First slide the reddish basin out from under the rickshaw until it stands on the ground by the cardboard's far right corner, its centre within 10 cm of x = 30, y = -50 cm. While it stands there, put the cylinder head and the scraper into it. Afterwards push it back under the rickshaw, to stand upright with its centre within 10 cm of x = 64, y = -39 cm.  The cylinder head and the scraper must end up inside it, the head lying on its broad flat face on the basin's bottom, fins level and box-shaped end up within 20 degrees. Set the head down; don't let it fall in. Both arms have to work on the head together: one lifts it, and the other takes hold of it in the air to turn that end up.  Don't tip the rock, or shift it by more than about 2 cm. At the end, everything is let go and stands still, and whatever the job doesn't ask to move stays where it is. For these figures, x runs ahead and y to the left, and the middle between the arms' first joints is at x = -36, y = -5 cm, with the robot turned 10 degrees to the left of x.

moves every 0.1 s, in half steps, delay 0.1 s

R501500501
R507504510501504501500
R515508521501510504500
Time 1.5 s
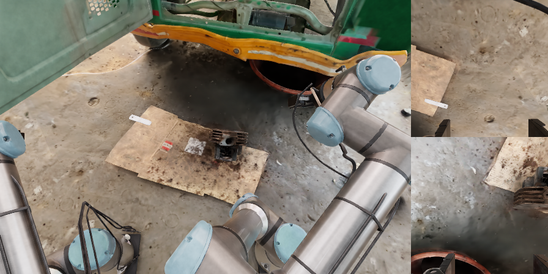C557 R582646376497587549400498497087 L362645342500588548400501498087

R527514535503518508500
R538522550503524511500
R548530562504532516500
R556538577506538517500
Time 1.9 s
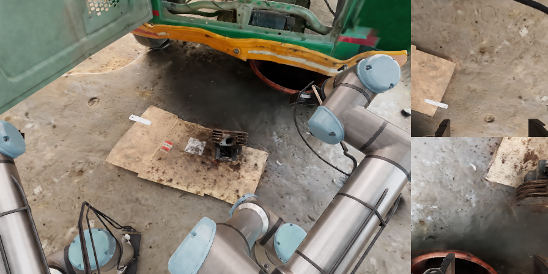C557 R586648381498587550400495505087 L362645342500588548400501498087

R562546588507544521500
R566554598507550524500
R570562605510556527500
R570572611511560531500
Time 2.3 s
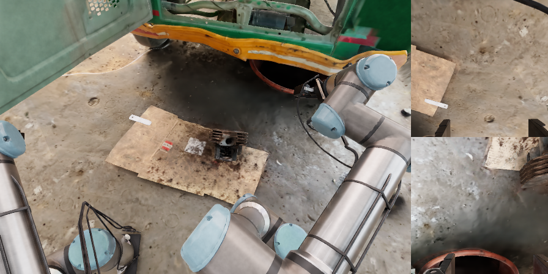C557 R593653391500585553404486523087 L362645342500588548400501498087

R570580613511562534500
R567588616514564537500
R564594616515566538500
R557602615515568541500
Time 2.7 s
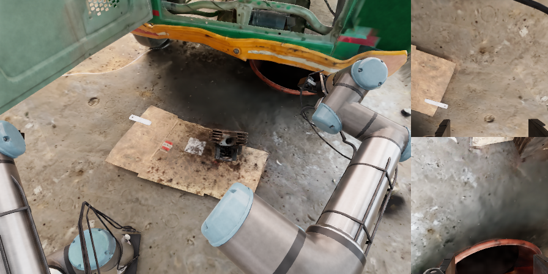C557 R602662405502582557416471546087 L362645342500588548400501498087

R552606612517568543500
R546612606518568544500
R538614601517568545500
R532616592518566547500
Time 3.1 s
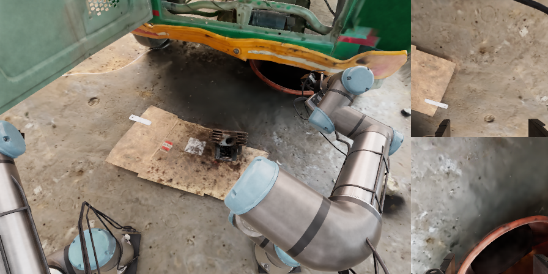C557 R608675419505579561438454564087 L362645342500588548400501498087

R524614584518564547500
R517612576518560547500
R511608568518558544500
R505604559517554543500
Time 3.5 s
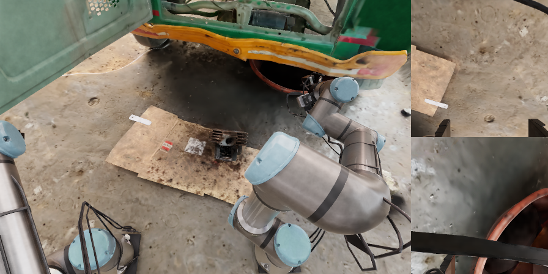C557 R611688429507575566467440573087 L362645342500588548400501498087

R503598551517550540500
R497590542515546538500
R496582535515540535500
R494570528514534531500
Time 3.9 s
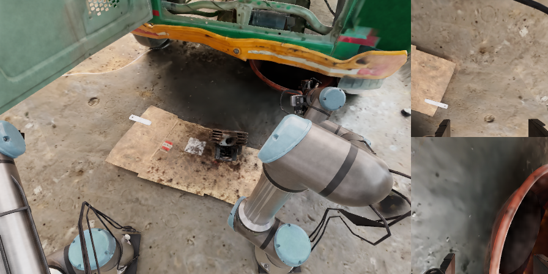C557 R611700435509572569493431572087 L362645342500588548400501498087

R493560521511528528500
R493548516508522523500
R494534511507516516500
R496522507504510510500
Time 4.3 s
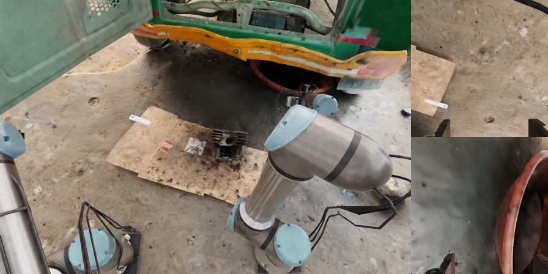C557 R611706437509570571508428569087 L362645342500588548400501498087

R496514504503506506500
R497508503
R499506501
hold
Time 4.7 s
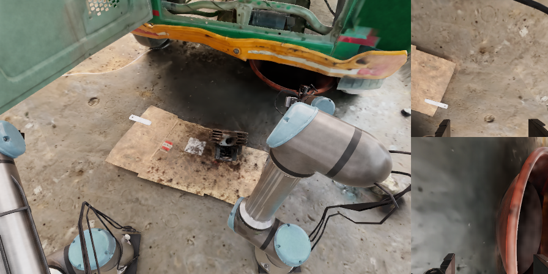C557 R610708438509569572512428568087 L362645342500588548400501498087

hold
hold
hold
hold
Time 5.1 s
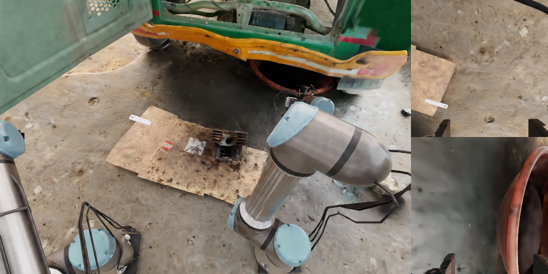C557 R610708438509569572512428568087 L362645342500588548400501498087

hold
R504500510
R507502521
R513504533
R515504541
R517506545497500500500
R518506547
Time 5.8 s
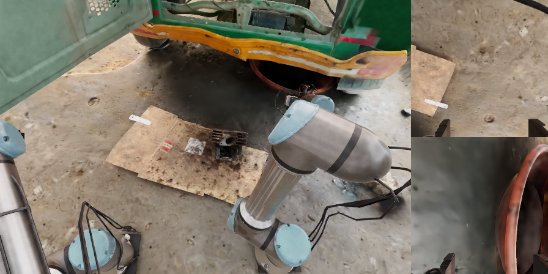C557 R612709442509569572512428568087 L362645342500588548400501498087

R517506543
R517508543499500501494
R515508544500502500494
R515510544500502500494
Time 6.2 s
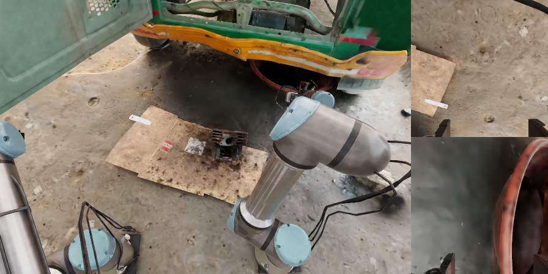C557 R614710447509570571512428569087 L362645342500588548400501498087

R515510547
R515510547
R515510547
R513508535
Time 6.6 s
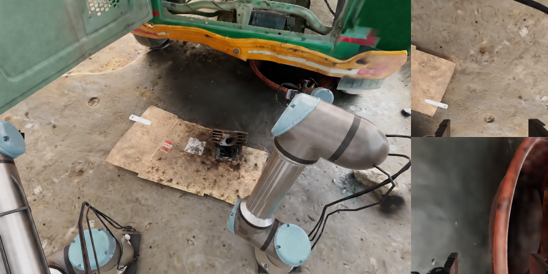C557 R615711452510570571513428569081 L362645342500588548400501498087

R511512534499500501491
R510518533499500501491
R510522535499500501491
R508526537
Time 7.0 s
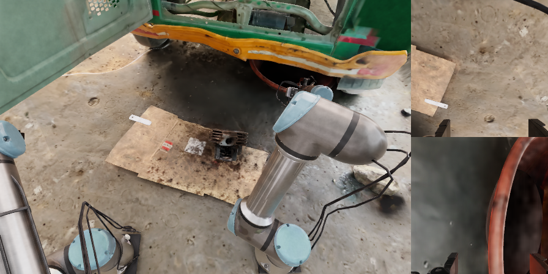C557 R616713456509570571513429569077 L362645342500588548400501498087

R507528538500500500483
R507530538500500500487
R507530538501500499487
R505526534501500499487
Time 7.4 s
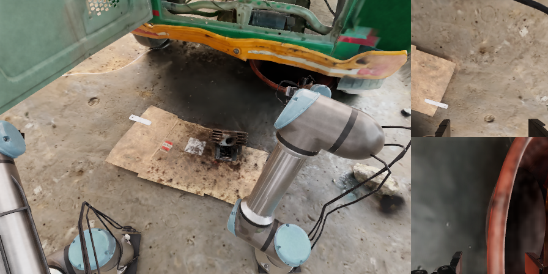C557 R617717460509570570513429569066 L362645342500588548400501498087

R504518524501500499460
R501510516500500500460
R501504510500500500460
R501502504500500500460
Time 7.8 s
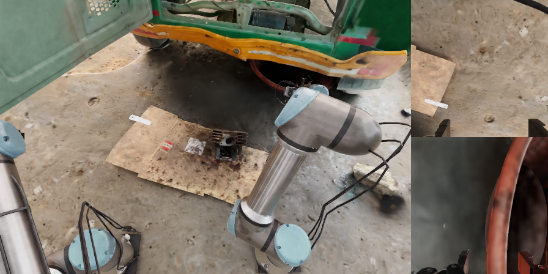C557 R618719463510570571513429569051 L362645342500588548400501498087

R501500504500500500460
R501500501500500500463
R501500501500500500476
R501500501500500500476
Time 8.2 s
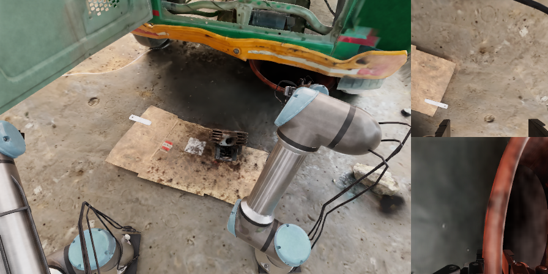C557 R618719463510570571513429569024 L362645342500588548400501498087

R500500500500500500476
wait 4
R500500497 L513502499
R500500494 L523504497
R500500492 L535508496
R501500490 L542510495
R501500487 L547510493500502500500
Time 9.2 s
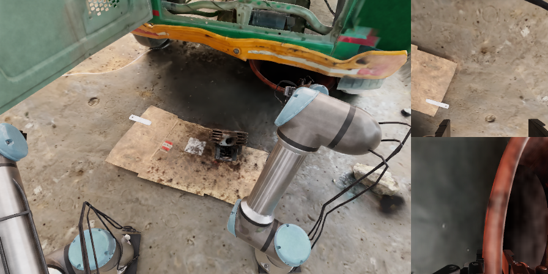C557 R618720463509570571513429569024 L365645342500587549400501498087

R503498486 L547510493
R503498486 L548510492
R504498487 L542510495
R504496482500498500490 L544510496504508501500
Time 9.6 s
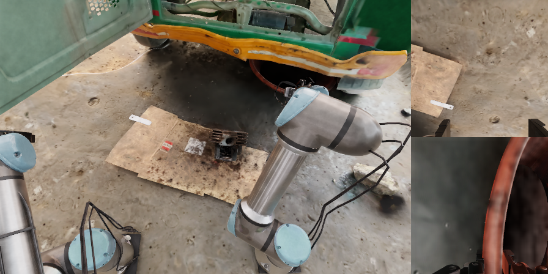C557 R618720462509570570513429569024 L371646341501587549400501499087

R506496475 L544508499507514501500
R504496467 L547508502508518503500
R506498463500496500490 L548506503510522501500
R504498465 L544506504508522503500
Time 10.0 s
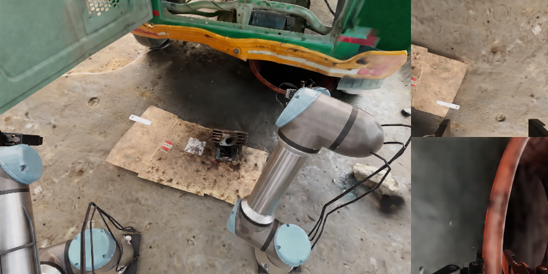C557 R618720459509570570512429569024 L376647341503586551400500504087

R504498462 L541504504508522503500
R506498458 L537504506508522503500
R506498455500496500490 L534502506510522501500
R506496452 L534502506511522503500
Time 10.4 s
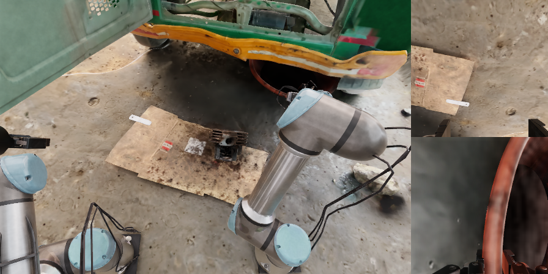C557 R619720454508571570511429570024 L381648342506584553401499513087

R507496451 L534502506511522503500
R506496460 L528502506508518503500
R507496459501496499490 L528502506508518503500
R506498458 L528502506508520503500
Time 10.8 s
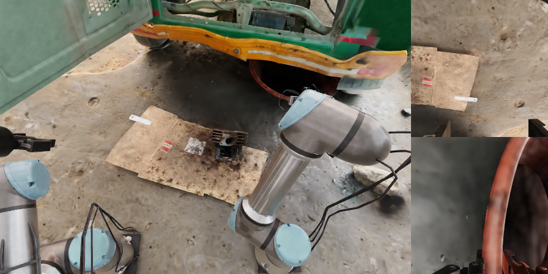C557 R619720449507571570510429570024 L384648342510582556402497522087

R506498455 L528502506508520503500
R506498452501496499490 L531502506508522503500
R507496451 L531502506510522501500
R506496460 L527502504507518501500
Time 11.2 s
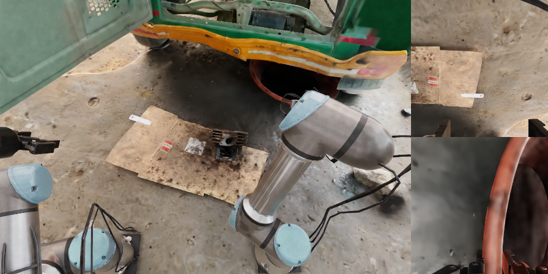C557 R620720443506570571509429570024 L388648343514580558405495530087

R507496459501496501490 L527502504508518503500
R506496458 L528502506508520503500
R506498455 L530502507508520503500
R506498452 L531502506510522501500
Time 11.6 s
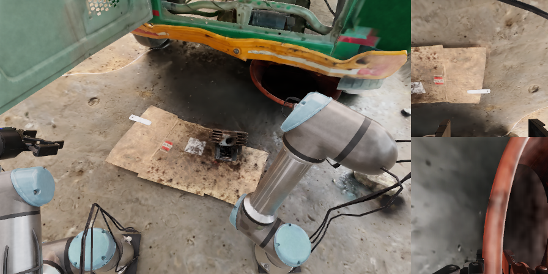C557 R621720438505570571508429570024 L391648344518578560407493537087

R506498452500496500490 L532502507510522501500
R506498460 L527502504508518503500
R504498459 L527502504508518503500
R506498458 L527502504508520503500
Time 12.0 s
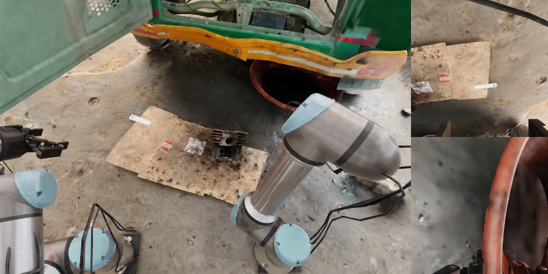C557 R621720433504570571507429570024 L394648344522576561411491544087

R506498455500496500490 L530502504508520503500
R506498452 L531502506510522501500
R507498451 L532502507510522501500
R504498459 L527502504508518503500
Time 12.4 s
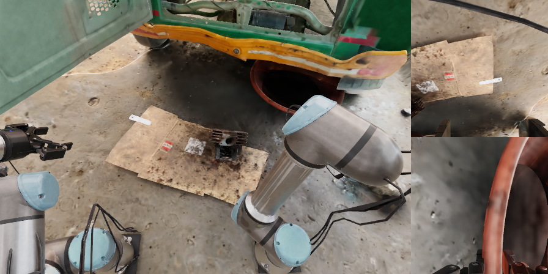C557 R622720428503570571507429570024 L398649345526574561415488551087

R504498459 L527502504508520503500
R506498458501498499490 L528502506508520503500
R506498455501496499490 L530502504508520503500
R506498452 L531502506510522501500
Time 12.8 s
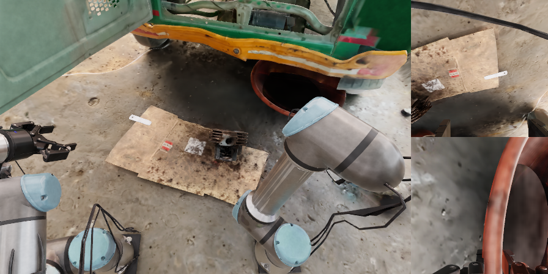C557 R622720423502570571506429570024 L401649346531572562419485557087

R507498451 L534502506510522501500
R504498459 L527502504508518503500
R504498459500496500490 L527502504508518503500
R506498458 L527502504508520503500
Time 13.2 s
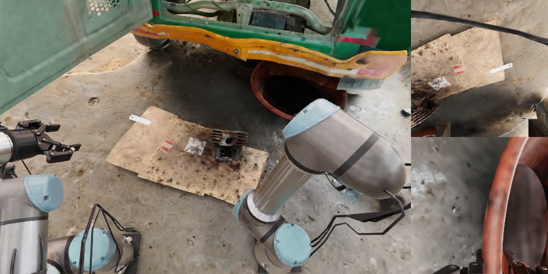C557 R623720418502570571505429570024 L404649346535570562424482563087

R506498455 L530502504508520503500
R506498452 L531502506510522501500
R506500452500496500490 L532504507510522501500
R504500459 L528504506508518503500
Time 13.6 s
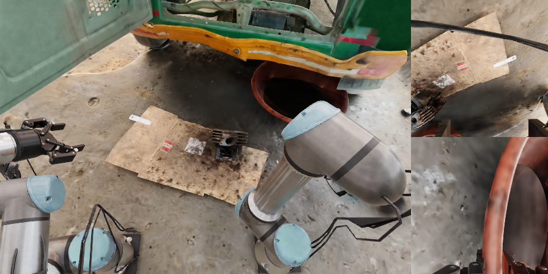C557 R624720412501570571504429570024 L408649347540568561430479568087

R504500459 L528504506508518503500
R504498459 L528502506508520503500
R506498455500496500490 L530502504508520503500
R506498452 L530502504508522503500
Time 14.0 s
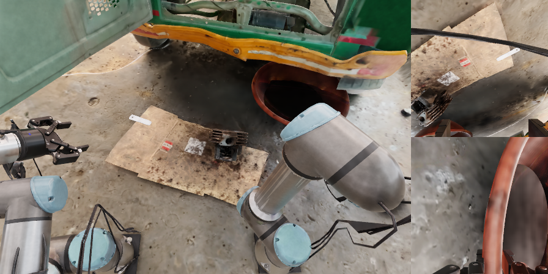C557 R624720407500570571503429570024 L411649347543567561436476573087

R507498451 L531504506508522503500
R504498459 L527504504507518501500
R504500459500496500490 L527504504507520501500
R504500459 L528502506508520503500
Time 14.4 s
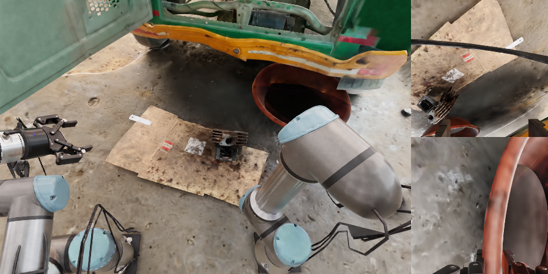C557 R625720402499570571502429570024 L415649348548565559442473577087

R504500456 L528502506508520503500
R506500452 L531502506510522501500
R506500452500496500490 L531504506510522501500
R504500459 L527504504507518501500
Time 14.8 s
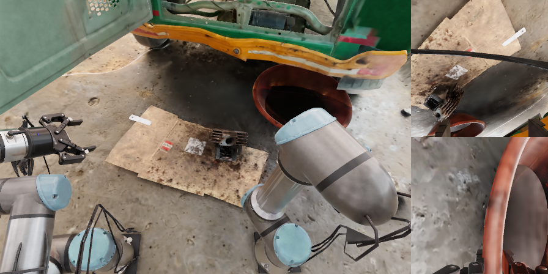C557 R626720397498570571501429570024 L418650348552563557449469581087

R504498459 L527504504508518503500
R504498459 L528504506508520503500
R506498455503496500490 L530502504508520503500
R506500452 L531502506508522503500
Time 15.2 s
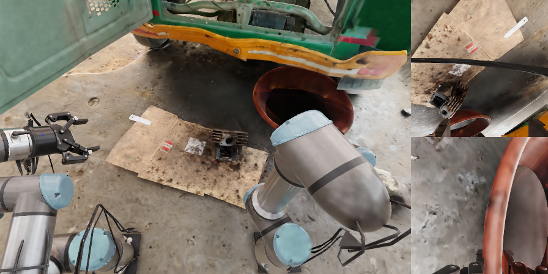C557 R626720392497570571500429570024 L421650349556562555456466583087

R506500452 L533502504510522501500
R504500459 L527502504508518503500
R504498459500498500490 L527504504508518503500
R504498459 L528504506508520503500
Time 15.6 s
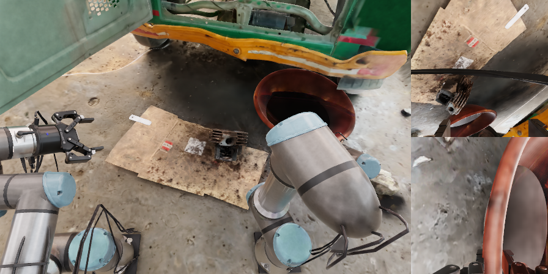C557 R627720387496570572499428570024 L425650350560561553464462585087

R504498456500496500490 L530504504508520503500
R504500453 L531504506508522503500
R506500452 L531504506510522501500
R504500459 L527504504507518501500
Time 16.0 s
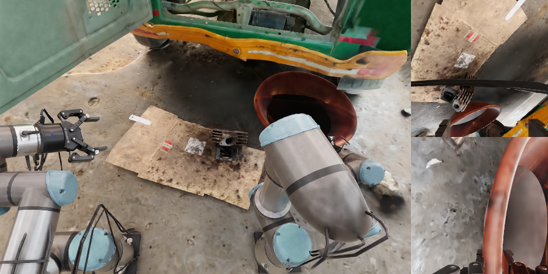C557 R627720381495570571499428570024 L428650350563559550471459586087

R504500459500496500490 L527504504507518501500
R504500459 L527502504508520503500
R506500455 L530502504508520503500
R506500452 L531502506510522501500
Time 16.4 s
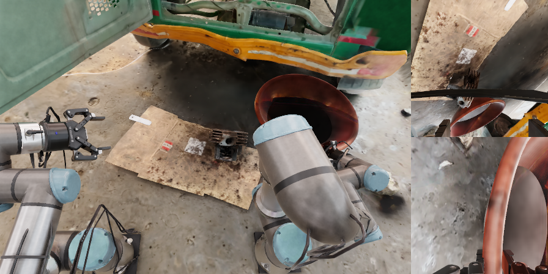C557 R628720376493570571498428570024 L431650351567558546478455587087

R506500452500496500490 L533502504510522501500
R504500459 L527504504507518501500
R504500459 L530504504508522503500
R504500459 L534504506510524504500
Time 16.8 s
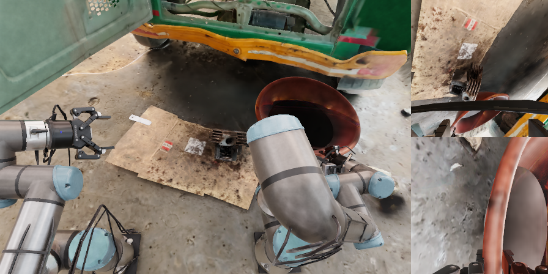C557 R629720371492570571497428570024 L435651351570557543486452587087

R506500455501496499490 L540504506513528504500
R506500458 L540502506513528504500
R506500460 L542500506514530503500
R504500465 L544502507514530503500
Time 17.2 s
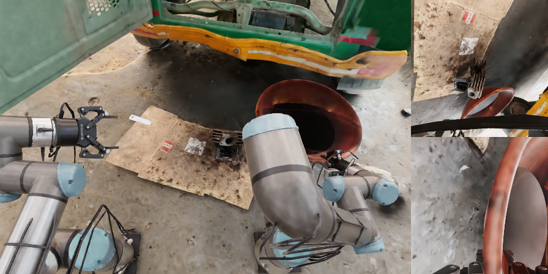C557 R629720366492570571496428569024 L439651352573557538497448585087

R504500467 L547502507514532503500
R503498475 L541502507511528503500
R502498482500498500540 L530500504510520501500
R501498490500498500540 L518500504507514501500
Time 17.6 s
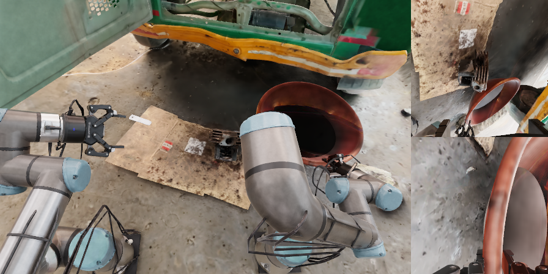C557 R629720363491569571495428569024 L444652353577556531507444582087

R501500493499500499540 L510498501504508501500
R503498497499500499540 L506498503
R503498497499500499540
R501498499500500500540
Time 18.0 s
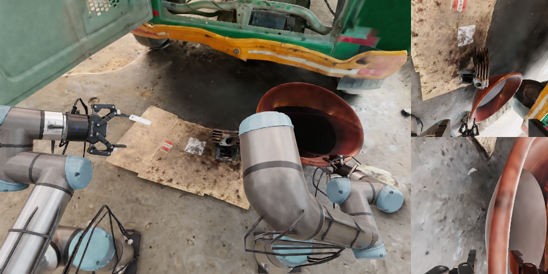C557 R629720362491570571495428570056 L445652353578556530510442581087

R501498499500500500531
R500500500500500500523
R500500500500500500521
R500500500500500500512
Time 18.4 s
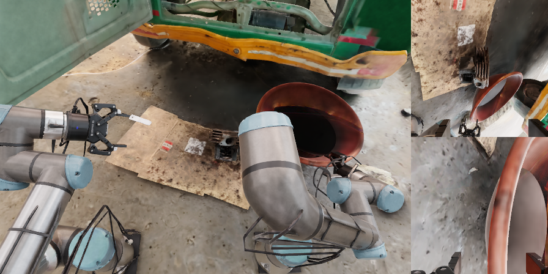C557 R630720362491570571495428570085 L446651353578556530511442581087

hold
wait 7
R501492493
R501484484
R503474477
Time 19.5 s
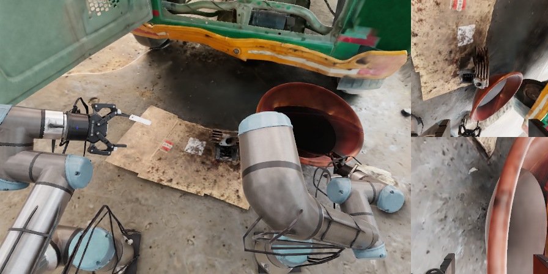C557 R630720361491570571495428570087 L446651353578556530511442581087

R503470472
R503466469
R504464467
R503470472
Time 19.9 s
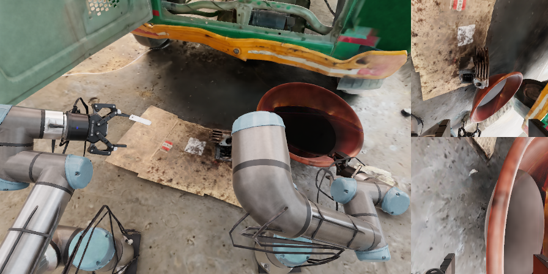C557 R630716358491570571495428570087 L446651353578556530511442581087

R503466477
R502464482
R500458486
R501456487
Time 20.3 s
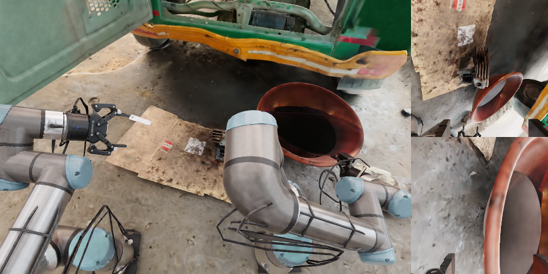C557 R631712355491570571495428570087 L445651353578556530511442581087

R500456489
R501458490
R501460490
R501464493
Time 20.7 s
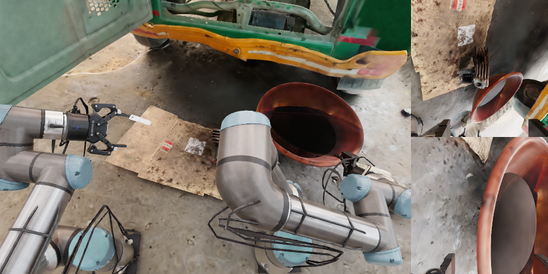C557 R631707354491570571495428570087 L445651353578556530511442581087

R500466494
R500470497
R500472497
R499474499
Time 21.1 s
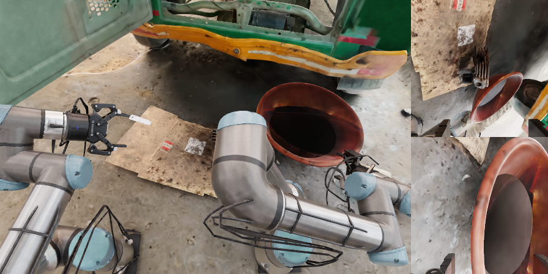C557 R631703353491570571495428570087 L445651353578556530511442581087

R499476499
R500478500
R500482500
R501484499
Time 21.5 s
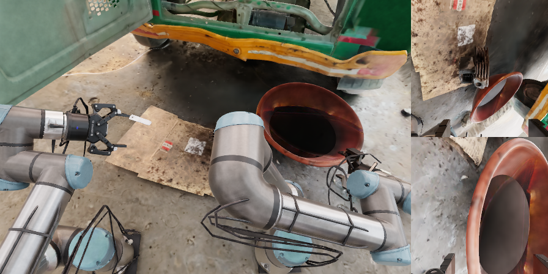C557 R631700353491570571495428570087 L445651353578556530511442581087

R501486499
R499486499
R499488499
R499488499
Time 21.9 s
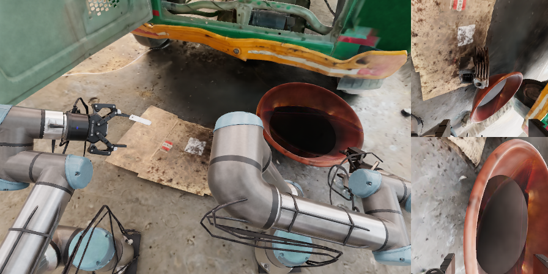C557 R631698353491570571495428570087 L445651353578556530511442581087

R500490500
R500490500
R500492500
R500492500
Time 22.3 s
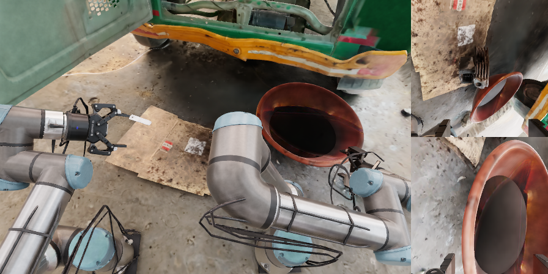C557 R631697353491570571495428570087 L445651353578556530511442581087

R500492500
R500492500
R500490500
R500490500
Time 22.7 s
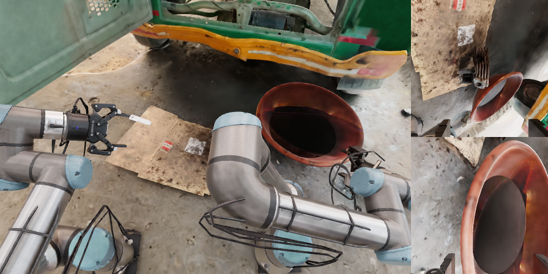C557 R631696353491570571495428570087 L445651353578556530511442581087

R499490499
R499492499
R499494499
hold
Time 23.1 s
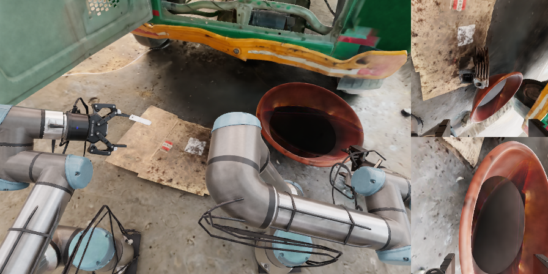C557 R631695353491570571495428570087 L445651353578556530511442581087

hold
hold
hold
hold
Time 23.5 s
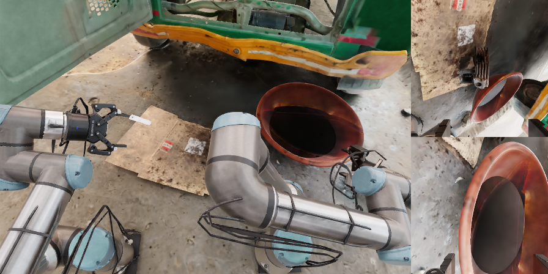C557 R631695353491570571495428570087 L445651353578556530511442581087

hold
R499500501500498500500
R491498508500490503500
R480494517501476507500
R463490528503460511500
R447486538506444517500
R433480546510428521500
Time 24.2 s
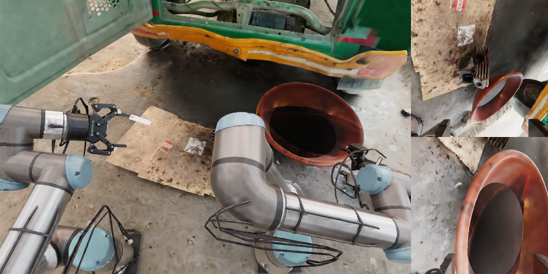C557 R628694355481569570489428568087 L445651353578556530511442581087

R421476553514416526500
R411472558518404530500
R404468562524396535500
R399466563527392541500
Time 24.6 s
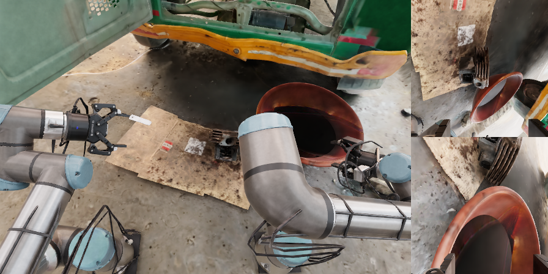C557 R618691361450561561475422557087 L445651353578556530511442581087

R399464566532390547500
R399464566535390553500
R402466569538394558500
R405468569538400561500
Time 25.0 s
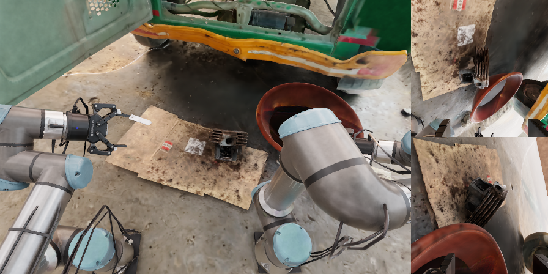C557 R606686369417541537470410533087 L445651353578556530511442581087

R412474570538408564500
R419478569534418565500
R425484566529428564500
R433488563525440560500
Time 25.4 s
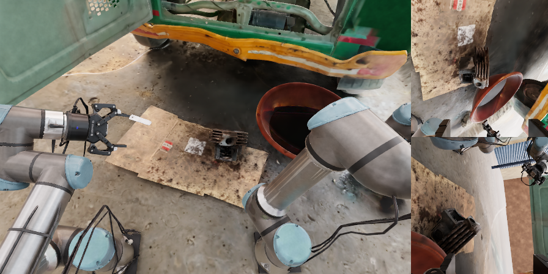C557 R596683377401514506487401510087 L445651353578556530511442581087

R443494556521450552500
R452496548517462545500
R466500537511474534500
R477500523507484521500
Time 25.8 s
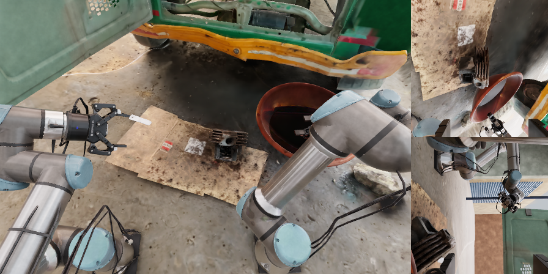C557 R589682384401493486507400500087 L445651353578556530511442581087

R486500514504490513500
R493500507501496507500
R496500504
hold
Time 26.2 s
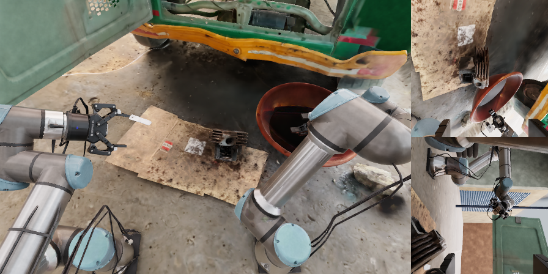C557 R588682385402488482512401499087 L445651353578556530511442581087

hold
hold
L501504501497500500500
L507514513493498504500
L517530528484496510500
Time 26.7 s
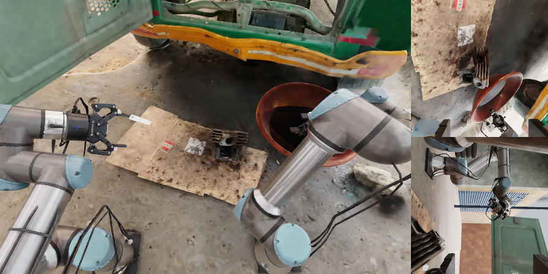C557 R587682386402488482513401499087 L446652353577556530511442581087

L531550545476494518500
L546570564467490527500
L563590578460486537500
L580608590457482545500
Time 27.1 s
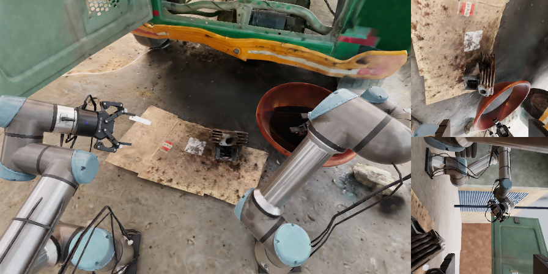C557 R587682386402488482513401499087 L449658359572565525512453587087

L601620597459480555500
L621630600463476562500
L641634597470474569500
L662632590483472573500
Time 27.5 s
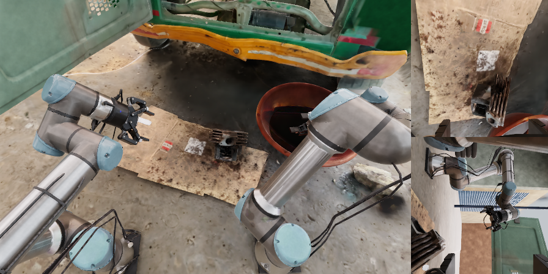C557 R587682386402488482513401499087 L461673371553583517513472595087

L682626582495470575500
L702618567510472572500
L719604551525474568500
L730590531536476560500
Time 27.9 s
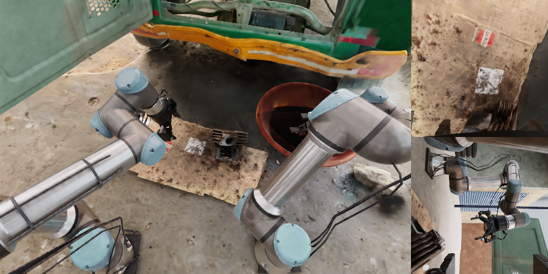C557 R587682386402488482513401499087 L483688381522596520509478597087

L738574510548480551500
L738560490552486541500
L732546473556490531500
L718534459555494521500
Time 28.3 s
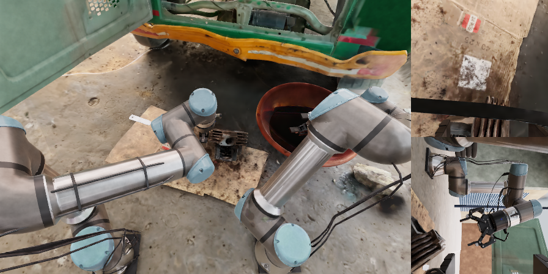C557 R588682386402488482513401499087 L511697382499592538508462592087

L693524450551498514500
L659516450542500509500
L618510457533502504500
L577506469521502502500
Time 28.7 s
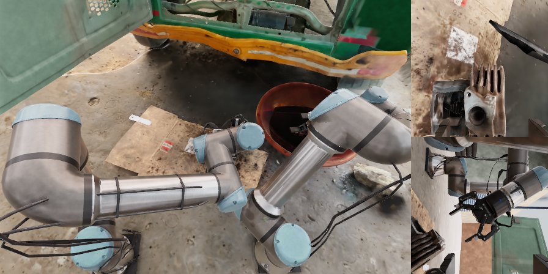C557 R587682386402488482513401499087 L533700377493583556510445583087

L544504482511502500500
L524502490
L513500496
L506500497
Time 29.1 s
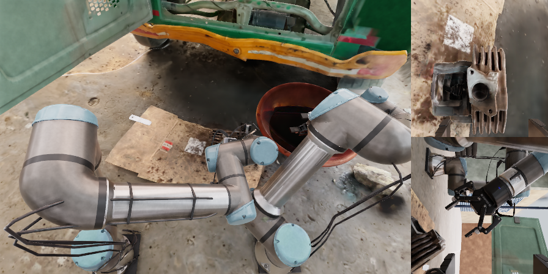C557 R587682386402488482513401499087 L538700375494580560511441580087

hold
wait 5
L494508508
L487516515
L481522524
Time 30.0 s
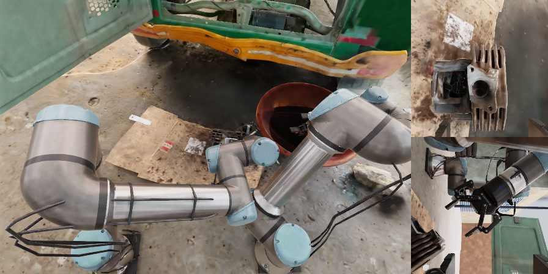C557 R587682386402488482513401499087 L538701375494580560511440580087

L477528528
L474530531499502499500
L474530531
L474530531
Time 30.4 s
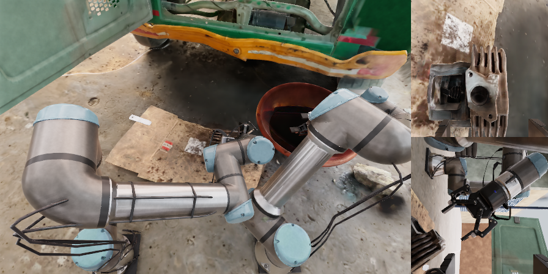C557 R587682386402488482513401499087 L536704378495580560511441580087

L477528528
L481528527
L484528524
L487526524
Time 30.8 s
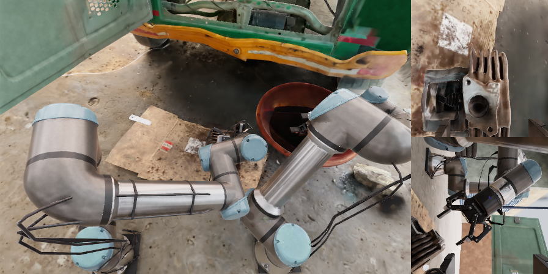C557 R587682386402488482513401499087 L533707381495580560511441580087

L489526523501500499500
L491524520
L493522518
L493520518
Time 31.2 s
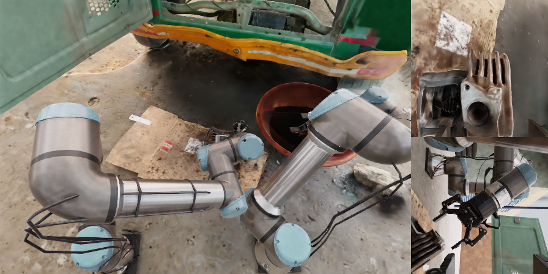C557 R587682386402488482513401499087 L532710384496580560511440580087

L493518516
L493514513
L494514511
L496512510
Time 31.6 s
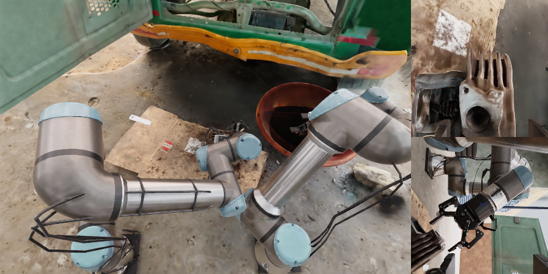C557 R587682386402488482513401499087 L532712385496580560510440579087

L497512508
L497512508
L497512508
L497510508
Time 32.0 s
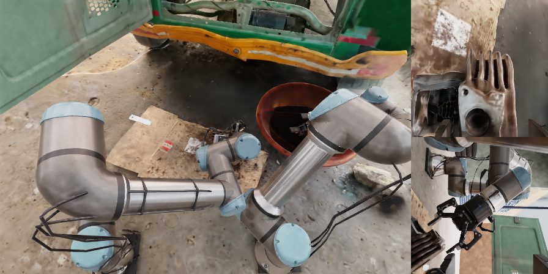C557 R587682386402488482513401499087 L532713386496580561510440579087

L497510508
L499510507
L499508507
L499508507
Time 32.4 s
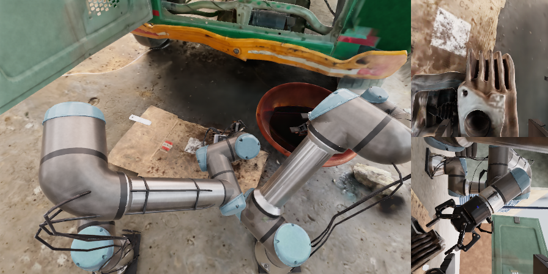C557 R587682386402488482513401499087 L532714387496580561510440579087

L499508507
L499508507
L499508507
L497508506
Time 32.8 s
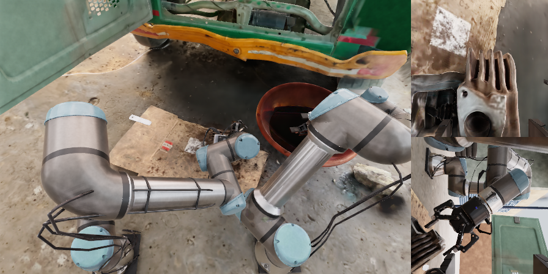C557 R587682386402488482513401499087 L532715388496580560510440579087

L497508506
L497508506
L497508506
L499506504499500501460
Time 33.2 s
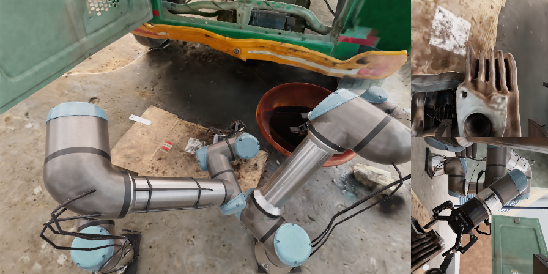C557 R587682386402488482513401499087 L532716388496580561510440579087

L497504503499500501460
L497502503500500500460
hold
L499500501500500500460
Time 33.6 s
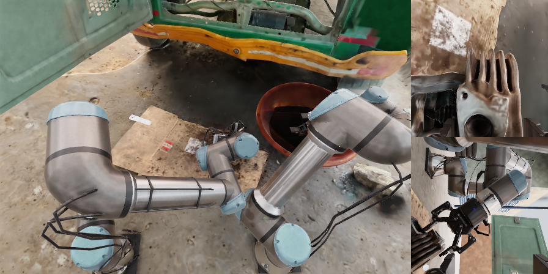C557 R587682386402488482513401499087 L532716389496580560511440580065

L499500501500500500460
L499500501500500500460
L499500501500500500460
hold
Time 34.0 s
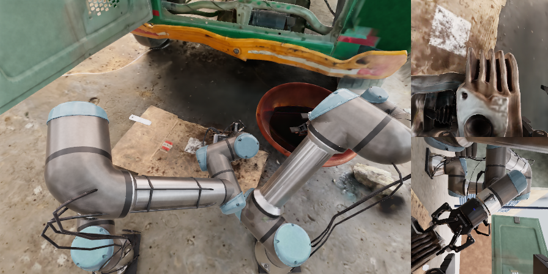C557 R587682386402488482513401499087 L532716389496580560511440580065

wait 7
L500498506496500501490
L500494511490500501490
L501490521483500503490
L504486530476500504490
L503488528477500503490
L503484531475500503490
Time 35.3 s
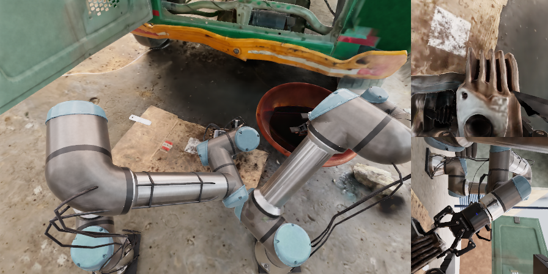C557 R587682386402488482513401499087 L532715391495584554511447584065

L504482533475500503490
L504480535472500503490
L504480533475500503490
R494500500 L505476531475500503490
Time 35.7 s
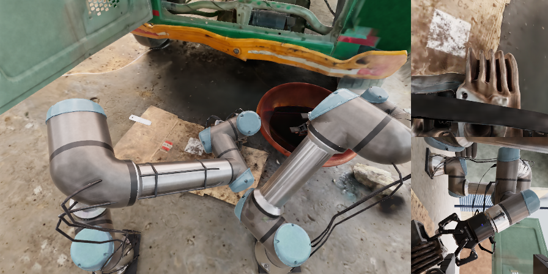C557 R587682386402488482513401499087 L532714395494589545512456589065

R487500501 L507470533476500501490
R480498503 L508466534476500501490
R476498504 L508462534476500501490
R473496504 L505458531476498501490
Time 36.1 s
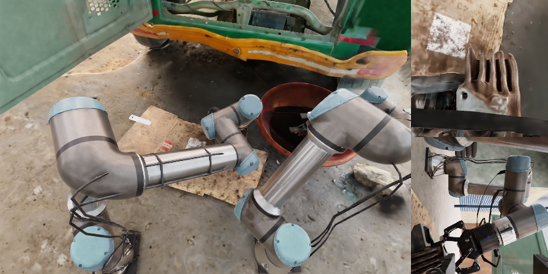C557 R586682386402488482513401499087 L532711399492593535512466593065

R472496503 L504454527479496501490
R470494504 L503452525479494501490
R472494503 L501454521483492500490
R470494504 L497454511487486499490
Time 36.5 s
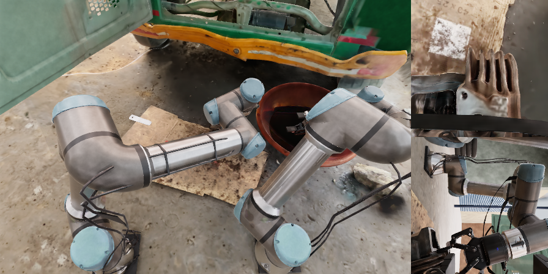C557 R583682386402488482513401499087 L532707402491596526511475596065

R470496504 L492454500492480497490
R469496505 L487452493494474497490
R473496504 L489460489497476497490
R473496504 L487456487499474496490
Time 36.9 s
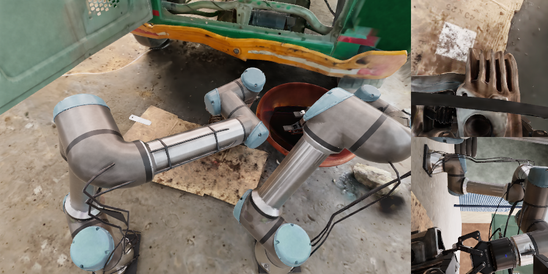C557 R580681387402488482513401499087 L531703402489597521503479598065

R472496503 L486452486499472496490
R470494504 L485450484499470496490
R473496504 L486456486500474497490
R473496504 L486454486500474497490
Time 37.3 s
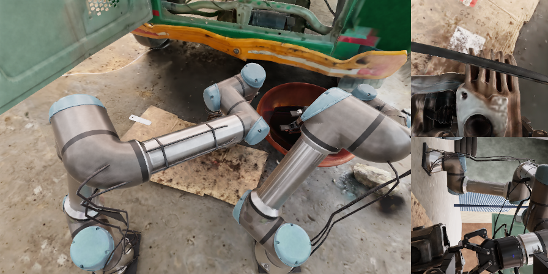C557 R576681387402488482513401499087 L529699400487597518492480598065

R472496503 L485454484500472497490
R470496504 L483452483500470497490
R473496504 L486456486501474496490
R473496504 L486456486501474496490
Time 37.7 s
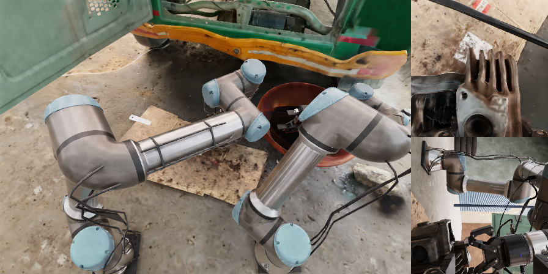C557 R573681388402488482513401499087 L527695398486598517481481596065

R472494503 L485454484500474494490
R470494504 L483452483500472494490
R473494504 L486456486499474496490
R472496503 L485454484500474497490
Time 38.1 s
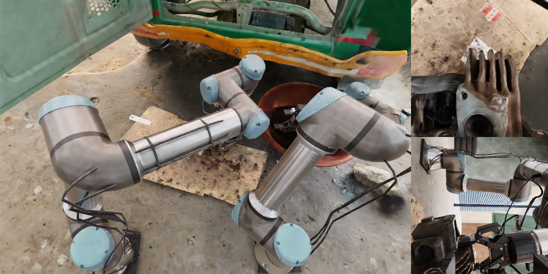C557 R570680388402488482513401499087 L524691396485598515470481594065

R472496503 L485454484500472497490
R470494504 L483452483501470496490
R473496504 L486456483501474496490
R473496504 L485456482500472494490
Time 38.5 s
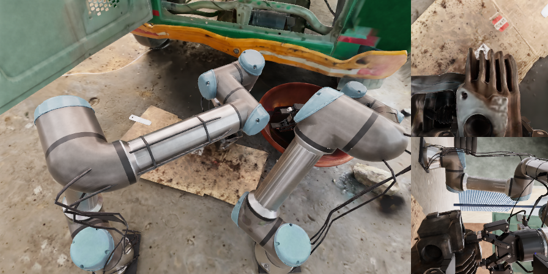C557 R567680389402488482513401499087 L522686395484598513459482589065

R472494503 L485454482500472494490
R469494503 L482452482500470494490
R472494503 L485458484501474496490
R472494503 L483456483501474496490
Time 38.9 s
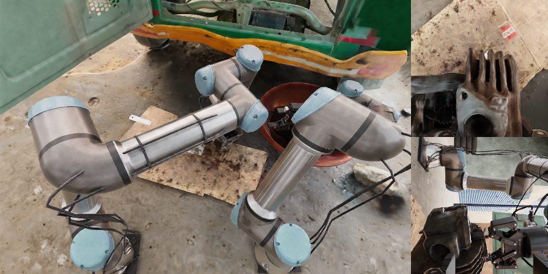C557 R564679389402488482513401499087 L520682392484598510449483584065

R472494503 L483456483500472497490
R470494504 L482454482500472497490
R473496504 L483456483500474497490
R473496504 L485456482501474496490
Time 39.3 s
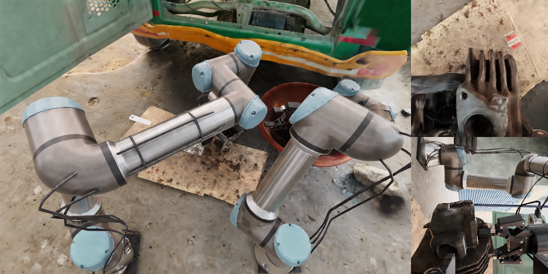C557 R561679390402488482513401499087 L518678390483598508440483578065

R472496503 L483456480501472496490
R470494504 L483454480501470496490
R473494504 L485458482501474496490
R472494503 L483456483501474496490
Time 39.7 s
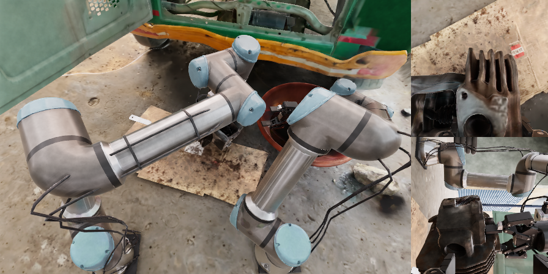C557 R557678390402488482513401499087 L516674388483598507431484571065

R472494503 L482456482501472496490
R470496504 L482454482500472494490
R473496504 L485458482501474496490
R475496503 L485458482501474496490
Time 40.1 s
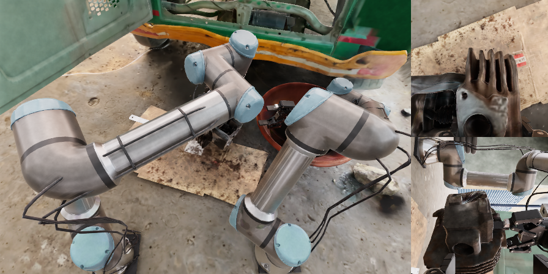C557 R554678391402488482513401499087 L514670386484599505423484562065

R475496503 L486460483501476496490
R476496501 L486460483501476496490
R477496503 L487462484501478496490
R479496501 L487464484501480496490
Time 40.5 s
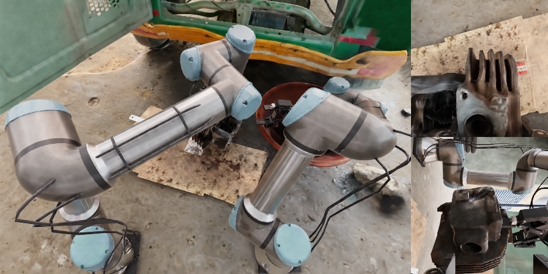C557 R551678391402488482513401499087 L512667384484599504417485554065

R483496503 L490470487501484496490
R483496503 L492472489501486496490
R483496503 L493474490501486496490
R482496501 L493476490500488497490
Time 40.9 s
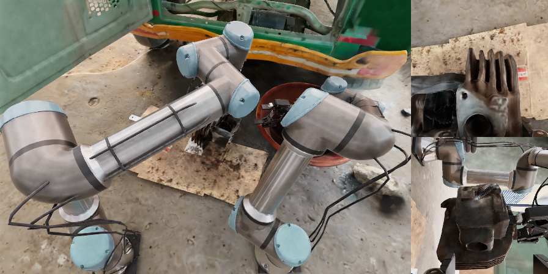C557 R549677392402488482513401499087 L510664383485599503414486549065

R482496501 L493476490500488497490
R483496500 L493476490501488499490
R484496501 L494478491501490499490
R484496501 L494478491501490499490
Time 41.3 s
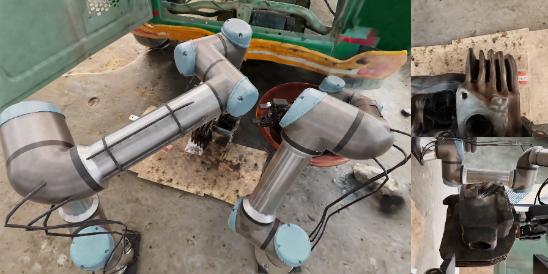C557 R548677392402488482513401499087 L509663382485599502411486544065

R489498500 L497482494501494499490
R489498500 L497482494501494496490
R490498501 L499484496
R490498501 L499486496
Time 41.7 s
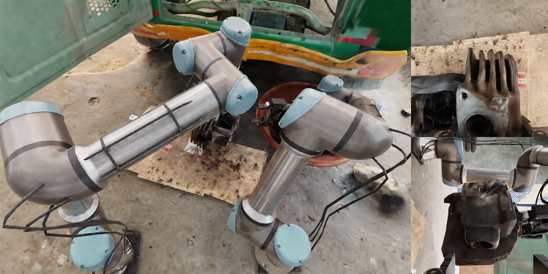C557 R546677392402488482513401499087 L509661381485599502410486542065

R490496501 L499488496501496499490
R490496501 L499488496
R490496501 L499490496
R492498500 L499488496501496499490
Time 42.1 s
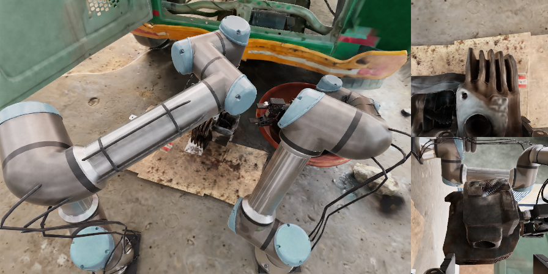C557 R545677392402488482513401499087 L508661381485599501410486540065

R492498500 L500488497
R490498499 L501486496
R489498500 L501486496
R489498500 L501486496500498497490
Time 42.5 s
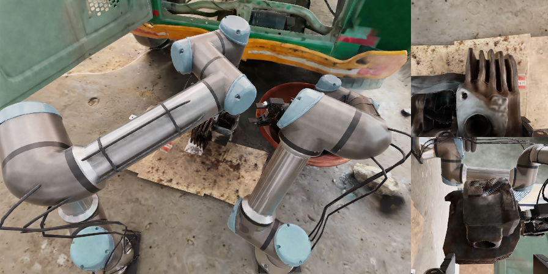C557 R544677392402488482513401499087 L508660381485599502409486539065

R490498501 L501486496
R492498500 L501488496500496497490
R494498500 L500488497
R496498499 L500490497
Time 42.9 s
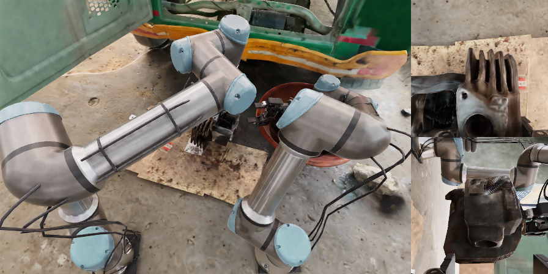C557 R543677393402488482513401499087 L508660380486599501409486538065

R496498499 L499490499
L500492500
L500496500
hold
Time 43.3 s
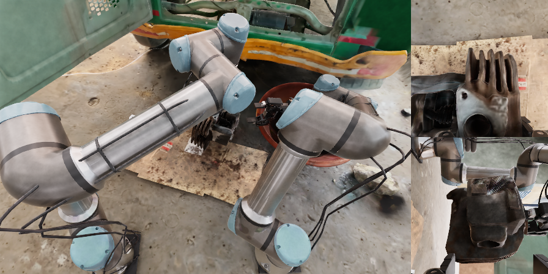C557 R543676392402488482513401499087 L508659380487599501408487537065

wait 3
R490498499500498500500
R477496497
R467496496499498501500
R458494494
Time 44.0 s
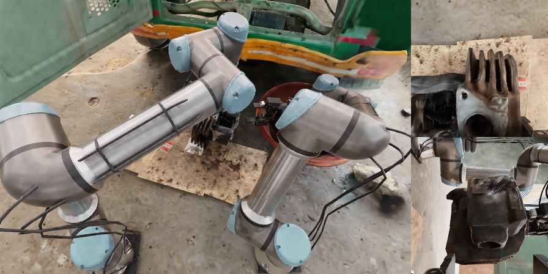C557 R541676392402488482513401499087 L508659380487599501408487537065

R455494494500498503500
R453494493
R462494493
R462494493
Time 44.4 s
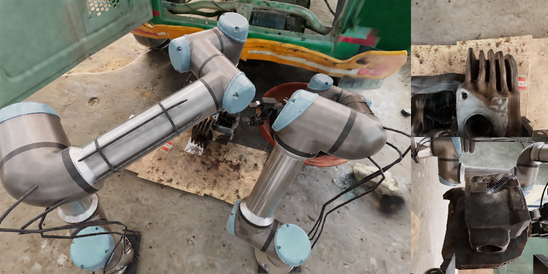C557 R536675391403487481514401500087 L508659380487599501408487538065

R460494494
R458494494499498501500
R453494493
R453494493
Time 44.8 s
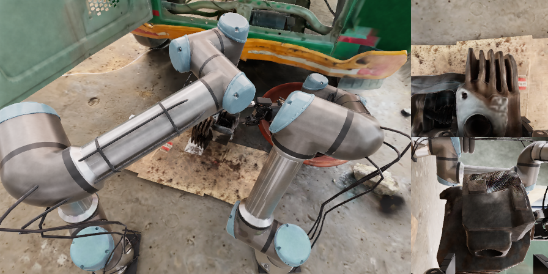C557 R531674391403486481514401500087 L508659380486599501408487538065

R452494491
R452494491
R452494491
R460494491
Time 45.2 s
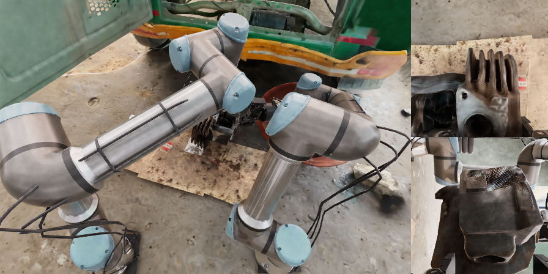C557 R525674390403486480514401500087 L508659380486599501408487538065

R460494491
R460494491
R458494491
R466496494501500501460
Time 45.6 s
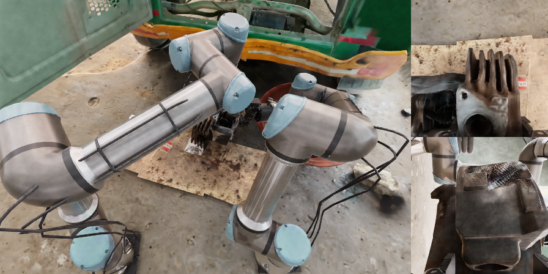C557 R520673388403486480514401500087 L508659380486599501408487538065

R476496496501500501460
R486498497501500501460
R493500499
R497500500500500500460
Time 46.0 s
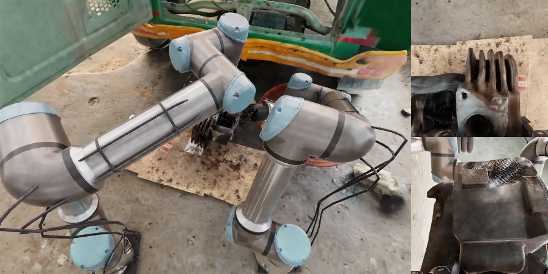C557 R518673388403486481515401499066 L508659380486599501408487537065

R501502499500498500460
R503506500500498500460 L503502500
R503506500500498500460
R503504500
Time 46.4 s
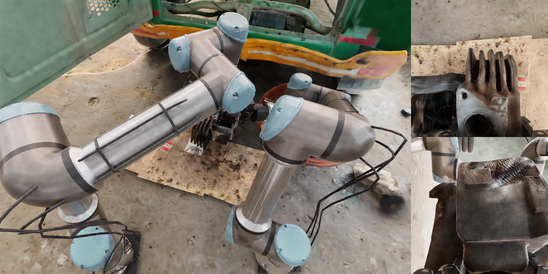C557 R518673388403486480515401500066 L508659380486599501408487537065

R503504500
R503504500
hold
R504500501501500496490 L501500501504502496490
R506498503504500490490 L501500501506502492490
R510494507510500482490 L501500501511502483490
R511488509514500475490 L499500501516502476490
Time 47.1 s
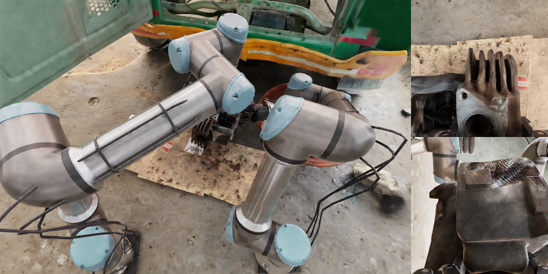C557 R518673388403488480513401499066 L508659380488599502408488538065

R514484511520500466490 L499500501520500466490
R515482513523502461490 L499502501524500459490
R517480514526502455490 L499504501526500455490
R518478513527502453490 L500504503527500451490
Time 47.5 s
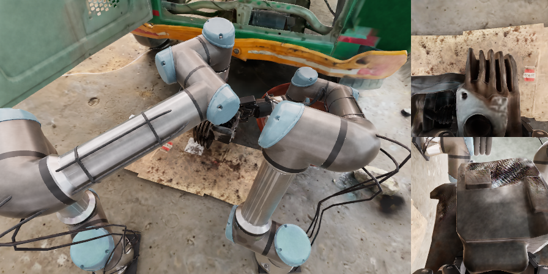C557 R520672389402503479499400491066 L508660380502599510407498537065

R518478513527502451490 L500504503529502449490
R517478511527502451490 L500506503529502449490
R514478511529500449490 L501506504530502448490
R514478511529500449490 L501506504530502448490
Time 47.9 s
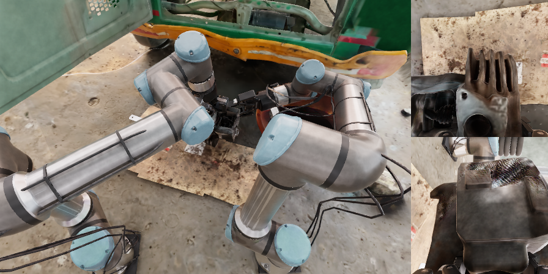C557 R522669391405525482479404480066 L508661380521595521408512538065

R511478511529500449490 L501508504530500448490
R510480510530500451490 L503508506530500448490
R510480510530502451490 L504510504530500448490
R508480509530502451490 L506510506530502448490
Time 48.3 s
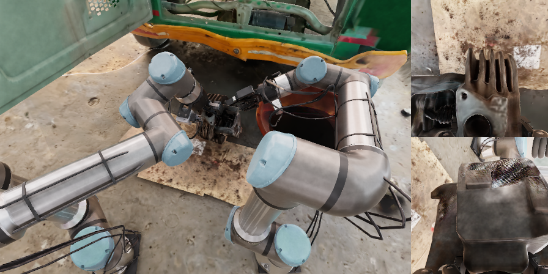C557 R523667392412546486460414469066 L508663381540586532412526540065

R508482506529502449490 L506512506530502448490
R507484504527502451490 L506512506530502448490
R506484506527500451490 L507514507530502448490
R504486504527500451490 L508514506530502448490
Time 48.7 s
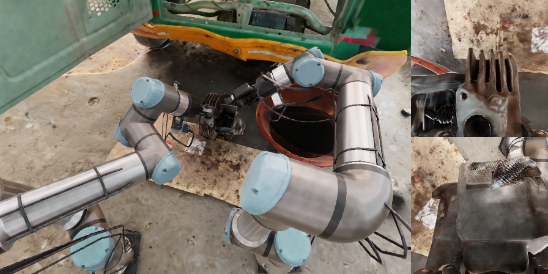C557 R524665393424565493443428460066 L508666382557571541419539545065

R504486504527500451490 L508514506530502448490
R503488503527500451490 L510516507529502449490
R500490503529502452490 L511516506529502449490
R500492503527502453490 L511516506527502451490
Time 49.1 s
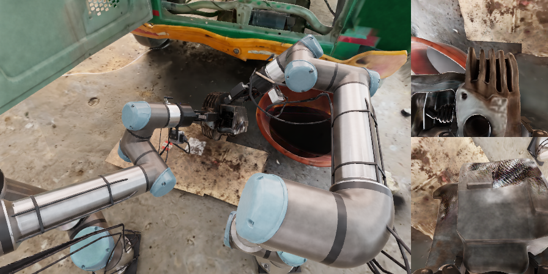C557 R525663394439579501430447453066 L510669383570553548429549550065

R499494501521502462490 L510512504521500459490
R499494501520500466490 L510508504520500463490
R497496500517500469490 L510506504520500466490
R499498501516500470490 L510506504519502468490
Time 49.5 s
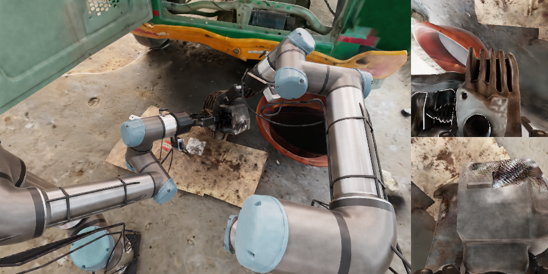C557 R525663394453588510422464449066 L511671384577536552437555555065

R497500500513500476490 L508504503516502473490
R499500499510500479490 L508504503514502475490
R499502499510500482490 L507502501514502477490
R499502499510500482490 L507500501513502479490
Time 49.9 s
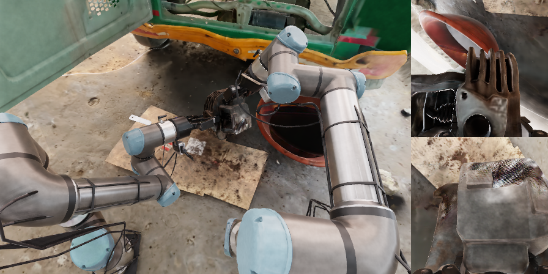C557 R525662394462591515419475447066 L512673385580525554443558558065

R499502499509500483490 L507500501513502479490
R499502499509500483490 L507500501511502480490
R499502499507500484490 L507500501510500482490
R499504499507500487490 L507498501510500484490
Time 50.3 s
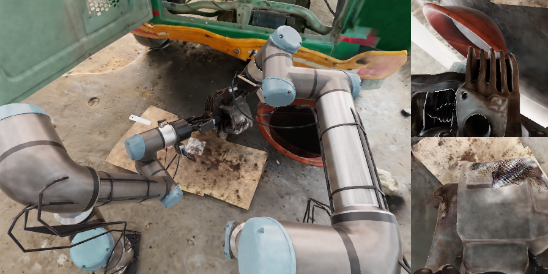C557 R525662394469593519417483446066 L512674385582517555448560561065

R497504497506500489490 L506498500509500486490
R499504499506500489490 L506496500509500486490
R499504499504500490490 L506496500507502487490
R499504499504500490490 L506496500507502487490
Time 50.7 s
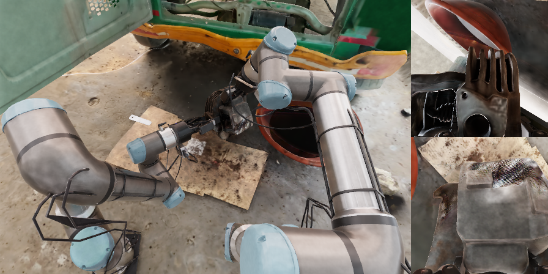C557 R525662394474594522417489446066 L513675386583511555450560562065

R499504499504500490490 L507496501507502487490
R499504499504500490490 L506496500507502487490
R499504499504500490490 L506494500509500489490
R499504499503500492490 L506494500509500489490
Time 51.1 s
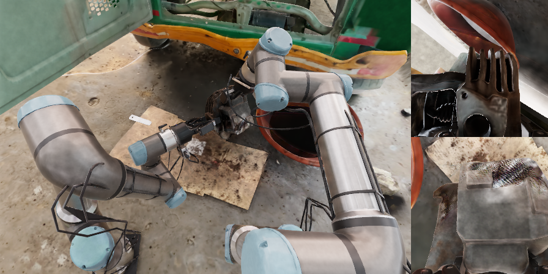C557 R525662395478595524416494446066 L514676386583507555453561564065

R499504499503500492490 L506494500509500489490
R499504499503500492490 L506494500509500489490
R499506499503500492490 L506494500506502489490
R499506499503500494490 L504494499506502492490
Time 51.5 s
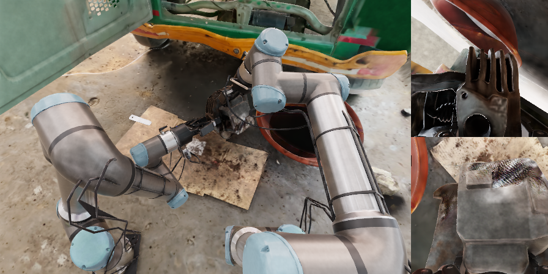C557 R525662395481595525416498446066 L514676386583502556455561565065

R499506499 L504492499504502493490
R499504499 L503490497503502494490
R499504499 L503490497
R497504497 L501490496
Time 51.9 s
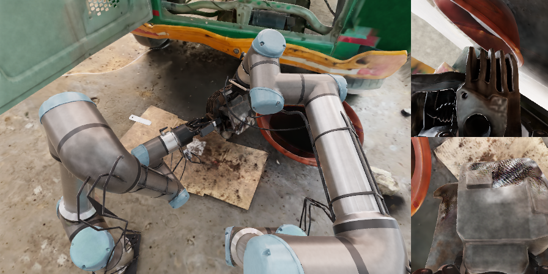C557 R526662395483595527416500446066 L514677387583501555456562565065

R497504497 L500490497
R497504497 L500490497
R497504497 L500490497
R497504497 L500490497
R497504497 L500490497
R497506497 L500490497
R499506499 L501490499
R499506499 L501490499
R499506499 L501490499503500497523
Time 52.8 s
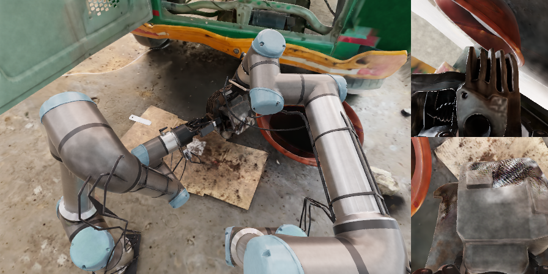C557 R526662395483595527416500446066 L514677387583500555456562566065

R499504499 L503490497503500497523
R497504497 L501490496503500497523
R497504497 L501488496503500497523
R497504497 L501488496501500499523
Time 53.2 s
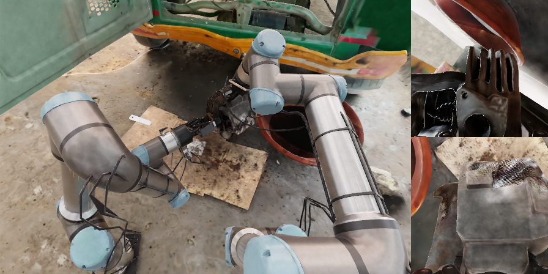C557 R525663394483595526416499446066 L514675386583498555457562566078

R500496503 L501500499500500500509
R500496503
R500496503
R500496503
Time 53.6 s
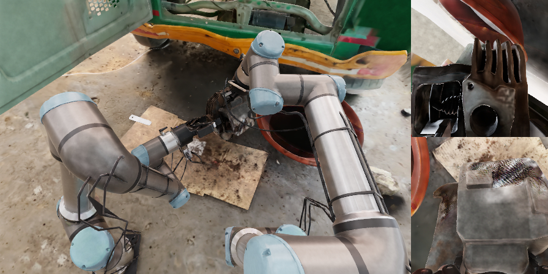C557 R525663394483595526416499446066 L514675386583498555458562566087

R500496500 L500504500
L500504500
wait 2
L489502494
L479500487
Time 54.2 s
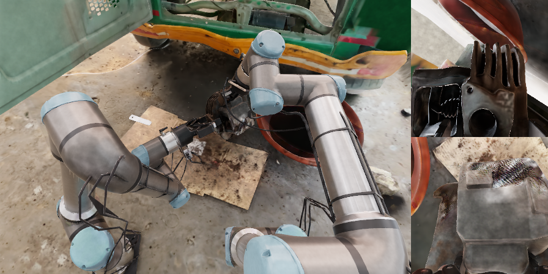C557 R525662394482595526416499446066 L515675386583498555458562566087

L469500480
L463498477
L459496476
L458496474
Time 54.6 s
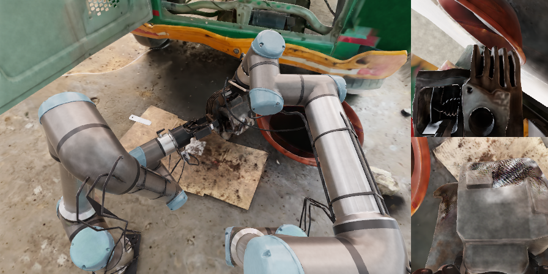C557 R525662394482595526416499446066 L511676384583498555457562566087

L456496473
L456496473
R503502503 L455500477499496501500
R506502503500504500490 L452502483494494503500
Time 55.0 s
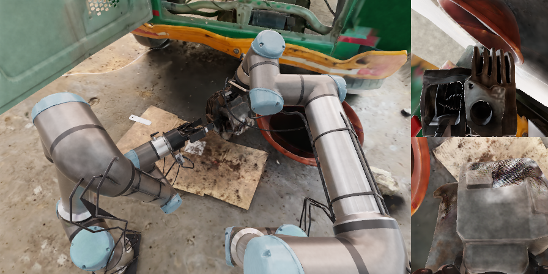C557 R525662394482595526416499446066 L506676381583499555457562566087

R507502504 L451504487493490504500
R507502504500508500490 L451506490490490504500
R510502504500508500490 L449508491490488504500
R510502504500508500490 L453508493490488504500
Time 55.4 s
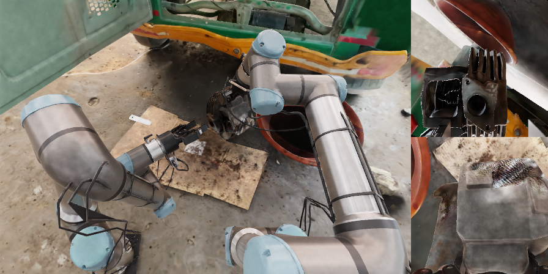C557 R526662395483595527415499447066 L500676379581502558454563563087

R514504506500512500490 L456510501487484507500
R520504509500518500490 L460514511484480507500
R525504509500522500490 L460516520480478508500
R525504509501522499490 L466516522480478508500
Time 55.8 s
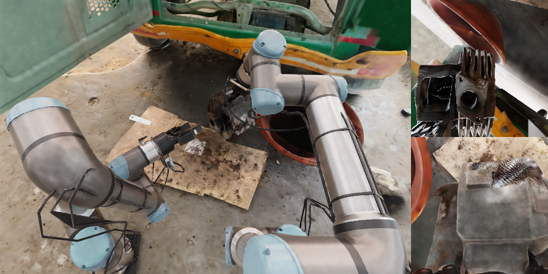C557 R528663395484595527412499452066 L495678380577507563448565556087

R530506510501526499490 L466518525480476508500
R534506511501530499490 L466518528479476510500
R538506513500534500490 L464520530479474510500
R538506513500532500490 L467518527479476510500
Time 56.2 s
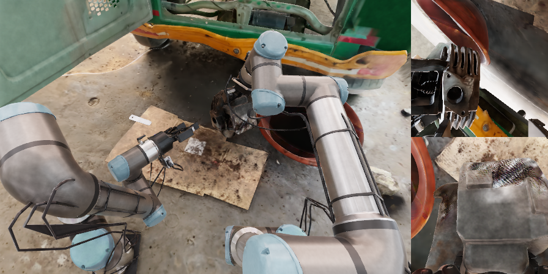C557 R531663397488595529407500462066 L491680383570516570441567544087

R541506513500534500490 L465518527479474510500
R541506513500534500490 L465518527479474510500
R542506514500536500490 L463520528479474510500
R540506514500534500490 L466518525480476508500
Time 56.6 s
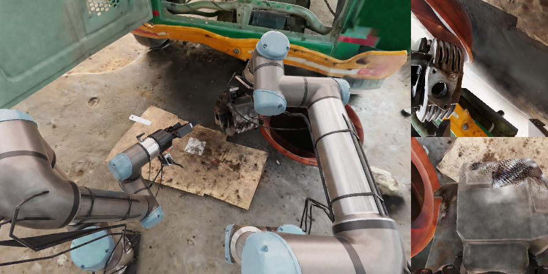C557 R536663398492595531403499476066 L487683386561525575434568531087

R541508513500534500490 L467518527479476510500
R542508514500534500490 L467516527479474510500
R544508513500536500490 L466518528479474510500
R541508513500534500490 L467516527482474510500
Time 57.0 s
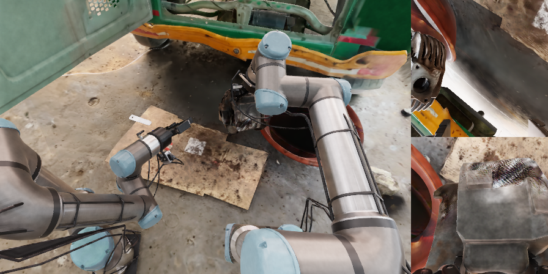C557 R541664400496595532401499490066 L483685389552535578428567518087

R541508513499534499490 L467516527480474508500
R541508513499536499490 L466516528479474510500
R544508513499536499490 L466516528479474510500
R541504513500534500490 L467514527479476510500
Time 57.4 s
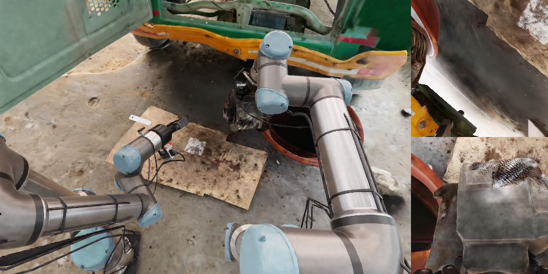C557 R546665401501595531400500504066 L480688392542544579424565504087

R542502514501534499490 L465516527479474510500
R542504514501536499490 L463516528479474510500
R544504516501536499490 L463516528479474510500
R541504513501534499490 L465516527480476508500
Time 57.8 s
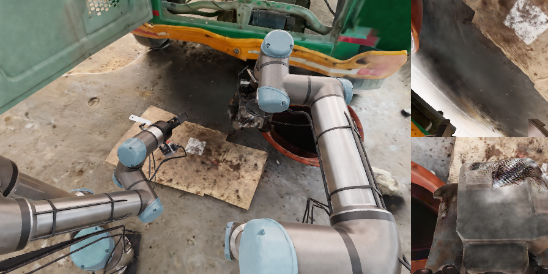C557 R551665402506595531402500519066 L476690396532553579422562491087

R542504514500534500490 L465516527480474508500
R544504513500536500490 L465516527479474510500
R544504513500536500490 L463516528479472510500
R542504512500534500490 L466514528480474508500
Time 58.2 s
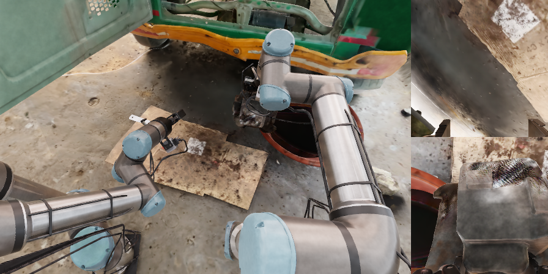C557 R556666404510595530406500533066 L472693399521561577421557477087

R542504512500534500490 L465514527480474508500
R542504512500534500490 L465516527479474510500
R542504512501536499490 L463518528479474510500
R541504510501534499490 L465516527479476510500
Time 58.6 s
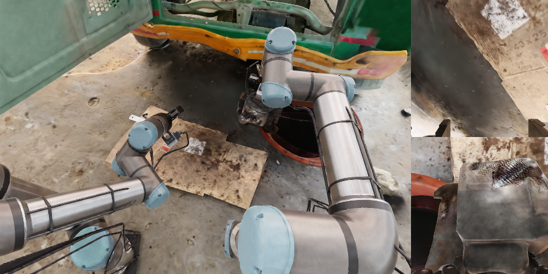C557 R560666405514595528411499546066 L468695402511568573422551464087

R541504510501534499490 L465516527479474510500
R542504512500536500490 L465516527479474510500
R544504510500536500490 L465518527479474510500
R541504510500534500490 L467516527480476508500
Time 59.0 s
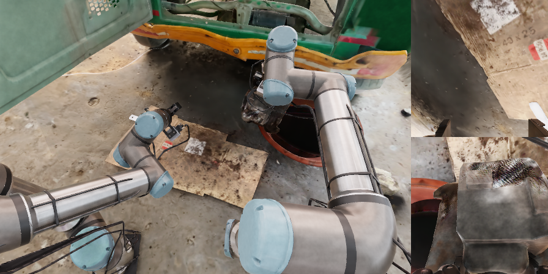C557 R565667407518595526419499558066 L463697405500574567424544452087

R542504509499534499490 L466516525479474510500
R542504509499536499490 L465516527479474510500
R544504510499536499490 L465518527477474511500
R541504510500534500490 L466516525479476510500
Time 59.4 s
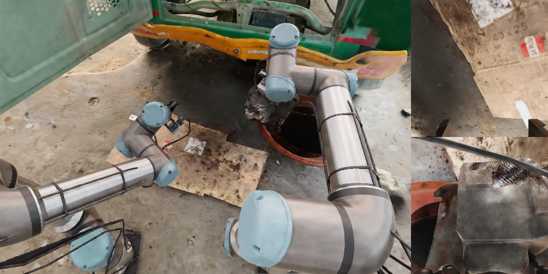C557 R570667408522595523428500569066 L460699408491580560428536440087

R541506510500534500490 L466516525479474510500
R542506509500536500490 L465516527479474510500
R544506510500536500490 L465518527479472510500
R541504507500534497490 L466516525480476508500
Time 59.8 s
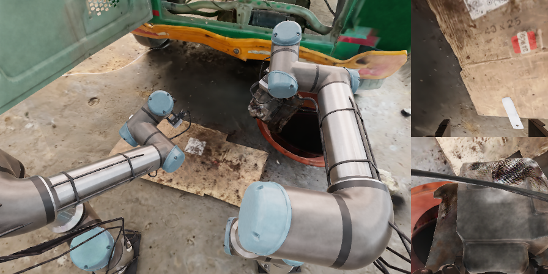C557 R575668409524595519439499579066 L456702411481584551434527430087

R542504509500534497490 L466516525479474510500
R542504509500536497490 L466516525479474510500
R542504509500536500490 L465518527479474510500
R541504507500534500490 L466516525479476510500
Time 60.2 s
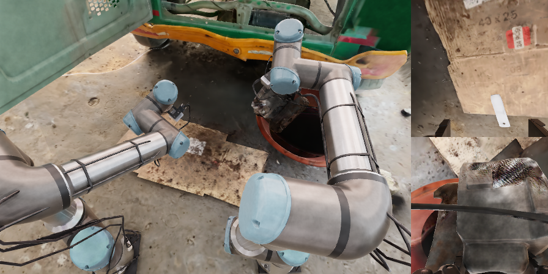C557 R580668410528595516451500587066 L452704414473587540441518421087

R541504507500534500490 L466516525479476510500
R541504507500534500490 L466516525479474510500
R541504507499536499490 L465516527479474510500
R541504507499534499490 L466516525480474508500
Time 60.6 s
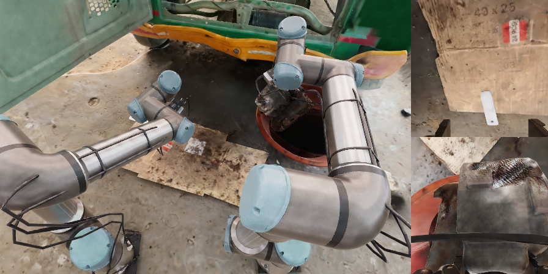C557 R584669411529595512464500593066 L448706417466589529449508415087

R535504507499530499490 L465516524483478508500
R531504506499526499490 L463518525484482507500
R528504506500524500490 L463518525489484506500
R527504504500522500490 L460518525489486506500
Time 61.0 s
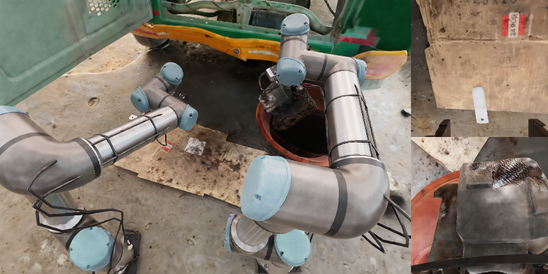C557 R588669412531595508476500597066 L444709420460590520456500410087

R525504503500520500490 L460518525490488504500
R524504504500520500490 L460518525490488504500
R524504504499520499490 L460518525490488504500
R520502503500516497490 L469514520493490504500
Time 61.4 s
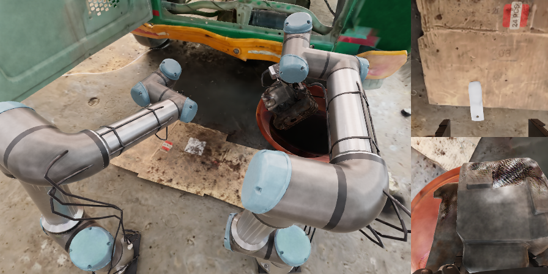C557 R591669412531595505484500599066 L439711423458590514461496408087

R518502502500516497490 L469516520494492503500
R518502502500514497490 L469516520496494501500
R518502502500516500490 L465516521
R520502503500516500490 L463518522
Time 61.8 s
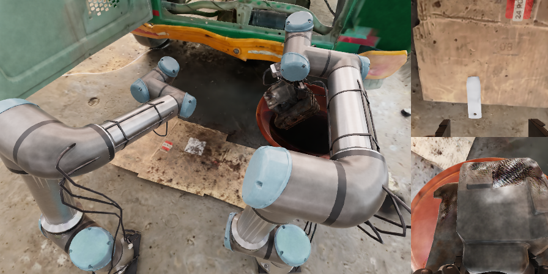C557 R593670412532595503490500600066 L435713425456589510464493407087

R520502503500518500490 L462518524
R521502504500518500490 L460518525
R521502504499518499490 L460518525499498501500
R523502503499518499490 L460518525
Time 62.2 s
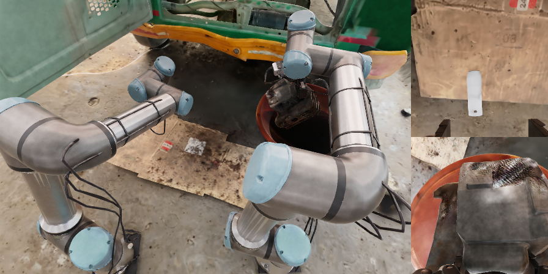C557 R595670413531595501498500600066 L431716428456589509465492407087

R520502503499516499490 L460518525
R518502502499514499490 L462516524
R516502501500512500490 L463516522
R513502501500510500490 L467514521
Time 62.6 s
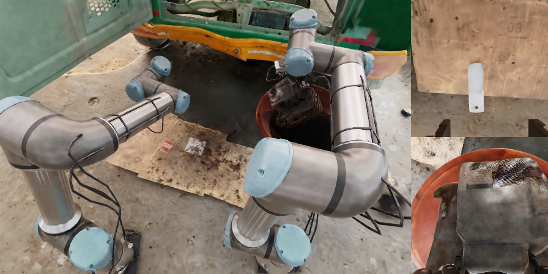C557 R597670413532595499504500600066 L427718431456589508465492407087

R513502501500508500490 L470512518
R510502501500508500490 L473512518
R510502501499508499490 L476510515
R508502500499506499490 L477508514
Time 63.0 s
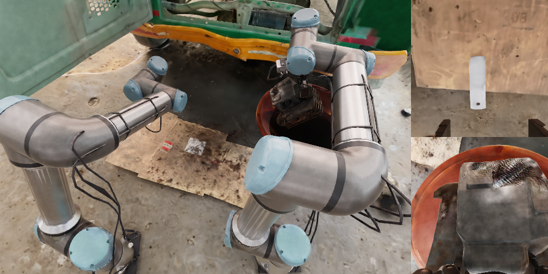C557 R598670413531595498508500600066 L423720433456589508465491407087

R507502501499506499490 L479508513
R508502500 L482506513
R507502501500506500490 L483506511
R506502500 L484504510
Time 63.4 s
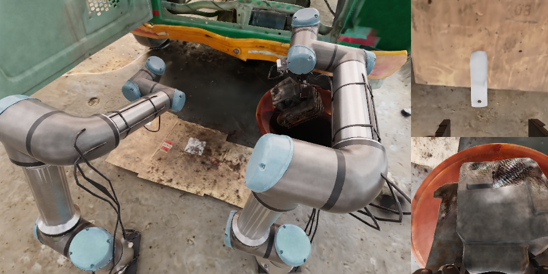C557 R599670414532595497510500600066 L421721434456589508465491407087

R506500500 L486504508
R506500500 L487504507
R506500500500504500490 L489502508
R506502500 L490502507
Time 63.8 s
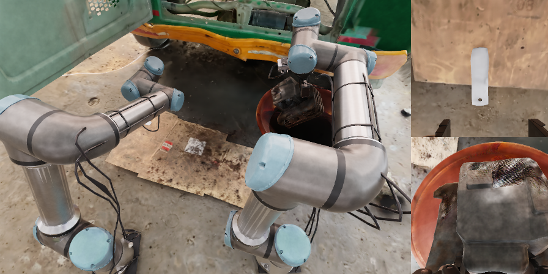C557 R600670414531595497511500599066 L420722435456589508465492407087

L490502507
L490502507
L491502506
L491500506
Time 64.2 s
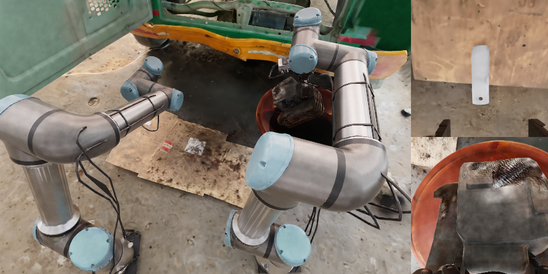C557 R600670414531595496513500599066 L419722435456589508465491407087

R503500500499504499490 L493500504
R506500500 L496498504
R507500501499506499490 L497498503
R507500501500506500490 L497498503
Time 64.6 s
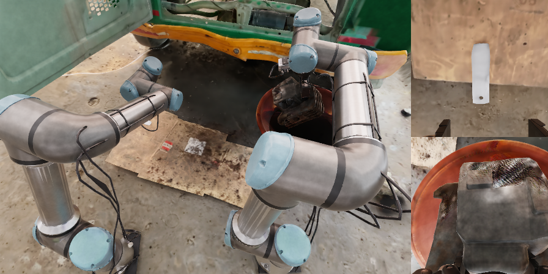C557 R601671414532595495514500599066 L418723436456589508465492407087

R507500501500508500490
R508500500500508500490
R507500501500506500490
R506500500
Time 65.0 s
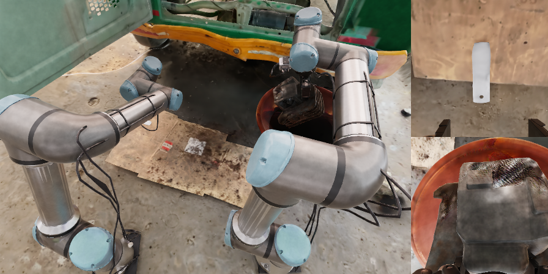C557 R601671414531595494517500599066 L418722436456589509465492407087

hold
hold
hold
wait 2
R501504501 L501512499497500494484
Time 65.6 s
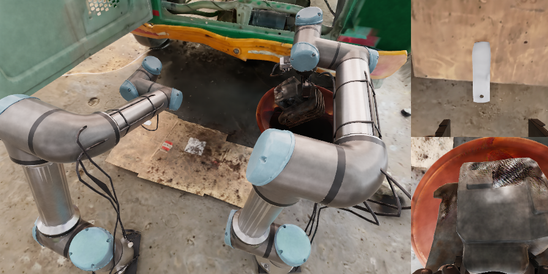C557 R602671414531595494518500598066 L418722436456589509465492407087

R504508501 L504524499496498487484
R506512503500502500490 L506536497493498482484
R507514504 L506544497492498477490
R506518503 L507548499492498477491
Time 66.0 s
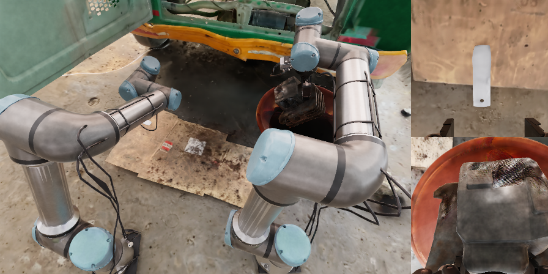C557 R602671414531595494518500598066 L418725436460592507465492407071

R506514503 L504538499493498482500
R507520504500504500490 L504540499493498482487
R510524504 L504540499492496480487
R513528504 L504544499490496479487
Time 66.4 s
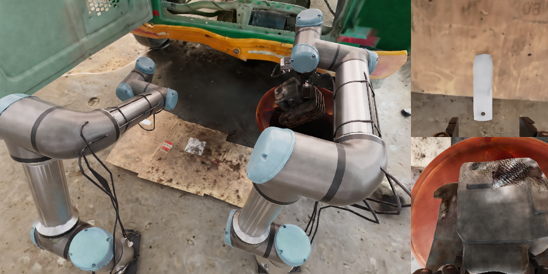C557 R603673415531595494519500598066 L419730436468595503466492406071

R514532506500504500490 L506548500490496476490
R514532506500506500490 L506548500490496476492
R511526506 L504538501492498480500
R513530504 L503536500493498482495
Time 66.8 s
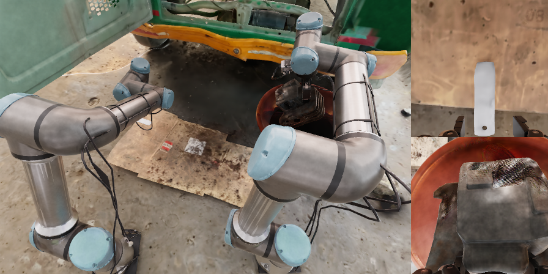C557 R605676415531595493521500598066 L419736436477597499466491406058

R514534506500504500490 L500534500492498480495
R517540506500506500490 L497536500493498479495
R518544507 L496538499492498477490
R520546509500506500490 L494538500490498476500
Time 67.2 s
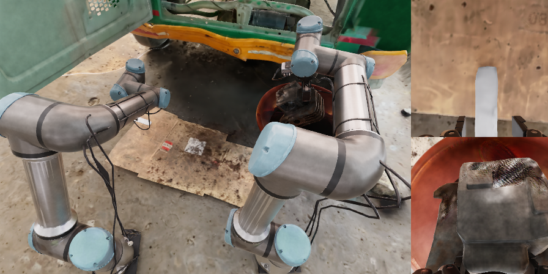C557 R607680416531595493523500597066 L419740435485599496466491406053

R516538507 L496532499493498479500
R516540507 L497526500494498486500
R513540507500504500490 L497520500497500492504
R513544507 L497516500499500496505
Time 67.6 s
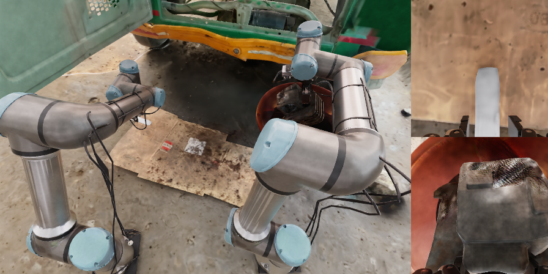C557 R609685417531595492525500597066 L419744435493599493466491406048

R511548506500504500490 L499512499500500497505
R513550504 L499512499500500500505
R510542504 L499510499
R508542503 L500510497
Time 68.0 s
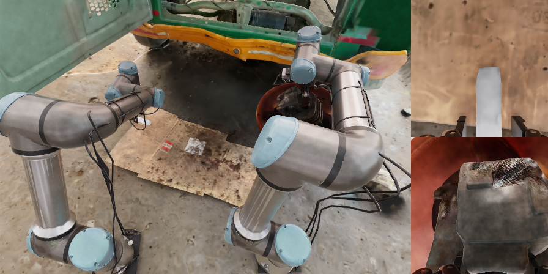C557 R610690418531595492526500596066 L419745436494600493466491406053

R508542503500502500490 L500510497
R506546503 L500510497
R506548503 L500510497
R506550503 L500510497
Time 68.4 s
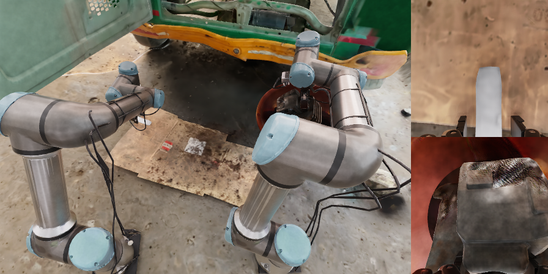C557 R611695418531595492527500596066 L418746435494600493466491406053

R504542501 L500508497
R504544501 L500508497
R503544500 L500508497
R501548501 L500506497
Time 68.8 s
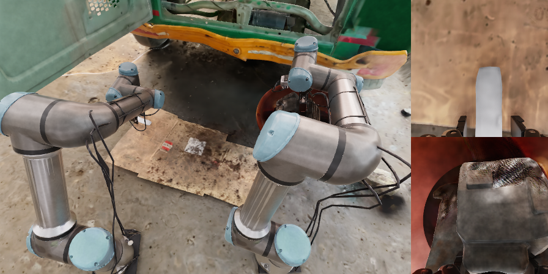C557 R612700419531595492527500596066 L418747435494600493466491406053

R501550501 L500506497
R501544501 L501506499
R501542501 L501504499499500499460
R501540499 L501504499499500499460
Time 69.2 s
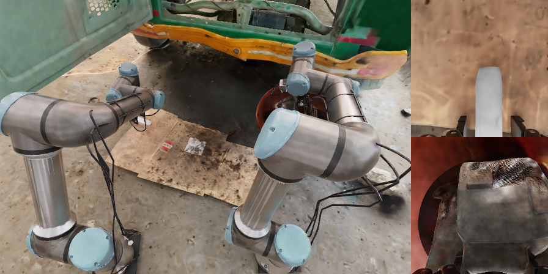C557 R612705419531595492527500596066 L418747435494600493466491406053

R501540499 L501502499499500499460
R501540499
R508534497500500508490 L499500499500500500460
R518526496503500517490 L497502497500500500468
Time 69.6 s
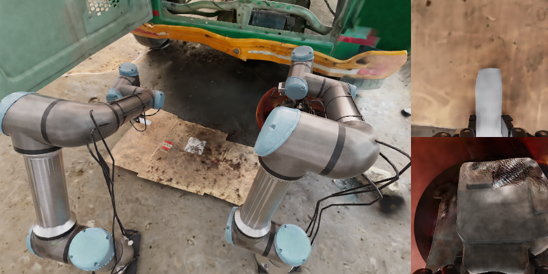C557 R613709419531595492527500596066 L419747435494600492466491406031

R520520494503500520490 L504492496500500503468
R520514494504500518490 L510482493501500504468
R517510494503500517490 L516472490501500507490
R514508494503500514490 L520462489503500508490
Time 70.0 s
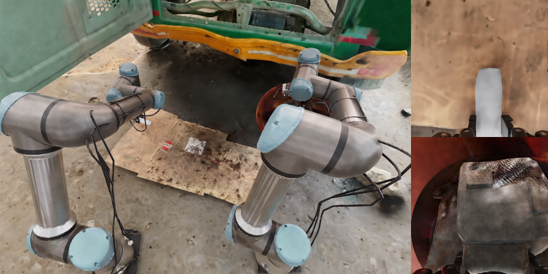C557 R615712419524597493527501596066 L419747435493599492466490406031

R513506496503500514490 L521456490504500507490
R511506497503500511490 L521454490504500507490
R511506497503500511490 L526456489504502510490
R511506497503500511490 L527460487504502510490
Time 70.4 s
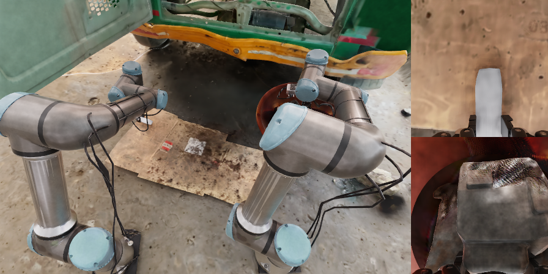C557 R617712418519598494527501596066 L422742433490599494466491406031

R511506497501500513490 L531462486506502511490
R511506497503500514490 L533462485506502511490
R511506497503500514490 L533462485506502514490
R511506497503500511490 L530466485506500511490
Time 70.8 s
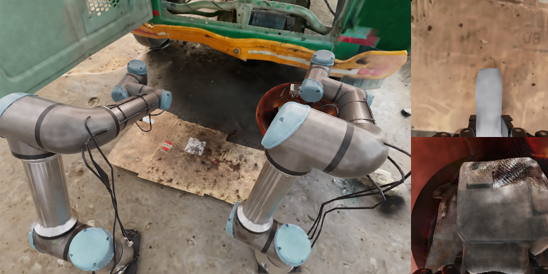C557 R619713418514599495528501596066 L425738432485599495466491406031

R511506497503500511490 L530466485506500511490
R511508497504500513490 L530466485506500511490
R511508497503500514490 L531464486504500510490
R514510497504500516490 L533464485504502510490
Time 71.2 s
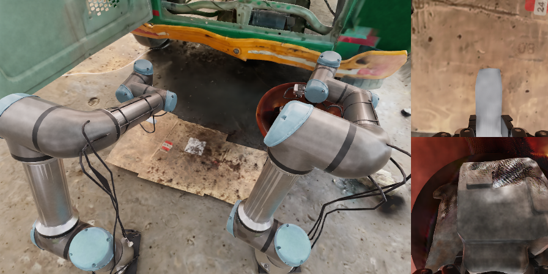C557 R620714417509599496528502596066 L429734430480598497466491406031

R511508497503500514490 L530466487504502510490
R514510497504500516490 L528464489503502508490
R514512497503500517490 L528462489504500507490
R516512496504498518490 L528460489503500506490
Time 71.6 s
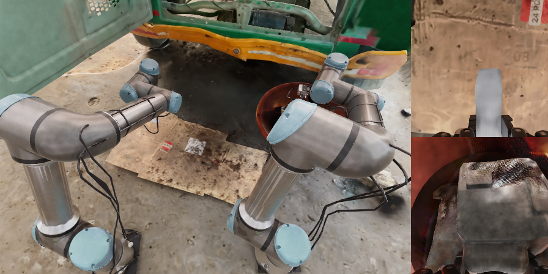C557 R622715417503600497528502596066 L432731428477597498466490406031

R514512497503498517490 L525462492
R516514496504498518490 L524460493
R517516497504500521490 L524458493
R518516496504500521490 L523458494
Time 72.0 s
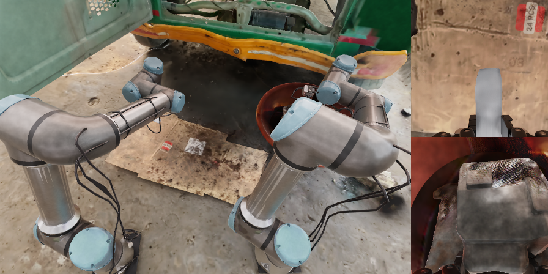C557 R625716417496600499527502596066 L435727427475597499466490406031

R518518496504500524490 L523456494
R518520496504500524490 L524456496
R518520496504500524490 L521458496
R518522496504500524490 L524456496
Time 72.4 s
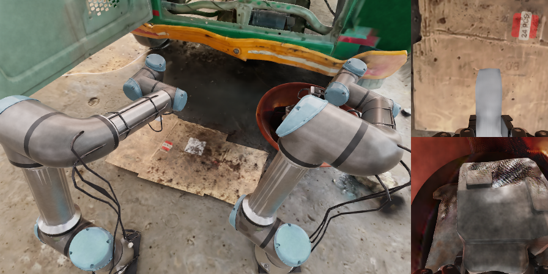C557 R627718416487599500527503596066 L438722426475597499466490406031

R518522496506500525490 L524454496
R516522496504500524490 L521458496
R516524496506500525490 L523456494
R516524496506500525490 L523456494
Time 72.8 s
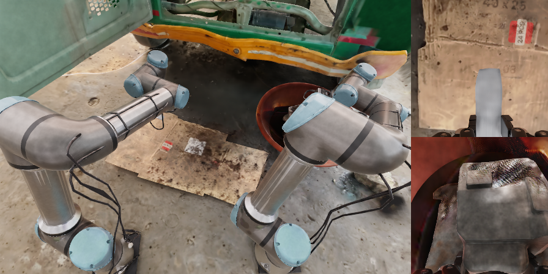C557 R630720415478597502526504596066 L440718425475597499466490406031

R513524496504500524490 L523458494
R513526496506500525490 L524456496
R511526497506498525490 L524454496
R511526497504498524490 L523456494
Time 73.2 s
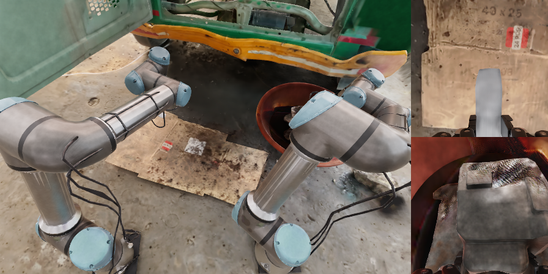C557 R633722415469595504526504596066 L443713425475597499466490406031

R511526497504498524490 L523456494
R511528497506500525490 L523456494
R508528497504500524490 L523458494
R508528497506500525490 L523456494
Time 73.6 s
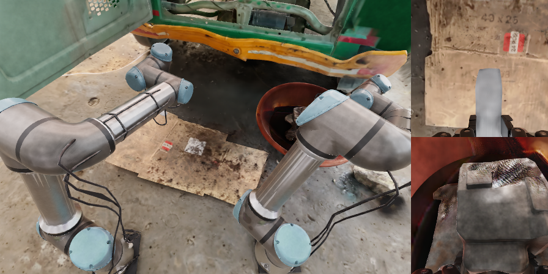C557 R635725415460591506525504597066 L446709424475597499466490406031

R508530497506500525490 L524454496
R508528497504500524490 L523458494
R504522499503500520522 L517466497
R501514499501500513522 L513476499
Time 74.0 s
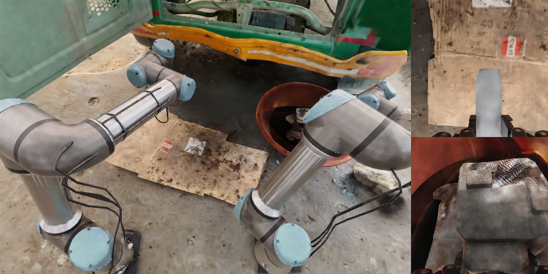C557 R637728414452587508524505597066 L448704423475597499466490406031

R497510500500500508522 L507484499
R494506500500500506522 L504488501
R494504500500500503521 L503492500
R493506499500500503507 L501494501
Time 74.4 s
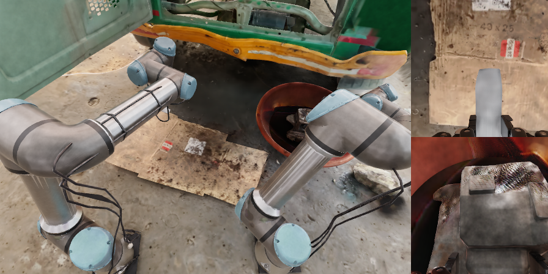C557 R637729414449586508524505597088 L449703423475597499466490406031

R493504499 L501496501
R496504499
R496504499
R497502497
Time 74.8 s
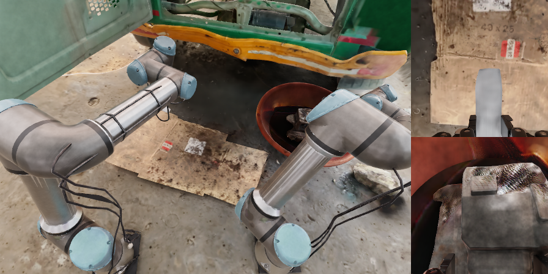C557 R636729414449585508524505597087 L449702423475597499466491406031

R499502499
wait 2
R507488499
R513478496
R520468494
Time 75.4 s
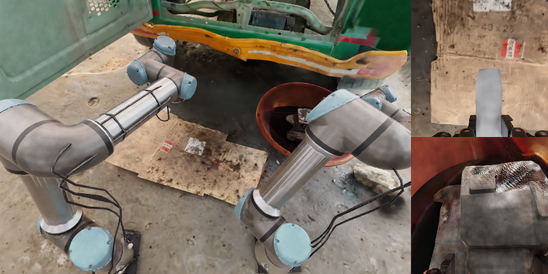C557 R636730414448585508524506597087 L449702423475597500466491406031

R524458493
R527454493
R527452493
R527454493
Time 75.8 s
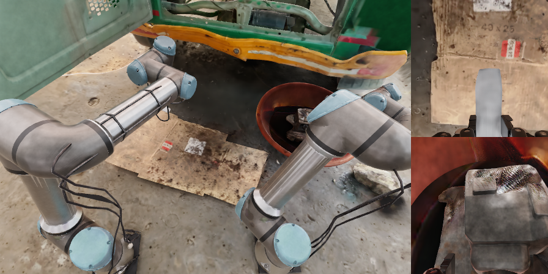C557 R638725413448585508524506597087 L449702423475597500466491406031

R524458493
R520460492
R514464489
R513466487
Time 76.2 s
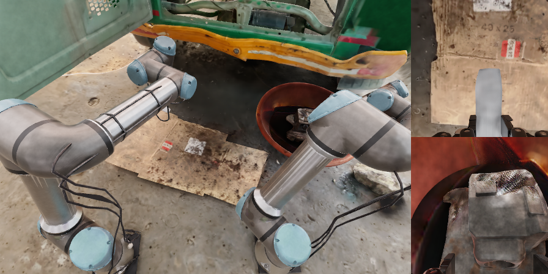C557 R641721412448585508524506597087 L449702423475597500466491406031

R510468487
R509470486
R507472487
R506474489
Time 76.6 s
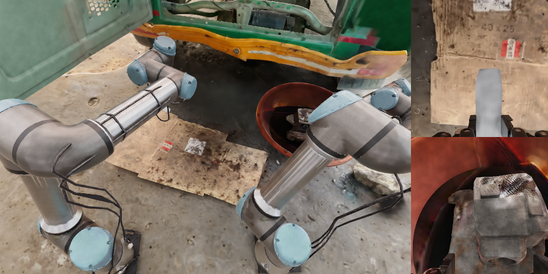C557 R641718410448585508524506597087 L449702423475597500466491406031

R507476490
R506478492
R507478493
R506480494
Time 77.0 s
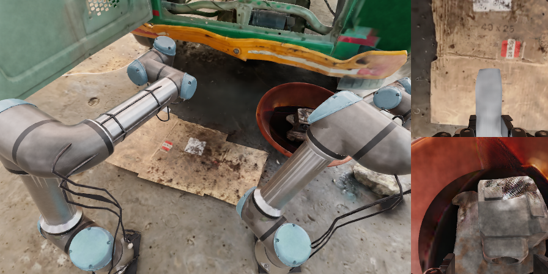C557 R642715409448585508524506597087 L449702423475597499466491406031

R506482494
R506484494
R504484496
R504486496
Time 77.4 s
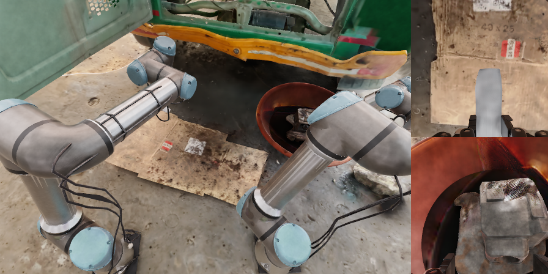C557 R642714408448585508524506597087 L449702423475597499466491406031

R504486496
R504488496
R504488496
R504488496
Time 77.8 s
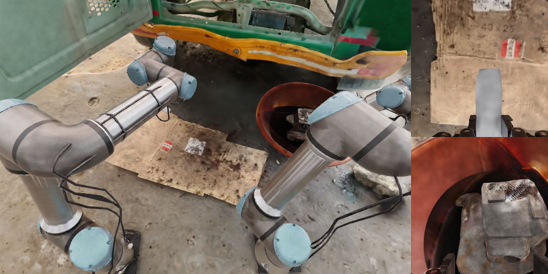C557 R642713408448585508524506597087 L449703423475597499466491406031

R504488496
R506488497
R506488497
R506488497
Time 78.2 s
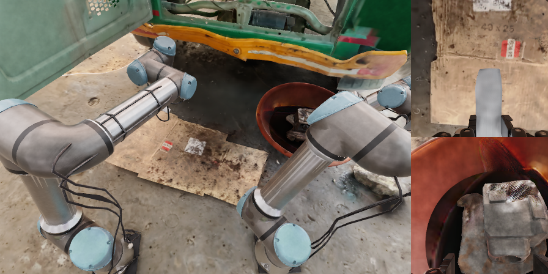C557 R642712407448585508524506597087 L449703423475597499466491406031

R504486496
R504488499
R504490499
R503492500
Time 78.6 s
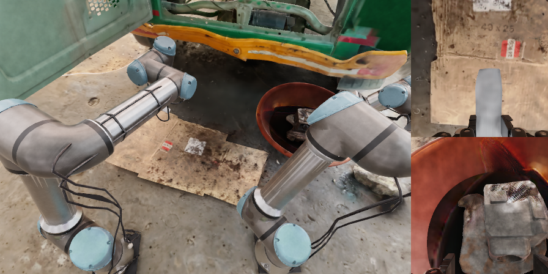C557 R642711407448585508524506597087 L449703423475597499466491406031

R503494500
R503494500
R503496500
R503496500
hold
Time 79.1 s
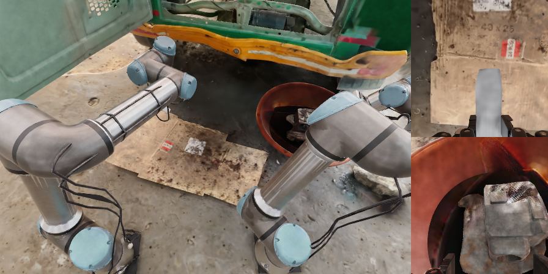C557 R643710407448585508524505597087 L449703423475597499466491406031

hold
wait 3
R501500490500502503500
R510496462501510507500
R519492419504522513500
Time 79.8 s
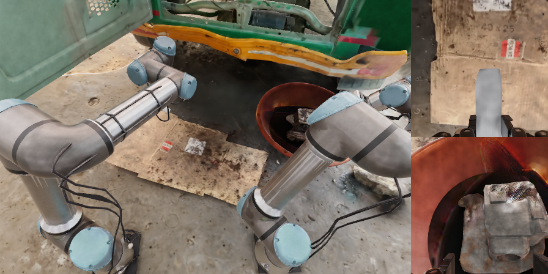C557 R643710406448585508525505597087 L449703423475597499466491406031

R526486370508534520500
R526480325513550527500
R519478292518562533500
R504476274525574537500
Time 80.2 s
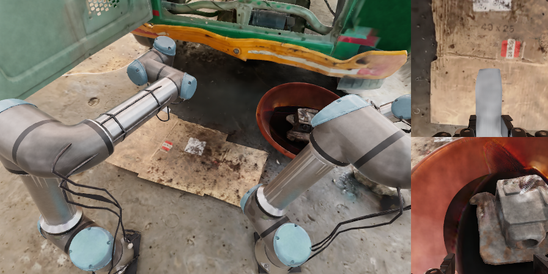C557 R647708390443580520539505592087 L449703423475597499466491406031

R486480272530584538500
R467484285537592537500
R453490307539596534500
R444498338542598528500
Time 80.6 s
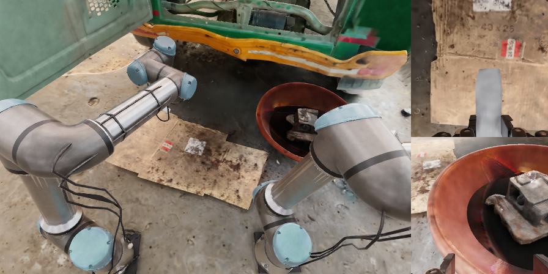C557 R646705362444567549568503573087 L449703423475597499466491406031

R446506371541596524500
R451512402538590519500
R462516431535582513500
R471516453528568509500
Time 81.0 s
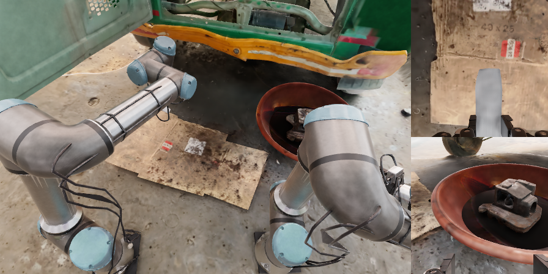C557 R639706346463551578591501542087 L449703423475597499466491406031

R482514470523552506500
R489512483514534503500
R493508493508520503500
R497504497504510501500
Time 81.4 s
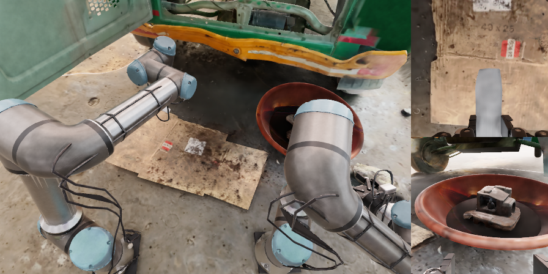C557 R637707343479544588597500523087 L449702423475597499466491406031

hold
hold
hold
hold
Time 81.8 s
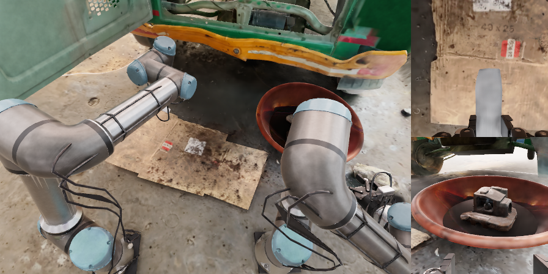C557 R637707343481543588598500521087 L449702423475597499466491406031

L520500506500506500490
L578500524500520492490
L664502546499540482490
L768506564499566470490
L740506555499558473490
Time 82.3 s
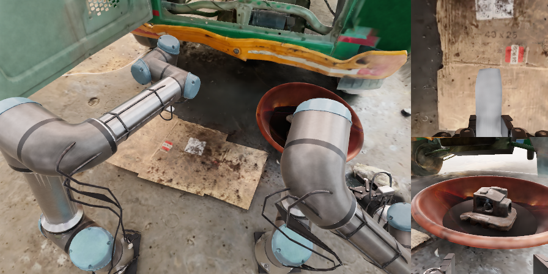C557 R637707343481543588598500521087 L460702427480598502457493410031

L815508551500576466490
L742508534500558475490
L818510523502578467490
L747508511500560475490
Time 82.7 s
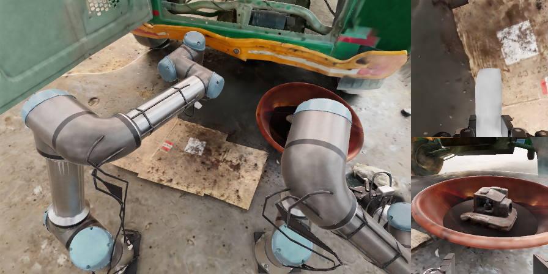C557 R637707343481543588598500521087 L494703433493600506433500426031

L825510493502580467490
L752508487503562475490
L818510463504580467490
L743510464503562475490
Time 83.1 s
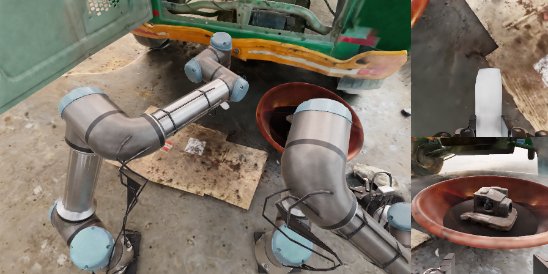C557 R637707343481543588598500521087 L528703433507600506415510448031

L792510439506576469490
L721510447504558476490
L746510428504566473490
L739510418506564475490
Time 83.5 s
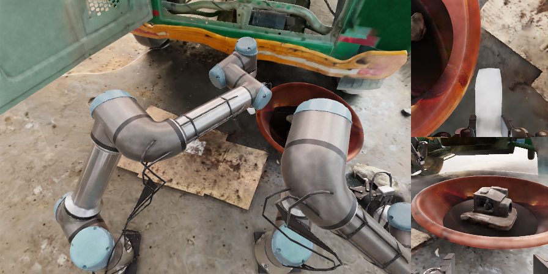C557 R637707343481543588598500521087 L559704427520598504406521474031

L708510423506556477490
L652508440504540484490
L594508461503526489490
L551506478501514493490
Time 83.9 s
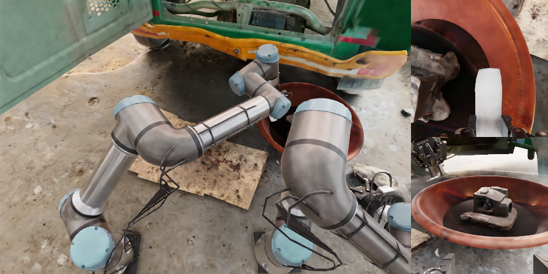C557 R637707343481543588598500521087 L581705419529596501405529495031

L526506489500508497490
L513504493
L507504496
L503504497
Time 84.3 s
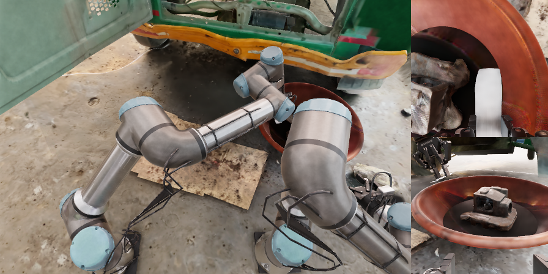C557 R637707343481543588598500521087 L585705417531595500405531498031

L501504499
hold
hold
hold
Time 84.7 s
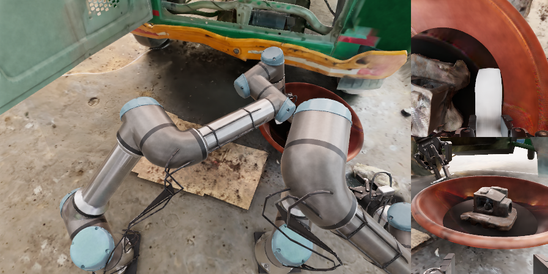C557 R637707343481543588598500521087 L585706417531595500405531498031

hold
hold
R499510504500500500483 L501510501500498503490
R499518507500500500483 L507520501500498506490
R499526510500500500483 L511532500500498508490
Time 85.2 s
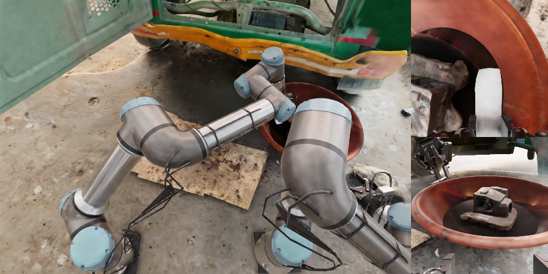C557 R637708343481543588598500521087 L585706417530595500405530498031

R499532513 L516540499500500511490
R499528510500500500491 L516536499501500510490
R499530513500500500483 L516536499501500510490
R499530513500500500483 L517538497500500511490
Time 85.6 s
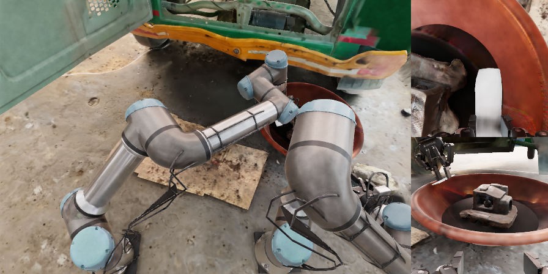C557 R637711344481543588598500521070 L586711417526597500403526498031

R499534513500500500483 L518540499500500511490
R499534513 L518544499500500511490
R497530511500500500491 L516538499500500511490
R499530513500500500487 L516538499500500511490
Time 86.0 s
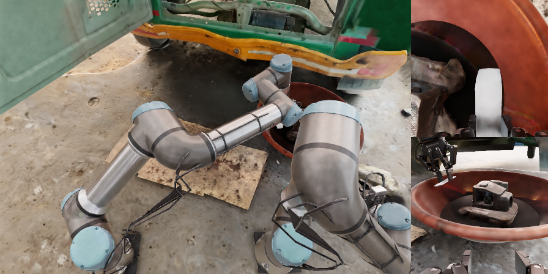C557 R637715346481543588598500521053 L589715417522598500402522497031

R499530513500498500487 L517538497500500511490
R497532514500498500487 L518542499500500511490
R499534516 L518544499500500511490
R499530513500500500495 L516538499501500510490
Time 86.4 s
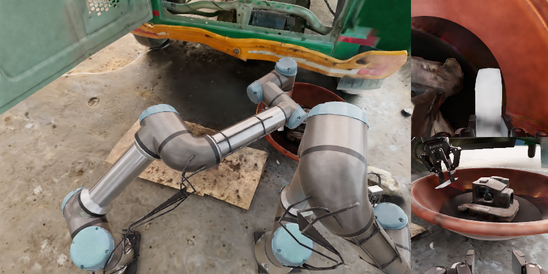C557 R637719347481543588598500521040 L590720417517599500401517497031

R497532514500500500488 L516538499501500510490
R499534516501500501488 L516540499501500510490
R497538517501500501488 L516542499499500510490
R499536516 L513538499500500508490
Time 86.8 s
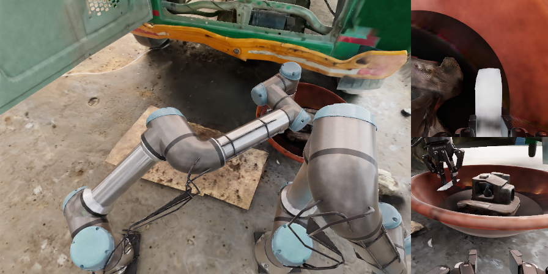C557 R636723349481543588598500521034 L592725417513599501401513497031

R497536520499500501485 L511536497499500507490
R496536524499500501491 L510534499499500507490
R494536528499500501491 L507532499500500506490
R496530527500500500491 L506528500
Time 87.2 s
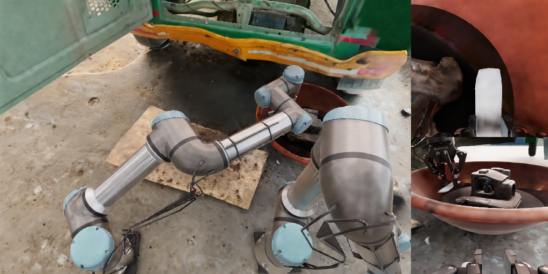C557 R636727351481543588598500521023 L594729417510600500400510497031

R496530527500500500487 L506528500
R497532528500500500491 L506528500500500503490
R496534530500500500491 L506528500500500503490
R496530527500500500491 L506524500
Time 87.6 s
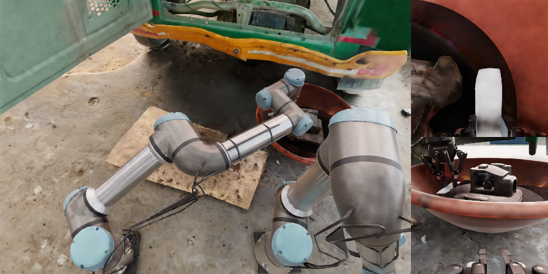C557 R636731355481543588598500521015 L594732417508600500400508497031

R496528530500500500490 L504516499500500503514
R494526534500500500495 L503510500500500503511
R494524537500500500495 L501506499500500503511
R494520534500500500495 L501504499500500500511
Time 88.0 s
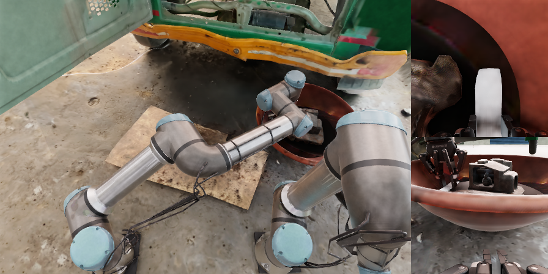C557 R635734358481543588598500521007 L594734417507600500400507497031

R493520535500500500493 L500502500500500500511
R493522535500500500495
R493524538500500500495
R494520534500500500495
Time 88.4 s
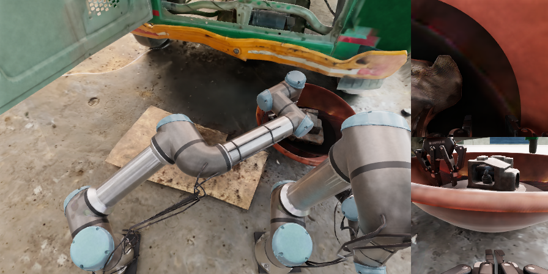C557 R635737362481543588598500521002 L595735417507600500400507497042

R494518531 L500486500
R496514530 L497474500
R494514528 L497462500500500497500
R494514528 L496452501
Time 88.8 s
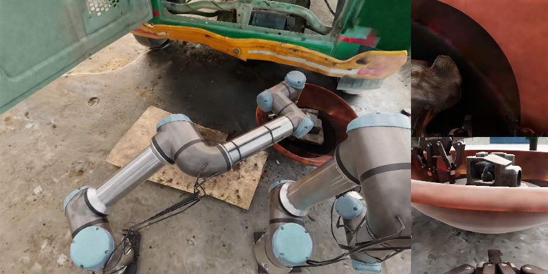C557 R634739366481543588598500521000 L594734416507600500400507497042

R496512527 L496450501500500494500
R496512527 L493450501501500493500
R496512527 L490450501500500492500
R494512528 L490448501501500490500
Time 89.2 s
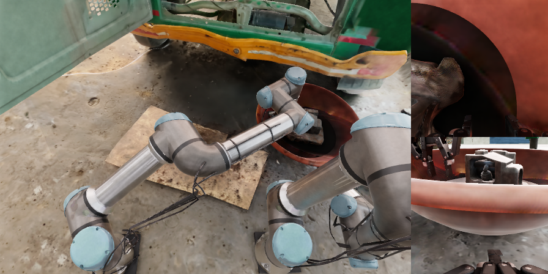C557 R634740369481543588598500521000 L594728416509600500400509497042

R494512528 L489446503501500490500
R496512527 L489450503500500492500
R496510524 L489450503500500489500
R496506521 L489452503500500489500
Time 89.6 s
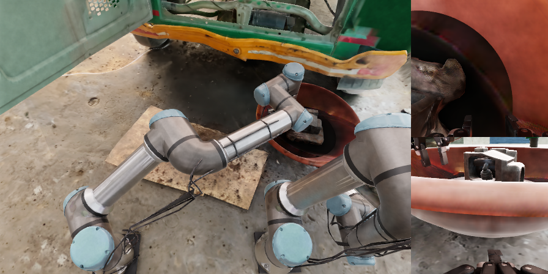C557 R633741373481543588598500521000 L593723416513599500401513497042

R497504517 L489454503500500489500
R497504514 L489456503500500489500
R497502511 L489460503501500490500
R497502511 L490462501500500492500
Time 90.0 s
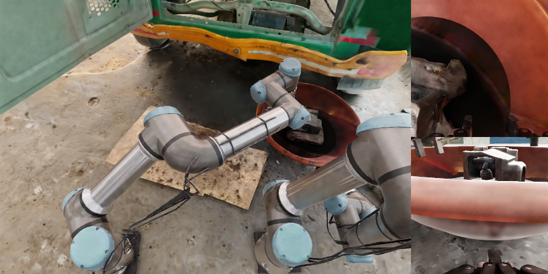C557 R633742374481543588598500521000 L592718416517598500402517497042

R497502508 L492468503500500492500
R497502508 L493470501500500492500
R497502508 L493472501501500493500
R499502507 L493474501500500494500
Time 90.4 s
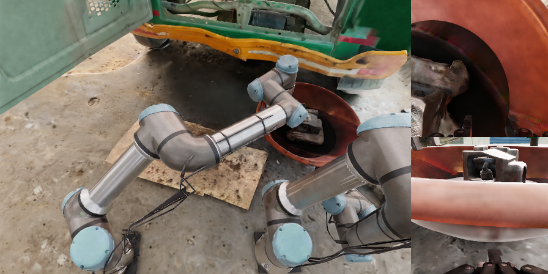C557 R632742376481543588598500521000 L591714416521598500402521497042

R499502507 L493476501500500494500
R499502507 L494478503
R500500506 L494480503500500494500
R499500504 L494480503
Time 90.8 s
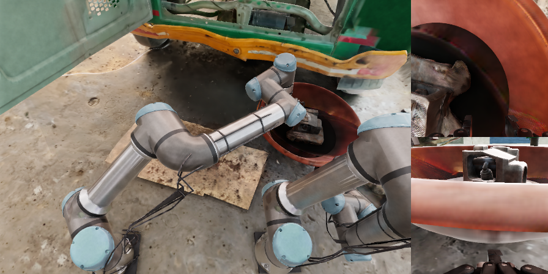C557 R632742376481543588598500521000 L590712416523597500403523497042

R499500504 L494482503
R499500504 L494484503
R499500504 L494484503501500496500
R499502504 L496486501
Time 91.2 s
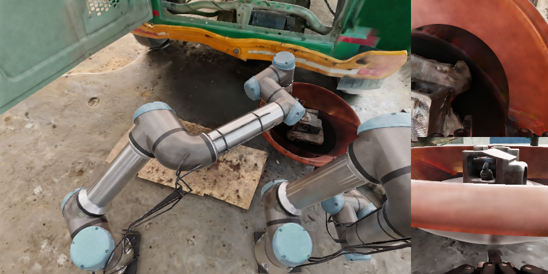C557 R632742377481543588598500521000 L590710416524597500403524497042

L496486501
R500502503 L496486501
L497486503
R500500503 L497488503500500497500
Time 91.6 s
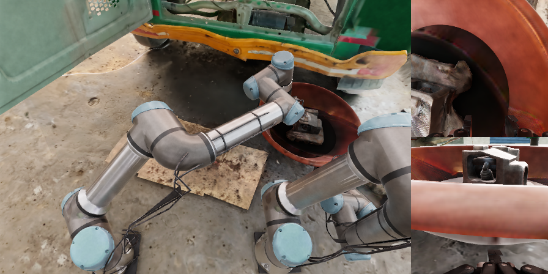C557 R632742377481543588598500521000 L590709416525597501403525498042

L497488503
L496488501
R500500503 L496488501500498497500
L494488503
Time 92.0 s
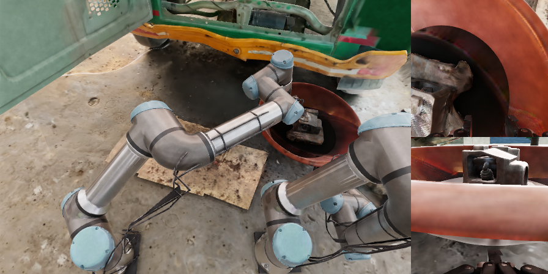C557 R632742377481543588598500521000 L589708416526597501403526498042

L494488503500498497500
L497488503
L497490503
L497492503
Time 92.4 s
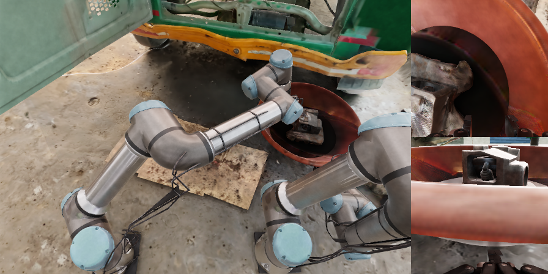C557 R632742378481543588598500521000 L589708416527596501404527497042

L497494503
L499496501
L499496501
L499496501
L499496501
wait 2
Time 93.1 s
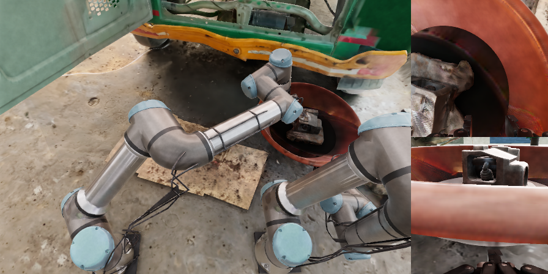C557 R632742378481543588598500521000 L589707416527596501404527497042

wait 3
R500500503 L493498499
R500500506 L484496499
R499500510 L476494498
R499500513 L472494500
R499498513 L469494500
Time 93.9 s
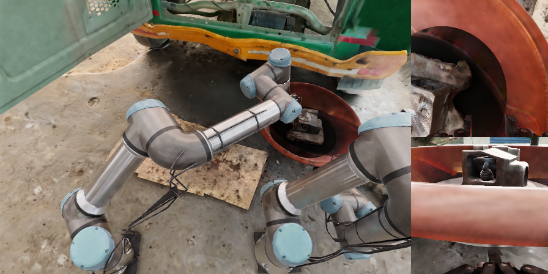C557 R632742378481543588598500521000 L587706416527596501404527497042

R500498511 L467492498
R499498510 L467492498
R500500508 L467492498
R499500510 L467492498
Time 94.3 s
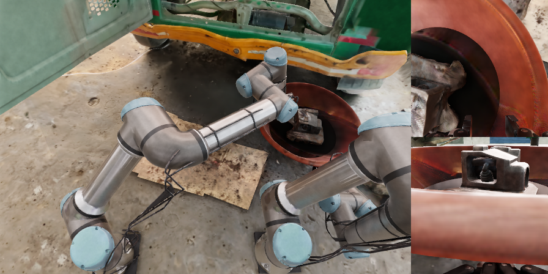C557 R632742380481543588598500521000 L583705416527596501404527497042

R499500510 L467492498
R499500513 L467492498
R499498513 L466492497
R499498516 L466492497
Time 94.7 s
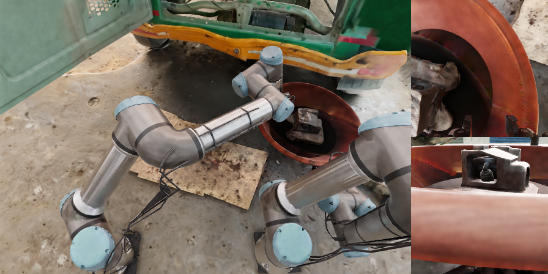C557 R631743381481543588598500521000 L579704416527596501404527497042

R497498517 L465492498
R498498518 L466492500
R497496520 L466492500
R497496520 L467492498
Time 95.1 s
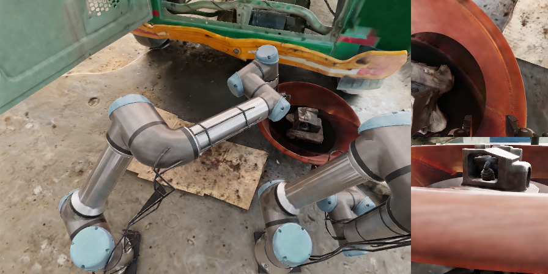C557 R631743382481543588598500521000 L575703416527596501404527497042

R497496520 L467492498
R497496520 L466492497
R498496521 L466492497
R498496521 L466492497
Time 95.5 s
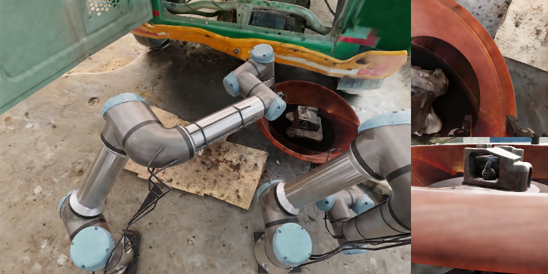C557 R631743384481543588598501521000 L571702416527596501404527497042

R498496521 L467492498
R498496521 L466492500
R497496520 L466492500
R497496520 L466492500500502500540
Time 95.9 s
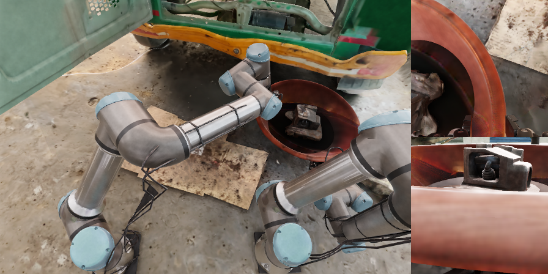C557 R630743387481543588598501521000 L567701415527596501404527497042

R497496520 L467492498500502500540
R497494520 L466492497500502500540
R497494520 L466492497500500500540
R500500500 L500500500500500500537
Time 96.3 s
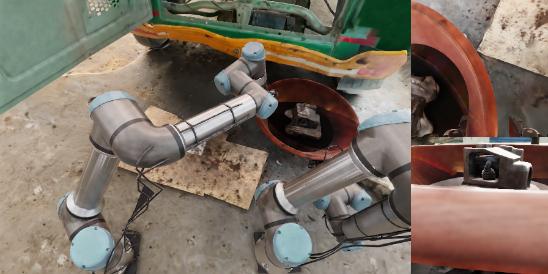C557 R630743388481543588598501521000 L563700415527596501404527497065

L500500500500500500522
R500498497 L506502500500500500508
R503498486 L506502500500500500505
R503500486 L504504499
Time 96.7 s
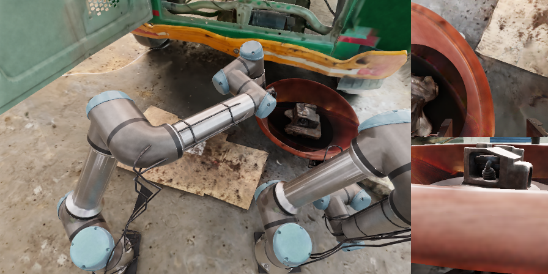C557 R630743388481543588598500521000 L562699415527596501404527497087

R501500487 L504504499
R501500493 L504504499
R501500496 L503504500
L503504500
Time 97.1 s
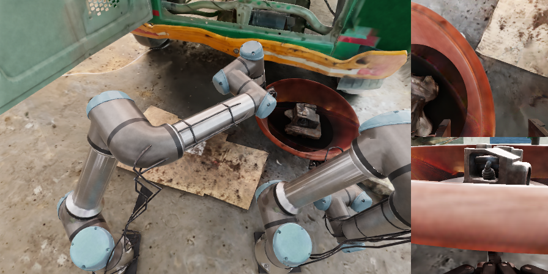C557 R630743387481543588598500521000 L563699415527596501404527497087

hold
hold
hold
hold
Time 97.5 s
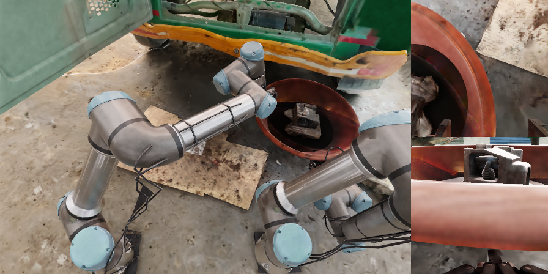C557 R631743386481543588598500521000 L563700415527596501404527497087

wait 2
R499500501 L487498499
R499498504 L476496496
R499498507 L466496494
R497498508 L460492497
R497498511 L460490497
R497498511 L462490498
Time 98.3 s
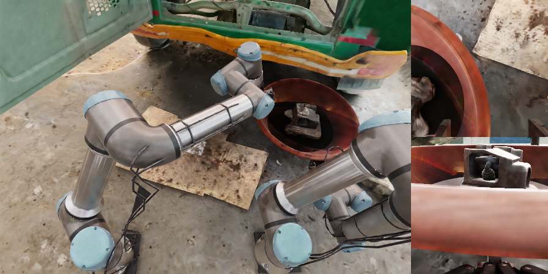C557 R630743387481543588598500521000 L559700415527596501404527497087

R500496511 L462490498
R499498510 L462490498
R499498510499500501500 L462488498
R499496513 L465488498
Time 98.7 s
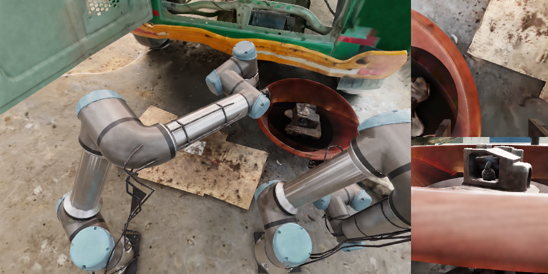C557 R630743388481543588598500521000 L555699414527596501404527497087

R499496513 L465488498
R500496514 L465488498
R499496516 L465490498
R499496516 L462490498
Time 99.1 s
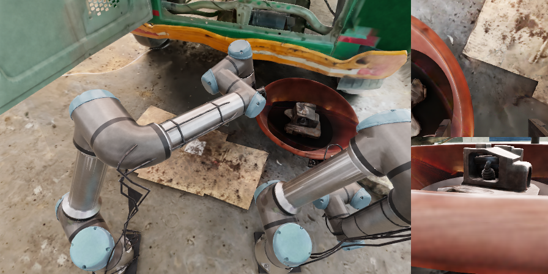C557 R630743389481544588598501521000 L551698414527596501404527497087

R498496518 L462490498
R498496518 L462488498
R497496520 L462488498
R497496520 L465488498
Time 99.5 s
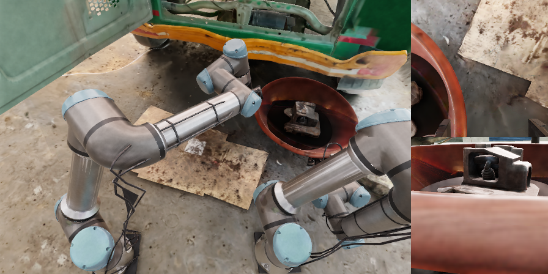C557 R630743391481544588598501521000 L547697414527596501404527497087

R497496520 L465490498
R498496521 L465490498
R498496521 L463490497
R498496521 L470492498
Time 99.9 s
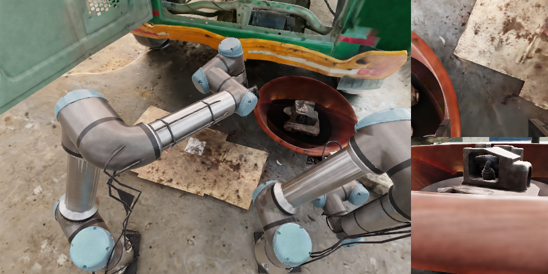C557 R629743393481544588598501521000 L543695414527596501404527497087

R498496521 L479494498
R497496520 L486494500
R497496520 L492496500
R497496520 L494496500
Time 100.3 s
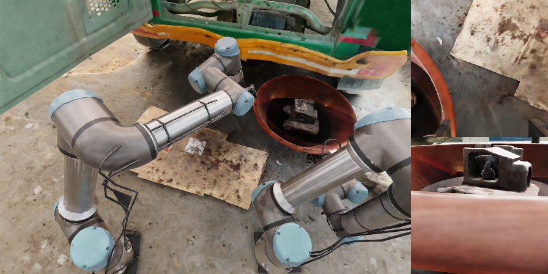C557 R629743395481544588598501521000 L541695414527596501404527497087

R497496520
R497498520
R497498520
R497498520
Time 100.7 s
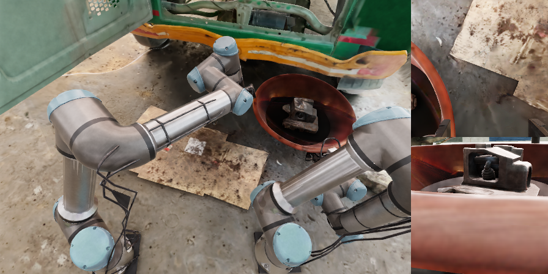C557 R629743397481544588598501521000 L540694414527596501404527497087

R498496521
R498496521
R497496523
R496496521
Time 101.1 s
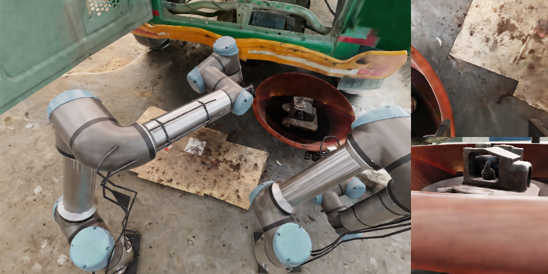C557 R629743399481544588598501521000 L540694413527596501404527497087

R496496521
R497496520
R497496520
R497496520
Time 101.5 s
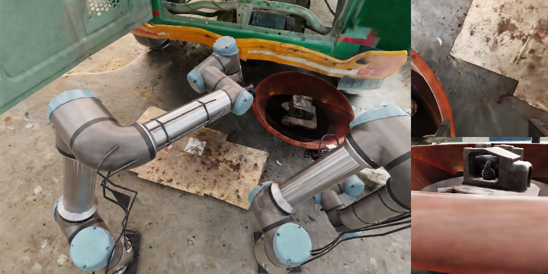C557 R628743401481544588598501521000 L540694414527596501404527497087

R497496520
R497496520500500497500
R497496520
R497496517
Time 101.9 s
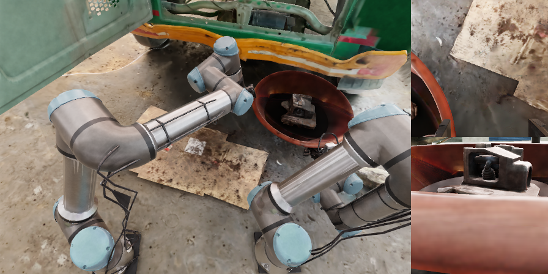C557 R628743403481544588598501520000 L540695414527596501404527497087

R497496517
R499496516
R497496514
R497496514
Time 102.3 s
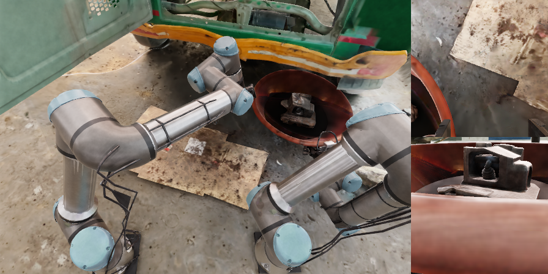C557 R628742405482545587598501520000 L540695414527596501404527497087

R499496513
R499496513
R499496513
R497496511
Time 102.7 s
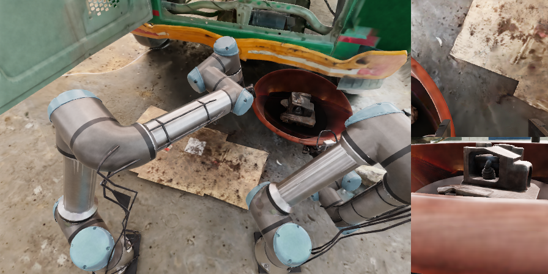C557 R627742406482545587598501520000 L540694414527596501404527497087

R497496511
R497498511
R497498511
R499498510
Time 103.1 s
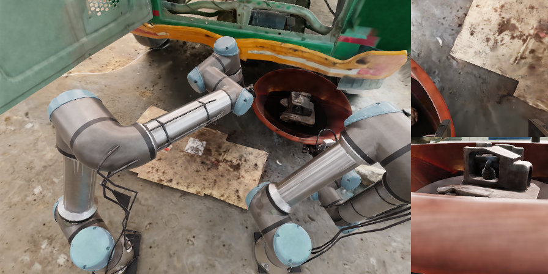C557 R627742407482545587598501520000 L540694414527596501404527497087

R499496510
R499496510
R499496510
R499496510
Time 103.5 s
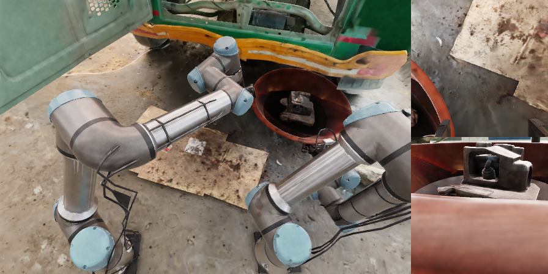C557 R627742408482545587598501520000 L540695414527596501404527497087

R499496510
R499496507
R499496507
R499496504
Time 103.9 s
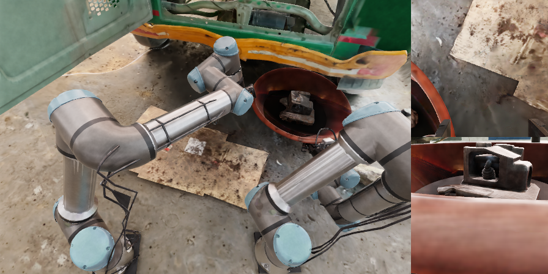C557 R627742409482545587598501520000 L540695414527596501404527497087

R499496504
R499496504
R500496503
R500496503
R500496503
R500496503
R500496503
R500496503
R500496503
R500496503
R499496507
R499496510
R499494513
R497494517
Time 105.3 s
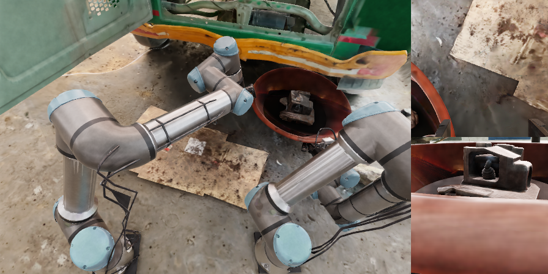C557 R627742409482545587598501520000 L540694414527596501404527497087

R497494517
R497494520
R497494520
R497494520
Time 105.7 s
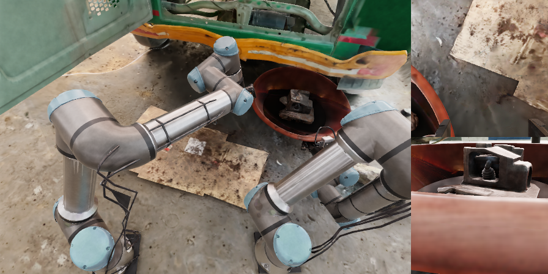C557 R627742411482545587598501520000 L540694414527596501404527497087

R497496520
R496496521
R496496521
R496496521
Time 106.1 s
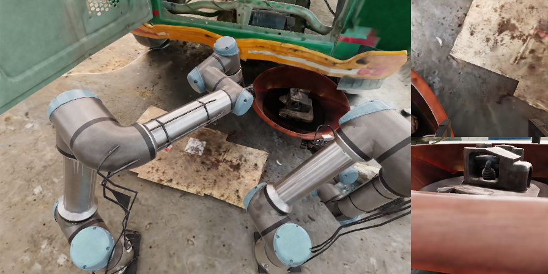C557 R626742413482545587598501520000 L540694414527596501404527497087

R496496521
R497496520
R497496520
R497496520
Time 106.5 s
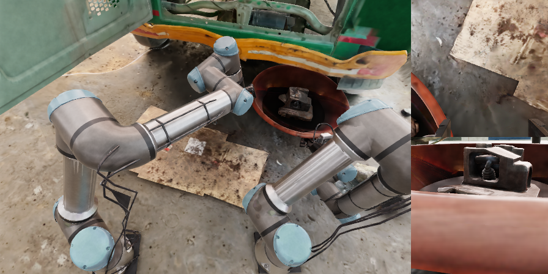C557 R626742415482545587598501520000 L540694414527596501404527497087

R496496521
R496496521
R496496521
R496496521
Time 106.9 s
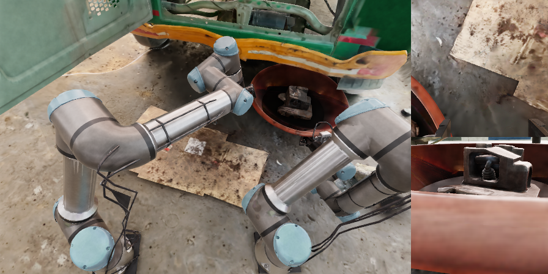C557 R626742417482545587598501520000 L540694414527596501404527497087

R497496520
R497496520
R497496520
R496496521
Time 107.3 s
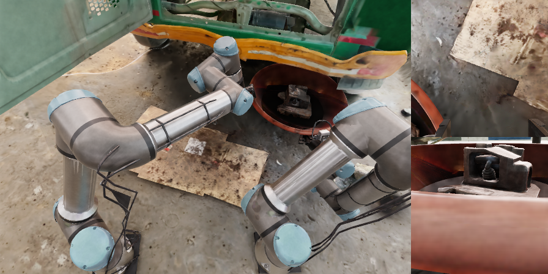C557 R626742419482545587598501520000 L540694414527596501404527497087

R496496521
R496496521
R496496521500498500500
R496496521
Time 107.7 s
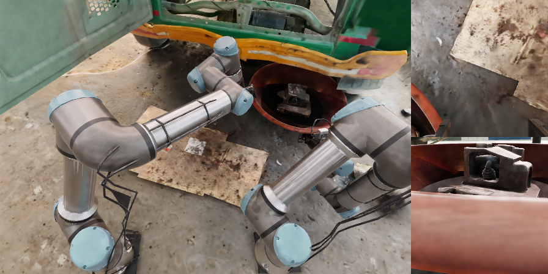C557 R625742421482545587598501520000 L540694414527596501404527497087

R496496521
R497496520
R497496520
R496496521
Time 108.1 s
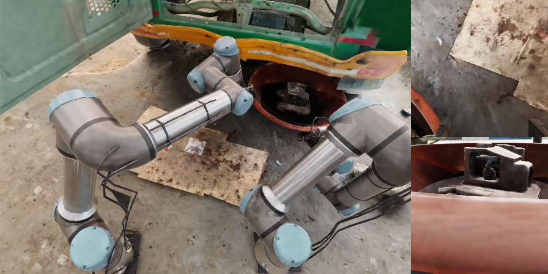C557 R625742423481545587598501520000 L540694414527596501404527497087

R496496521
R496496521
R496496521
R496496521
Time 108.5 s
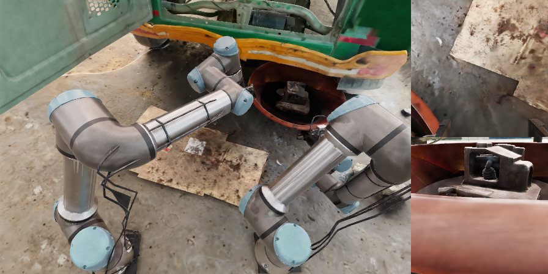C557 R625742425481545587598501520000 L540694414527596501404527497087

R496496521
R496496521
R497496520
R497496520
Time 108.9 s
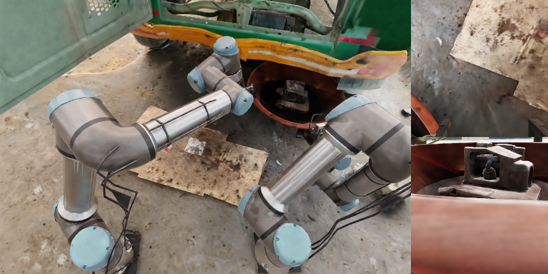C557 R624742428481545587598501520000 L540694414527596501404527497087

R496496516
R496496516
R497496514
R497496514
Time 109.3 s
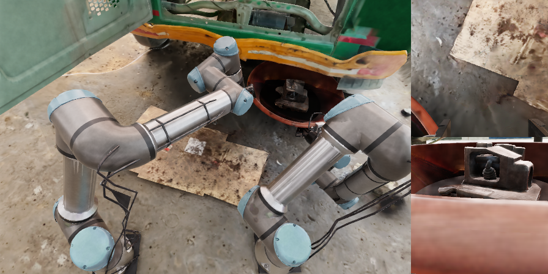C557 R624742429481545587598501520000 L540694414527596501404527497087

R497496514
R497496514
R497496514
R497496511
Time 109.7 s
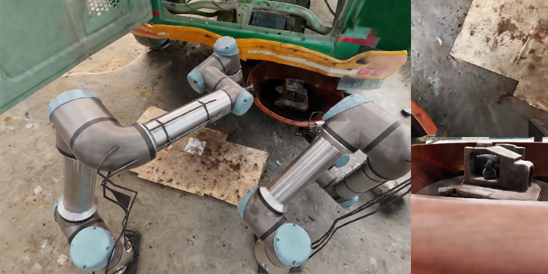C557 R624742430481545587598501520000 L540694414527596501404527497087

R497496511
R497496511
R497494511
R497494511
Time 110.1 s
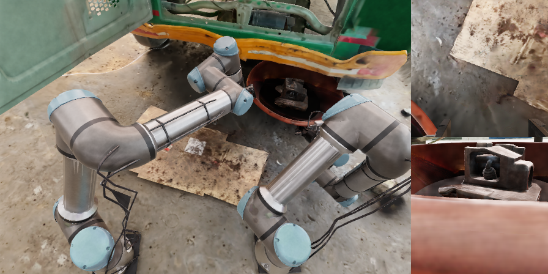C557 R624742431481545587598501520000 L540694414527596501404527497087

R499494510
R499496510
R497496511
R497496511
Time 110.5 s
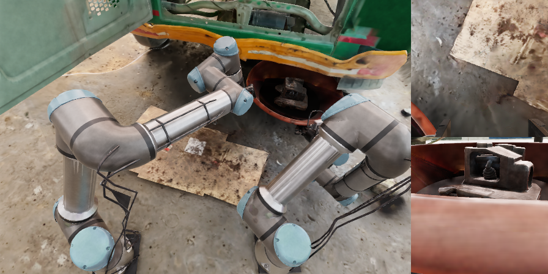C557 R624742432481545587598501520000 L540694414527596501404527497087

R497496511
R499496510
R497496508
R499496507
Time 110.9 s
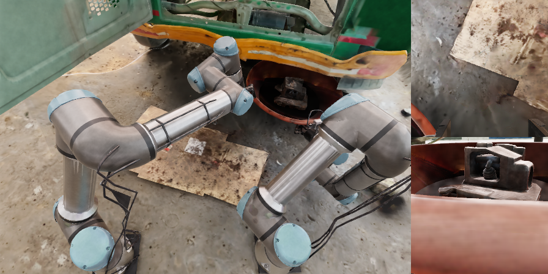C557 R623742433481545587598501520000 L540694414527596501404527497087

R497496506
R499496504
R499496504
R499496504
R499496504
R499496504
R499494504
R499494504
R500494503
R500494503
R500494503
R497494506
R497494508
R499494513
R497494517
R496494518
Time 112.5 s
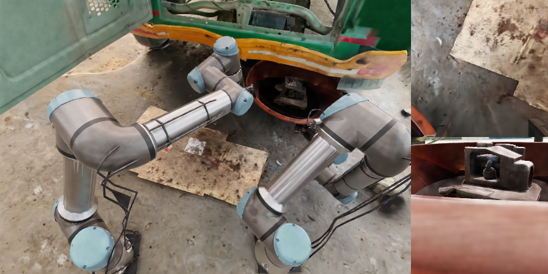C557 R623742434481545587598501520000 L540694414527596501404527497087

R496494518
R496494521
R496494521
R496496521500498497500
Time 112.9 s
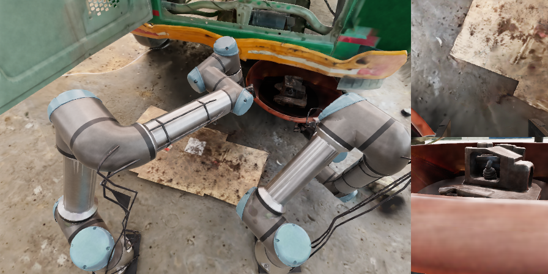C557 R623742436481545587598501520000 L540694414527596501404527497087

R496496521
R496496521
R496496521
R496496521
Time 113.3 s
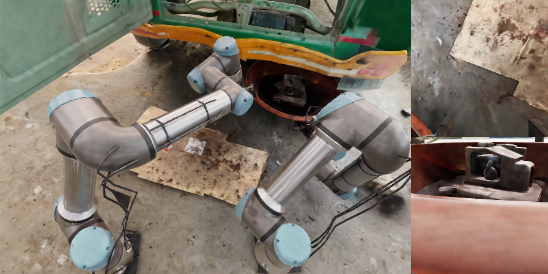C557 R623741438481546587598501521000 L540694414527596501404527497087

R496496521
R496496521
R496496521
R496496521
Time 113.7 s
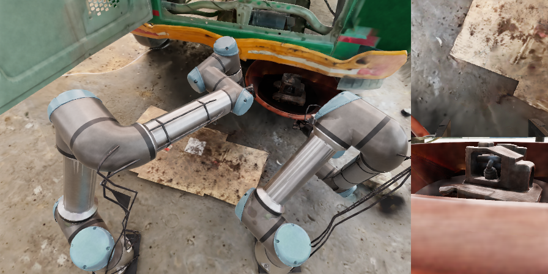C557 R622741440481546587598500521000 L540694414527596501404527497087

R496496521
R496496521
R494496520
R494496520
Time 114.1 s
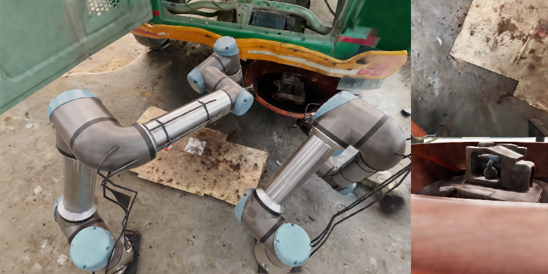C557 R622741442481546587598500521000 L540694414527596501404527497087

R494496520
R496496521
R496496521
R496496521
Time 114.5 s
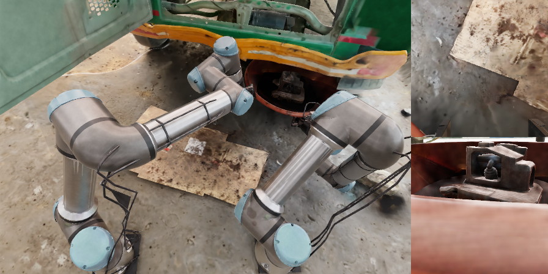C557 R621741444481546587598500521000 L540694414527596501404527497087

R496496521
R496496521
R496496521
R496496521
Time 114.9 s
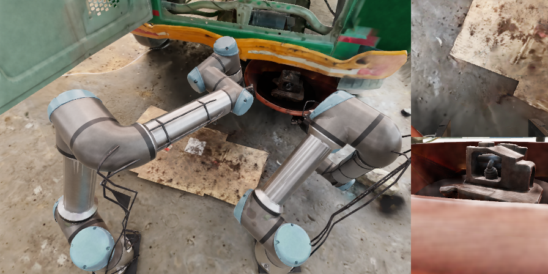C557 R621741446481546587598500521000 L540694414527596501404527497087

R496496521
R496494521
R496494521
R496494521
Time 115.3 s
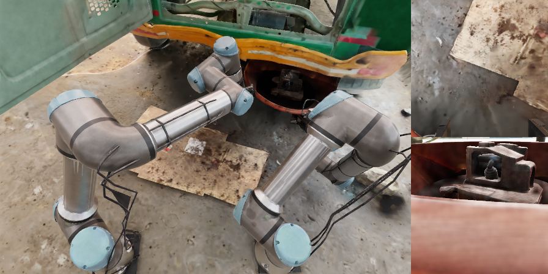C557 R621741448481546587598500521000 L540694414527596501404527497087

R496496521
R496496521
R496496521
R496496521
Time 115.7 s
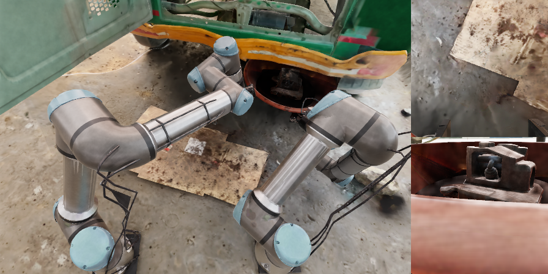C557 R621741450481546587598500521000 L540694414527596501404527497087

R496496521
R496496521
R494496520
R496496516
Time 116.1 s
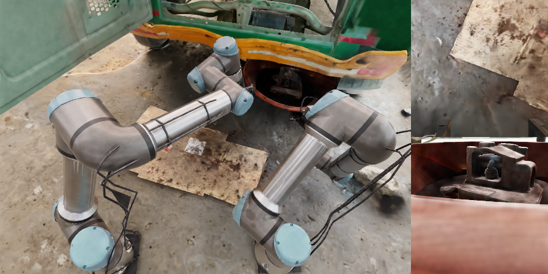C557 R620741452481546587598500521000 L540694414527596501404527497087

R496496516
R497496514
R497494514
R497494514
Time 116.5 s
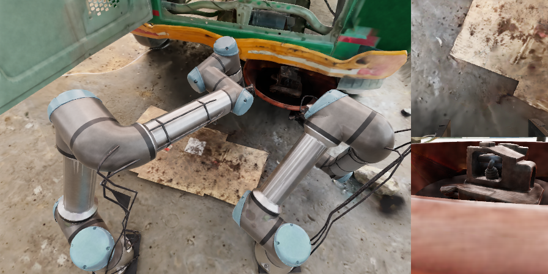C557 R620741454481546587598500521000 L540694414527596501404527497087

R497494514
R497496514501498499500
R496496513
R496496513
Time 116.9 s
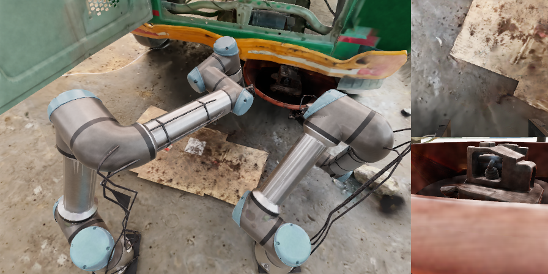C557 R620741455481546587598500521000 L540694414527596501404527497087

R497496511
R497496511
R497496511
R497496511
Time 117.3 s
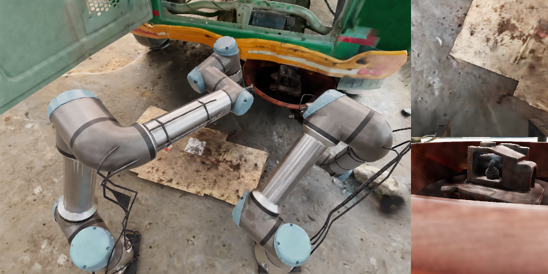C557 R620741456481546587598500521000 L540694414527596501404527497087

R497496511
R497494511
R497494511
R497494511
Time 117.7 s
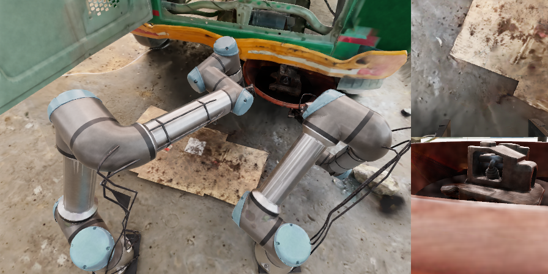C557 R620741457481546587598500521000 L540694414527596501404527497087

R497496511
R497496508
R499496507
R497496506
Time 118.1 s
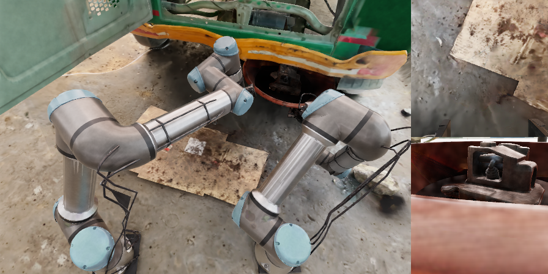C557 R619741458481546587598500521000 L540694414527596501404527497087

R499496504
R499494504
R499494504
R499494504
R499494504
R499494504
R499494504
R499494504
R499494504
R499494504
R497494506
R497494508
R496494513
R496494516
R496494518
R494494520
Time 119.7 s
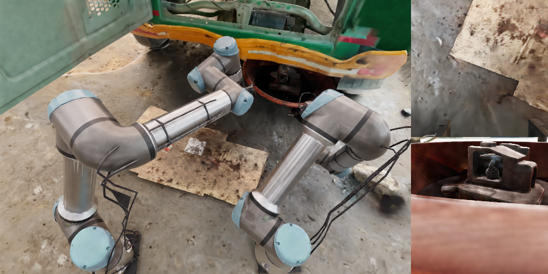C557 R619741459481546587598500521000 L540694414527596501404527497087

R496494521
R496496521
R496496521
R496496521
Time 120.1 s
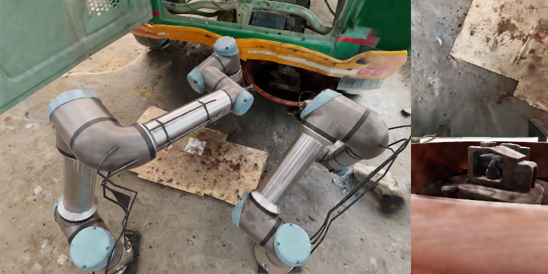C557 R619741461481546587598500521000 L540694414527596501404527497087

R496494521
R496494521
R494494523
R494494523
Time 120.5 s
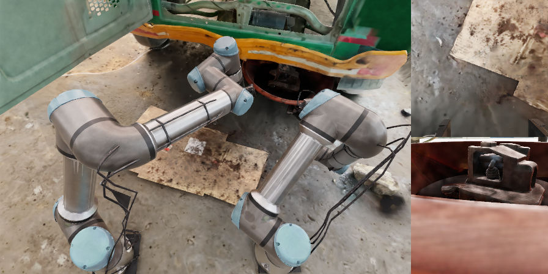C557 R619741463481546587598500521000 L540694414527596501404527497087

R496494518
R496494516
R496496510
R497496508
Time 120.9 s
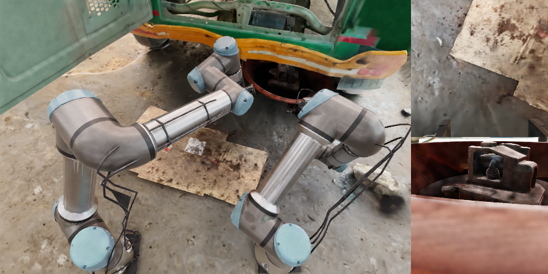C557 R618741464481546587598500521000 L540694414527596501404527497087

R500490494501498499540
R501484484501498499540
R504478473501498499540
R507472465501498499540
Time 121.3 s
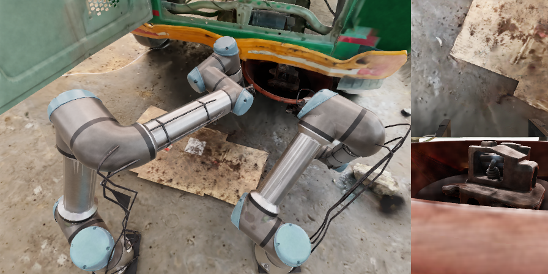C557 R618741464481547586598500522009 L540694414527596501404527497087

R510468462501500499535
R510470459501500499521
R510474459501500499507
R507478462
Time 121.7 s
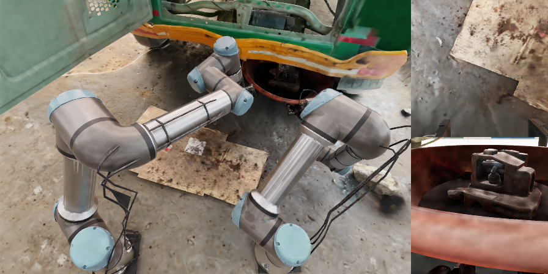C557 R619737459481546587598499522042 L540694414527596501404527497087

R507480465500500500540
R507482468500500500540
R506482469500500500540
R506484472500500500540
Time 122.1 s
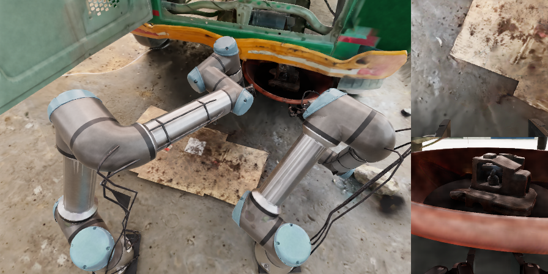C557 R620735455481546587598499522052 L540694414527596501404527497087

R504486473500500500535
R504486476500500500521
R504488479500500500507
R503488480
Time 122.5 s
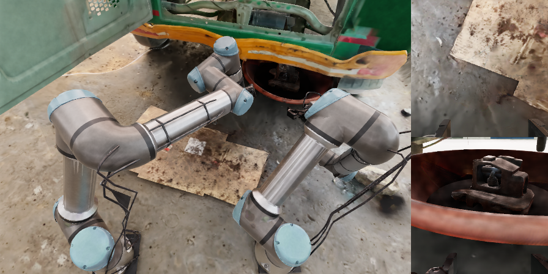C557 R621733452481546587598499521086 L540694414527596501404527497087

R503490483
R501492484
R503492486
R501492487
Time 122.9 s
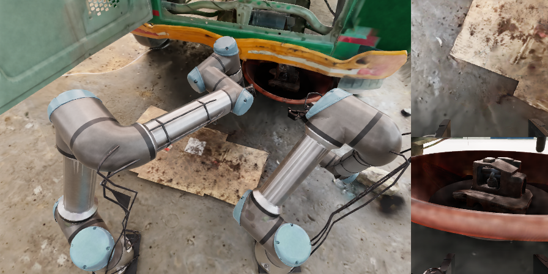C557 R621732450481546587598499521087 L540694414527596501404527497087

R503494489
R501494490
R501494490
R501494493
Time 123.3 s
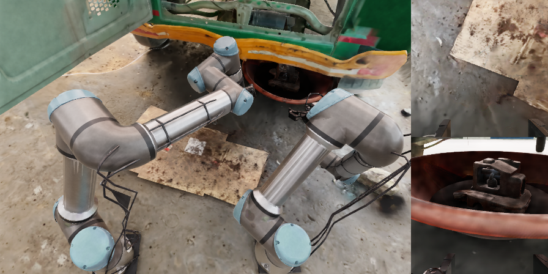C557 R622732448481546587598499521087 L540694414527596501404527497087

R501494493
R501496493
R501496493
R501496493
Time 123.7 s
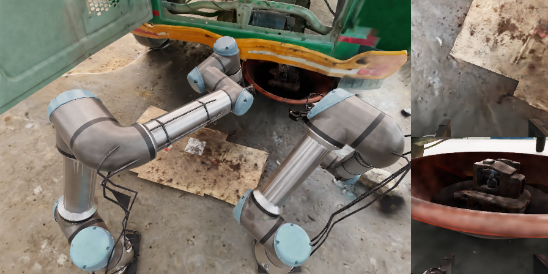C557 R622731447481546587598499521087 L540694414527596501404527497087

R501496493
R501496493
R501496493
R500494492
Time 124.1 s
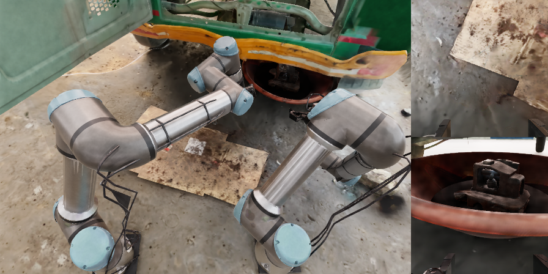C557 R622731447481546587598499521087 L540694414527596501404527497087

R500496494
R500496494
hold
hold
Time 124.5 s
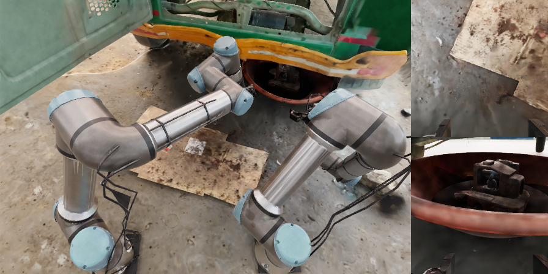C557 R622730446481546587598499521087 L540694414527596501404527497087

hold
hold
hold
hold
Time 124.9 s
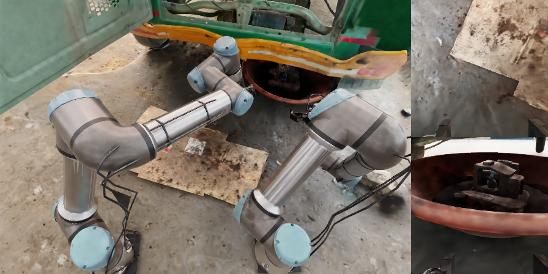C557 R622730446481546587598499522087 L540694414527596501404527497087

hold
hold
hold
hold
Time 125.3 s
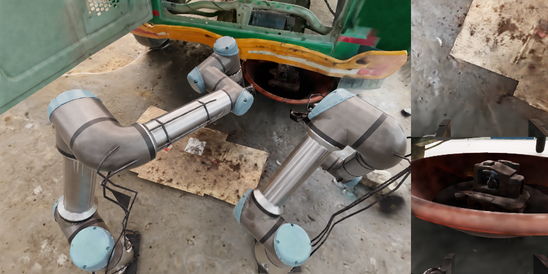C557 R622730446481546587598499522087 L540694414527596501404527497087

hold
hold
hold
hold
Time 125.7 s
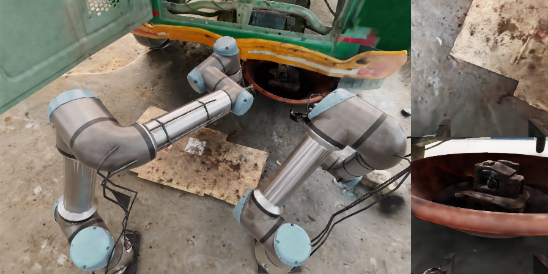C557 R622730446481546587598499522087 L540694414527596501404527497087

done
